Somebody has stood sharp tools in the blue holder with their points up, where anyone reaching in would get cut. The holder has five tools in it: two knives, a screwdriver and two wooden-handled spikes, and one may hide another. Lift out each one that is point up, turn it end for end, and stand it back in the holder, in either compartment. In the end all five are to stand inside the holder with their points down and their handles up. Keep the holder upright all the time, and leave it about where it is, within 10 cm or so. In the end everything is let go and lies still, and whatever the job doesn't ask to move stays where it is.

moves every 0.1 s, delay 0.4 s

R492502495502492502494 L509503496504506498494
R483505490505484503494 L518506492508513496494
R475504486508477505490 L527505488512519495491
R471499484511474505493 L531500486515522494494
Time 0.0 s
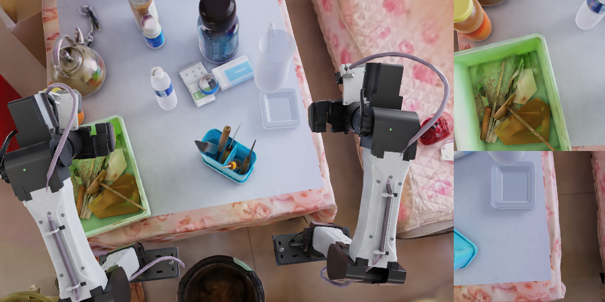C574 R559699329494588546600501510094 L421697315493587548599502511094

R470498484511472506491 L534500487515524494492
R470500484511472506494 L534502489515525494494
R469501485511471507490 L535503489515526493491
R470500485511471507493 L535502488516526493494
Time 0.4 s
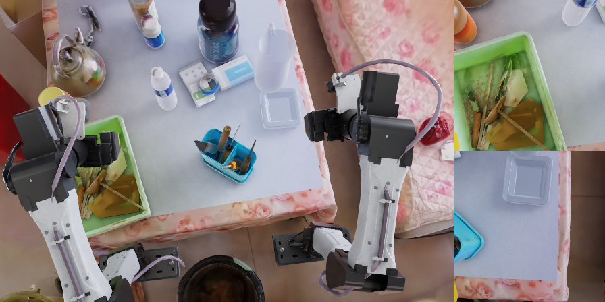C574 R554702325484587547597504526082 L426701312502584554600498499083

R470499485511471507491 L536500489517526493491
R470499485512471507494 L536499489517526493494
R469499484513471507490 L536499488517526493491
R469498484513471507493 L536499488518526493494
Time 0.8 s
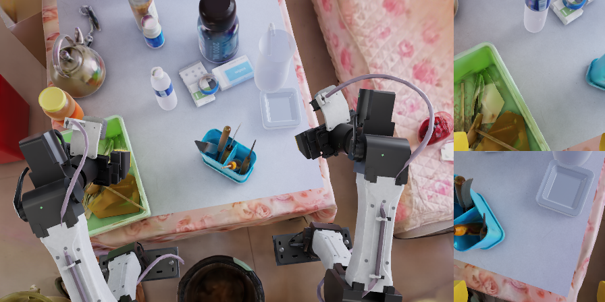C574 R545705319466582546586508551070 L435705308520577561597493477073

R469498484513471508491 L535498488519526494492
R468498483513471508494 L535498488519526493494
R472498485512474507492 L533497489518524493491
R476495488511479506495 L529496490517522494494
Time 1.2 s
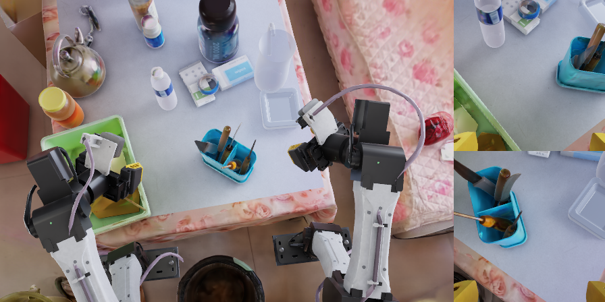C574 R538707314450576540569508571058 L445708303539567563589490455062

R481495491509483505500 L525494491515519495500
R487494494507488505500 L519492493513514496500
R490494495506492504500 L516493494511512496494
R492495496505494504500 L515494494510511497494
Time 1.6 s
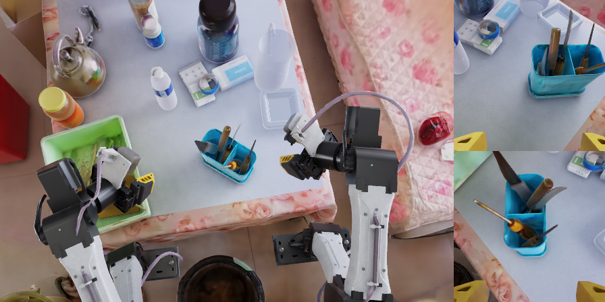C574 R530709309437570532550505587047 L454711300556556560577491437051

R492496496504494503500 L515495495510511497500
R493495497504494503500 L516495494510511497500
R493495497504495503500 L516494494509510496500
R493496497503495503500 L515494493509510496500
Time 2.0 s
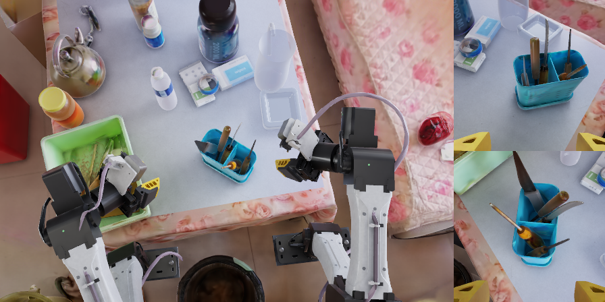C574 R528709308433568529542503591047 L457711298563551558570494429046

R493496497503495503500 L513494494508509497500
R494496497503496503500 L511494496507508497500
R495496498502497503500 L509493497506506498500
R495496498502497503500 L507493497506505498500
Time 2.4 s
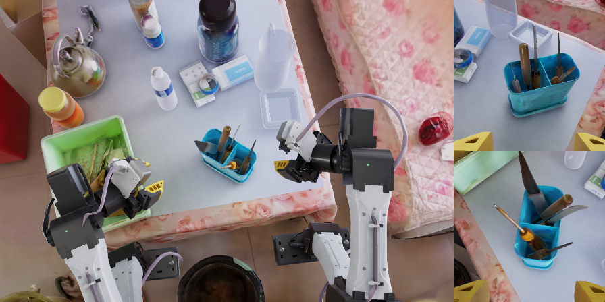C574 R527709308431567528540502592047 L460712297568547556565496424046

R495496498502498503500 L506494497505504498500
R495496498502498503500 L506494497505504498500
R496496498502498502500 L506494498504504498500
R498497499 L505495498504503498500
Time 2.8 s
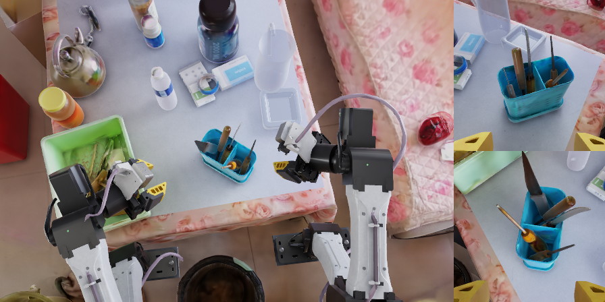C574 R527709307431567527538502592047 L461712297570545555563497422046

R499498500 L503496499503502499500
L502498499
hold
hold
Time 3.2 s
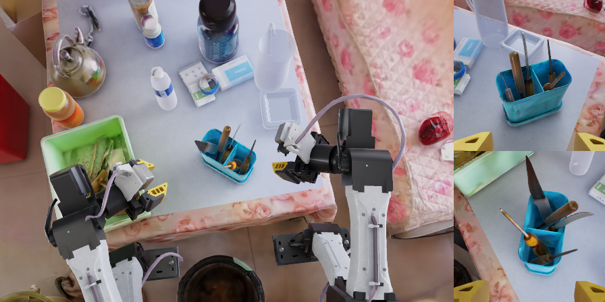C574 R526708307429565527537502593047 L462710296572543555561499421046

hold
hold
L506508512496494501500
L513516523493489501500
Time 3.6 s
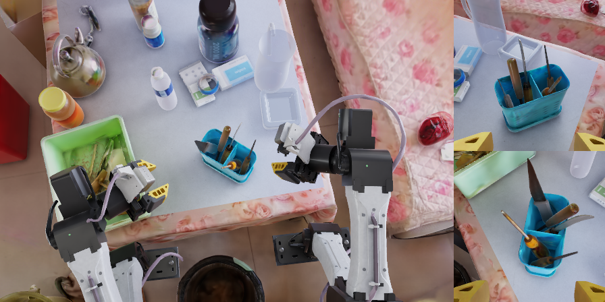C574 R526708307429565527536501593047 L463710295573541555560501420046

L510521518485485498500
L505527521478477497492
L504529530479474499492
L500526527482476500500
L497529530482474501500
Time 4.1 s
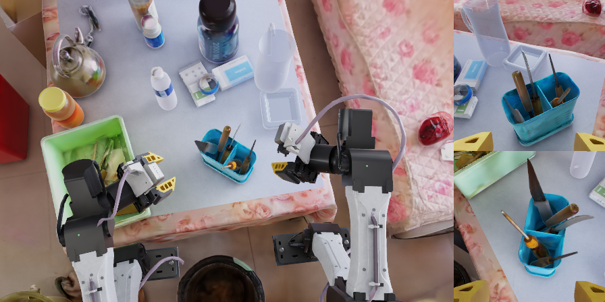C574 R526708307429565527536501593047 L469711300573540556558507419046

L497526531485475502500
L499525530487477502500
L493520523490480502500
L492516520492482503493
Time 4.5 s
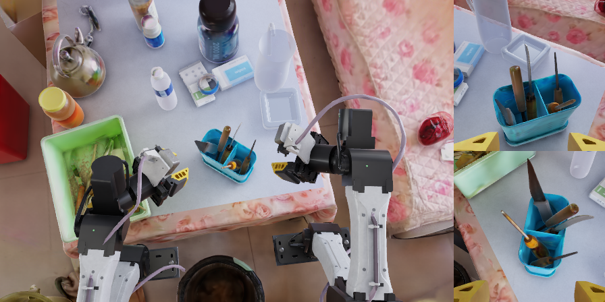C574 R526708307429565527536501593047 L473716306566546559569496427038

L493513518493484503493
L496511518495486503500
L495507517496487502500
L495504516497488502500
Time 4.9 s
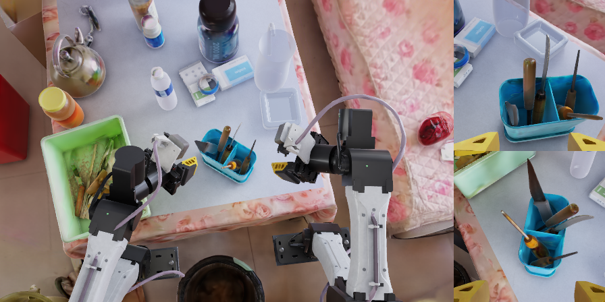C574 R526708307429565527536501593047 L476723313557554562578489438035

L495503515498489502500
L496501515499489502500
L496499515500490502500
L495498514500490501500
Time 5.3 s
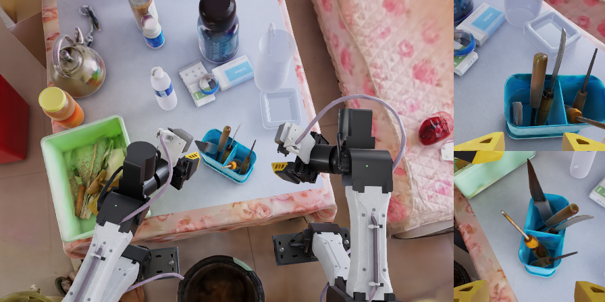C574 R526708307429565527536501593047 L477727316552559562582486444032

L494496512500492501500
L494494510501493501500
L494493509502494501500
L494492509502494501500
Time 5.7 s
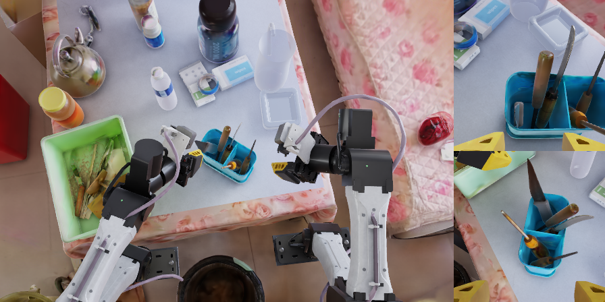C574 R526708307429565527536501593047 L478729318549561562584486448032

L494492509502494501500
L496492508502495501500
L497494506502497501500
L499496503
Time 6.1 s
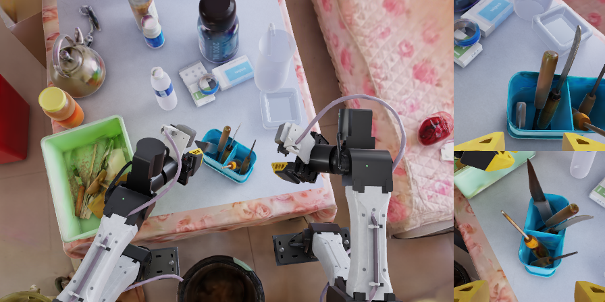C574 R526708307429565527536501593047 L478730318548561563585485450032

L499498501
hold
hold
hold
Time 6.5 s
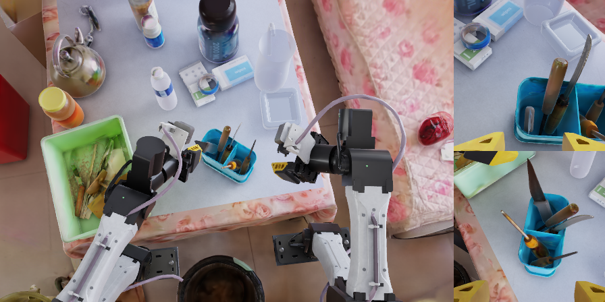C574 R526708307429565527536501593047 L476728320544561566587487453032

hold
L503515501499501500500
L505529502497501501500
L505543499494501502500
L501543493492501503500
L502536496494500502500
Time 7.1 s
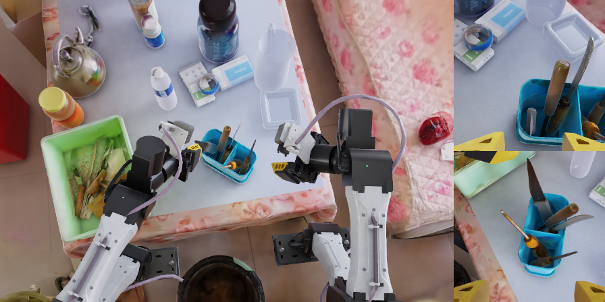C574 R526708307429565527536501593047 L477727321545559567587488453032

L504529500
L505533500496500501500
L501531497495499502500
L500527497496499501500
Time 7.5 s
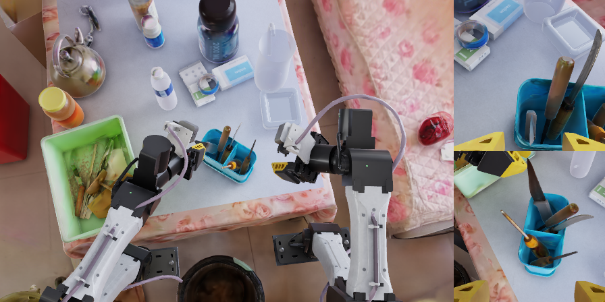C574 R526708307429565527536501593047 L479734323545560566587487452032

L501523498497499501500
L501523498497499501500
L501524497496500502500
L500523497496500502500
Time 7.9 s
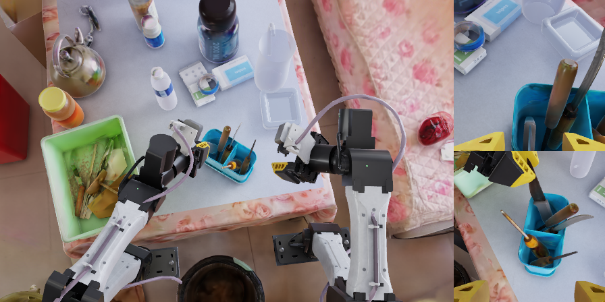C574 R526708307429565527536501593047 L481738326546559567587487452032

L500523497496500502500
L500521496497500501500
L499520494496499502500
L497519492496499502500
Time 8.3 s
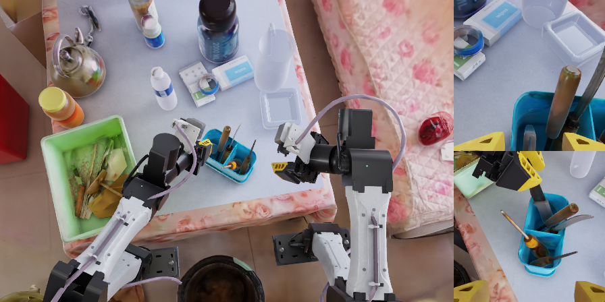C574 R526708307429565527536501593047 L483740328546558567587487452032

L496518492496499502491
L496517492496500502491
L496517492496500502500
L497513494497500501500
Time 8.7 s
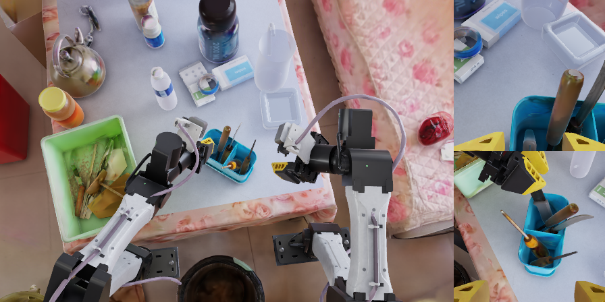C574 R526708307429565527536501593047 L484741329546557568587487452032

L498508496
L499503499
L500501500499500500476
L500500500500500500476
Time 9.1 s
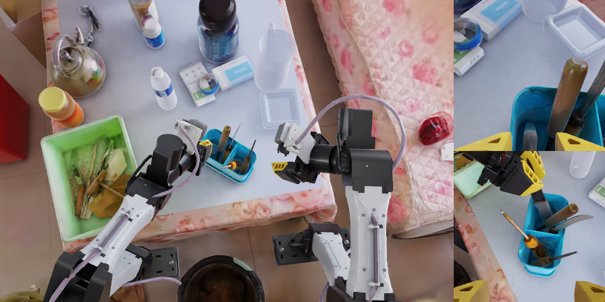C574 R526708307429565527536501593047 L483745327545560566587487452024

L500499500500500500494
hold
hold
hold
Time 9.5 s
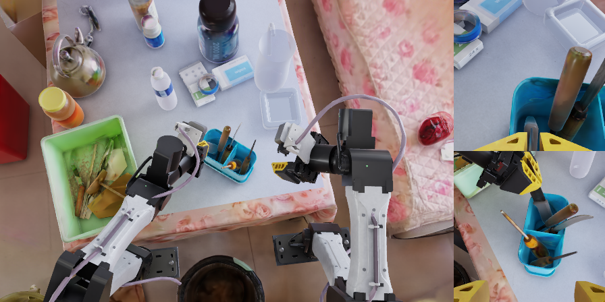C574 R526708307429565527536501593047 L482746327545561566587487453002

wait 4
L500484503503500498499
L500469506506499497499
L500464507507499497499
L500459508508499497499
L499457507507499497499
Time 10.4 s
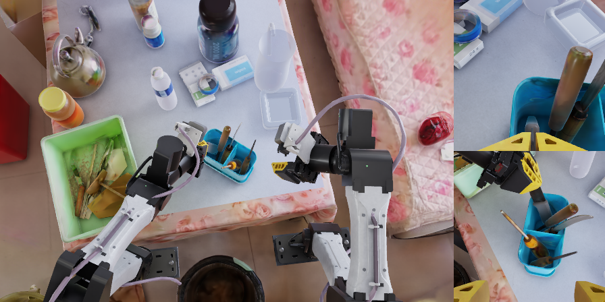C574 R526708307429565527536501593047 L482746326545561566587487453002

L498455505506500497499
L499452505506500497499
R501499504495503505500 L497446505507500497499
R502499507490506510500 L496442504507500497499
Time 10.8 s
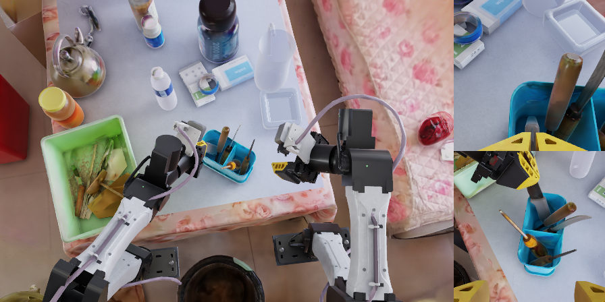C574 R526708307429565527536501593047 L482741325544562565587487453002

R502499509486509515500 L496439503508500497499
R501498509484510519500 L497437502508501497499
R500498509482510520500 L491440503506501493499
R499498508481510521500 L485443505504500489499
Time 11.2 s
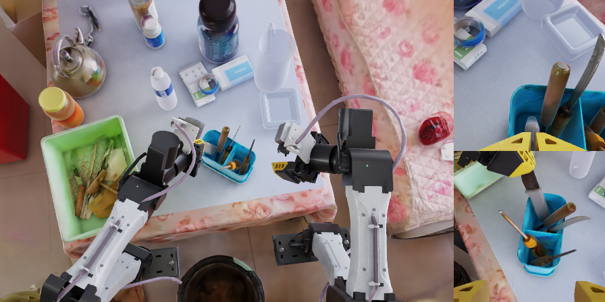C574 R526707308428564527538503592047 L480732324543564564588487454002

R499499508480510522500 L480457506501499483499
R499499508480511522500 L480468505498500478499
R499501507479511523500 L480475503496501475499
R500502508479511523500 L483474503495502473499
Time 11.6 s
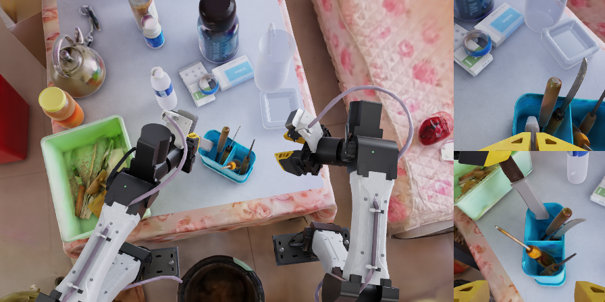C574 R528707312422556527546522586047 L476719324543563565589484457002

R500502509479511523500 L489473503495503472499
R501502509478511523500 L493474504495503471499
R501501508478511523500 L500475504495502471499
R501502509477511523500 L504475505496501471499
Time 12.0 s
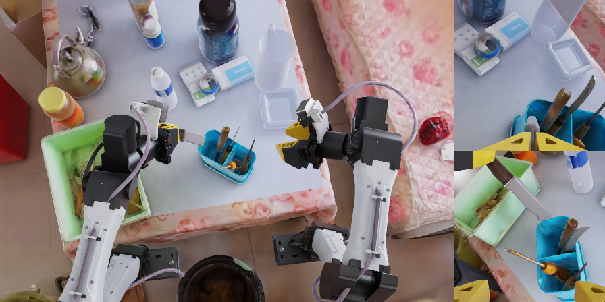C574 R529706316416545528549543576047 L465715327550558565587464466002

R501502508476511524500 L510477505495501471499
R502502507475511524500 L512484504492500471499
R502502506474510525500 L517493503488500471499
R502501505474510525500 L519497503486499471499
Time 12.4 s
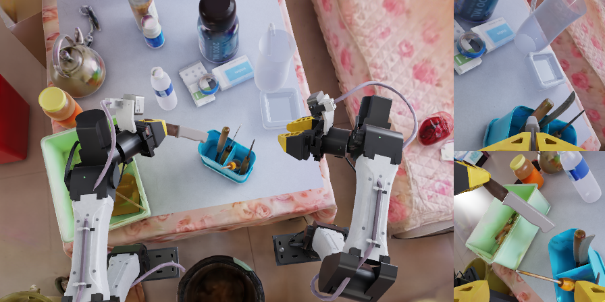C574 R530705320412534532547561564047 L462711329561547564575441471002

R501500503473510525500 L522499503485499471499
R501501501471510526500 L527500502484499470499
R501503500467510527500 L529502502482499470499
R501507500462509528500 L528503503481499471499
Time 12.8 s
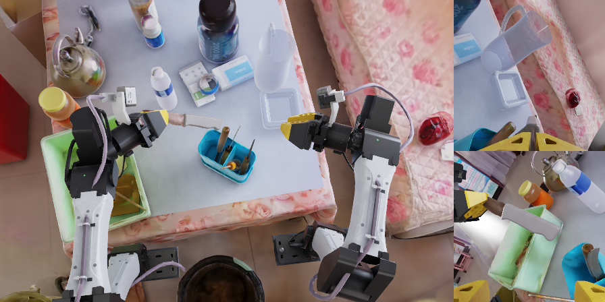C574 R531705326410523538541576550047 L464706333569532565559424475002

R501512498464506523500 L517505503483498479499
R502514499465505522500 L513505505485497482499
R503512502473506519500 L513503506488496483499
R503511502476506517500 L514502506490496484499
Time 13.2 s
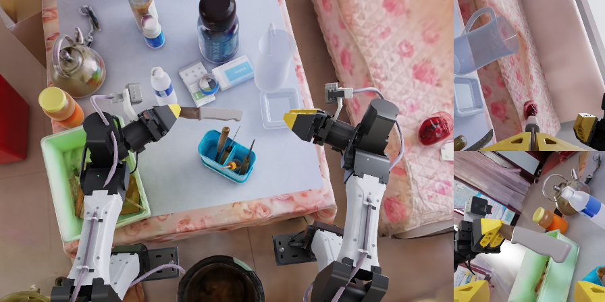C574 R532702329412510546530586541047 L473705335576516563536409481002

R502513501477505514500 L509505505490497488499
R503514503480506512500 L506504505491497490499
R503512504484506510500 L506502506494497491499
R503512504485506509500 L508501505495497491499
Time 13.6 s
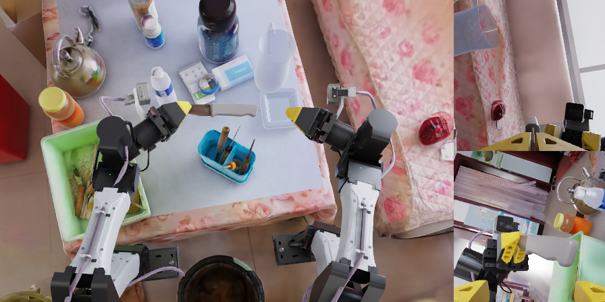C574 R532702330412504547517596523047 L479705336577509563519402490002

R503512504486506509500 L508502505494497491499
R503512505487506509500 L508502505494497491499
R503512505488506508500 L506501505495497491499
R503513504489505506500 L503502503496498494499
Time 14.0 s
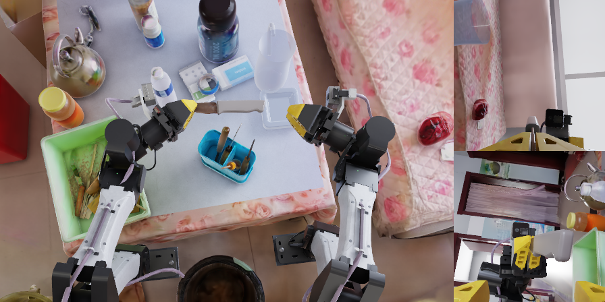C574 R533702331413502550508599510047 L481705337577506564510401496002

R502513503491504505500 L501503502497498496499
R502513502493503503500 L501502502
R502513502494503502500
R501513502495502502500
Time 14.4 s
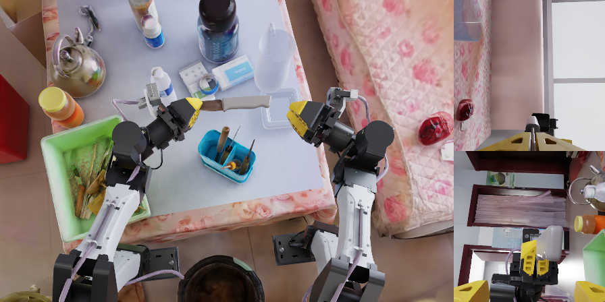C574 R533702332415501553503600503047 L483705338576503565503400501002

R501510501497502501500
R501506501
R500503501
hold
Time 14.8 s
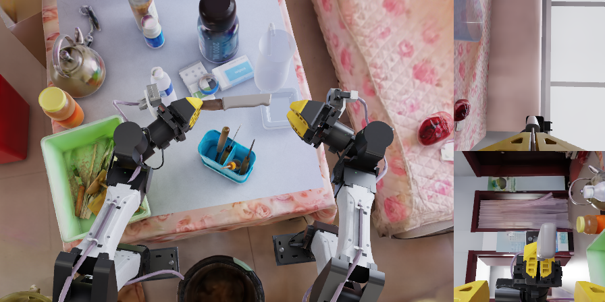C574 R534704332416501554501600499047 L483706338575502566501400502002

hold
hold
hold
hold
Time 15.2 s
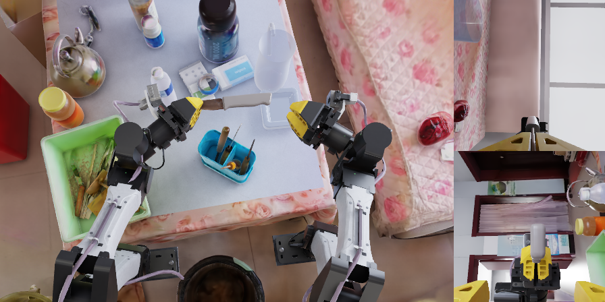C574 R534705332417502555501600498047 L484706338575502566501400502002

R491496509501492500500
R482492519502484500500
R485488516503486499500
R482486511503488499500
R479485506506490499500
R477488508505490499500
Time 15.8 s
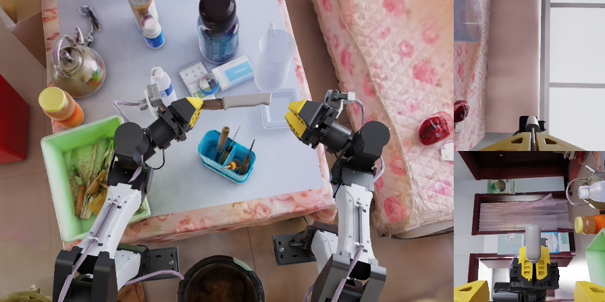C574 R531707335413502550500600496047 L484706338575502566500400502002

R487490507504494500500
R489488506504497500500
R490489504504499500500
R489490505503500500500
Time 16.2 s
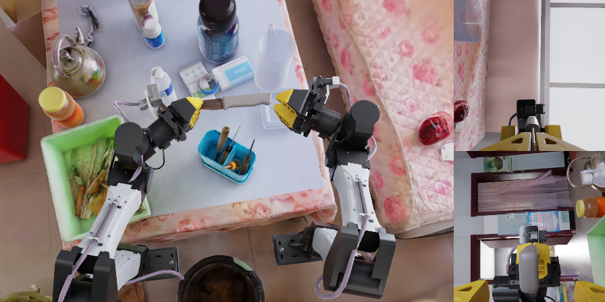C574 R525707338408503539500600494047 L484706338575502566500400502002

R491490506503501500500
R492491506503501500500
R493492506503501500500
R493492506
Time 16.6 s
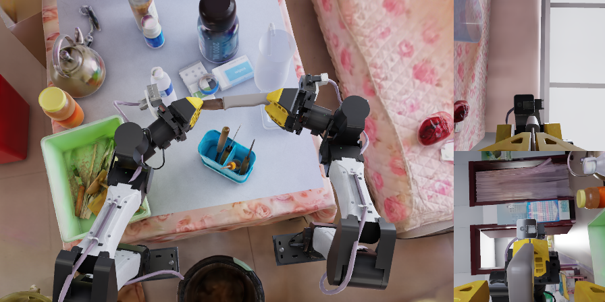C574 R520707338407502536500600495047 L484706338575502566500400502002

R494493506
R497492506502501500494
R499492505502501500494
R500491505502501500488
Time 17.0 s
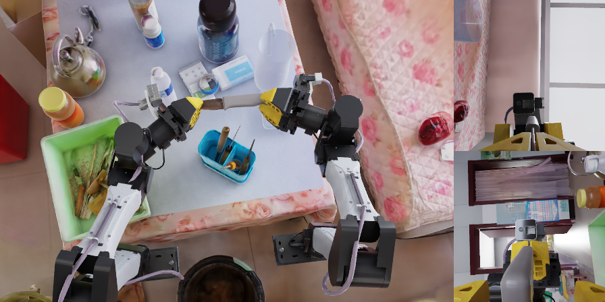C574 R517707339407503536501600495047 L484706338575502566500400502002

R500491504503501500488
R500491504503501500488
R500491504503500500488
R500491503503500500488
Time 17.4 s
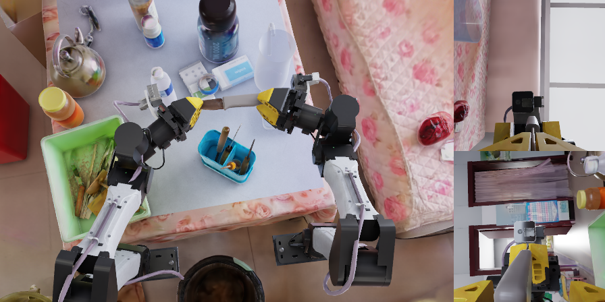C574 R516708339407503537501600494037 L484706338575502566500400502002

R500493502502500500488
R500495501501500500490
R500497501501500500492
R500498501501500500493
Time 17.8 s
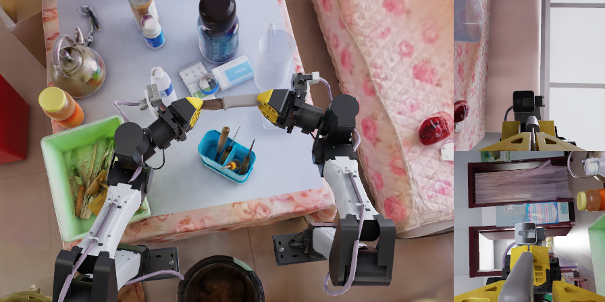C574 R516707340407502537501600496018 L484706339575502566501400502002

R500498501500500500495
R500498500500500500495
R500498500500500500504
hold
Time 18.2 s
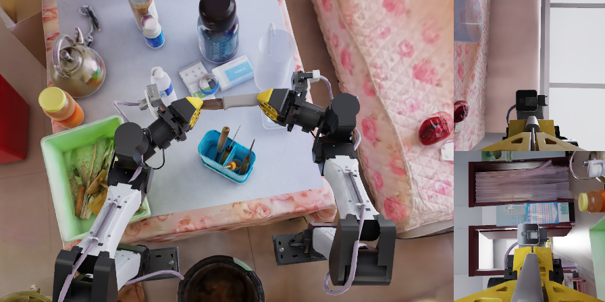C574 R516706340407502537501600496012 L483706339575502566500400502002

hold
hold
L500500500500500501534
L500500500500500501534
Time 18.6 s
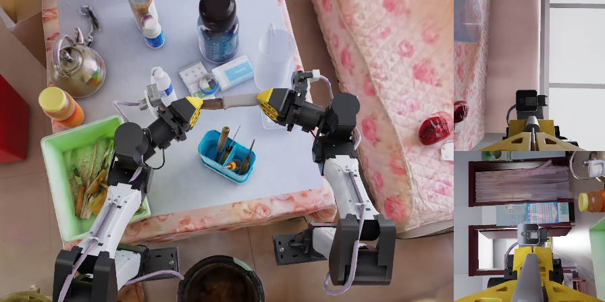C574 R516706340407502537501600497012 L483706339575502567500400502002

L500499500500500501520
L500498500
L499497500
L500496500
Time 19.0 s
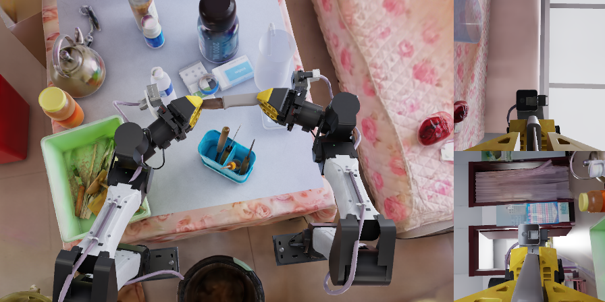C574 R516705340407502537501600496012 L483706339575502567500400503034

R509501500501500499500 L485497497502500501500
R518500501 L470496493503501501500
R524499501503499498500 L460497490504501502500
R514495497508495492500 L469504481508504508500
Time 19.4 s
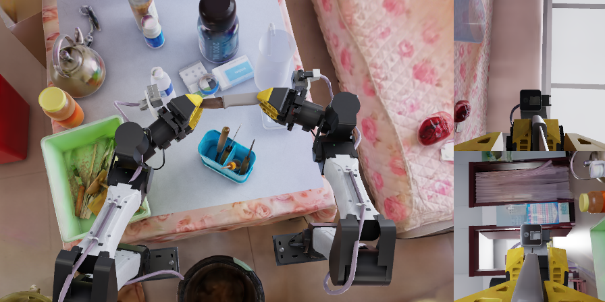C574 R516705340407502537501600496012 L483707339575503567501400503034

R501494491513491486500 L482511474511507513500
R492488487523488481500 L490512471514508517500
R488481487532487479500 L491511471517508519500
R486479488537486478500 L492510472519507521500
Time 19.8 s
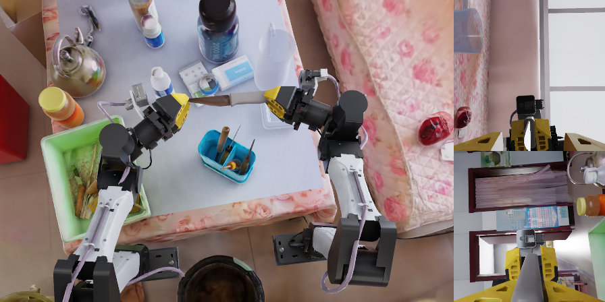C574 R522707342408506539502599489012 L473705338573502568504400499034

R486483490536487478500 L492511472520507521500
R487488493533488479500 L492510473521507521500
R487492495529488479500 L491510474522507521500
R488495496526488479500 L491511474522507521500
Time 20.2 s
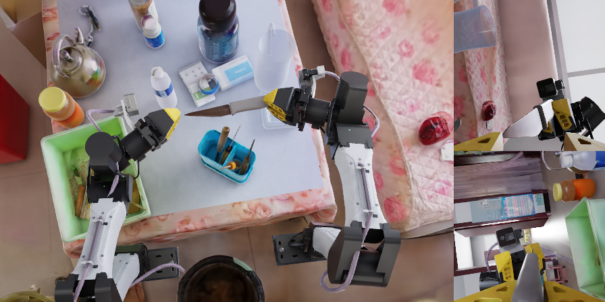C574 R519705337407521529521598496012 L470708329577507564520403485034

R488496497524489479500 L492511474522507521500
R488497498523489479500 L492510474522507521500
R488497497521490480500 L492510474523508521500
R488499497519490480500 L492508475524508521500
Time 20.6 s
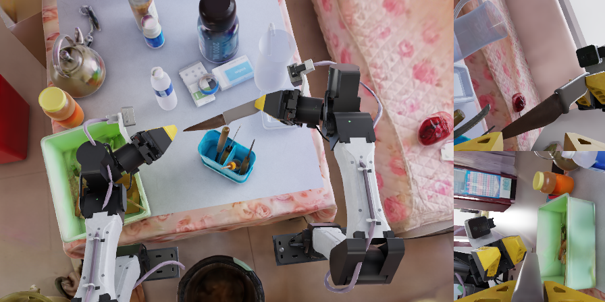C574 R514701333410535524540589522012 L467710322578511561538414467034

R487500496518490480500 L492506476525508522500
R486501496517491480500 L492502477526508521500
R486502496516491479500 L492497480528508521500
R486504496515492479500 L492492482529508521500
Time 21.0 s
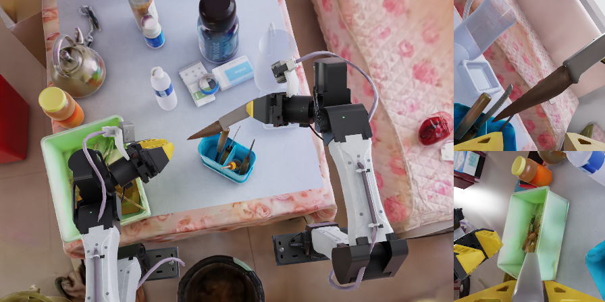C574 R509698330416550523554572543013 L465714313579518559552428453034

R486505497516492479500 L493492484528508520500
R485507496515493479500 L493492486527508519500
R484508495515493479500 L493493487526507517500
R483509495515493479500 L493492489525507516500
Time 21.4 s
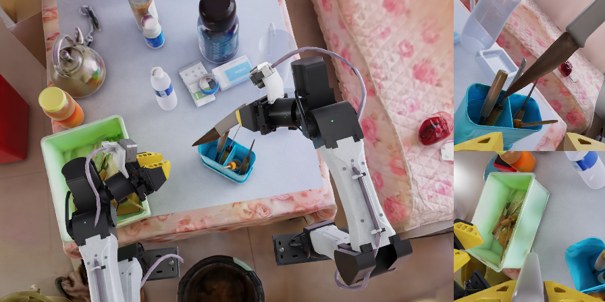C574 R503697326426563523562551559013 L463718305578525558560446442034

R483511495515494478500 L494492490524506515500
R481512494515494478500 L494492492523506514500
R481513494515495478500 L494493494520505512500
R480514495516495478500 L494494496518505510500
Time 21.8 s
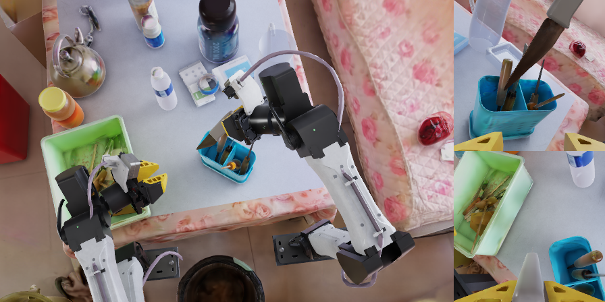C574 R496698322437573526563528572013 L461719299577529557564465431034

R480514496516496478500 L494493497517504509500
R489510501512498484500 L495492501515503506500
R491508502511499486500 L495491502513502505500
R490506501511498487500 L496492501510501503500
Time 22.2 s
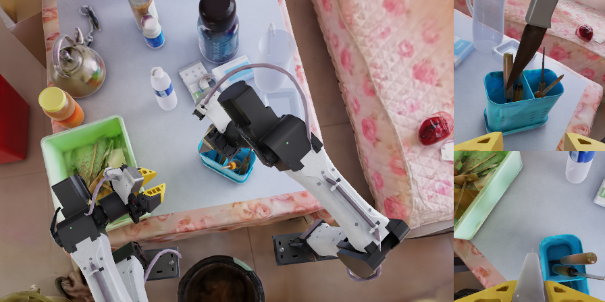C574 R488701316450581532558504581013 L460720295576531557563482425034

R486507498511497487500 L496492502508500501500
R492507501508498490500 L496493503507499500500
R495507503507499491500 L496492503505499499500
R495504503507499492500 L497493502503499498500
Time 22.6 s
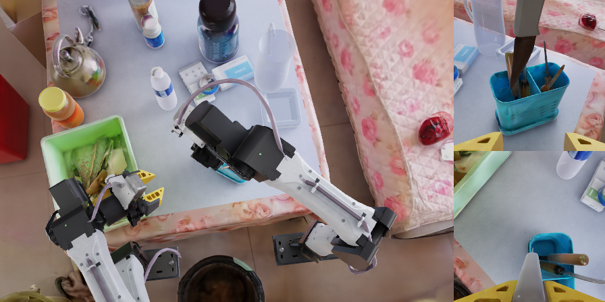C574 R483703313461584539553486584013 L460720294576531557561495421034

R492505500506498492500 L497492503503499498500
R493506500505498492500 L497493504503498498500
R493506501505499492500 L496493503503498497500
R493505501505499492500 L497493502502498497500
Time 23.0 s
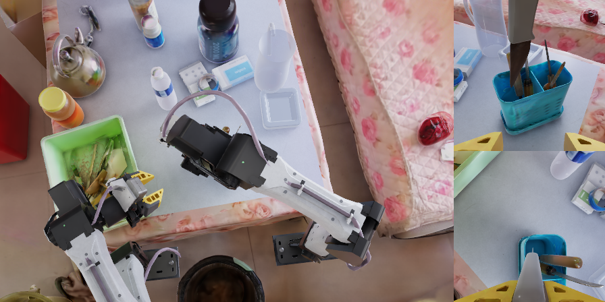C574 R480705312467584544549476584013 L459720293576532557561499420034

R493505501505499493500 L498493503503499498500
R496504502504499495500 L499495502
R499503504503500496500 L499497501
R500503504502500497500 L499498501
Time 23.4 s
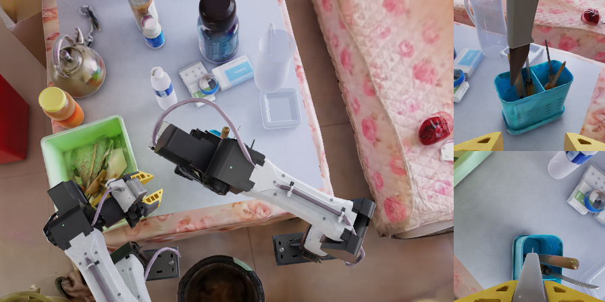C574 R477706310472584546545469584013 L459720293575531558561500421034

R499503504502500498500
R499504503
R499504503
R499504502
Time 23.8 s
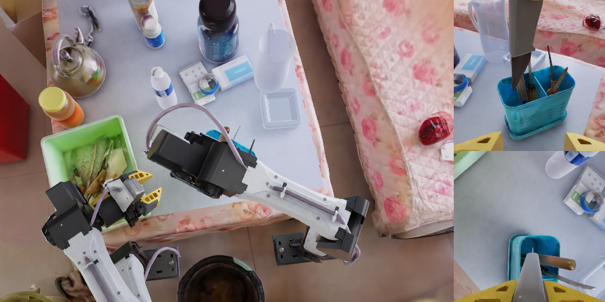C574 R476706310474584548544466583013 L458718294575529559562501421034

R498504502
R499503501
R500503500
hold
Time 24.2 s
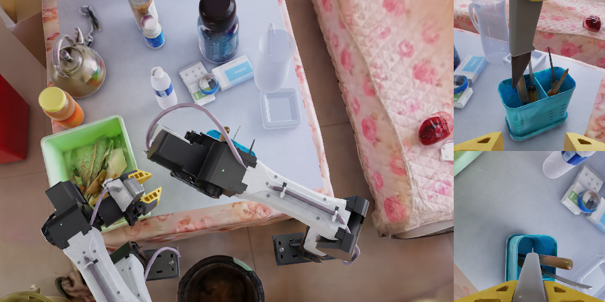C574 R476706310474583549543465583013 L458718294575528559562501421034

R501502499
R501502499
R501503499
R501502500
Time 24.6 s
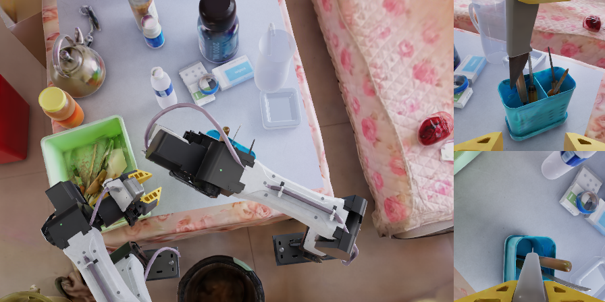C574 R476706311474583549543464583013 L458718294575528559562501421034

R501502500
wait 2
R506510500500501499500
R512519500501501498500
R513523502
R512517504
R508514505503501503500
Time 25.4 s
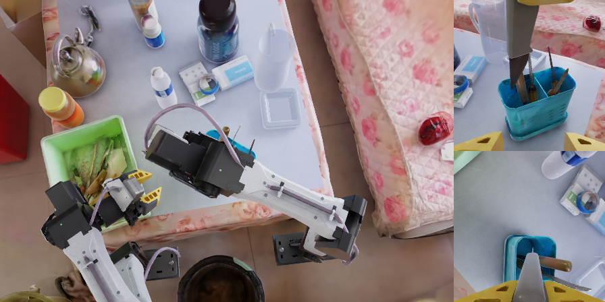C574 R476708311475584549543464583013 L458718294575528559562501421034

R508516507
R508517509
R509517510
R508517509
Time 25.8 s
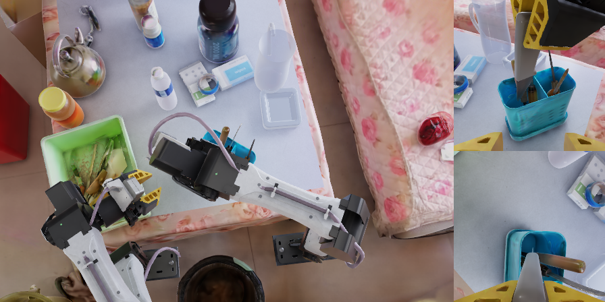C574 R477720310477584549541463583013 L458718294575528559562501421034

R507517508501500502500
R506508506
R506506505500500501500
R503505505
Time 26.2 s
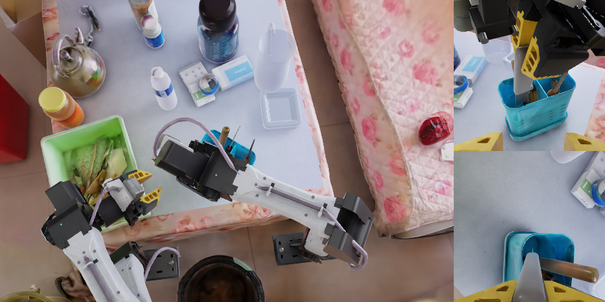C574 R478729313478584550542462583013 L458718294575528559562501421034

R502507504499500502500
R503508504
R501506503
R501504502
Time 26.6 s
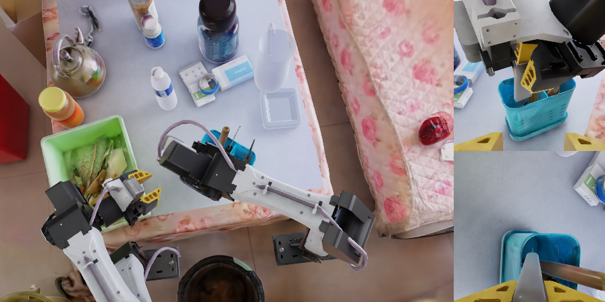C574 R479735314478584550541461582013 L458718294575528559562501421034

R501504503
R500505504
R500507505499500502500
R499508504
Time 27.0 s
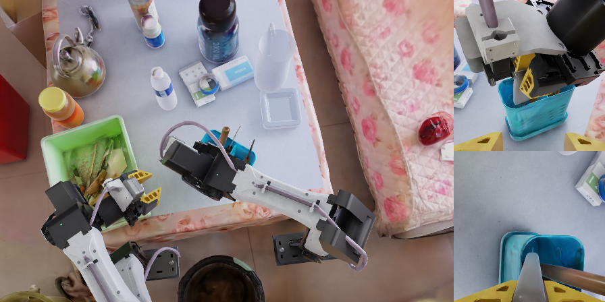C574 R479738315478584550541461582013 L458718294575528559562501421034

R500507503
R501505502
R501503502
R500503502
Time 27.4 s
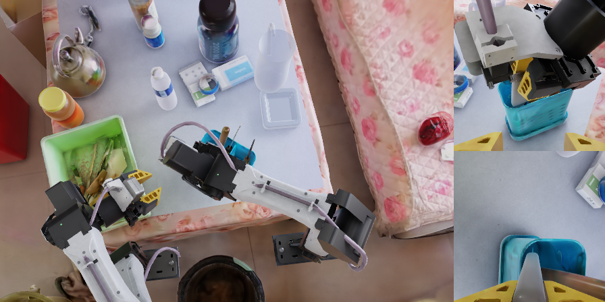C574 R479739316477583551542461582013 L458718294575528559562501421034

R500502502
R500502502
R500502501
hold
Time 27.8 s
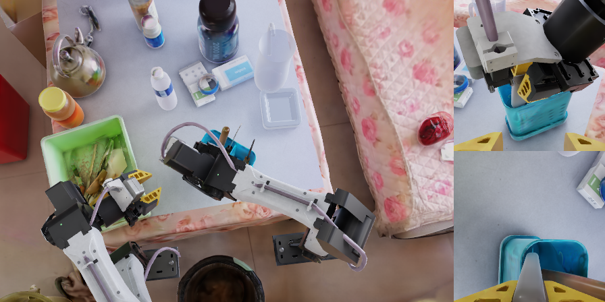C574 R479740316477583551542461582013 L458718294575528559562501421034

hold
hold
hold
R500500500500500501517
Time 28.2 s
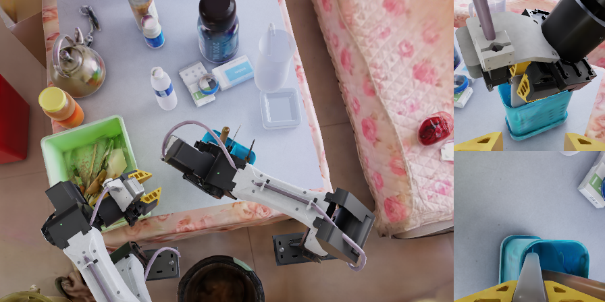C574 R479741317477583550542462583013 L458718294575528559562501421034

R500500500500500501517
R501500499500500500511
hold
hold
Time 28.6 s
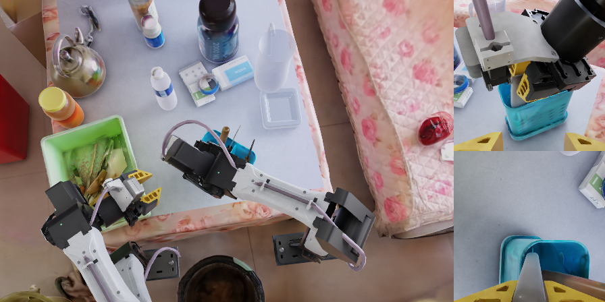C574 R479741317476583550542462583018 L458718294575528559562501421034

hold
R500479496501500501500
R498458492502499503500
R500446487504500506500
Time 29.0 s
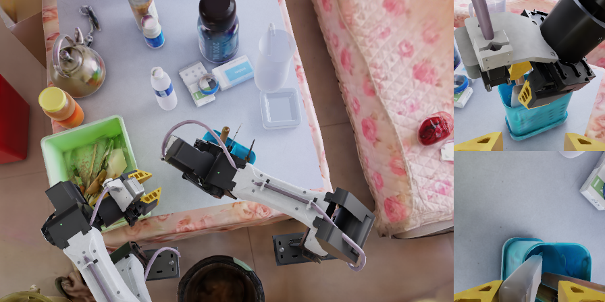C574 R479741317476583550542463583029 L458718294575528559562501421034

R500439485506500510500
R512456480506502510500
R518474482505504509500
R522490482504505507500
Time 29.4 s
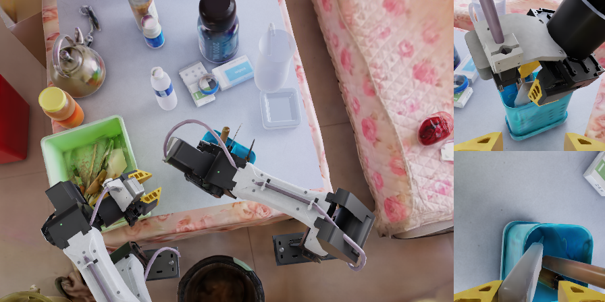C574 R482737314480586547539463584029 L458718294575528559562501421034

R516498488502504504500
R513499490502503504500
R511497491502503504500
R512496490503503505500
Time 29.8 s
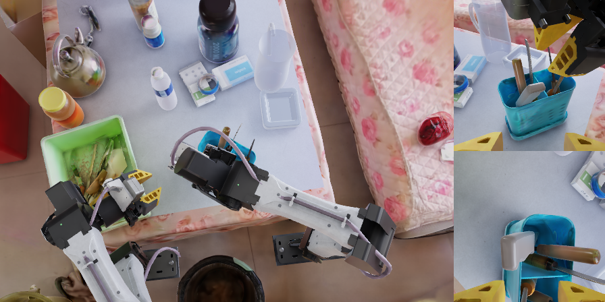C574 R487728308474582551543463582029 L458718294575528559562501421034

R509495492503503505500
R508496494502502504500
R506495495502502504500
R505496494502502504500
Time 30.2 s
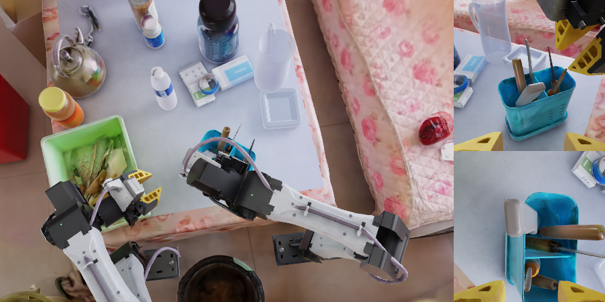C574 R492730304474581552545463581029 L458718294575528559562501421034

R505495494502502504500
R505496494502502503500
R503495496502502503500
R502495497502502503500
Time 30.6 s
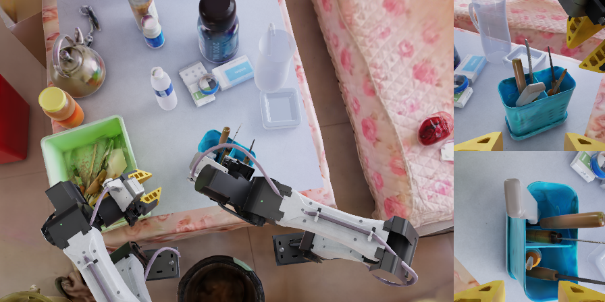C574 R495730303473580553547463580029 L458718294575528559562501421034

R501495499502501502500
R500495499
R500495499
R500495499
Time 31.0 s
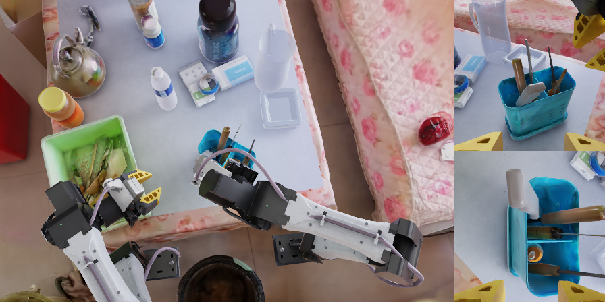C574 R496730302472580554548463580029 L458718294575528559562501421034

R500496499
R500498500
hold
hold
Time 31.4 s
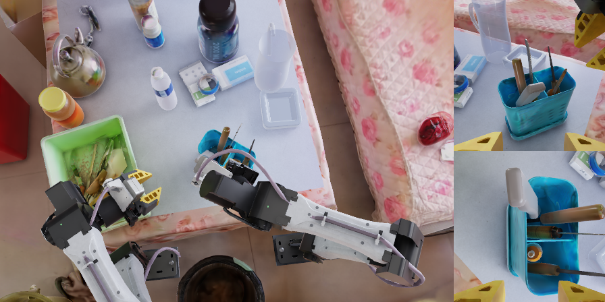C574 R496729301472579554548463579029 L458718294575528559562501421034

hold
hold
R497514505498501498500
R496527510497502496500
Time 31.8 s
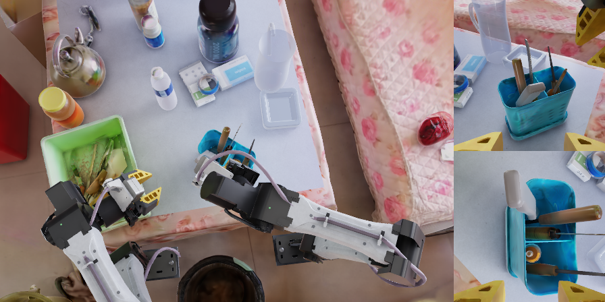C574 R497729301472579555549462579029 L458718294575528559562501421034

R497531510496502494500
R501533510496501494500
R500528510497500496500
R501521507497499497500
R501521506497498497500
R501519506497498498500
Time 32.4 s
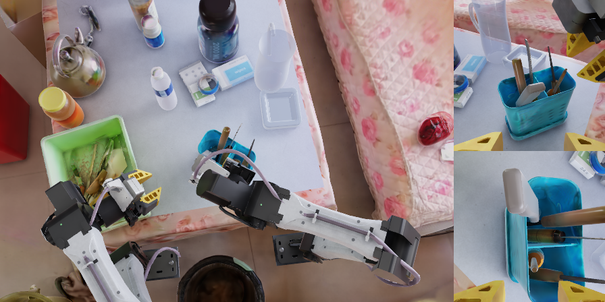C574 R495736304474579555550462578029 L458718294575528559562501421034

R501520506497498497500
R501518504497498497500
R501516504498497497500
R501515504498497498500
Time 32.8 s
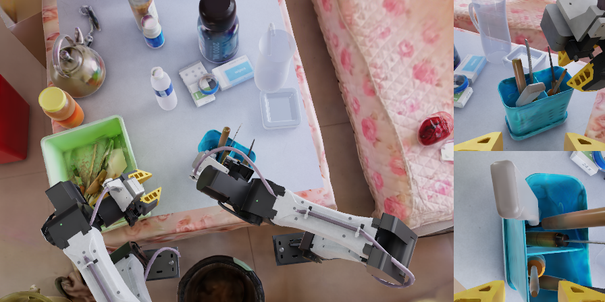C574 R495741307474579555551463577029 L458718294575528559562501421034

R501515504498498498500
R500515504498498498500
R500515504497498498500
R501513503497498498500
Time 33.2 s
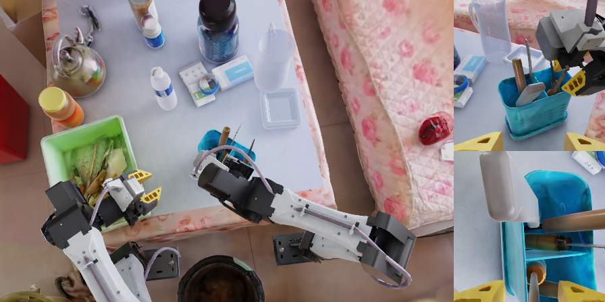C574 R495744308474579556551462577029 L458718294575528559562501421034

R501510501497498498500
R500508500497498498495
R500507500498498498495
R500507500498498498500
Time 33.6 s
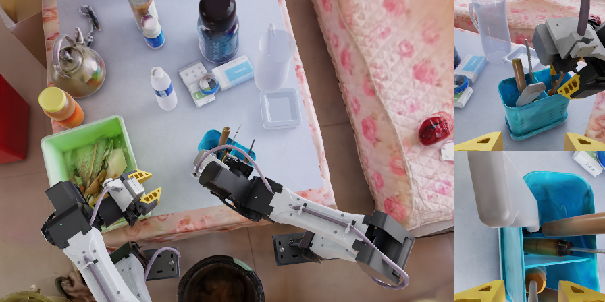C574 R495747310473579556551463577029 L458718294575528559562501421034

R501507500498498498500
R501506500498498498500
R500504500
R499502500499499499475
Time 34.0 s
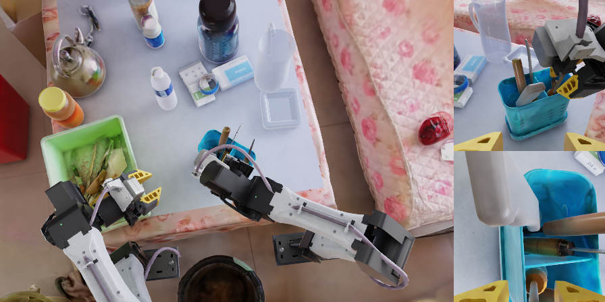C574 R495747309473579555551463578025 L458718294575528559562501421034

R500501500499500500475
R500499500500500500494
R499500499499500501495
R499500499499500501495
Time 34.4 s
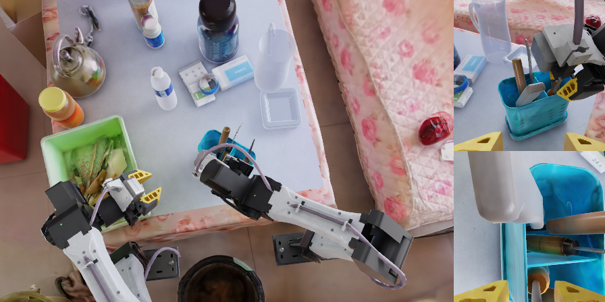C574 R495749309474580554549463579007 L458718294575528559562501421034

R499500499499500501495
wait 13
R495485499501500503495
R491471499502499506495
R490469500503500507495
R491463503505501506495
R494460504507501503495
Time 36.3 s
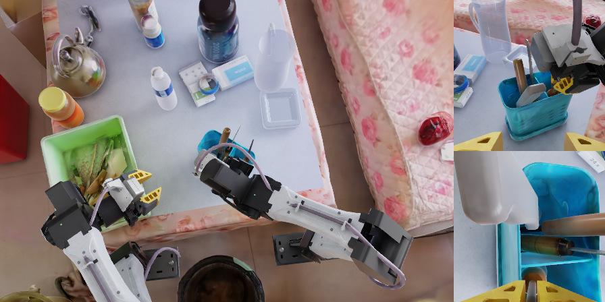C574 R495748310474580554549462579005 L458718294575528559562501421034

R495455504508501502495
R495451504508501502495
R495450505508501501495 L501498505495498494500
R494450505508502500495 L503496510490497488500
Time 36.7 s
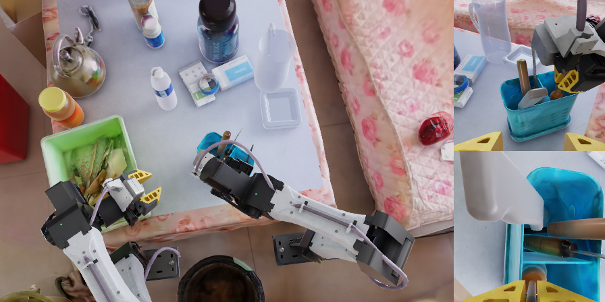C574 R494744307472583549549469581005 L458718294575529559562501421034

R495447505509502502495 L505494511485496482507
R498445506510503503495 L509495508480496478507
R500452508510503503495 L510498504480496478500
R507454512507505507495 L510498504479496477500
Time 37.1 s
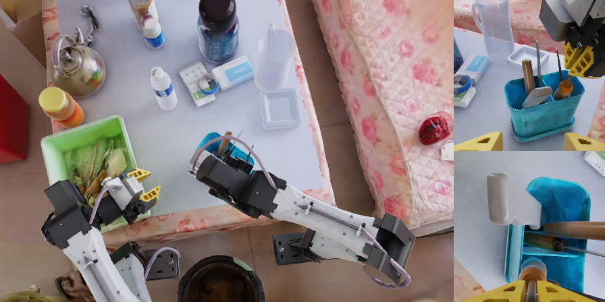C574 R493734305472584547548470582005 L457718297574528561563502423034

R515455515503507511495 L511498506478496475500
R522460518499508515495 L511498508476496473506
R524465519497509518495 L512500507472496471506
R524470517495508518495 L511501507470496471506
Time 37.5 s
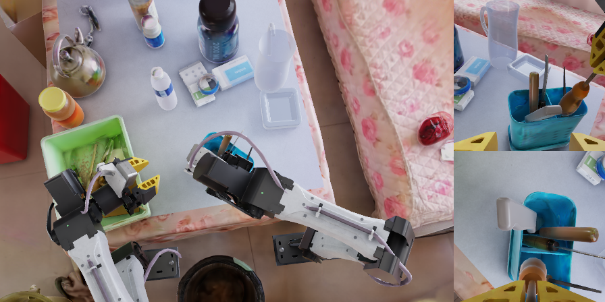C574 R492723304470583547550472582005 L457715302575524562566485426040

R522473515494506519495 L510502508470495472500
R521473514494505519495 L508503510471495473505
R520472513494504520495 L506504512471494474500
R518473512494504520495 L505506513471493474505
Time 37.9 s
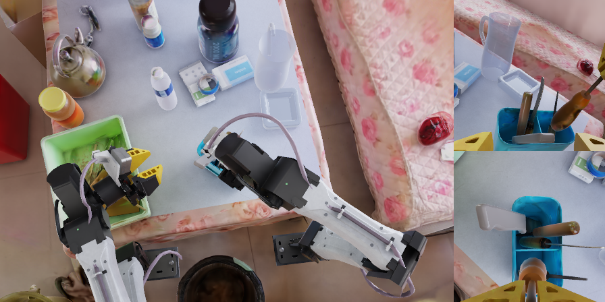C574 R500715309461581544563489577006 L459711307577516562563463432047

R515472511495503521495 L505506514472493475500
R511472510496503521495 L504507516472493476505
R509473510496503521495 L503507517473493477500
R507475511496504521495 L503507516475493479505
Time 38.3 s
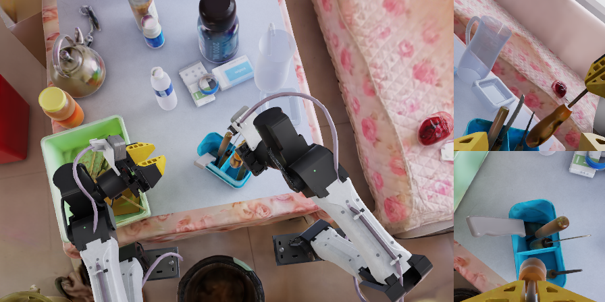C574 R508712315449578537572514568006 L461708310578509562554440441053

R505478512495505521495 L502506515477492480500
R503483514494505521495 L502506515479493481500
R502489514491505521495 L502506515481493482500
R500496513489506520495 L502506514482493484500
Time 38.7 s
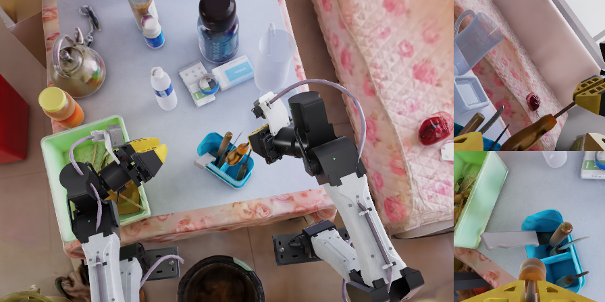C574 R513707319435568534571538559006 L462706315577506563540419458059

R499501512487506520495 L502506513483493485500
R498503511487507520495 L501504512486493486506
R498505512486508520495 L501502512488494487506
R498506511484508520495 L501503511488494488500
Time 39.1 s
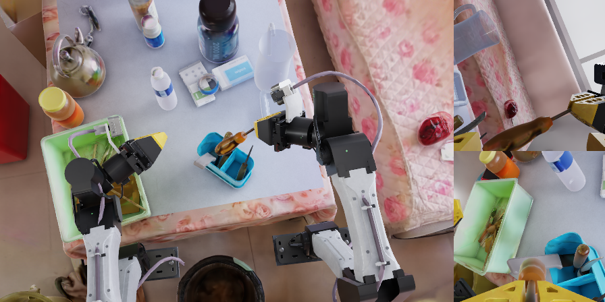C574 R514702324423553535563559551006 L463706319575504565527407475060

R498506511483508520495 L501504511488495489500
R498505511482509520495 L501501510491495491500
R498506511481509520495 L501499509493495492500
R499507512480510520495 L501497508495495493500
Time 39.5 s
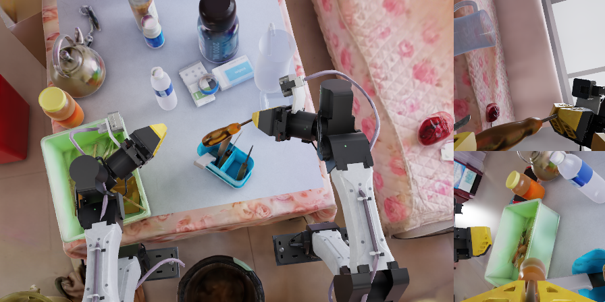C574 R513702329414538535550577540006 L464706322573503568515402488066

R500508513479510520495 L501496508496496493500
R501508510482509514495 L500497506497497495500
R501509511482509513495 L500498505497497496500
R501508513486509512495 L501497504498497497500
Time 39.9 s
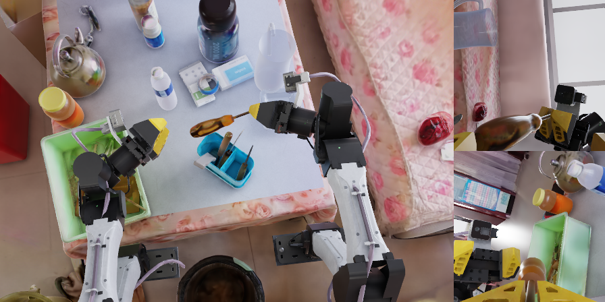C574 R511703333409521536533590528006 L464707324572503570507400497066

R501508515486509512495 L501496504499497498500
R501509515485509511495 L501496504500498498505
R501508516486510511495 L501496504500498499505
R501507517487511512495 L502496504
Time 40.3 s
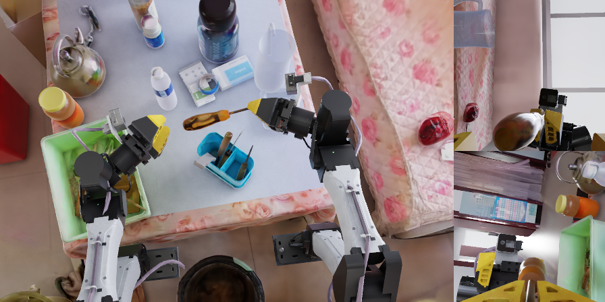C574 R511703335408511538518597516006 L464707325571502571502400501066

R501507516489511509495 L502495503
R502508515491510506495 L501495503
R503504513495509503495 L501495503
R503502512498509501495 L501495503
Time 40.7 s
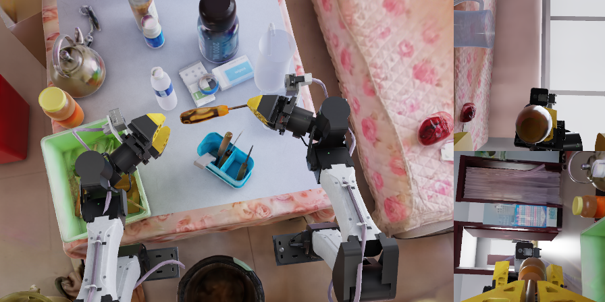C574 R510704337408503539506600505006 L464707326570503571501400503070

R503502511500508500495 L500496502
R503502511501508499495 L500498502
R503501510502508499495
R503501509502506499495
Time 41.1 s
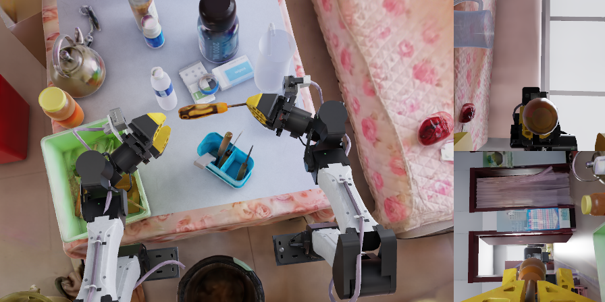C574 R510705338409502541500600496006 L464706326570502571501400502070

R502501506502505499495
R502500504502503499495
hold
hold
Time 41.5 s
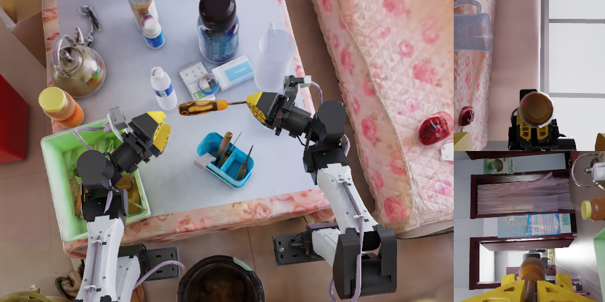C574 R510706339411502545500600495006 L464706327569502572501400502070

hold
hold
hold
hold
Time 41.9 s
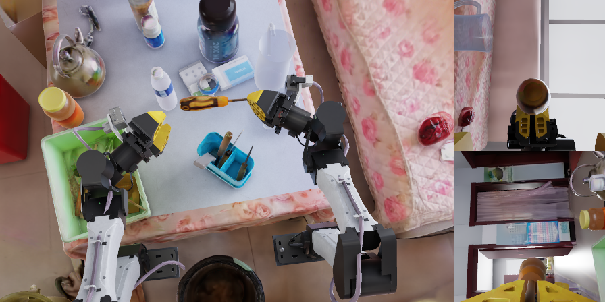C574 R511706341412502548501600496006 L464706327569502572501400502070

L508499510500508500500
L515499520500516500500
L524500521499517500500
L528503513498516500500
L526499507500513501500
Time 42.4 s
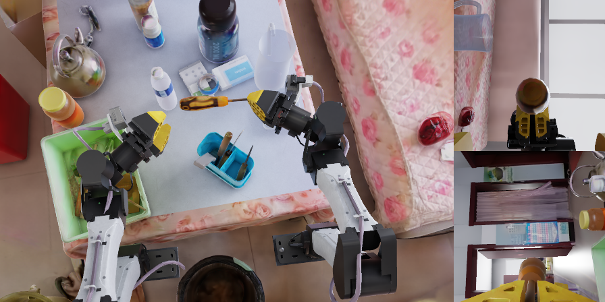C574 R511706341412502548501600497006 L464705328569501572501400501070

L516498504501508501500
L513500502501505501500
L513501501501503501500
L513501502
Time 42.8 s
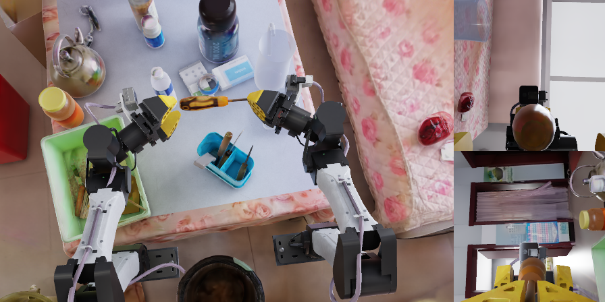C574 R511706341412502548501600497006 L472706336579503561501400503070

L510501504
L507500505
L506500506
L506500505
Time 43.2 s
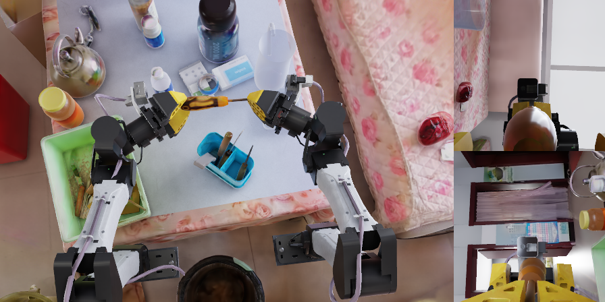C574 R511706341412502548501600497006 L477706337583503556501400504070

L506501505
L503501504502498500494
L501501504502498500494
L499501503501499500488
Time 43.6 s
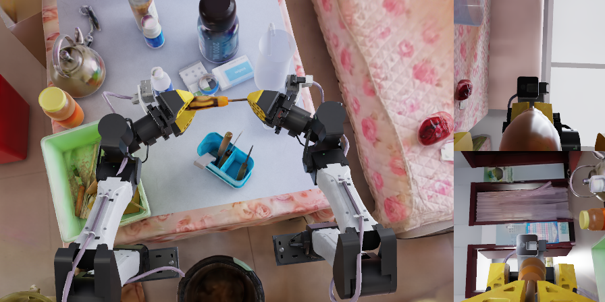C574 R511706341412502548501600497006 L480706338583503556501400504070

L499503502499499501488
L499503501499499501488
L499502501500499501488
L499501500501500500488
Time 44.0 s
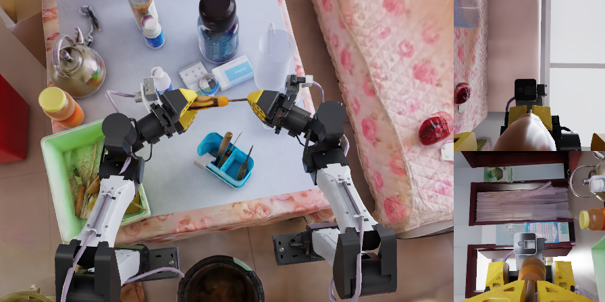C574 R511706341412502548501600497006 L481705339582502557501400502060

L500501500501500500488
L500502500500500500488
L500502499500500500488
L500501499500500500488
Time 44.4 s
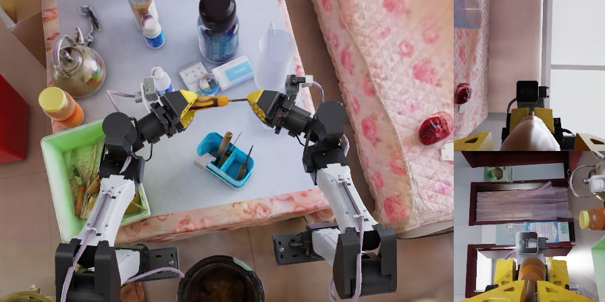C574 R511706341412502548501600497006 L481705339582503557501400503042

L500501499500500500494
L500501499500500500494
L500501499500500500494
L500501499500500500504
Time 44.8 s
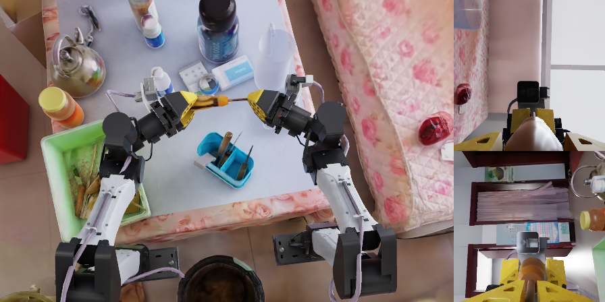C574 R511705341412502548501600497006 L481706339582503557501400503035

hold
hold
R500500500499500500534
R499500500500500500534
R500499500500500500521
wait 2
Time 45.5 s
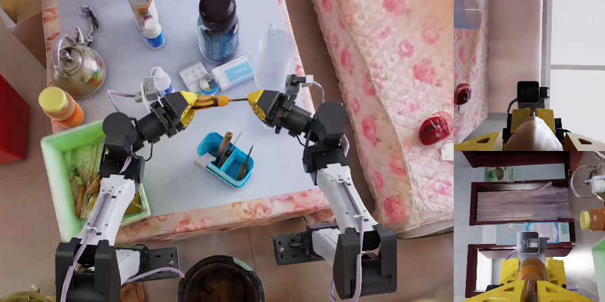C574 R511706340412503548501600496017 L481706339582502557501400502035

hold
R515498502501500499500 L491500498500500501500
R530499502502501498500 L482499496500500502500
R541497502503500497500 L476498494501501503500
R527495499504498497500 L481494493503501502500
R520493495507497490500 L494492484505504509500
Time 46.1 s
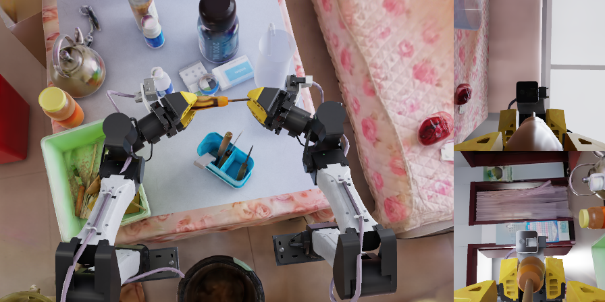C574 R512706340412503547501600495038 L481706339582503557502400502035

R519492493509497482500 L504492476505505517500
R524486493516498476500 L507483473512506522500
R524480495525498473500 L508468477521507525500
R524482497528497471500 L510466479523507526500
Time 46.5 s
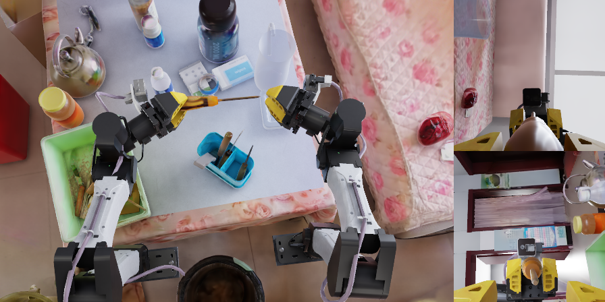C574 R522708341413508549504599490038 L475709338581509559505400508035

R525486498526497470500 L510471481522506527500
R527489500524498468500 L509474482521505527500
R528493503522499468500 L508475483520504527500
R529497505520499468500 L507477484519504527500
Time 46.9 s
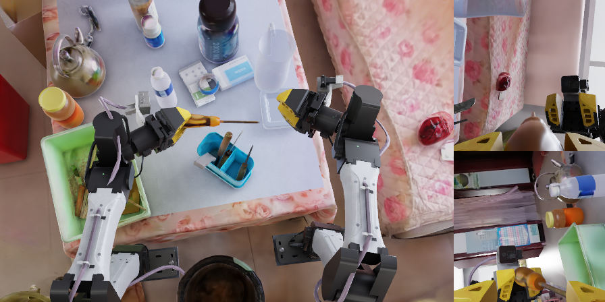C574 R530706337416525548524597491038 L477710328580529553528404509035

R531500504517500468500 L507477484518503526500
R531501504515500469500 L507479486516502526500
R532501503513500469500 L507480486515501526500
R532501502512501469500 L507481488515500526500
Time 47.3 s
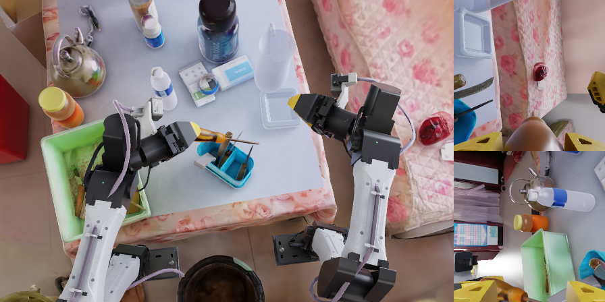C574 R537701334424539552549587507038 L482708319574545550554416497035

R532501502511501470500 L506483490515500525500
R531501500509501471500 L507484493514499525500
R530499498509501472500 L508487495513498525500
R528497498509501474500 L511491498512497525500
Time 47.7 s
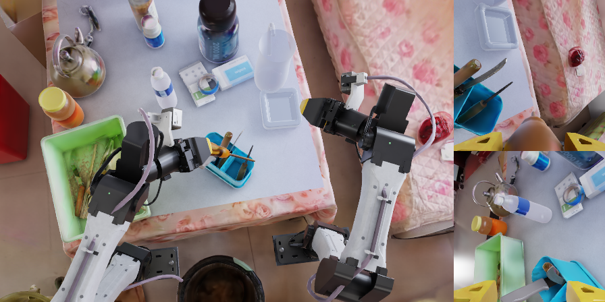C574 R544700333437552558572568516038 L487706311563560549575435485035

R526496497508502476500 L511493500511496525500
R524497497506502478500 L514494502512496524500
R522498497505502480500 L517494504512496523500
R521498498504502482500 L520495505512496523500
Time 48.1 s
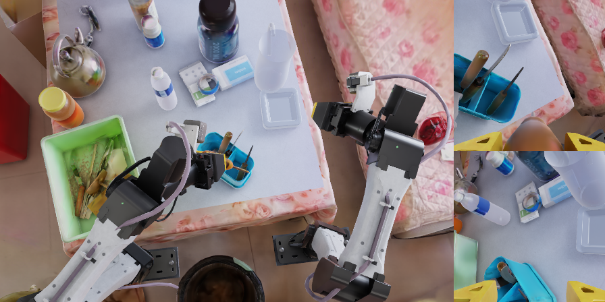C574 R552700332453561564587546521038 L493705305548571551588459474035

R519498498504502484500 L522496506512495522500
R517498499503502487500 L522495507512495520500
R514498499502502490500 L519494508511495516500
R512499500502501492500 L516492508510495512500
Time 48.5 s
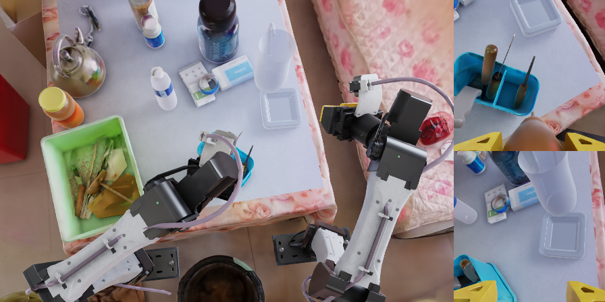C574 R557699331465564568594527522038 L501708302529578555594489467035

R509498501501501494500 L509490507508495507500
R508498501501501495500 L508491506507496505500
R507498501501501496500 L508491506507496505500
R506498501501501497500 L509493505506497505500
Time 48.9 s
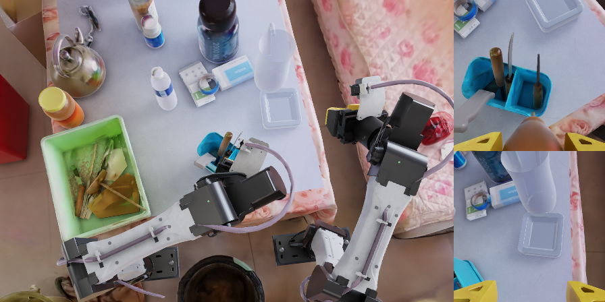C574 R560699330472566570596517522038 L509711301511579560593513465035

R506498501501501497500 L509495504506497505500
R506498501501502497500 L508494504505497504500
R505498501501501497500 L509493504505497504500
R504498501 L509493504505497504500
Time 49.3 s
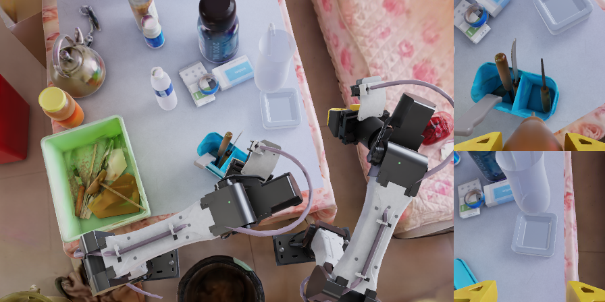C574 R561699330474566570596514523038 L511711301505578563591522466035

R503498500 L507493504505497502500
L504493505505497500500
L501492505504497499500
L501492505504497499500
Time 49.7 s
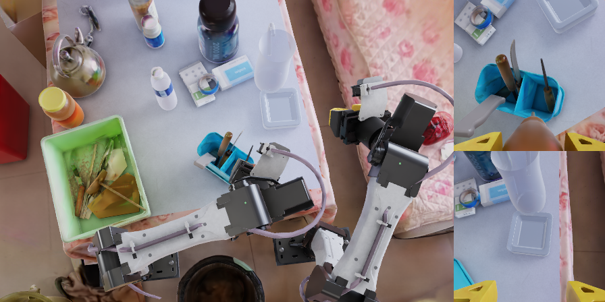C574 R563699330476566571597511522038 L514711301500577564589529466035

L501492504503497499500
L501492504503497499500
L501495503503498499500
L501498502
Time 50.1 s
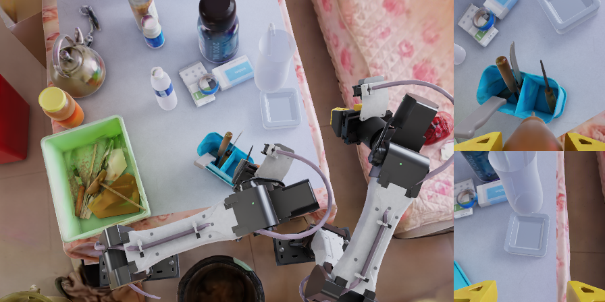C574 R563698330477566571597510522038 L514711301498576565589530466035

hold
hold
hold
hold
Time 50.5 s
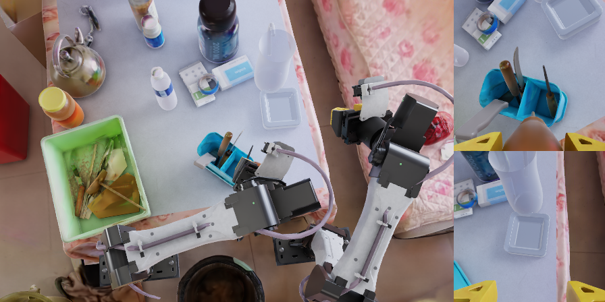C574 R563698330477566571597510522038 L515710302498574567590530469035

hold
L494509501
L489518503499499500500
L485527503
L485527503
L486526504
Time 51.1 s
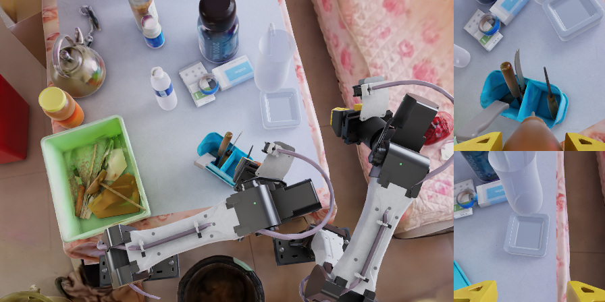C574 R563698330477566571597510522038 L515710302498574568591530470035

L485527505
L484528505
L484528505
L485528505
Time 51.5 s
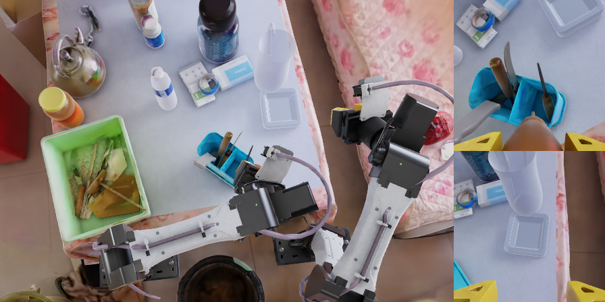C574 R563698330477566571597510522038 L515720303498574568590530470035

L485528505
L487519503
L487517502497501502500
L490516502497501501500
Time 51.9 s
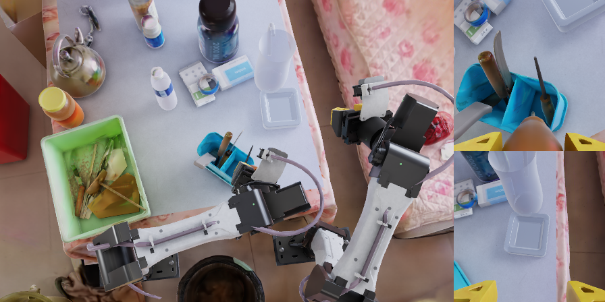C574 R563698330477566571597510522038 L514730305498573568591530471035

L489519501497501502500
L489519501497501503500
L490517501497501503500
L491516502497500502500
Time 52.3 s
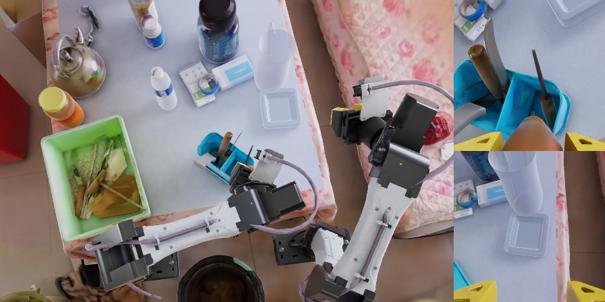C574 R563698330477566571597510522038 L513736306497573568590531470035

L491517502497500501500
L491519502497500501500
L490520502497501502500
L490518502497501502500
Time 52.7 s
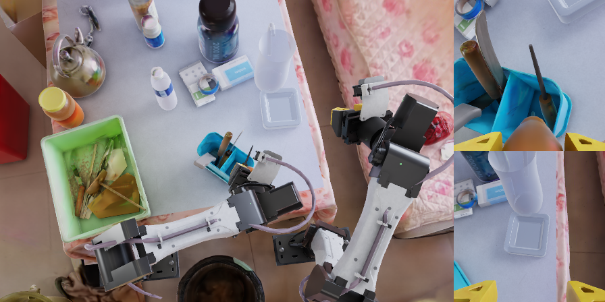C574 R563698330477566571597510522038 L513739306497573568590531470035

L490515501496501502500
L490512500496501502500
L491511499496500502500
L491510499496500502500
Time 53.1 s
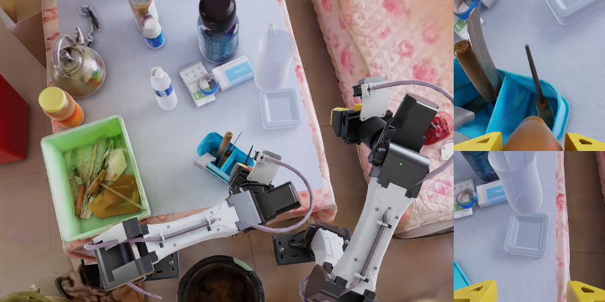C574 R563698330477566571597510522038 L513741307499572569591530470035

L492510499497500502500
L493508499497501502500
L496504499
L498501500
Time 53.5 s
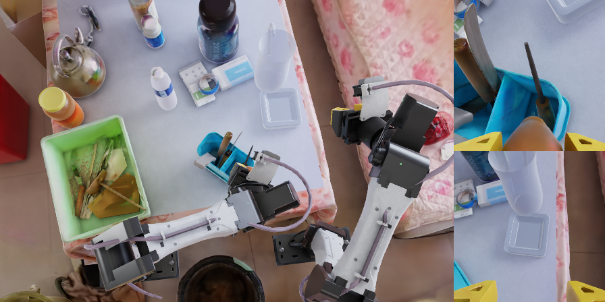C574 R563698330477566571597510522038 L512743307498573568590530470035

L498501499
L498501499
L499501498
L499501498
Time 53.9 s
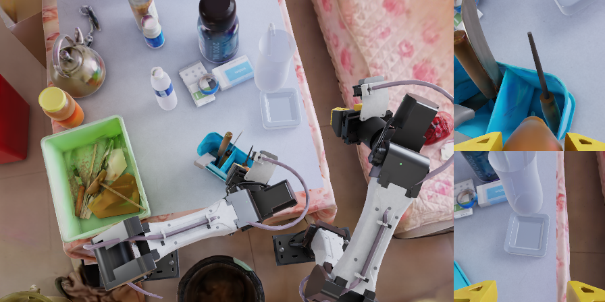C574 R563698330477566571597510522038 L511744307497574567590532469035

hold
hold
hold
hold
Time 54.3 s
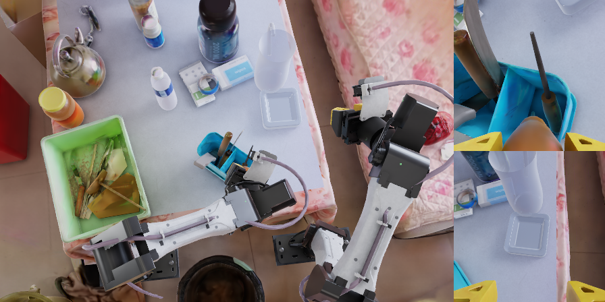C574 R563698330477566571597510522038 L510744307498574567590531469035

hold
L501501499499500500517
L501501499500500500517
L501499501501499500510
L500497503
L500497503
L500497503
L503482499503499499500
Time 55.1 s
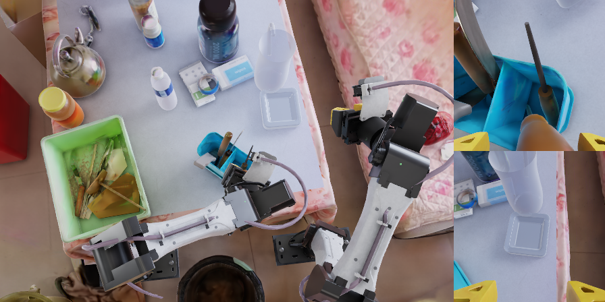C574 R563698330477566571597510522038 L510745306498576565589530467050

L505468495503499498500
L511454494504500494500
L515458496505500491500
L505457494504502492500
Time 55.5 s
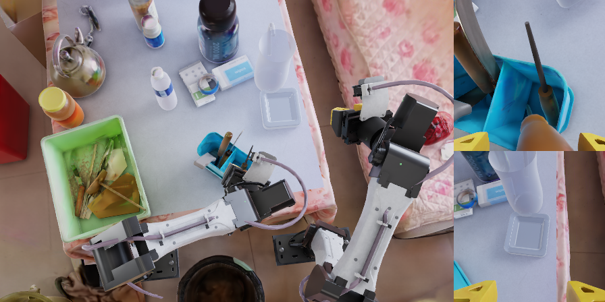C574 R563698330477566571597510522038 L509745306496576565589532468050

L494457491502504494500
L494461492502505494500
R488510499495499501500 L493464495502509491500
R476519497490498502500 L487471497501513492500
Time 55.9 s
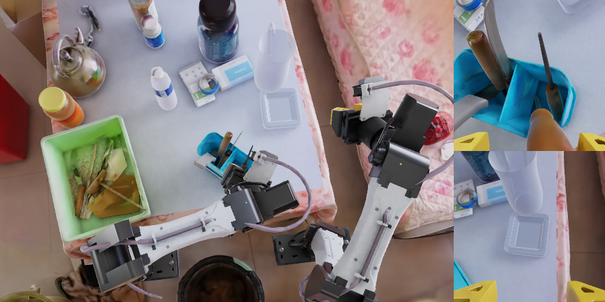C574 R563698330477566571597510522038 L509736304496576565590532469050

R468527495486498502500 L480477497499516493500
R469534494483500502500 L474482498498517495500
R470540493481501501500 L475485497497519495500
R472541493480502501500 L477486495497520495500
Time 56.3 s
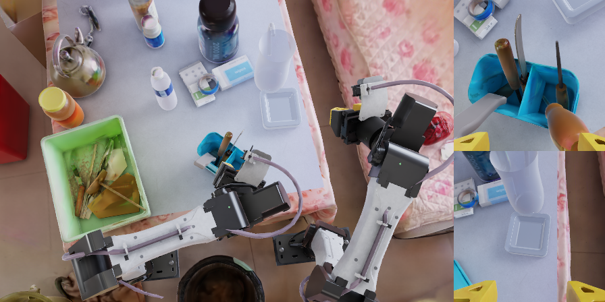C574 R559699330474567569596511525038 L505725303506573568590525465050

R472542493480502501500 L479485494497521495500
R472541492480502500500 L481484494497523495500
R472541492480502500500 L482485493498523494500
R472540491480502500495 L483485491498524494495
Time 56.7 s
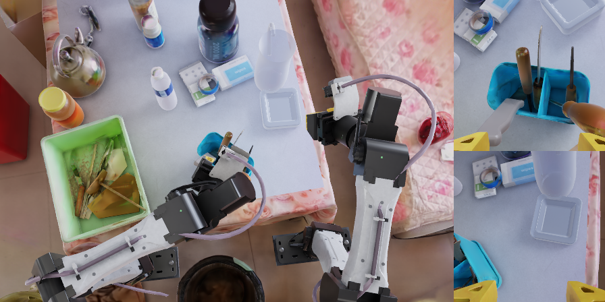C574 R547706329468576557594517530038 L494718304519572566588518455050

R471540491480502499495 L484485490497525494495
R473538491482502499500 L488485490498525493500
R482531492486503499500 L500484490500523493500
R487527493488503498500 L504478490502523491500
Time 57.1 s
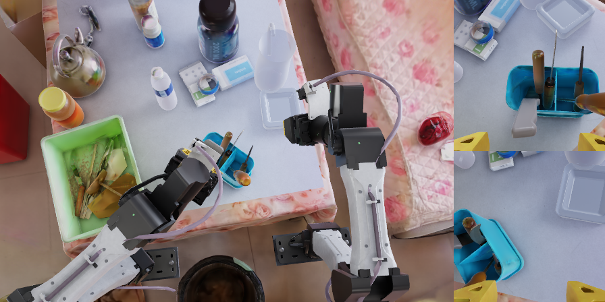C574 R536715327465584542592524529036 L482711305532570564583512446049

R487524494490502498500 L503476492503520491500
R486524494490501498500 L501475494504518491500
R489522494491501498500 L504476494504517492500
R491520495492501498500 L506478495504515493500
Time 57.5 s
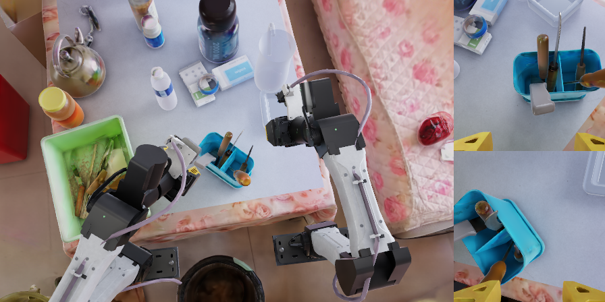C574 R528722326463588529592529526034 L475711304542573555576505435046

R493518495493500498500 L507480497504514493500
R493517495494500498500 L506482498504512494500
R493516494494500498500 L505483498504511494500
R492516494494500499500 L504483498504510494500
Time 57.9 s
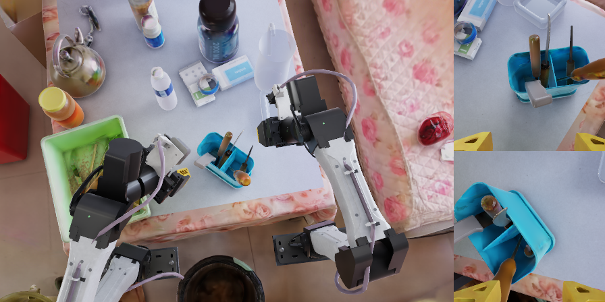C574 R523726325463590522592531525034 L471707303550571551570502429046

R493516494495500499500 L504483498504510495500
R495514495496500499500 L506484499504509495500
R497513494496500498500 L508486500504508496500
R498512494496500498500 L508487499504507496500
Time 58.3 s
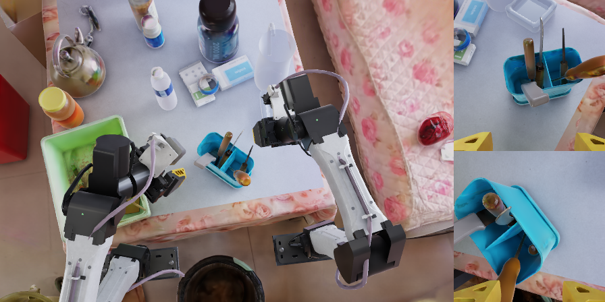C574 R521728325463591519592532524034 L470706303554569548567500426046

R499512494496500498500 L507488499503505496500
R499511494496500498500 L507488500503505496500
R499511494497499498500 L507488500503505496500
R500510495497500498500 L506491500502504497500
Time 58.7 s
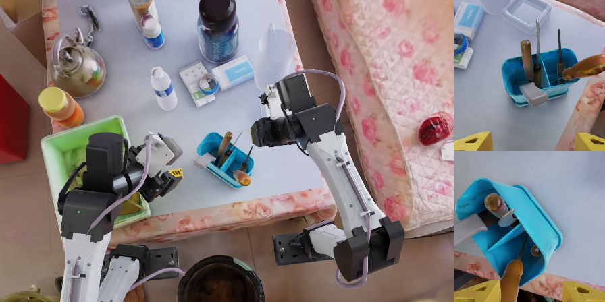C574 R520729325463591518592533523034 L470705303556569546564500423046

R501506497 L504495499501502498500
R501503499 L502497500
R501502500
hold
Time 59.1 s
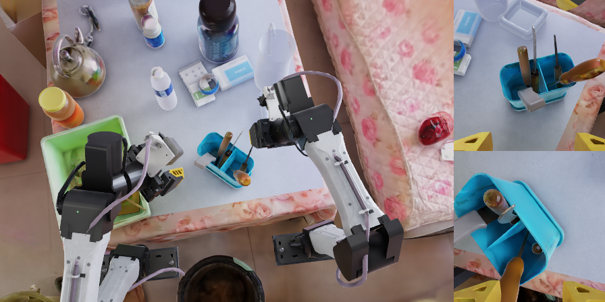C574 R520731324464592516592532523034 L471702303559566546562500421046

hold
hold
hold
hold
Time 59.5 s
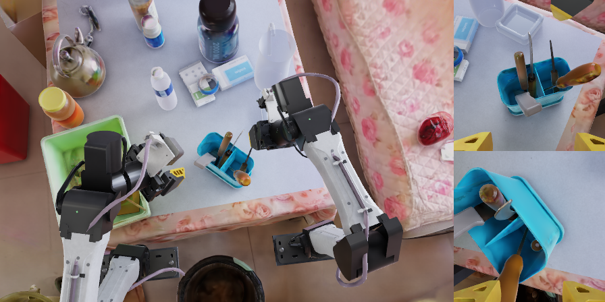C574 R520732323464592515592532522034 L472702302560565546561500421046

R497510499502500501500
R493520497504500502500
R493530493502500500500
R494529493500501500500
R496523495
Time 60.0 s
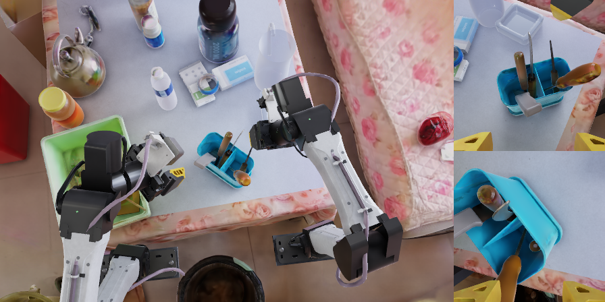C574 R519733324464592517592532523034 L472702302560565546561499421046

R496520497
R495517498
R495516498
R497511498
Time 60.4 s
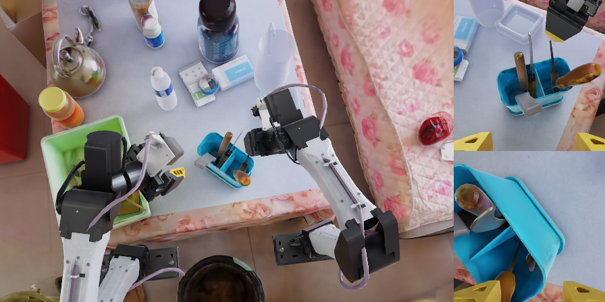C574 R517744323464592517592532524034 L472702302560565546561499421046

R498510498
R497508500
R497509499
R498509499
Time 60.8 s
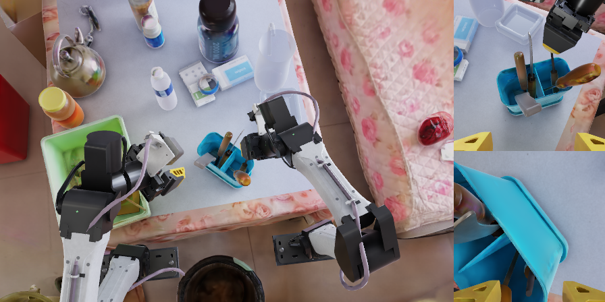C574 R515750322464592517592532524034 L472702302560565546561499421046

R498508499
R498508499
R498506499
R500504499
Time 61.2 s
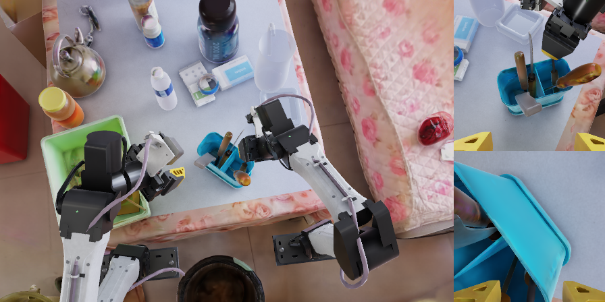C574 R514753322463591517592532523034 L471702303560566546561499421046

hold
R500500501500500499490
R500500501500500499490
R500499501500500500495
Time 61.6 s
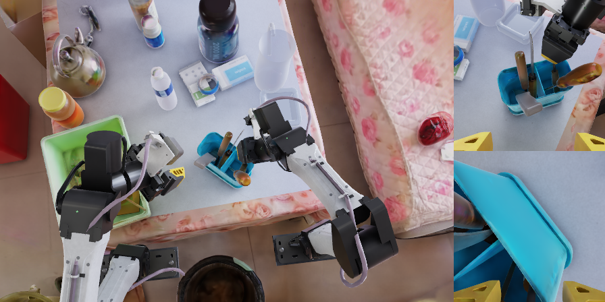C574 R513755322464592517592532523034 L471702303560566546561499421046

R500498501
R500498501
R500498501
R500498502501500500476
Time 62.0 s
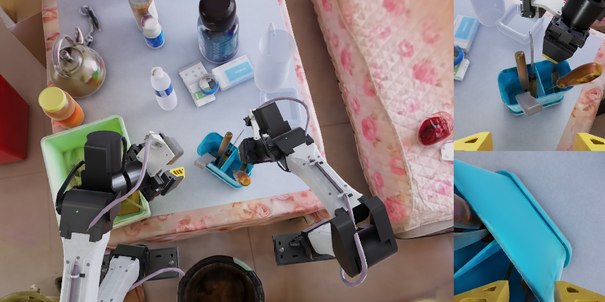C574 R513756321464592517592531523024 L471702303560566546561499421046

R500498502501500500476
R500498501501500500494
R500498501
R500498501
R500498501
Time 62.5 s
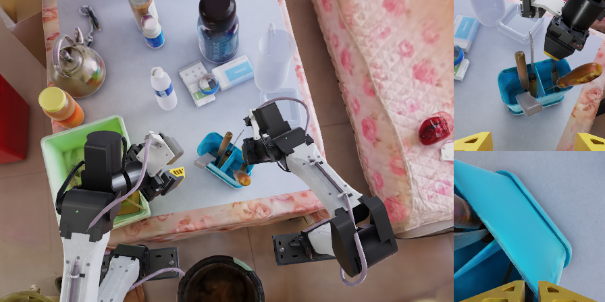C574 R513756321464592517592532523004 L471702303560566546561499421046

R500498501
R500498501
R500498501
R500498501
hold
R499498501
R499498501
hold
R500498501
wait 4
R499486507502501501497
R499474514505501503497
R499470514504501503497
R501473510
R503478506499499501497
R504478507
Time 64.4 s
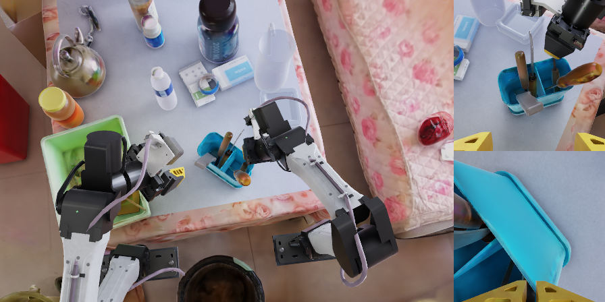C574 R513753323465592519592531523004 L471702303560566546561499421046

R504472509499499501497 L500501504497497493500
R503469510 L499501507493494486500
R503466511 L500504508488492480500
R503467512499498502497 L503509507484492477500
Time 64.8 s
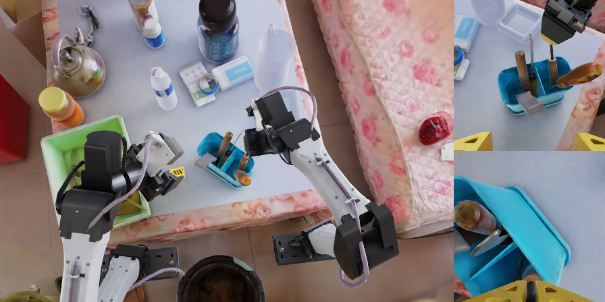C574 R514743325465591520593530522004 L471702303560566546561499421046

R506468509500498505497 L504510506484493476500
R509468508501499509497 L504509504484493476500
R507475505500499510497 L504508501486495480500
R510483503498500515497 L505508502485495480500
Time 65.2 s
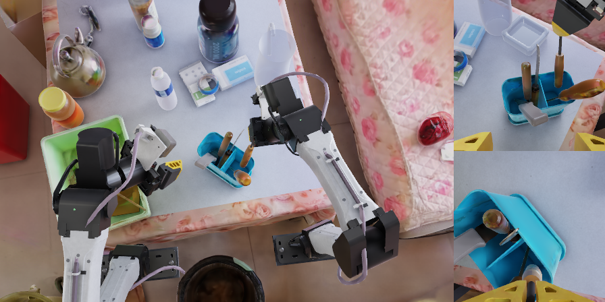C574 R517730328466592521593530521004 L470700307564559549567488427046

R514490501497500520497 L504508504485493478500
R517490500497502524497 L502510506483492475504
R515490497497501527497 L502511504481491474500
R507492494496500529497 L502509503480492473500
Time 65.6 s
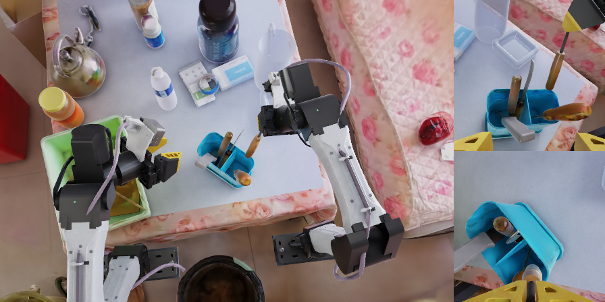C574 R522721331461589524592536518004 L470700310571550550569469434046

R501492495497500530497 L502508502480492473500
R492490497498501531497 L502507501480491473500
R487489498498502532497 L502508501479491473500
R481487499498503532497 L501509501479491473500
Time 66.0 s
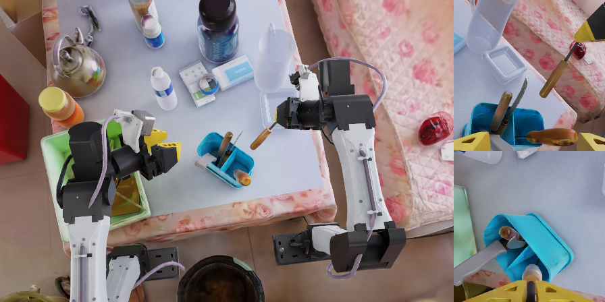C574 R531717334446579528584554510004 L470702315576539553565448445049

R478487499496504533497 L500511503478491473500
R473487498494505533497 L499512503477491473505
R471489496492505533497 L499513504476491473505
R468491494488505534497 L498513504476491473500
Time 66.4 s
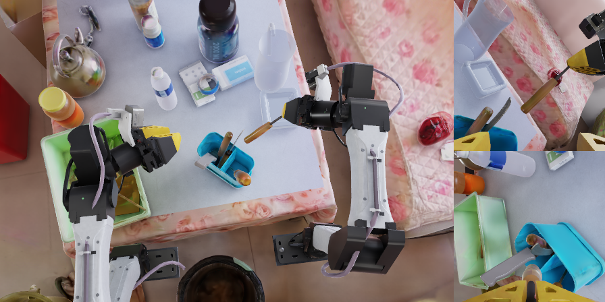C574 R531714336429562532568573509004 L470701319578525557555428456049

R465494491484503534497 L498514506476490473500
R475502487480500526497 L498514504480492480500
R478508488477500523497 L497515505481492482500
R480507493483501521497 L498514505484492484500
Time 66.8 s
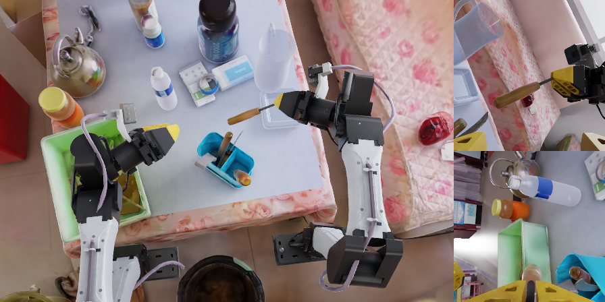C574 R525708341418537544547587515004 L469701322578513561537412470053

R480507493485501519497 L499514506485493484500
R487512493483501514497 L499515505488494488500
R490514497484501511497 L499515505488495490500
R491512499488502510497 L499516504489495491500
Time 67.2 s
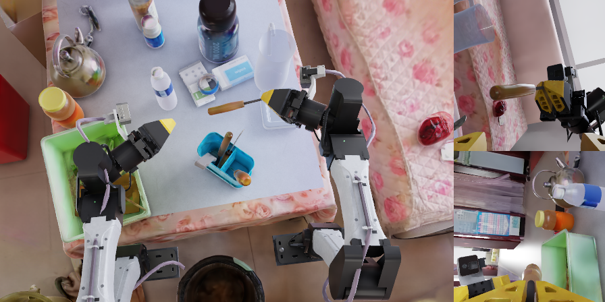C574 R517704341413518545526596512004 L468701324575506565521404484053

R490512499490502509497 L499515504490495492500
R491515500489502509497 L499516504491495492500
R491515501490502508497 L499515505491495492500
R491516503490502508497 L499516505491496492500
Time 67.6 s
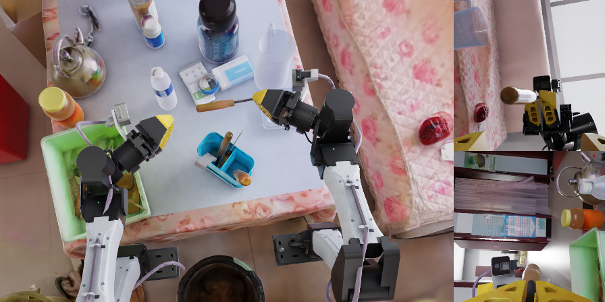C574 R513702340411508545513599507004 L468702325573502568511401492053

R493519503490501506497 L499516504491496494500
R497522503489501503497 L500516502493497496500
R498522502490500501497 L500515501494498498500
R498520501493500500497 L500515500495499499500
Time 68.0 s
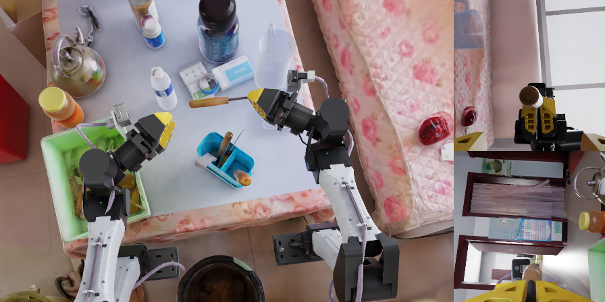C574 R510700340411500547504600506004 L468702326571500571504400496053

R498520501493499500497 L501514500496499499500
R498520500493499500497 L501511500497499499500
R498516500495499500497 L500507500
R499508499 L500502500
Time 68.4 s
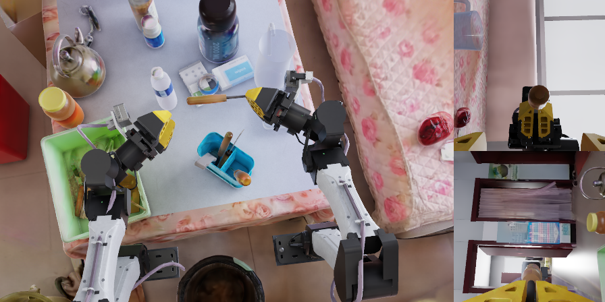C574 R510700340412499548501600503004 L467703327569500572501400499053

R499502499
hold
hold
L509492511502501501500
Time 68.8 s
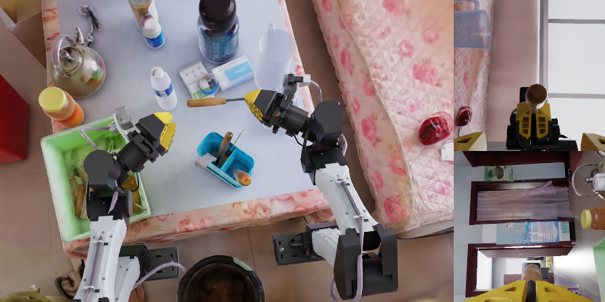C574 R509705341412502547501600497004 L467706327569502573500400502053

L517483522504502502500
L521483526503501502500
L518480523506499502500
L514485518505498502500
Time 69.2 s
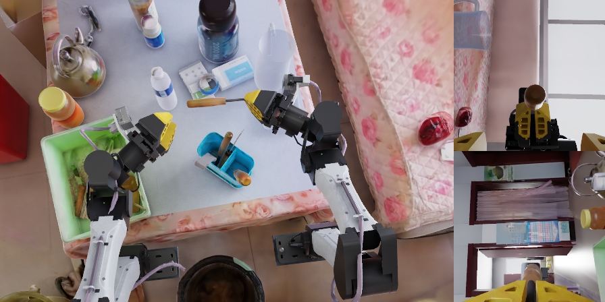C574 R509705340412502547501600497004 L468706327569502572500400502053

L507487514505498502500
L505488511505498501500
L506488510505499501500
L508489509504499501500
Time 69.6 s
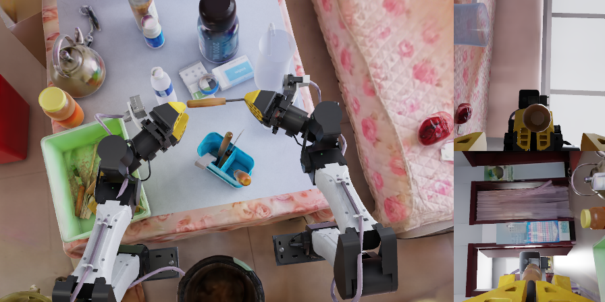C574 R509705340412502547501600497004 L476706334571504570501400505053

L507489509503499501500
L506487508504499501500
L506487509504499501500
L507489508504499501500
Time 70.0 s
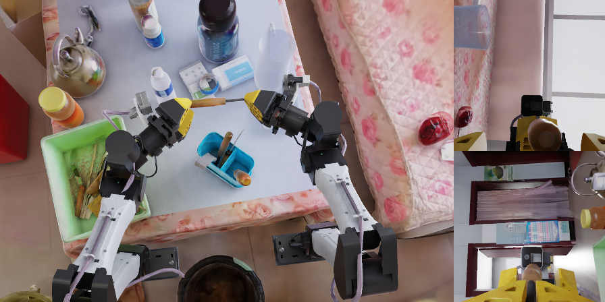C574 R509705340412502547501600497004 L478708336571505570501400505053

L505488507504499501500
L502486506505499501494
L500485506505499501494
L500485505505500500488
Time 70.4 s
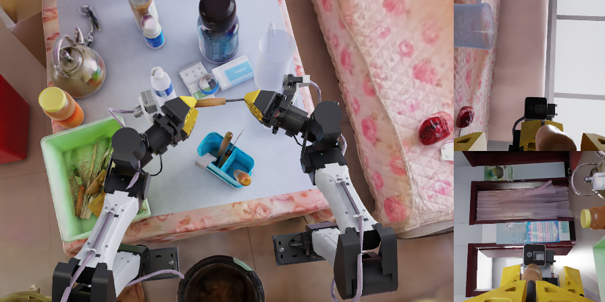C574 R509705340412502547501600497004 L481709337571506571502400507053

L501485505505500500488
L501487504504500501488
L500490503503500501488
L500493501502500501488
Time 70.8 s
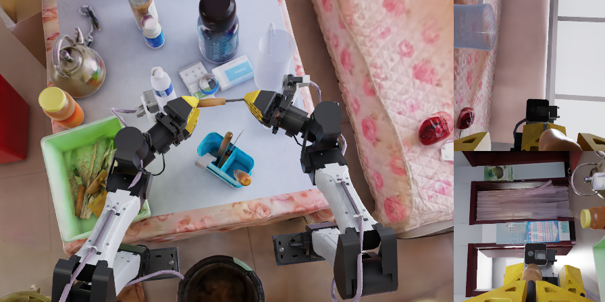C574 R509706340412502547501600497004 L481709338570506571502400506044

L500497500501500500488
L500499500501500500488
L500499500500500500488
L500499500500500500489
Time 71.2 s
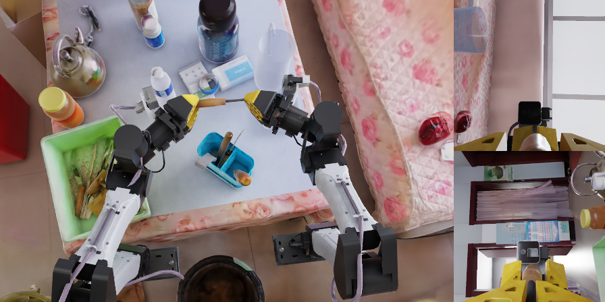C574 R509706340412502547501600497004 L481706339570504571502400503025

L500499500500500500494
L500499500500500500494
L500499500500500500494
L500499500500500500504
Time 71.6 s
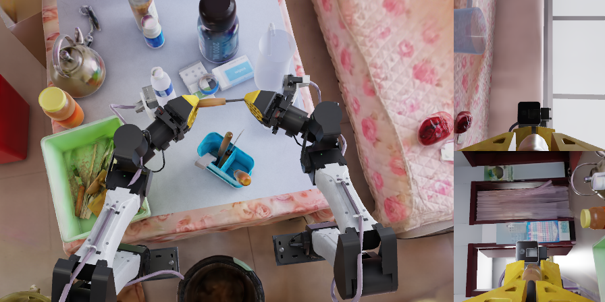C574 R509706340412502547501600497004 L481706339570504571503400503019

hold
hold
R500500500500500500534
R500500500500500500534
R500500500500500500520
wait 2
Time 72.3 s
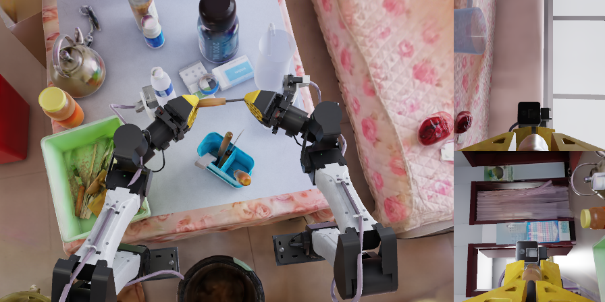C574 R509706340412502547501600497016 L481706339570504571503400503019

hold
R515500501501500499500 L491499498501501501500
R530500502501501497500 L483499497
R541500502502500496500 L477498495501502503500
R529494499504498497500 L482497494501502502500
R522487494508497490500 L498496490502506509500
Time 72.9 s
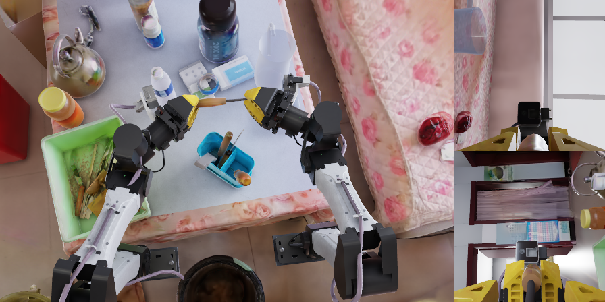C574 R510706340412502547501600497037 L481706339570504571503400503019

R522485491510497483500 L510496487502509516500
R526479491518498477500 L515493486505510522500
R526473493526497473500 L518488486510511524500
R525475494528496471500 L520488487511512525500
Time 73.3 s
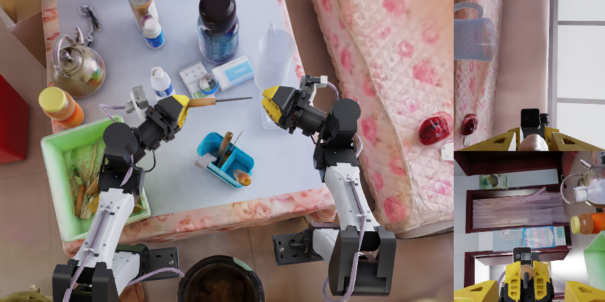C574 R521710342413510549504599488037 L476708339569510571506401508019

R526478496528496470500 L518492489511510526500
R527481498527497469500 L516494492510509526500
R529486500525498469500 L516496494509509526500
R531490502522499469500 L515499497508508526500
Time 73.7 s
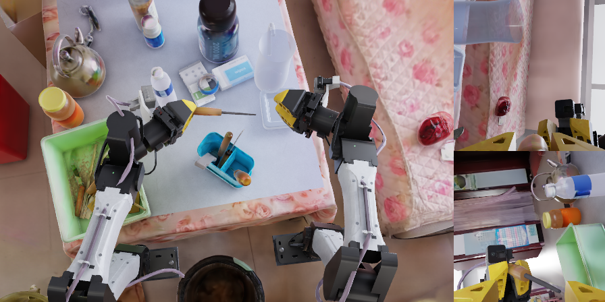C574 R529708338416527548525596489037 L481708334573529562530405510019

R531492502519500469500 L515504498507508527500
R532493501517500469500 L515507499506507527500
R532493500515501469500 L515507500505507527500
R533494500514501469500 L515507501505506526500
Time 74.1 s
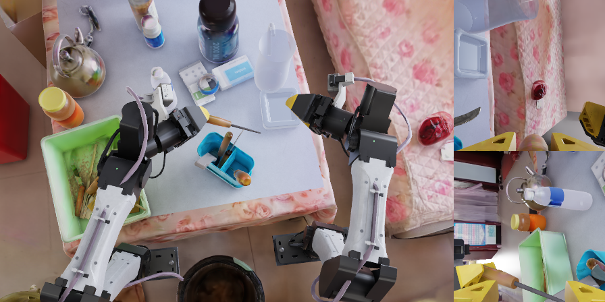C574 R536703335424540551550587506037 L488706330570546555554416501019

R532493499513501469500 L516508502505506526500
R533493497512501470500 L517509503504506527500
R533491495512501470500 L517510504504506527500
R531490494511502472500 L518511505504505527500
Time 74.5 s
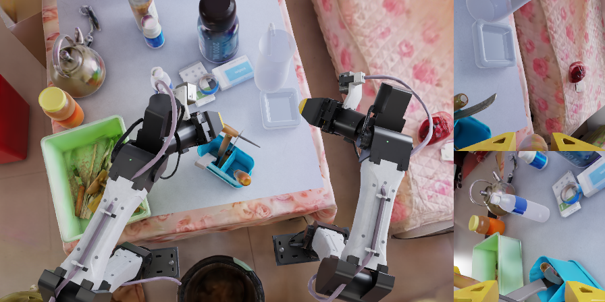C574 R544702334438553557572568515037 L495707327560563549575434493019

R528489494510502473500 L518513505504505526500
R525490494509502476500 L520513507504505526500
R524491494507502479500 L520514508503505526500
R521492495506502483500 L520514508503504525500
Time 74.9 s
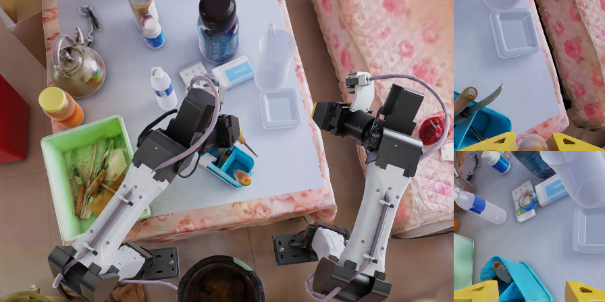C574 R553702333454562563588544520037 L503709325546577544589457484019

R517492496505502486500 L517513508503504522500
R513492496504501489500 L513511508504503518500
R510492497504501492500 L506508508503501512500
R508492498503501494500 L504508506502500511500
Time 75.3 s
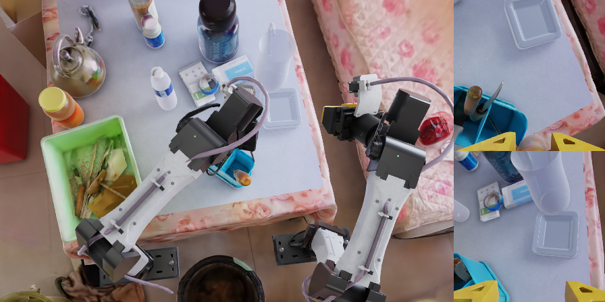C574 R559701332468566568595523522037 L511712325527587541595482475019

R506492498503502496500 L504508505501500511500
R506491498503502496500 L507510504501501510500
R506491498503502497500 L508511504501501510500
R506491498503501497500 L506511504501501510500
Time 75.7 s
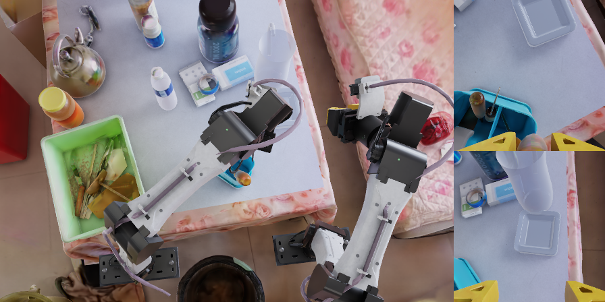C574 R561701331473567569596516523037 L515713325516589542596496471019

R504492498503501497500 L507510504501501510500
R503493499502501498500 L504510504501501509500
R503494499 L502509504501500506500
R503495499 L499509503500500504500
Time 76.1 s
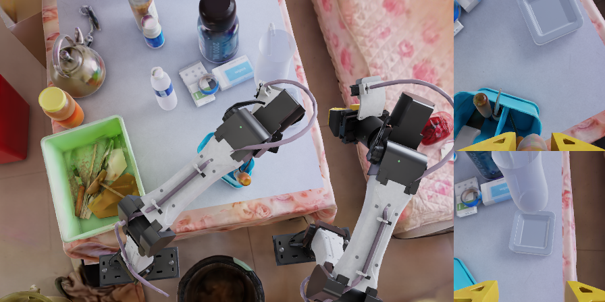C574 R562700331475567570597513522037 L518714326510590542595504469019

R502496499 L498508503500499504500
R501498499 L499508502500499503500
L499508502500499503500
L499508502499499503500
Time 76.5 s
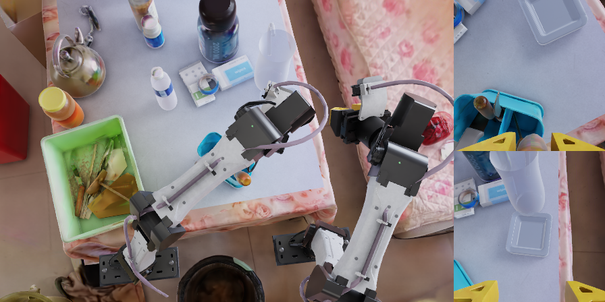C574 R563699331476566571597511522037 L520714326507590543594509467019

L500507501
L500505500
hold
L500497500
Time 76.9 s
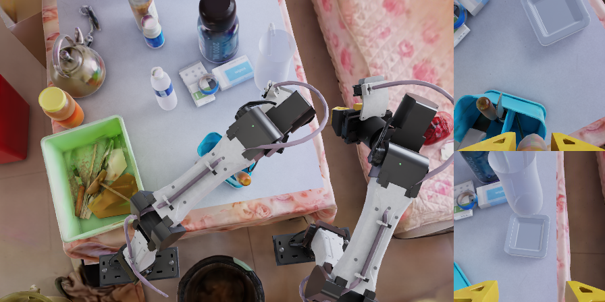C574 R563698331477566572597511522037 L519715326505590543594510468019

L500497500
L500497500
L500498500
hold
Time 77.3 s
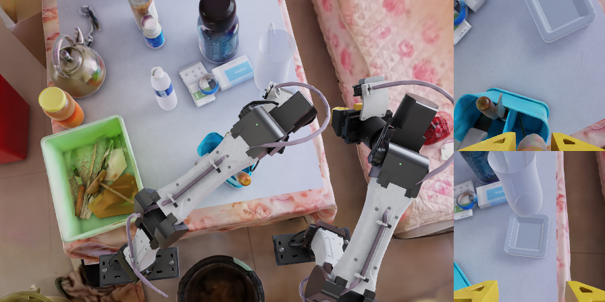C574 R563698330477566571597511521037 L519717327503591542594512468019

hold
hold
hold
L495508497
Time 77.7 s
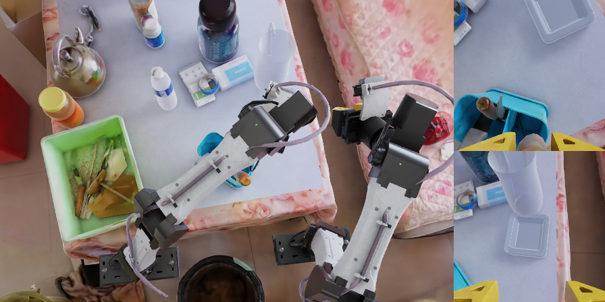C574 R563698330477566571597511521037 L520716327503591542594512468019

L491516494
L488525491
L488522491500501501500
L490519491
L490521491
L490523490
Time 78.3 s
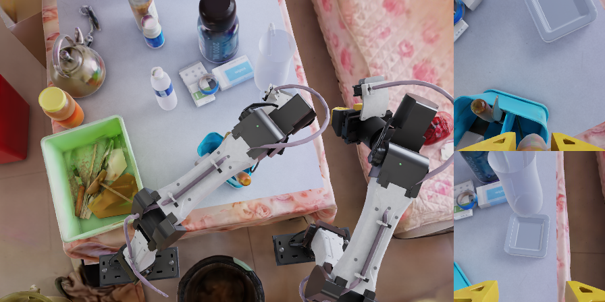C574 R563698330477566571597511521037 L519723326502591541594513468019

L490523491
L491523491
L491522491
L491521491
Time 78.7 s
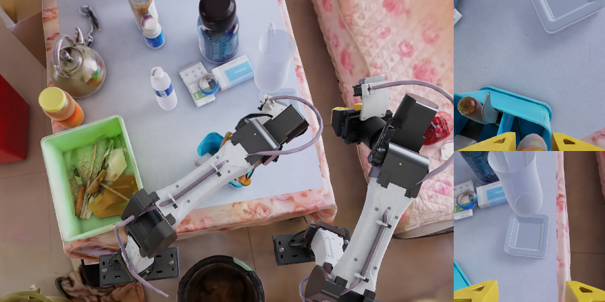C574 R563698330477566571597511521037 L517733325502591542594513468019

L492517492
L492513493
L494505494
L495503495
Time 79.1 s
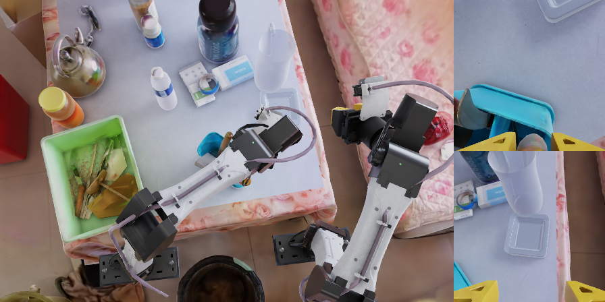C574 R563698330477566571597511521037 L516743323502591541594513467019

L496502496502500498500
L495503496
L496504495
L497504495
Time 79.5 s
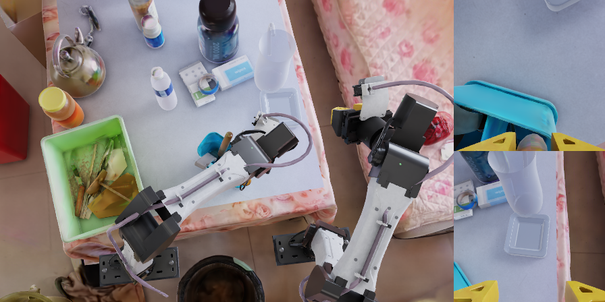C574 R563698330477566571597511521037 L515748322501591541593513467019

L497504496
L497504496
L497505496
L496505495
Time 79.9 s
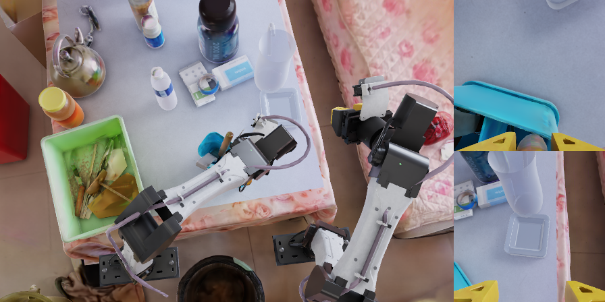C574 R563698330477566571597511521037 L515750322502591542594514467019

L496505495
L497505495
L497505496
L497505495
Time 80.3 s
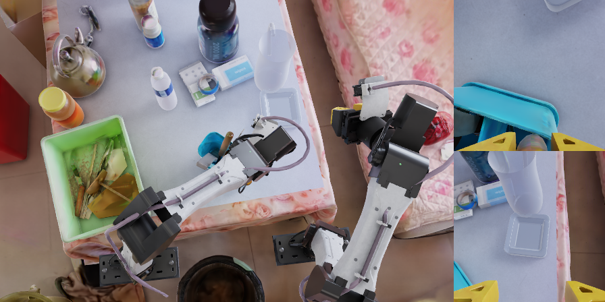C574 R563698330477566571597511521037 L515750322502590543594513467019

L497505496
L497505496
L498505496
L498505497
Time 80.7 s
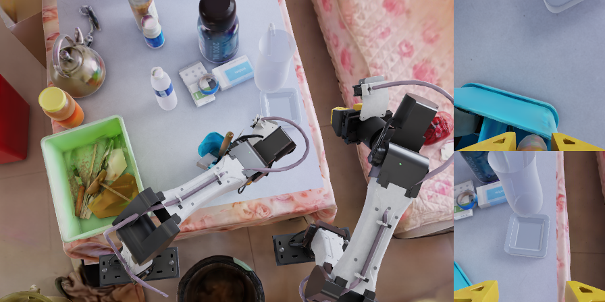C574 R563698330477566571597511521037 L515750322503590544594513468019

L498505497
L498505497
L498505497
L499505497
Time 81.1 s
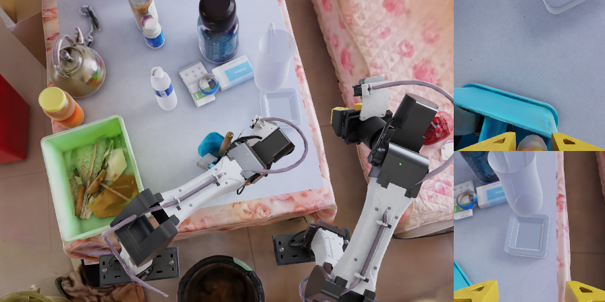C574 R563698330477566571597511521037 L514750322503590544594512468019

L499504497
L499504498
L498504498
L499504498
L499504498
L499503498
L499504498
L499504499
L499503499
L499504498
L499503498
L499503499
L499503499499500501517
L500503499499500500517
L501500501500500500510
L506492506503500498500
L505491507503500498500
L505491507503500498500
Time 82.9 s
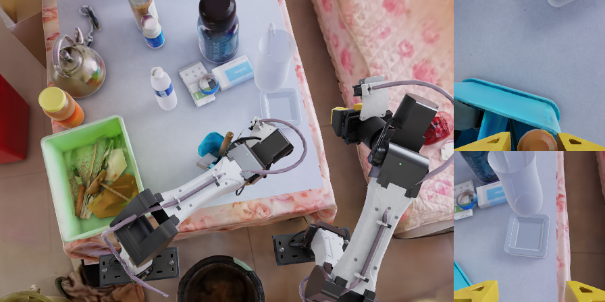C574 R563698330477566571597511521037 L513753319501591540594513467035

L508469508504499496500
L510446510505499495500
L502448513508503495500
L493460515511507496500
L485473517513510497494
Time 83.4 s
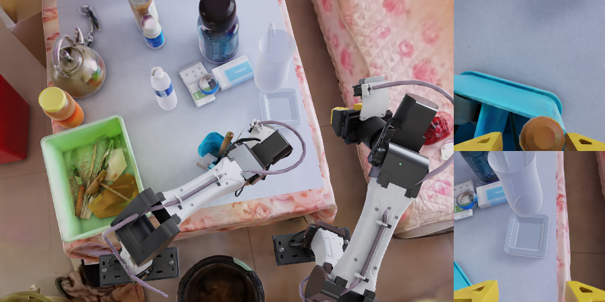C574 R563698330477566571597511521037 L513752320502592540594513467035

L482480518513511498494
L479486518512510499500
L483492510508508501500
L485493507506507502500
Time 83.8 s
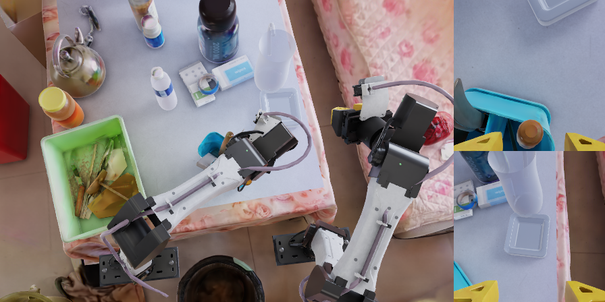C574 R563698330477566571597511521037 L517739323511587548592509463032

L487492507506507500500
L487491508506506499500
L487490507506506499500
L488490506506506498500
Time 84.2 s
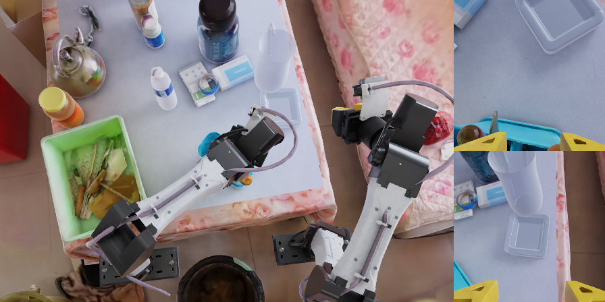C574 R563698330477566571597511521037 L514738328516582555589511457030

L488491506506506498500
L489492504504505499500
L490493501502504500500
L492493499501503500500
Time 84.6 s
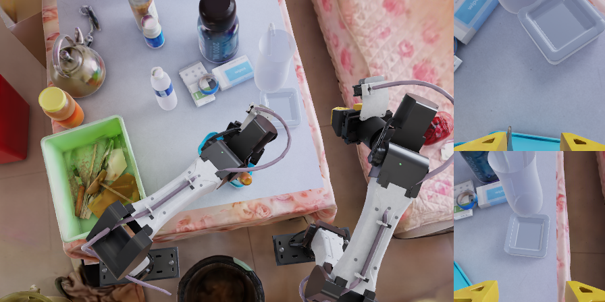C574 R563698330477566571597511521037 L513737331521578559587512453030

L492493499
L492493500
L492493500
L494493500
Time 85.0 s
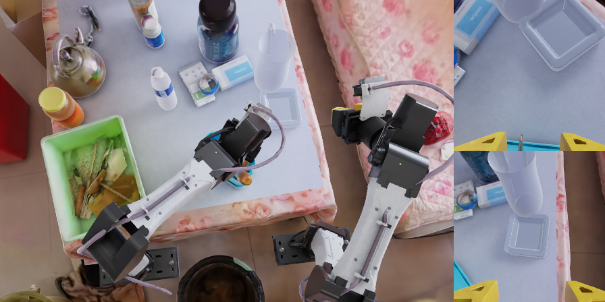C574 R563698330477566571597511521037 L512737332523577560586513450030

L497496499
hold
L499502500
hold
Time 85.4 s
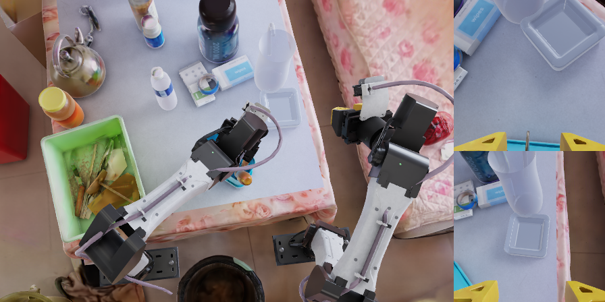C574 R563698330477566571597511521037 L510735333524576561585513450030

hold
hold
hold
L499510498500500500492
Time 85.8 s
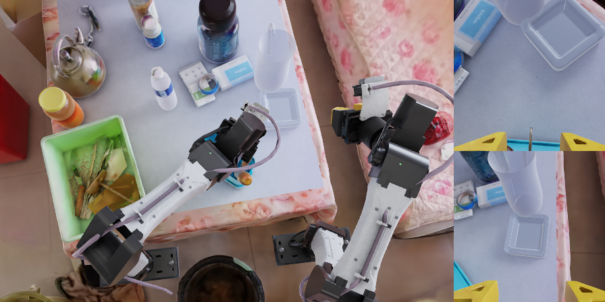C574 R563698330477566571597511521037 L510735332525576560585513449030

L497517497501501500492
L495521495
L496515496
L497510498
L498507499
L498507498
L498507498
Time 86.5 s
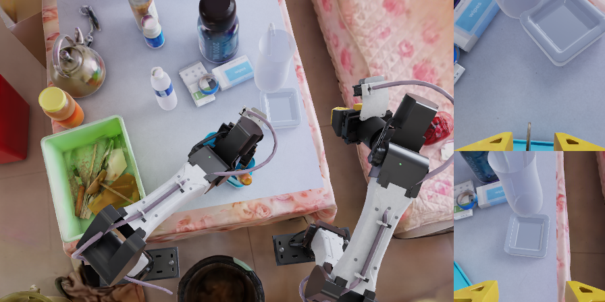C574 R563698330477566571597511521037 L509741331525576560585513449022

L498506498
L498506498
L498505499
L499502500
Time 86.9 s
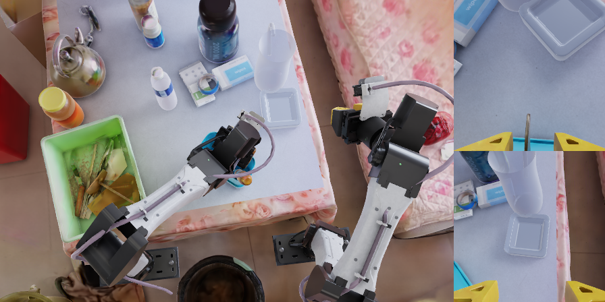C574 R563698330477566571597511521037 L508744331525576561585513449022

hold
L500500500500500500491
L500500500500500500491
hold
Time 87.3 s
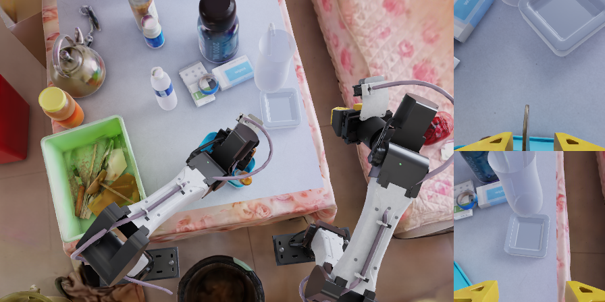C574 R563698330477566571597511521037 L508747330525575561585513448022

hold
hold
hold
L500500500500500500486
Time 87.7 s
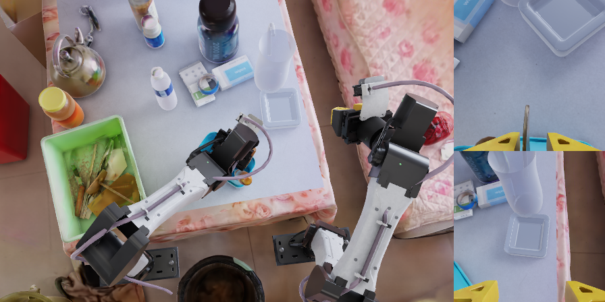C574 R563698330477566571597511521037 L508747330525575561585513448014

L500500500500500500486
hold
hold
hold
hold
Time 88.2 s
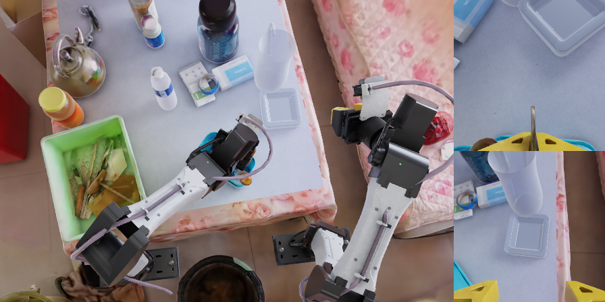C574 R563698330477566571597511521037 L507747330525575561585514448002

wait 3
L503487503501500498499
L506474507502500497499
L506465508502500497499
L508457510504500496499
L507454510504500496499
L505454509503500497499
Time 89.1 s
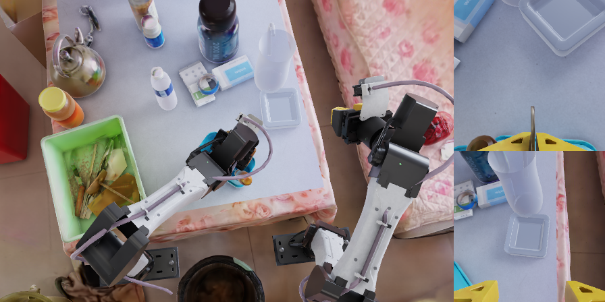C574 R563698330477566571597511521037 L507747330524577559584514448002

R494501501499500507500 L505449510503500497499
R487503501498501514500 L505445510504500497499
R482504502497501521505 L502442510504499495499
R478507502495501526505 L499442510504499493499
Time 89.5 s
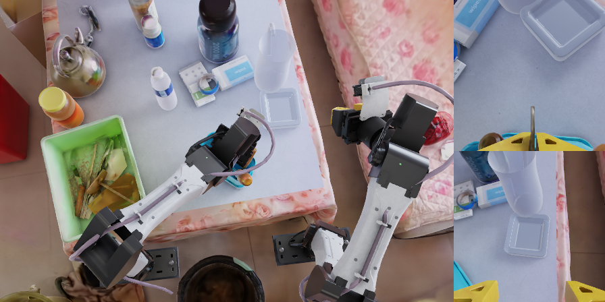C574 R563698330477566571597511521037 L508737331525577559584513448002

R476510502494501528505 L486457507502495488499
R476511502494501529500 L476471504500492483499
R475510502494501530500 L471477502499490478499
R474510501493500530500 L471482501498490476499
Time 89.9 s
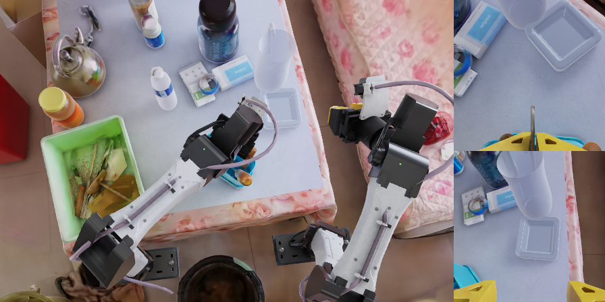C574 R560698331470563571595523520041 L508723333525576560585512449002

R473508499493500530500 L475483500497491475499
R473508499493500530500 L477483500497491475499
R472507498493500530506 L480484500497491474499
R472508497492500531506 L481486499497492474499
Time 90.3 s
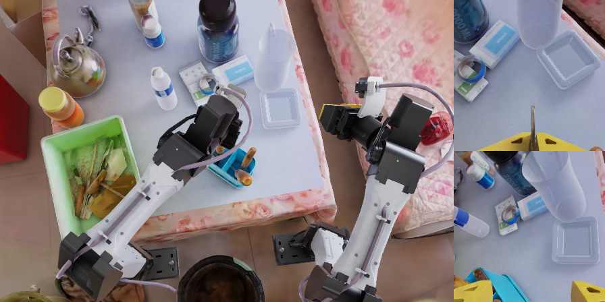C574 R555700332456556570587547516043 L497713335533568566591496459002

R472508496491499531505 L484490499496492474499
R472509496490499531500 L487492499496492473499
R473510496489499531500 L491494499496492473499
R474511495488499531500 L492496498495491473499
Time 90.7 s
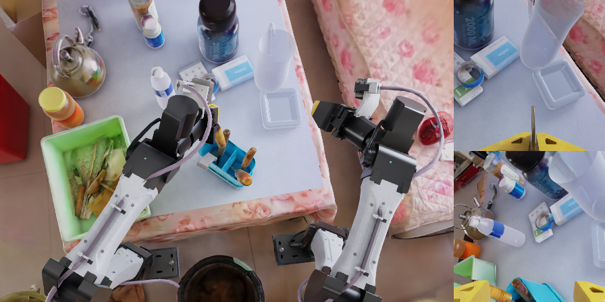C574 R549700334445544571573567514049 L487707336541557571591472469002

R476512494487499529505 L495498498495491473499
R477513494486499528505 L496499499495491473499
R479513495487499526500 L497502500494490473499
R481514495486499525500 L498504501494490473499
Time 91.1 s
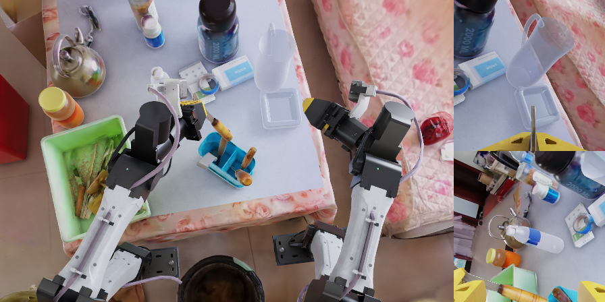C574 R543701335436529571553584513051 L482704337547544576583449478002

R483515496486499523500 L499505501494490473499
R485515496487499521500 L499506502494489474499
R486515497487499519500 L499506502494488474499
R488515498488500517500 L499506503494487474499
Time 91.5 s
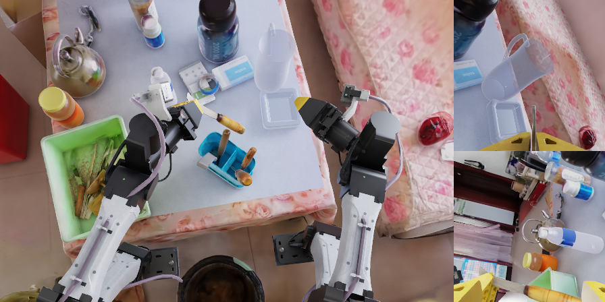C574 R538701335431516570533594511055 L481703337550530581568428485002

R490514499489500515505 L500506502494487474499
R492514500490501513500 L500506503494487473499
R494513501491501511500 L499506503494487473499
R495513501492501509500 L498508504494487473499
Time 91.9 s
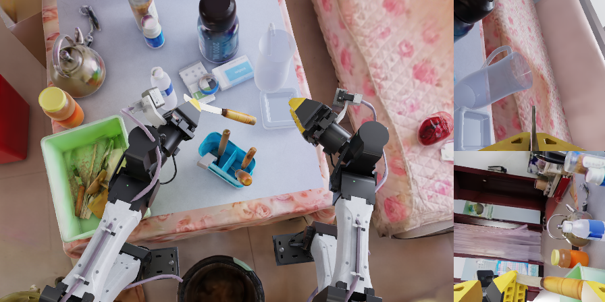C574 R533702334427507568516598507055 L480703337548518586548413491002

R496514501493501508500 L499510505494487474499
R496514502493501506500 L499513506493486474499
R497515502493501505500 L499515506493489482499
R498514502494501503500 L497514506493492490499
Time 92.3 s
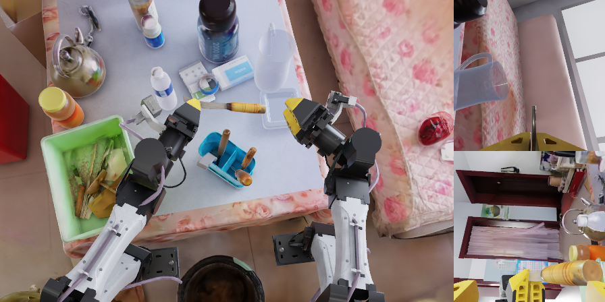C574 R531702334426502568506600503060 L481703337542505590523403495002

R499514502495501502500 L498510505495495496499
R499514502495501501500 L501508504497497498499
R499514502496501501500 L502508503497498499499
R499511501497501501500 L503508503497499500499
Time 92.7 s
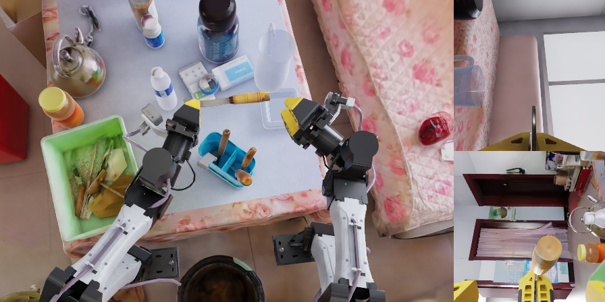C574 R531702334426500568502600501060 L480704338534500594503400499002

R499507501 L503506502
L502504502
L501502501
hold
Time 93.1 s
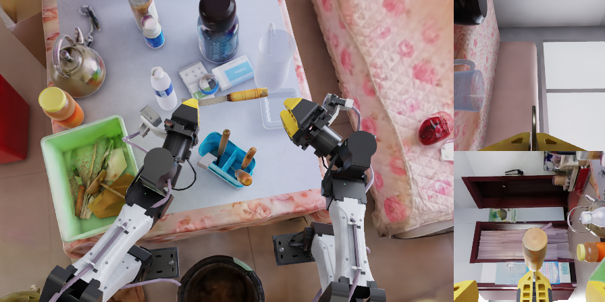C574 R531705334427502568501600498060 L480705338532501595501400501002

hold
hold
hold
hold
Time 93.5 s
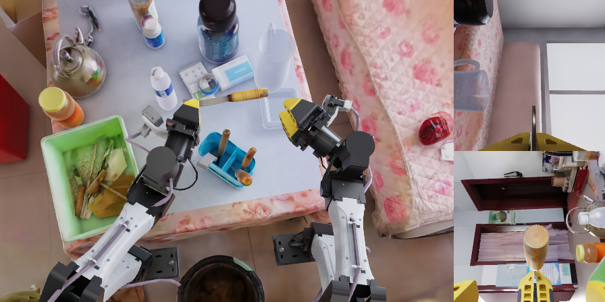C574 R530705334427502569500600497060 L480706338532502595501400502002

hold
L501498500
hold
L501498500
R493496512501492500500 L501498500
R486493523502484500500 L500498500
R486492520500485500500 L500498500
R481490514501485500500 L500498500
R477484508505486500500 L500498500
R477487511504487500500 L500498500
R486490507502491500500 L500498500
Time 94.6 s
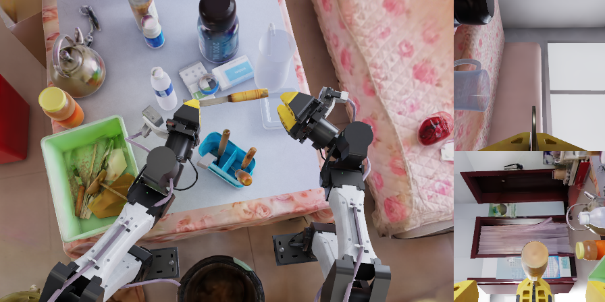C574 R528709341422504562500600494060 L480707338532503595501400503002

R488488504503494500500 L500498500
R488487502504497500500
R487487503504498500500 L500498500
R489488504503499500500 L500498500
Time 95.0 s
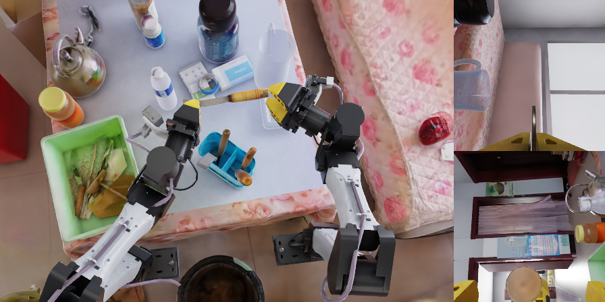C574 R522709344415503553500600494060 L480707338532503595501400503002

R492489506
R493489507
R493489508503501500500 L500498500
R493488508503501500500
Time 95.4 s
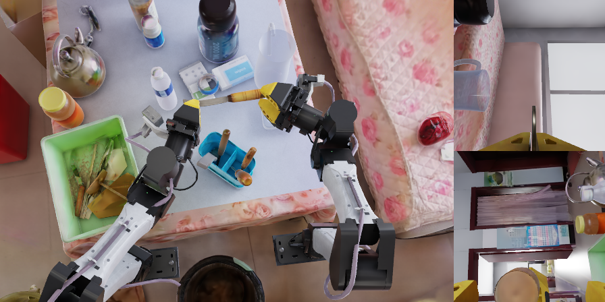C574 R517709343413503549501600495060 L480707338532503595501400503002

R496487507503501500494
R499486506504502500494
R501486506504502500488
R501486505504501500488
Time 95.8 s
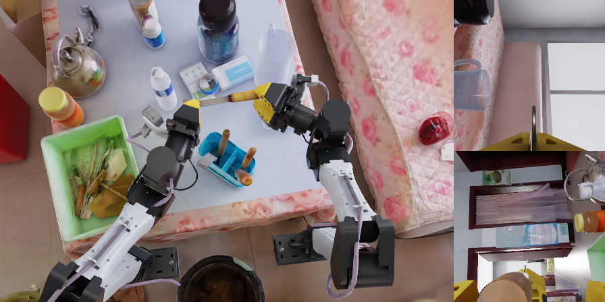C574 R514710343413504548501600494060 L480706338532503595501400502002

R500486505504501500488
R500486504504500500488
R500489503503500500488
R500494502501500500488
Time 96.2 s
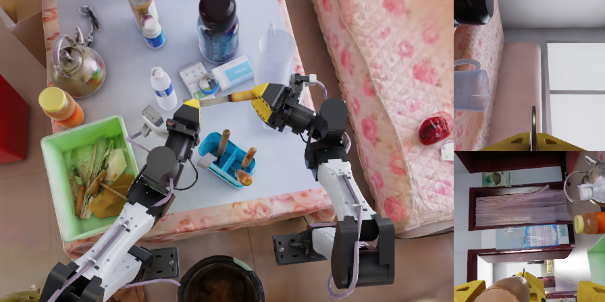C574 R514710344413504549501600494045 L480706338532503595501400503002

R500498501500500500488
R500499500500500500488
R500498500501500500488
R500498500501500500494
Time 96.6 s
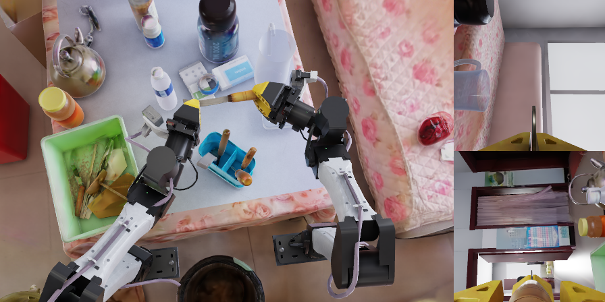C574 R514707345413502550501600497027 L480706338532503595501400503002

R500499500501500500494
R500499500501500500494
R500499500501500500504
hold
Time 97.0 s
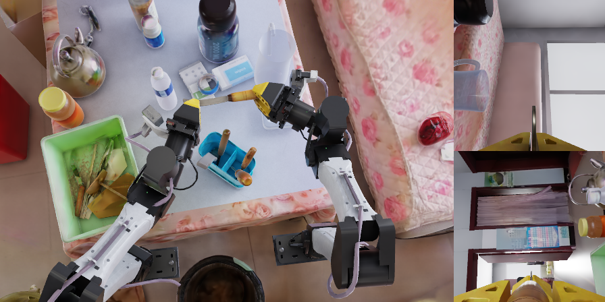C574 R514707345413502550501600496023 L480706339532503595501400502002

hold
L500501500500500500534
L500501500500500500534
L500501500500500500520
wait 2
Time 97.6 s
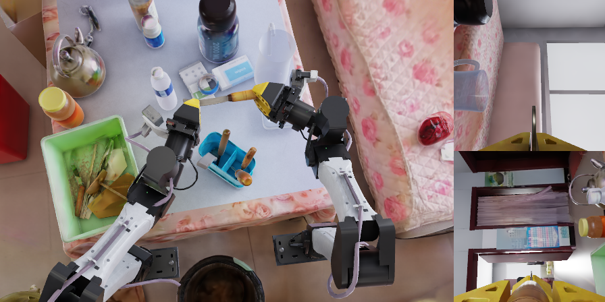C574 R514706345413502550501600497023 L480706339532502595501400502015

hold
R510501501 L485502497500501501500
R519501503499500499500 L471502493500501502500
R525501503499500498500 L462503489500502503500
R520501495499500491500 L475508485502507510500
R513502487498500484500 L490512483503512517500
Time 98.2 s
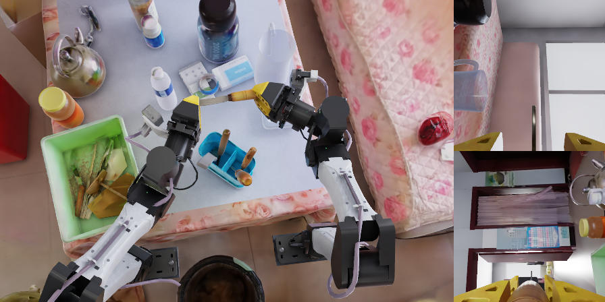C574 R514706345413502550501600497023 L480705338532501595501400501034

R508494481505500478500 L501515481504516522500
R507483482513500475500 L504514480505517524500
R508485486514501473500 L505513480506517525500
R508491488511502473500 L505512479506517525500
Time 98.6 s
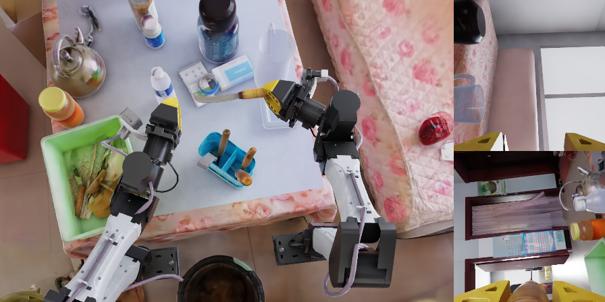C574 R521711345415515551507598482023 L468702335532499595506400497034

R508494489510502472500 L505512479507517525500
R507496488508502472500 L505510479508517525500
R507497489507503472500 L505508479508517525500
R507497490506504473500 L504506479509517525500
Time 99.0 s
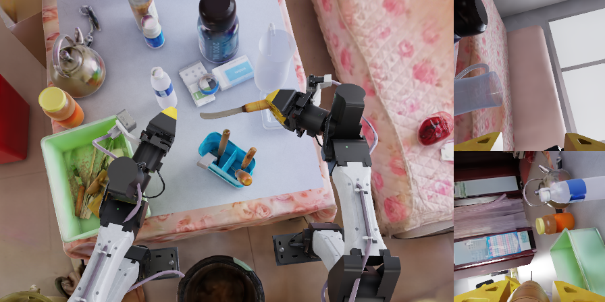C574 R523708338421535551530594482023 L468703330545503589527404489034

R506499491504504473500 L503498480511517524500
R505499492503505473500 L503492480514517524500
R503500494502506473500 L504490480515517524500
R502502495501507473500 L503491480514517524500
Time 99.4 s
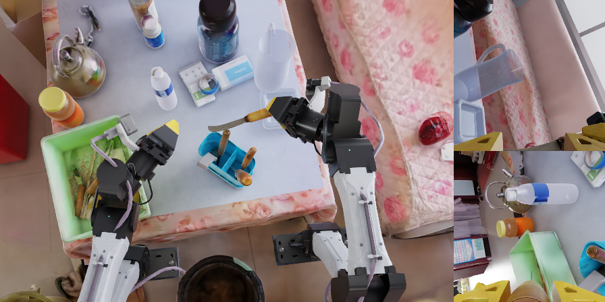C574 R523708333434554552555582484023 L468708324556513582547414481034

R500505499500509473500 L502492480514517524500
R498507501499510474500 L501491481515518523500
R494507504499511474500 L501491481516518523500
R491506505499512474500 L501491481517518523500
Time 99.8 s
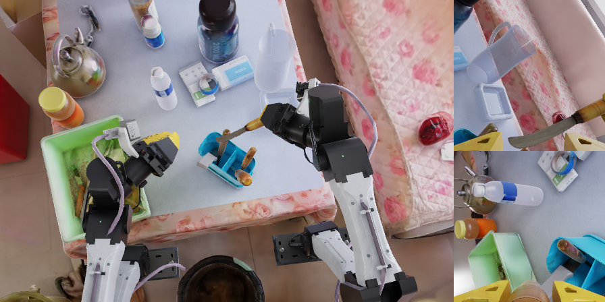C574 R520707329450569552575565486023 L468708318564521574561428468034

R488505507500513474500 L501492482517518523500
R487505508501513475500 L500493484516518523500
R488503509502513477500 L500492485516517522500
R490501509503512480500 L499494489515515520500
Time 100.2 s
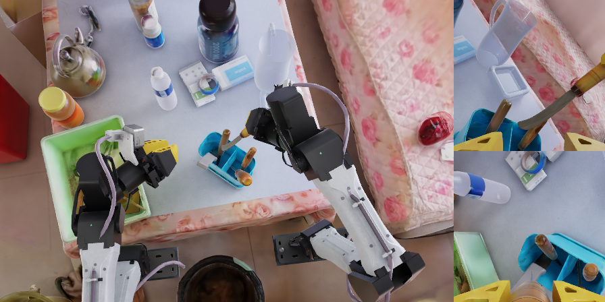C574 R514709327472582550590541484023 L467708312569531566569445453034

R492500508504511484500 L499495492514513517500
R499498507504509490500 L498496492512512516500
R504498505504507495500 L498497492511511515500
R507498504503506497500 L497497493510510515500
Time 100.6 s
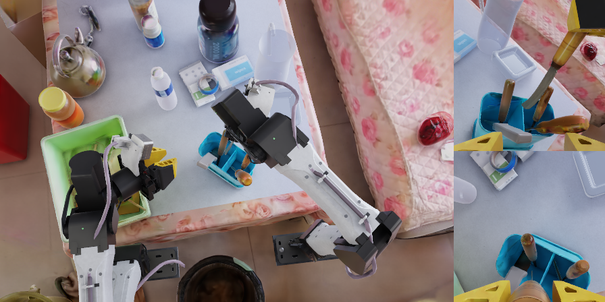C574 R506711327497587548597515479023 L468707305571540558571466438034

R506499502502504498500 L497498497508507511500
R505500501501503498500 L496499498507506510500
R505502500500503498500 L496501497505506510500
R504502500500502498500 L496501495505506512500
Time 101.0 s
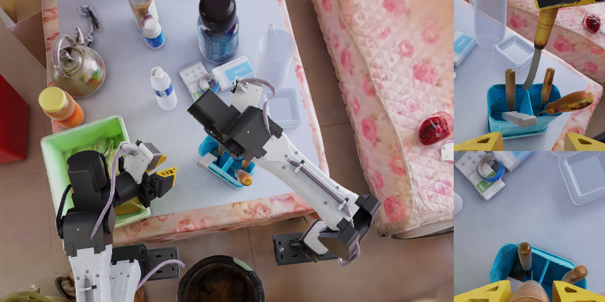C574 R505711329505586551596509475023 L468706301571546554566483427034

R502502500 L496500496505506512500
L496500499504504508500
L497500502503502505500
L498501502
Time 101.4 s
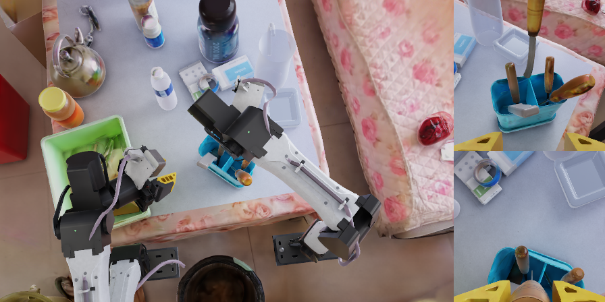C574 R506710329507585551596508473023 L468706299569550552563493422034

hold
hold
hold
hold
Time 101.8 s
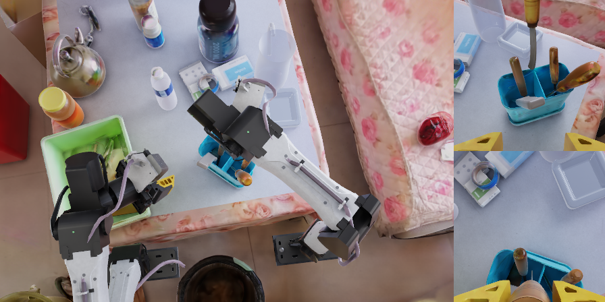C574 R506710329508585552596508472023 L467706298567553552561501421034

hold
hold
hold
hold
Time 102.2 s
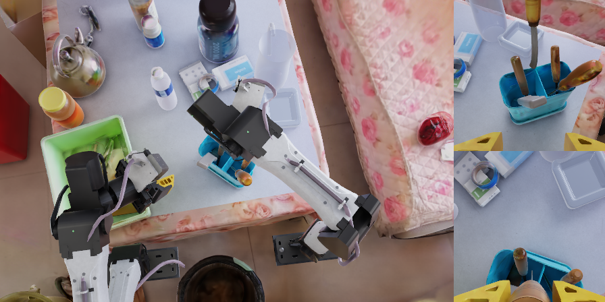C574 R506710329508585552596508472023 L467706299567553552560501420034

R501510493498500501500
R503519487495500503500
R501525487495500504500
R498521488496500507500
R496521492498500507500
R496523494499500505500
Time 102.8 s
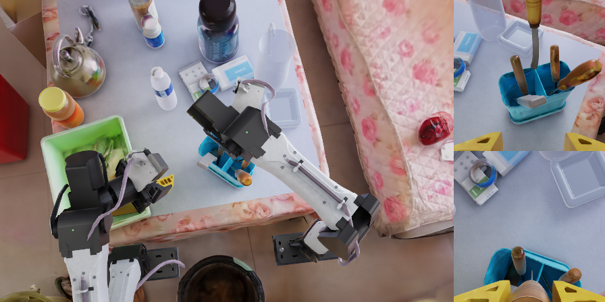C574 R506715328510586549596504472023 L467706299567554551560501420034

R497527495498500504500
R498527495499500503500
R498528496498500502500
R498527497
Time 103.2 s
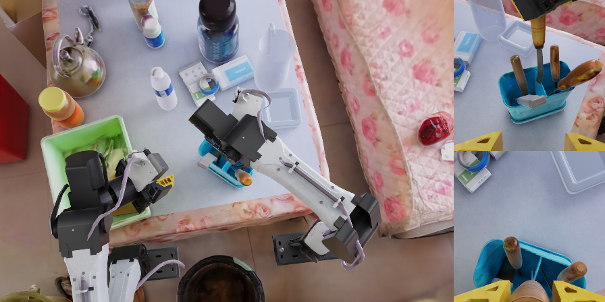C574 R505724327508588547596507472023 L467706299567554551560501420034

R498523497498500501500
R498521497
R497519498
R497519499
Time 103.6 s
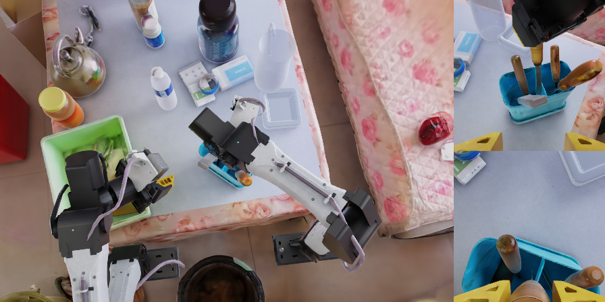C574 R504734326507588546596507471023 L467706299567554551560501420034

R498516498
R498514499499500502500
R497512499
R497512499500500502500
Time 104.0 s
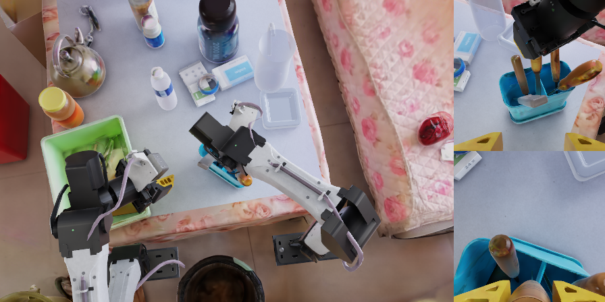C574 R504740326508589546596507471023 L467706299567554551560501420034

R496512499
R497512499499500502500
R498509499
R499506499
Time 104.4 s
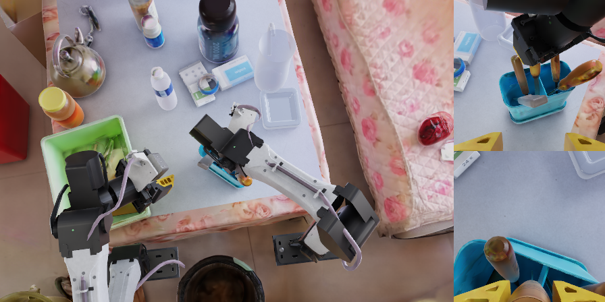C574 R503743327507588547596508471023 L467706299567554551560501420034

R499504499
R499504499
R499504499
R499504499
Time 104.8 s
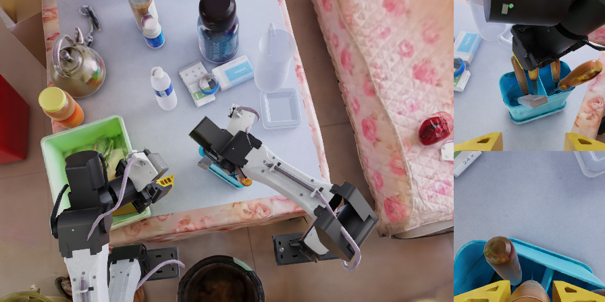C574 R503745327506588547596508472023 L467706299567554551560501420034

R500504499
R500502499
R500502499
R500502499
R500502498
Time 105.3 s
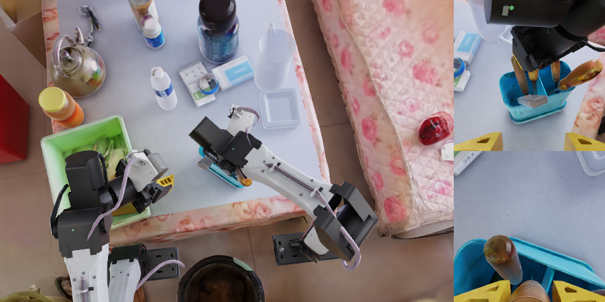C574 R503746327506588547596509472023 L467706299567554551560501420034

R499502498
R499502498
R500502498
R500502499
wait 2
R500501499500499500517
R500501499500500500517
R501499500500500500510
R500494504
R500494504
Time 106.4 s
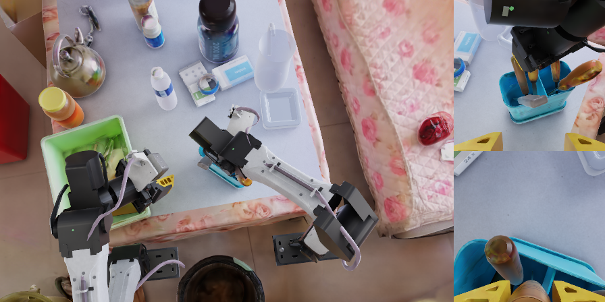C574 R502746326504589546595510472028 L467706299567554551560501420034

R500494504
R499470503504500501500
R498446502505500503500
R499432501508495505500
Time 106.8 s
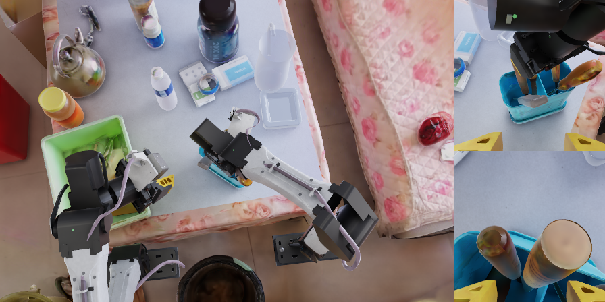C574 R502748325504590544595509472038 L467706299567554551560501420034

R502430498511490507500
R507448492509483503500
R507465490508478499500
R507476488506475497500
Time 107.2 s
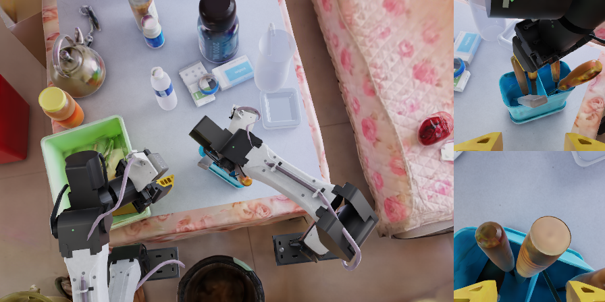C574 R503738325505590544596508472038 L467706299567554551560501420034

R509482486505473496500
R509483484505472497500
R509483485505471497500
R509482486505471497500
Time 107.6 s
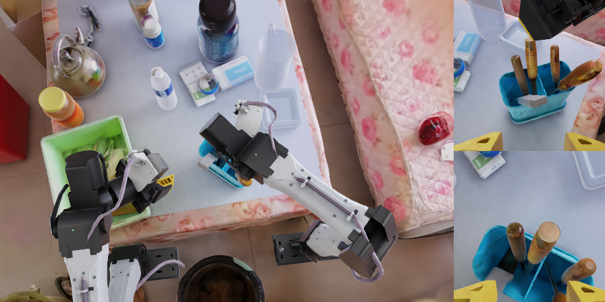C574 R506725322495586552599513489038 L467706299567554551560501420034

R509482485505471497500
R508482484505471497500
R509483483505471497500
R508483482505470498505
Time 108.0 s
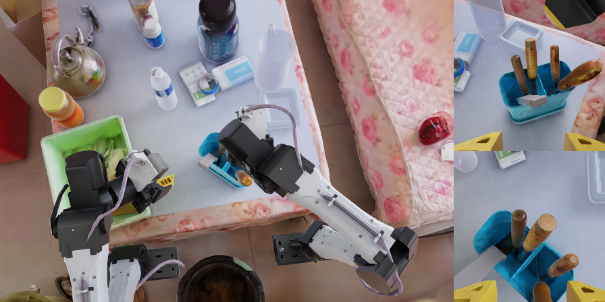C574 R509718318482583553598511515038 L467706299567554551560501420034

R507481482505470499505
R505478482506469499500
R503474482507469501500
R501469483508468502500
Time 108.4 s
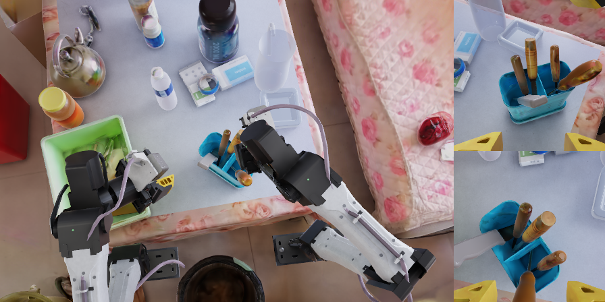C574 R513712314471581551591508540041 L467706299567554551560501420034

R501467482509468503500
R501467482509468503500
R501468481510467504500
R496474486509474504500
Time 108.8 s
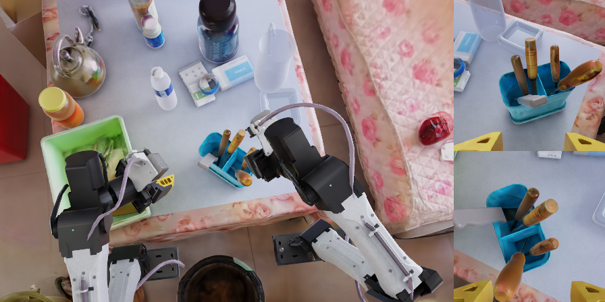C574 R517708309461581544579505561043 L467706299567554551560501420034

R492481491508481504500
R492487494505488504500
R495490496503493503500
R496490497502496503500
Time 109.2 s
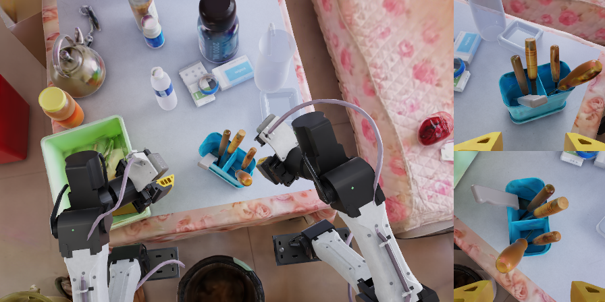C574 R520702305451579537562502579043 L467706299567554551560501420034

R496491498502497503500
R497493498501498503500
R498496499
R499497499
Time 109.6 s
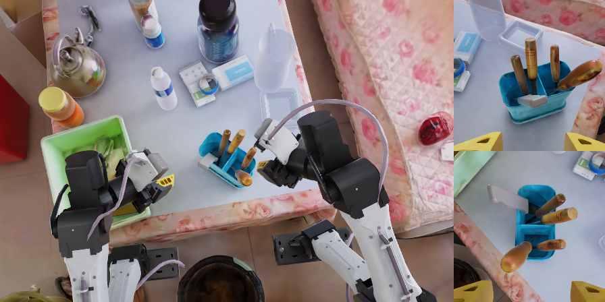C574 R519700304447577535555500583043 L467706299567554551560501420034

hold
hold
hold
hold
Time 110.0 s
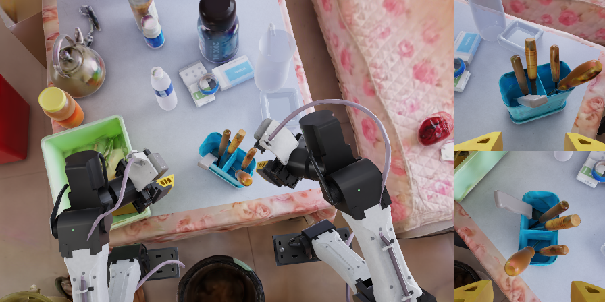C574 R518698304444575535553501585043 L467706299567554551560501420034

hold
hold
hold
hold
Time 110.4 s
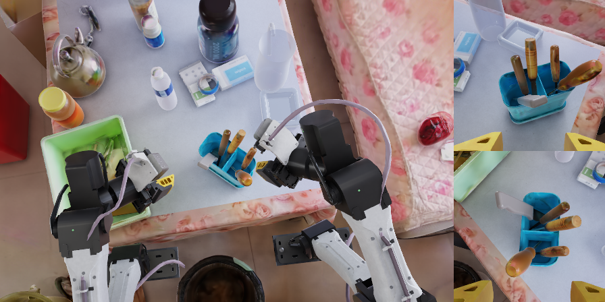C574 R518698304444575535553501585043 L467706299567554551560501420034

hold
hold
hold
hold
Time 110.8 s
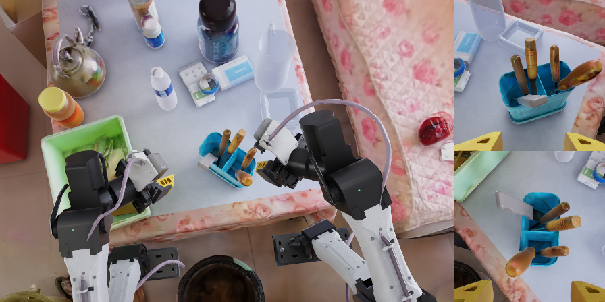C574 R518698304444575535553501585043 L467706299567554551560501420034

hold
hold
hold
hold
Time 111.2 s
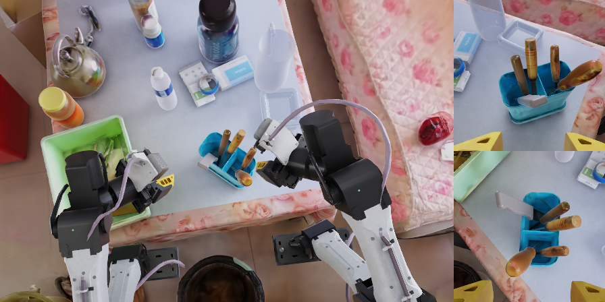C574 R518698304444575535553501585043 L467706299567554551560501420034

done
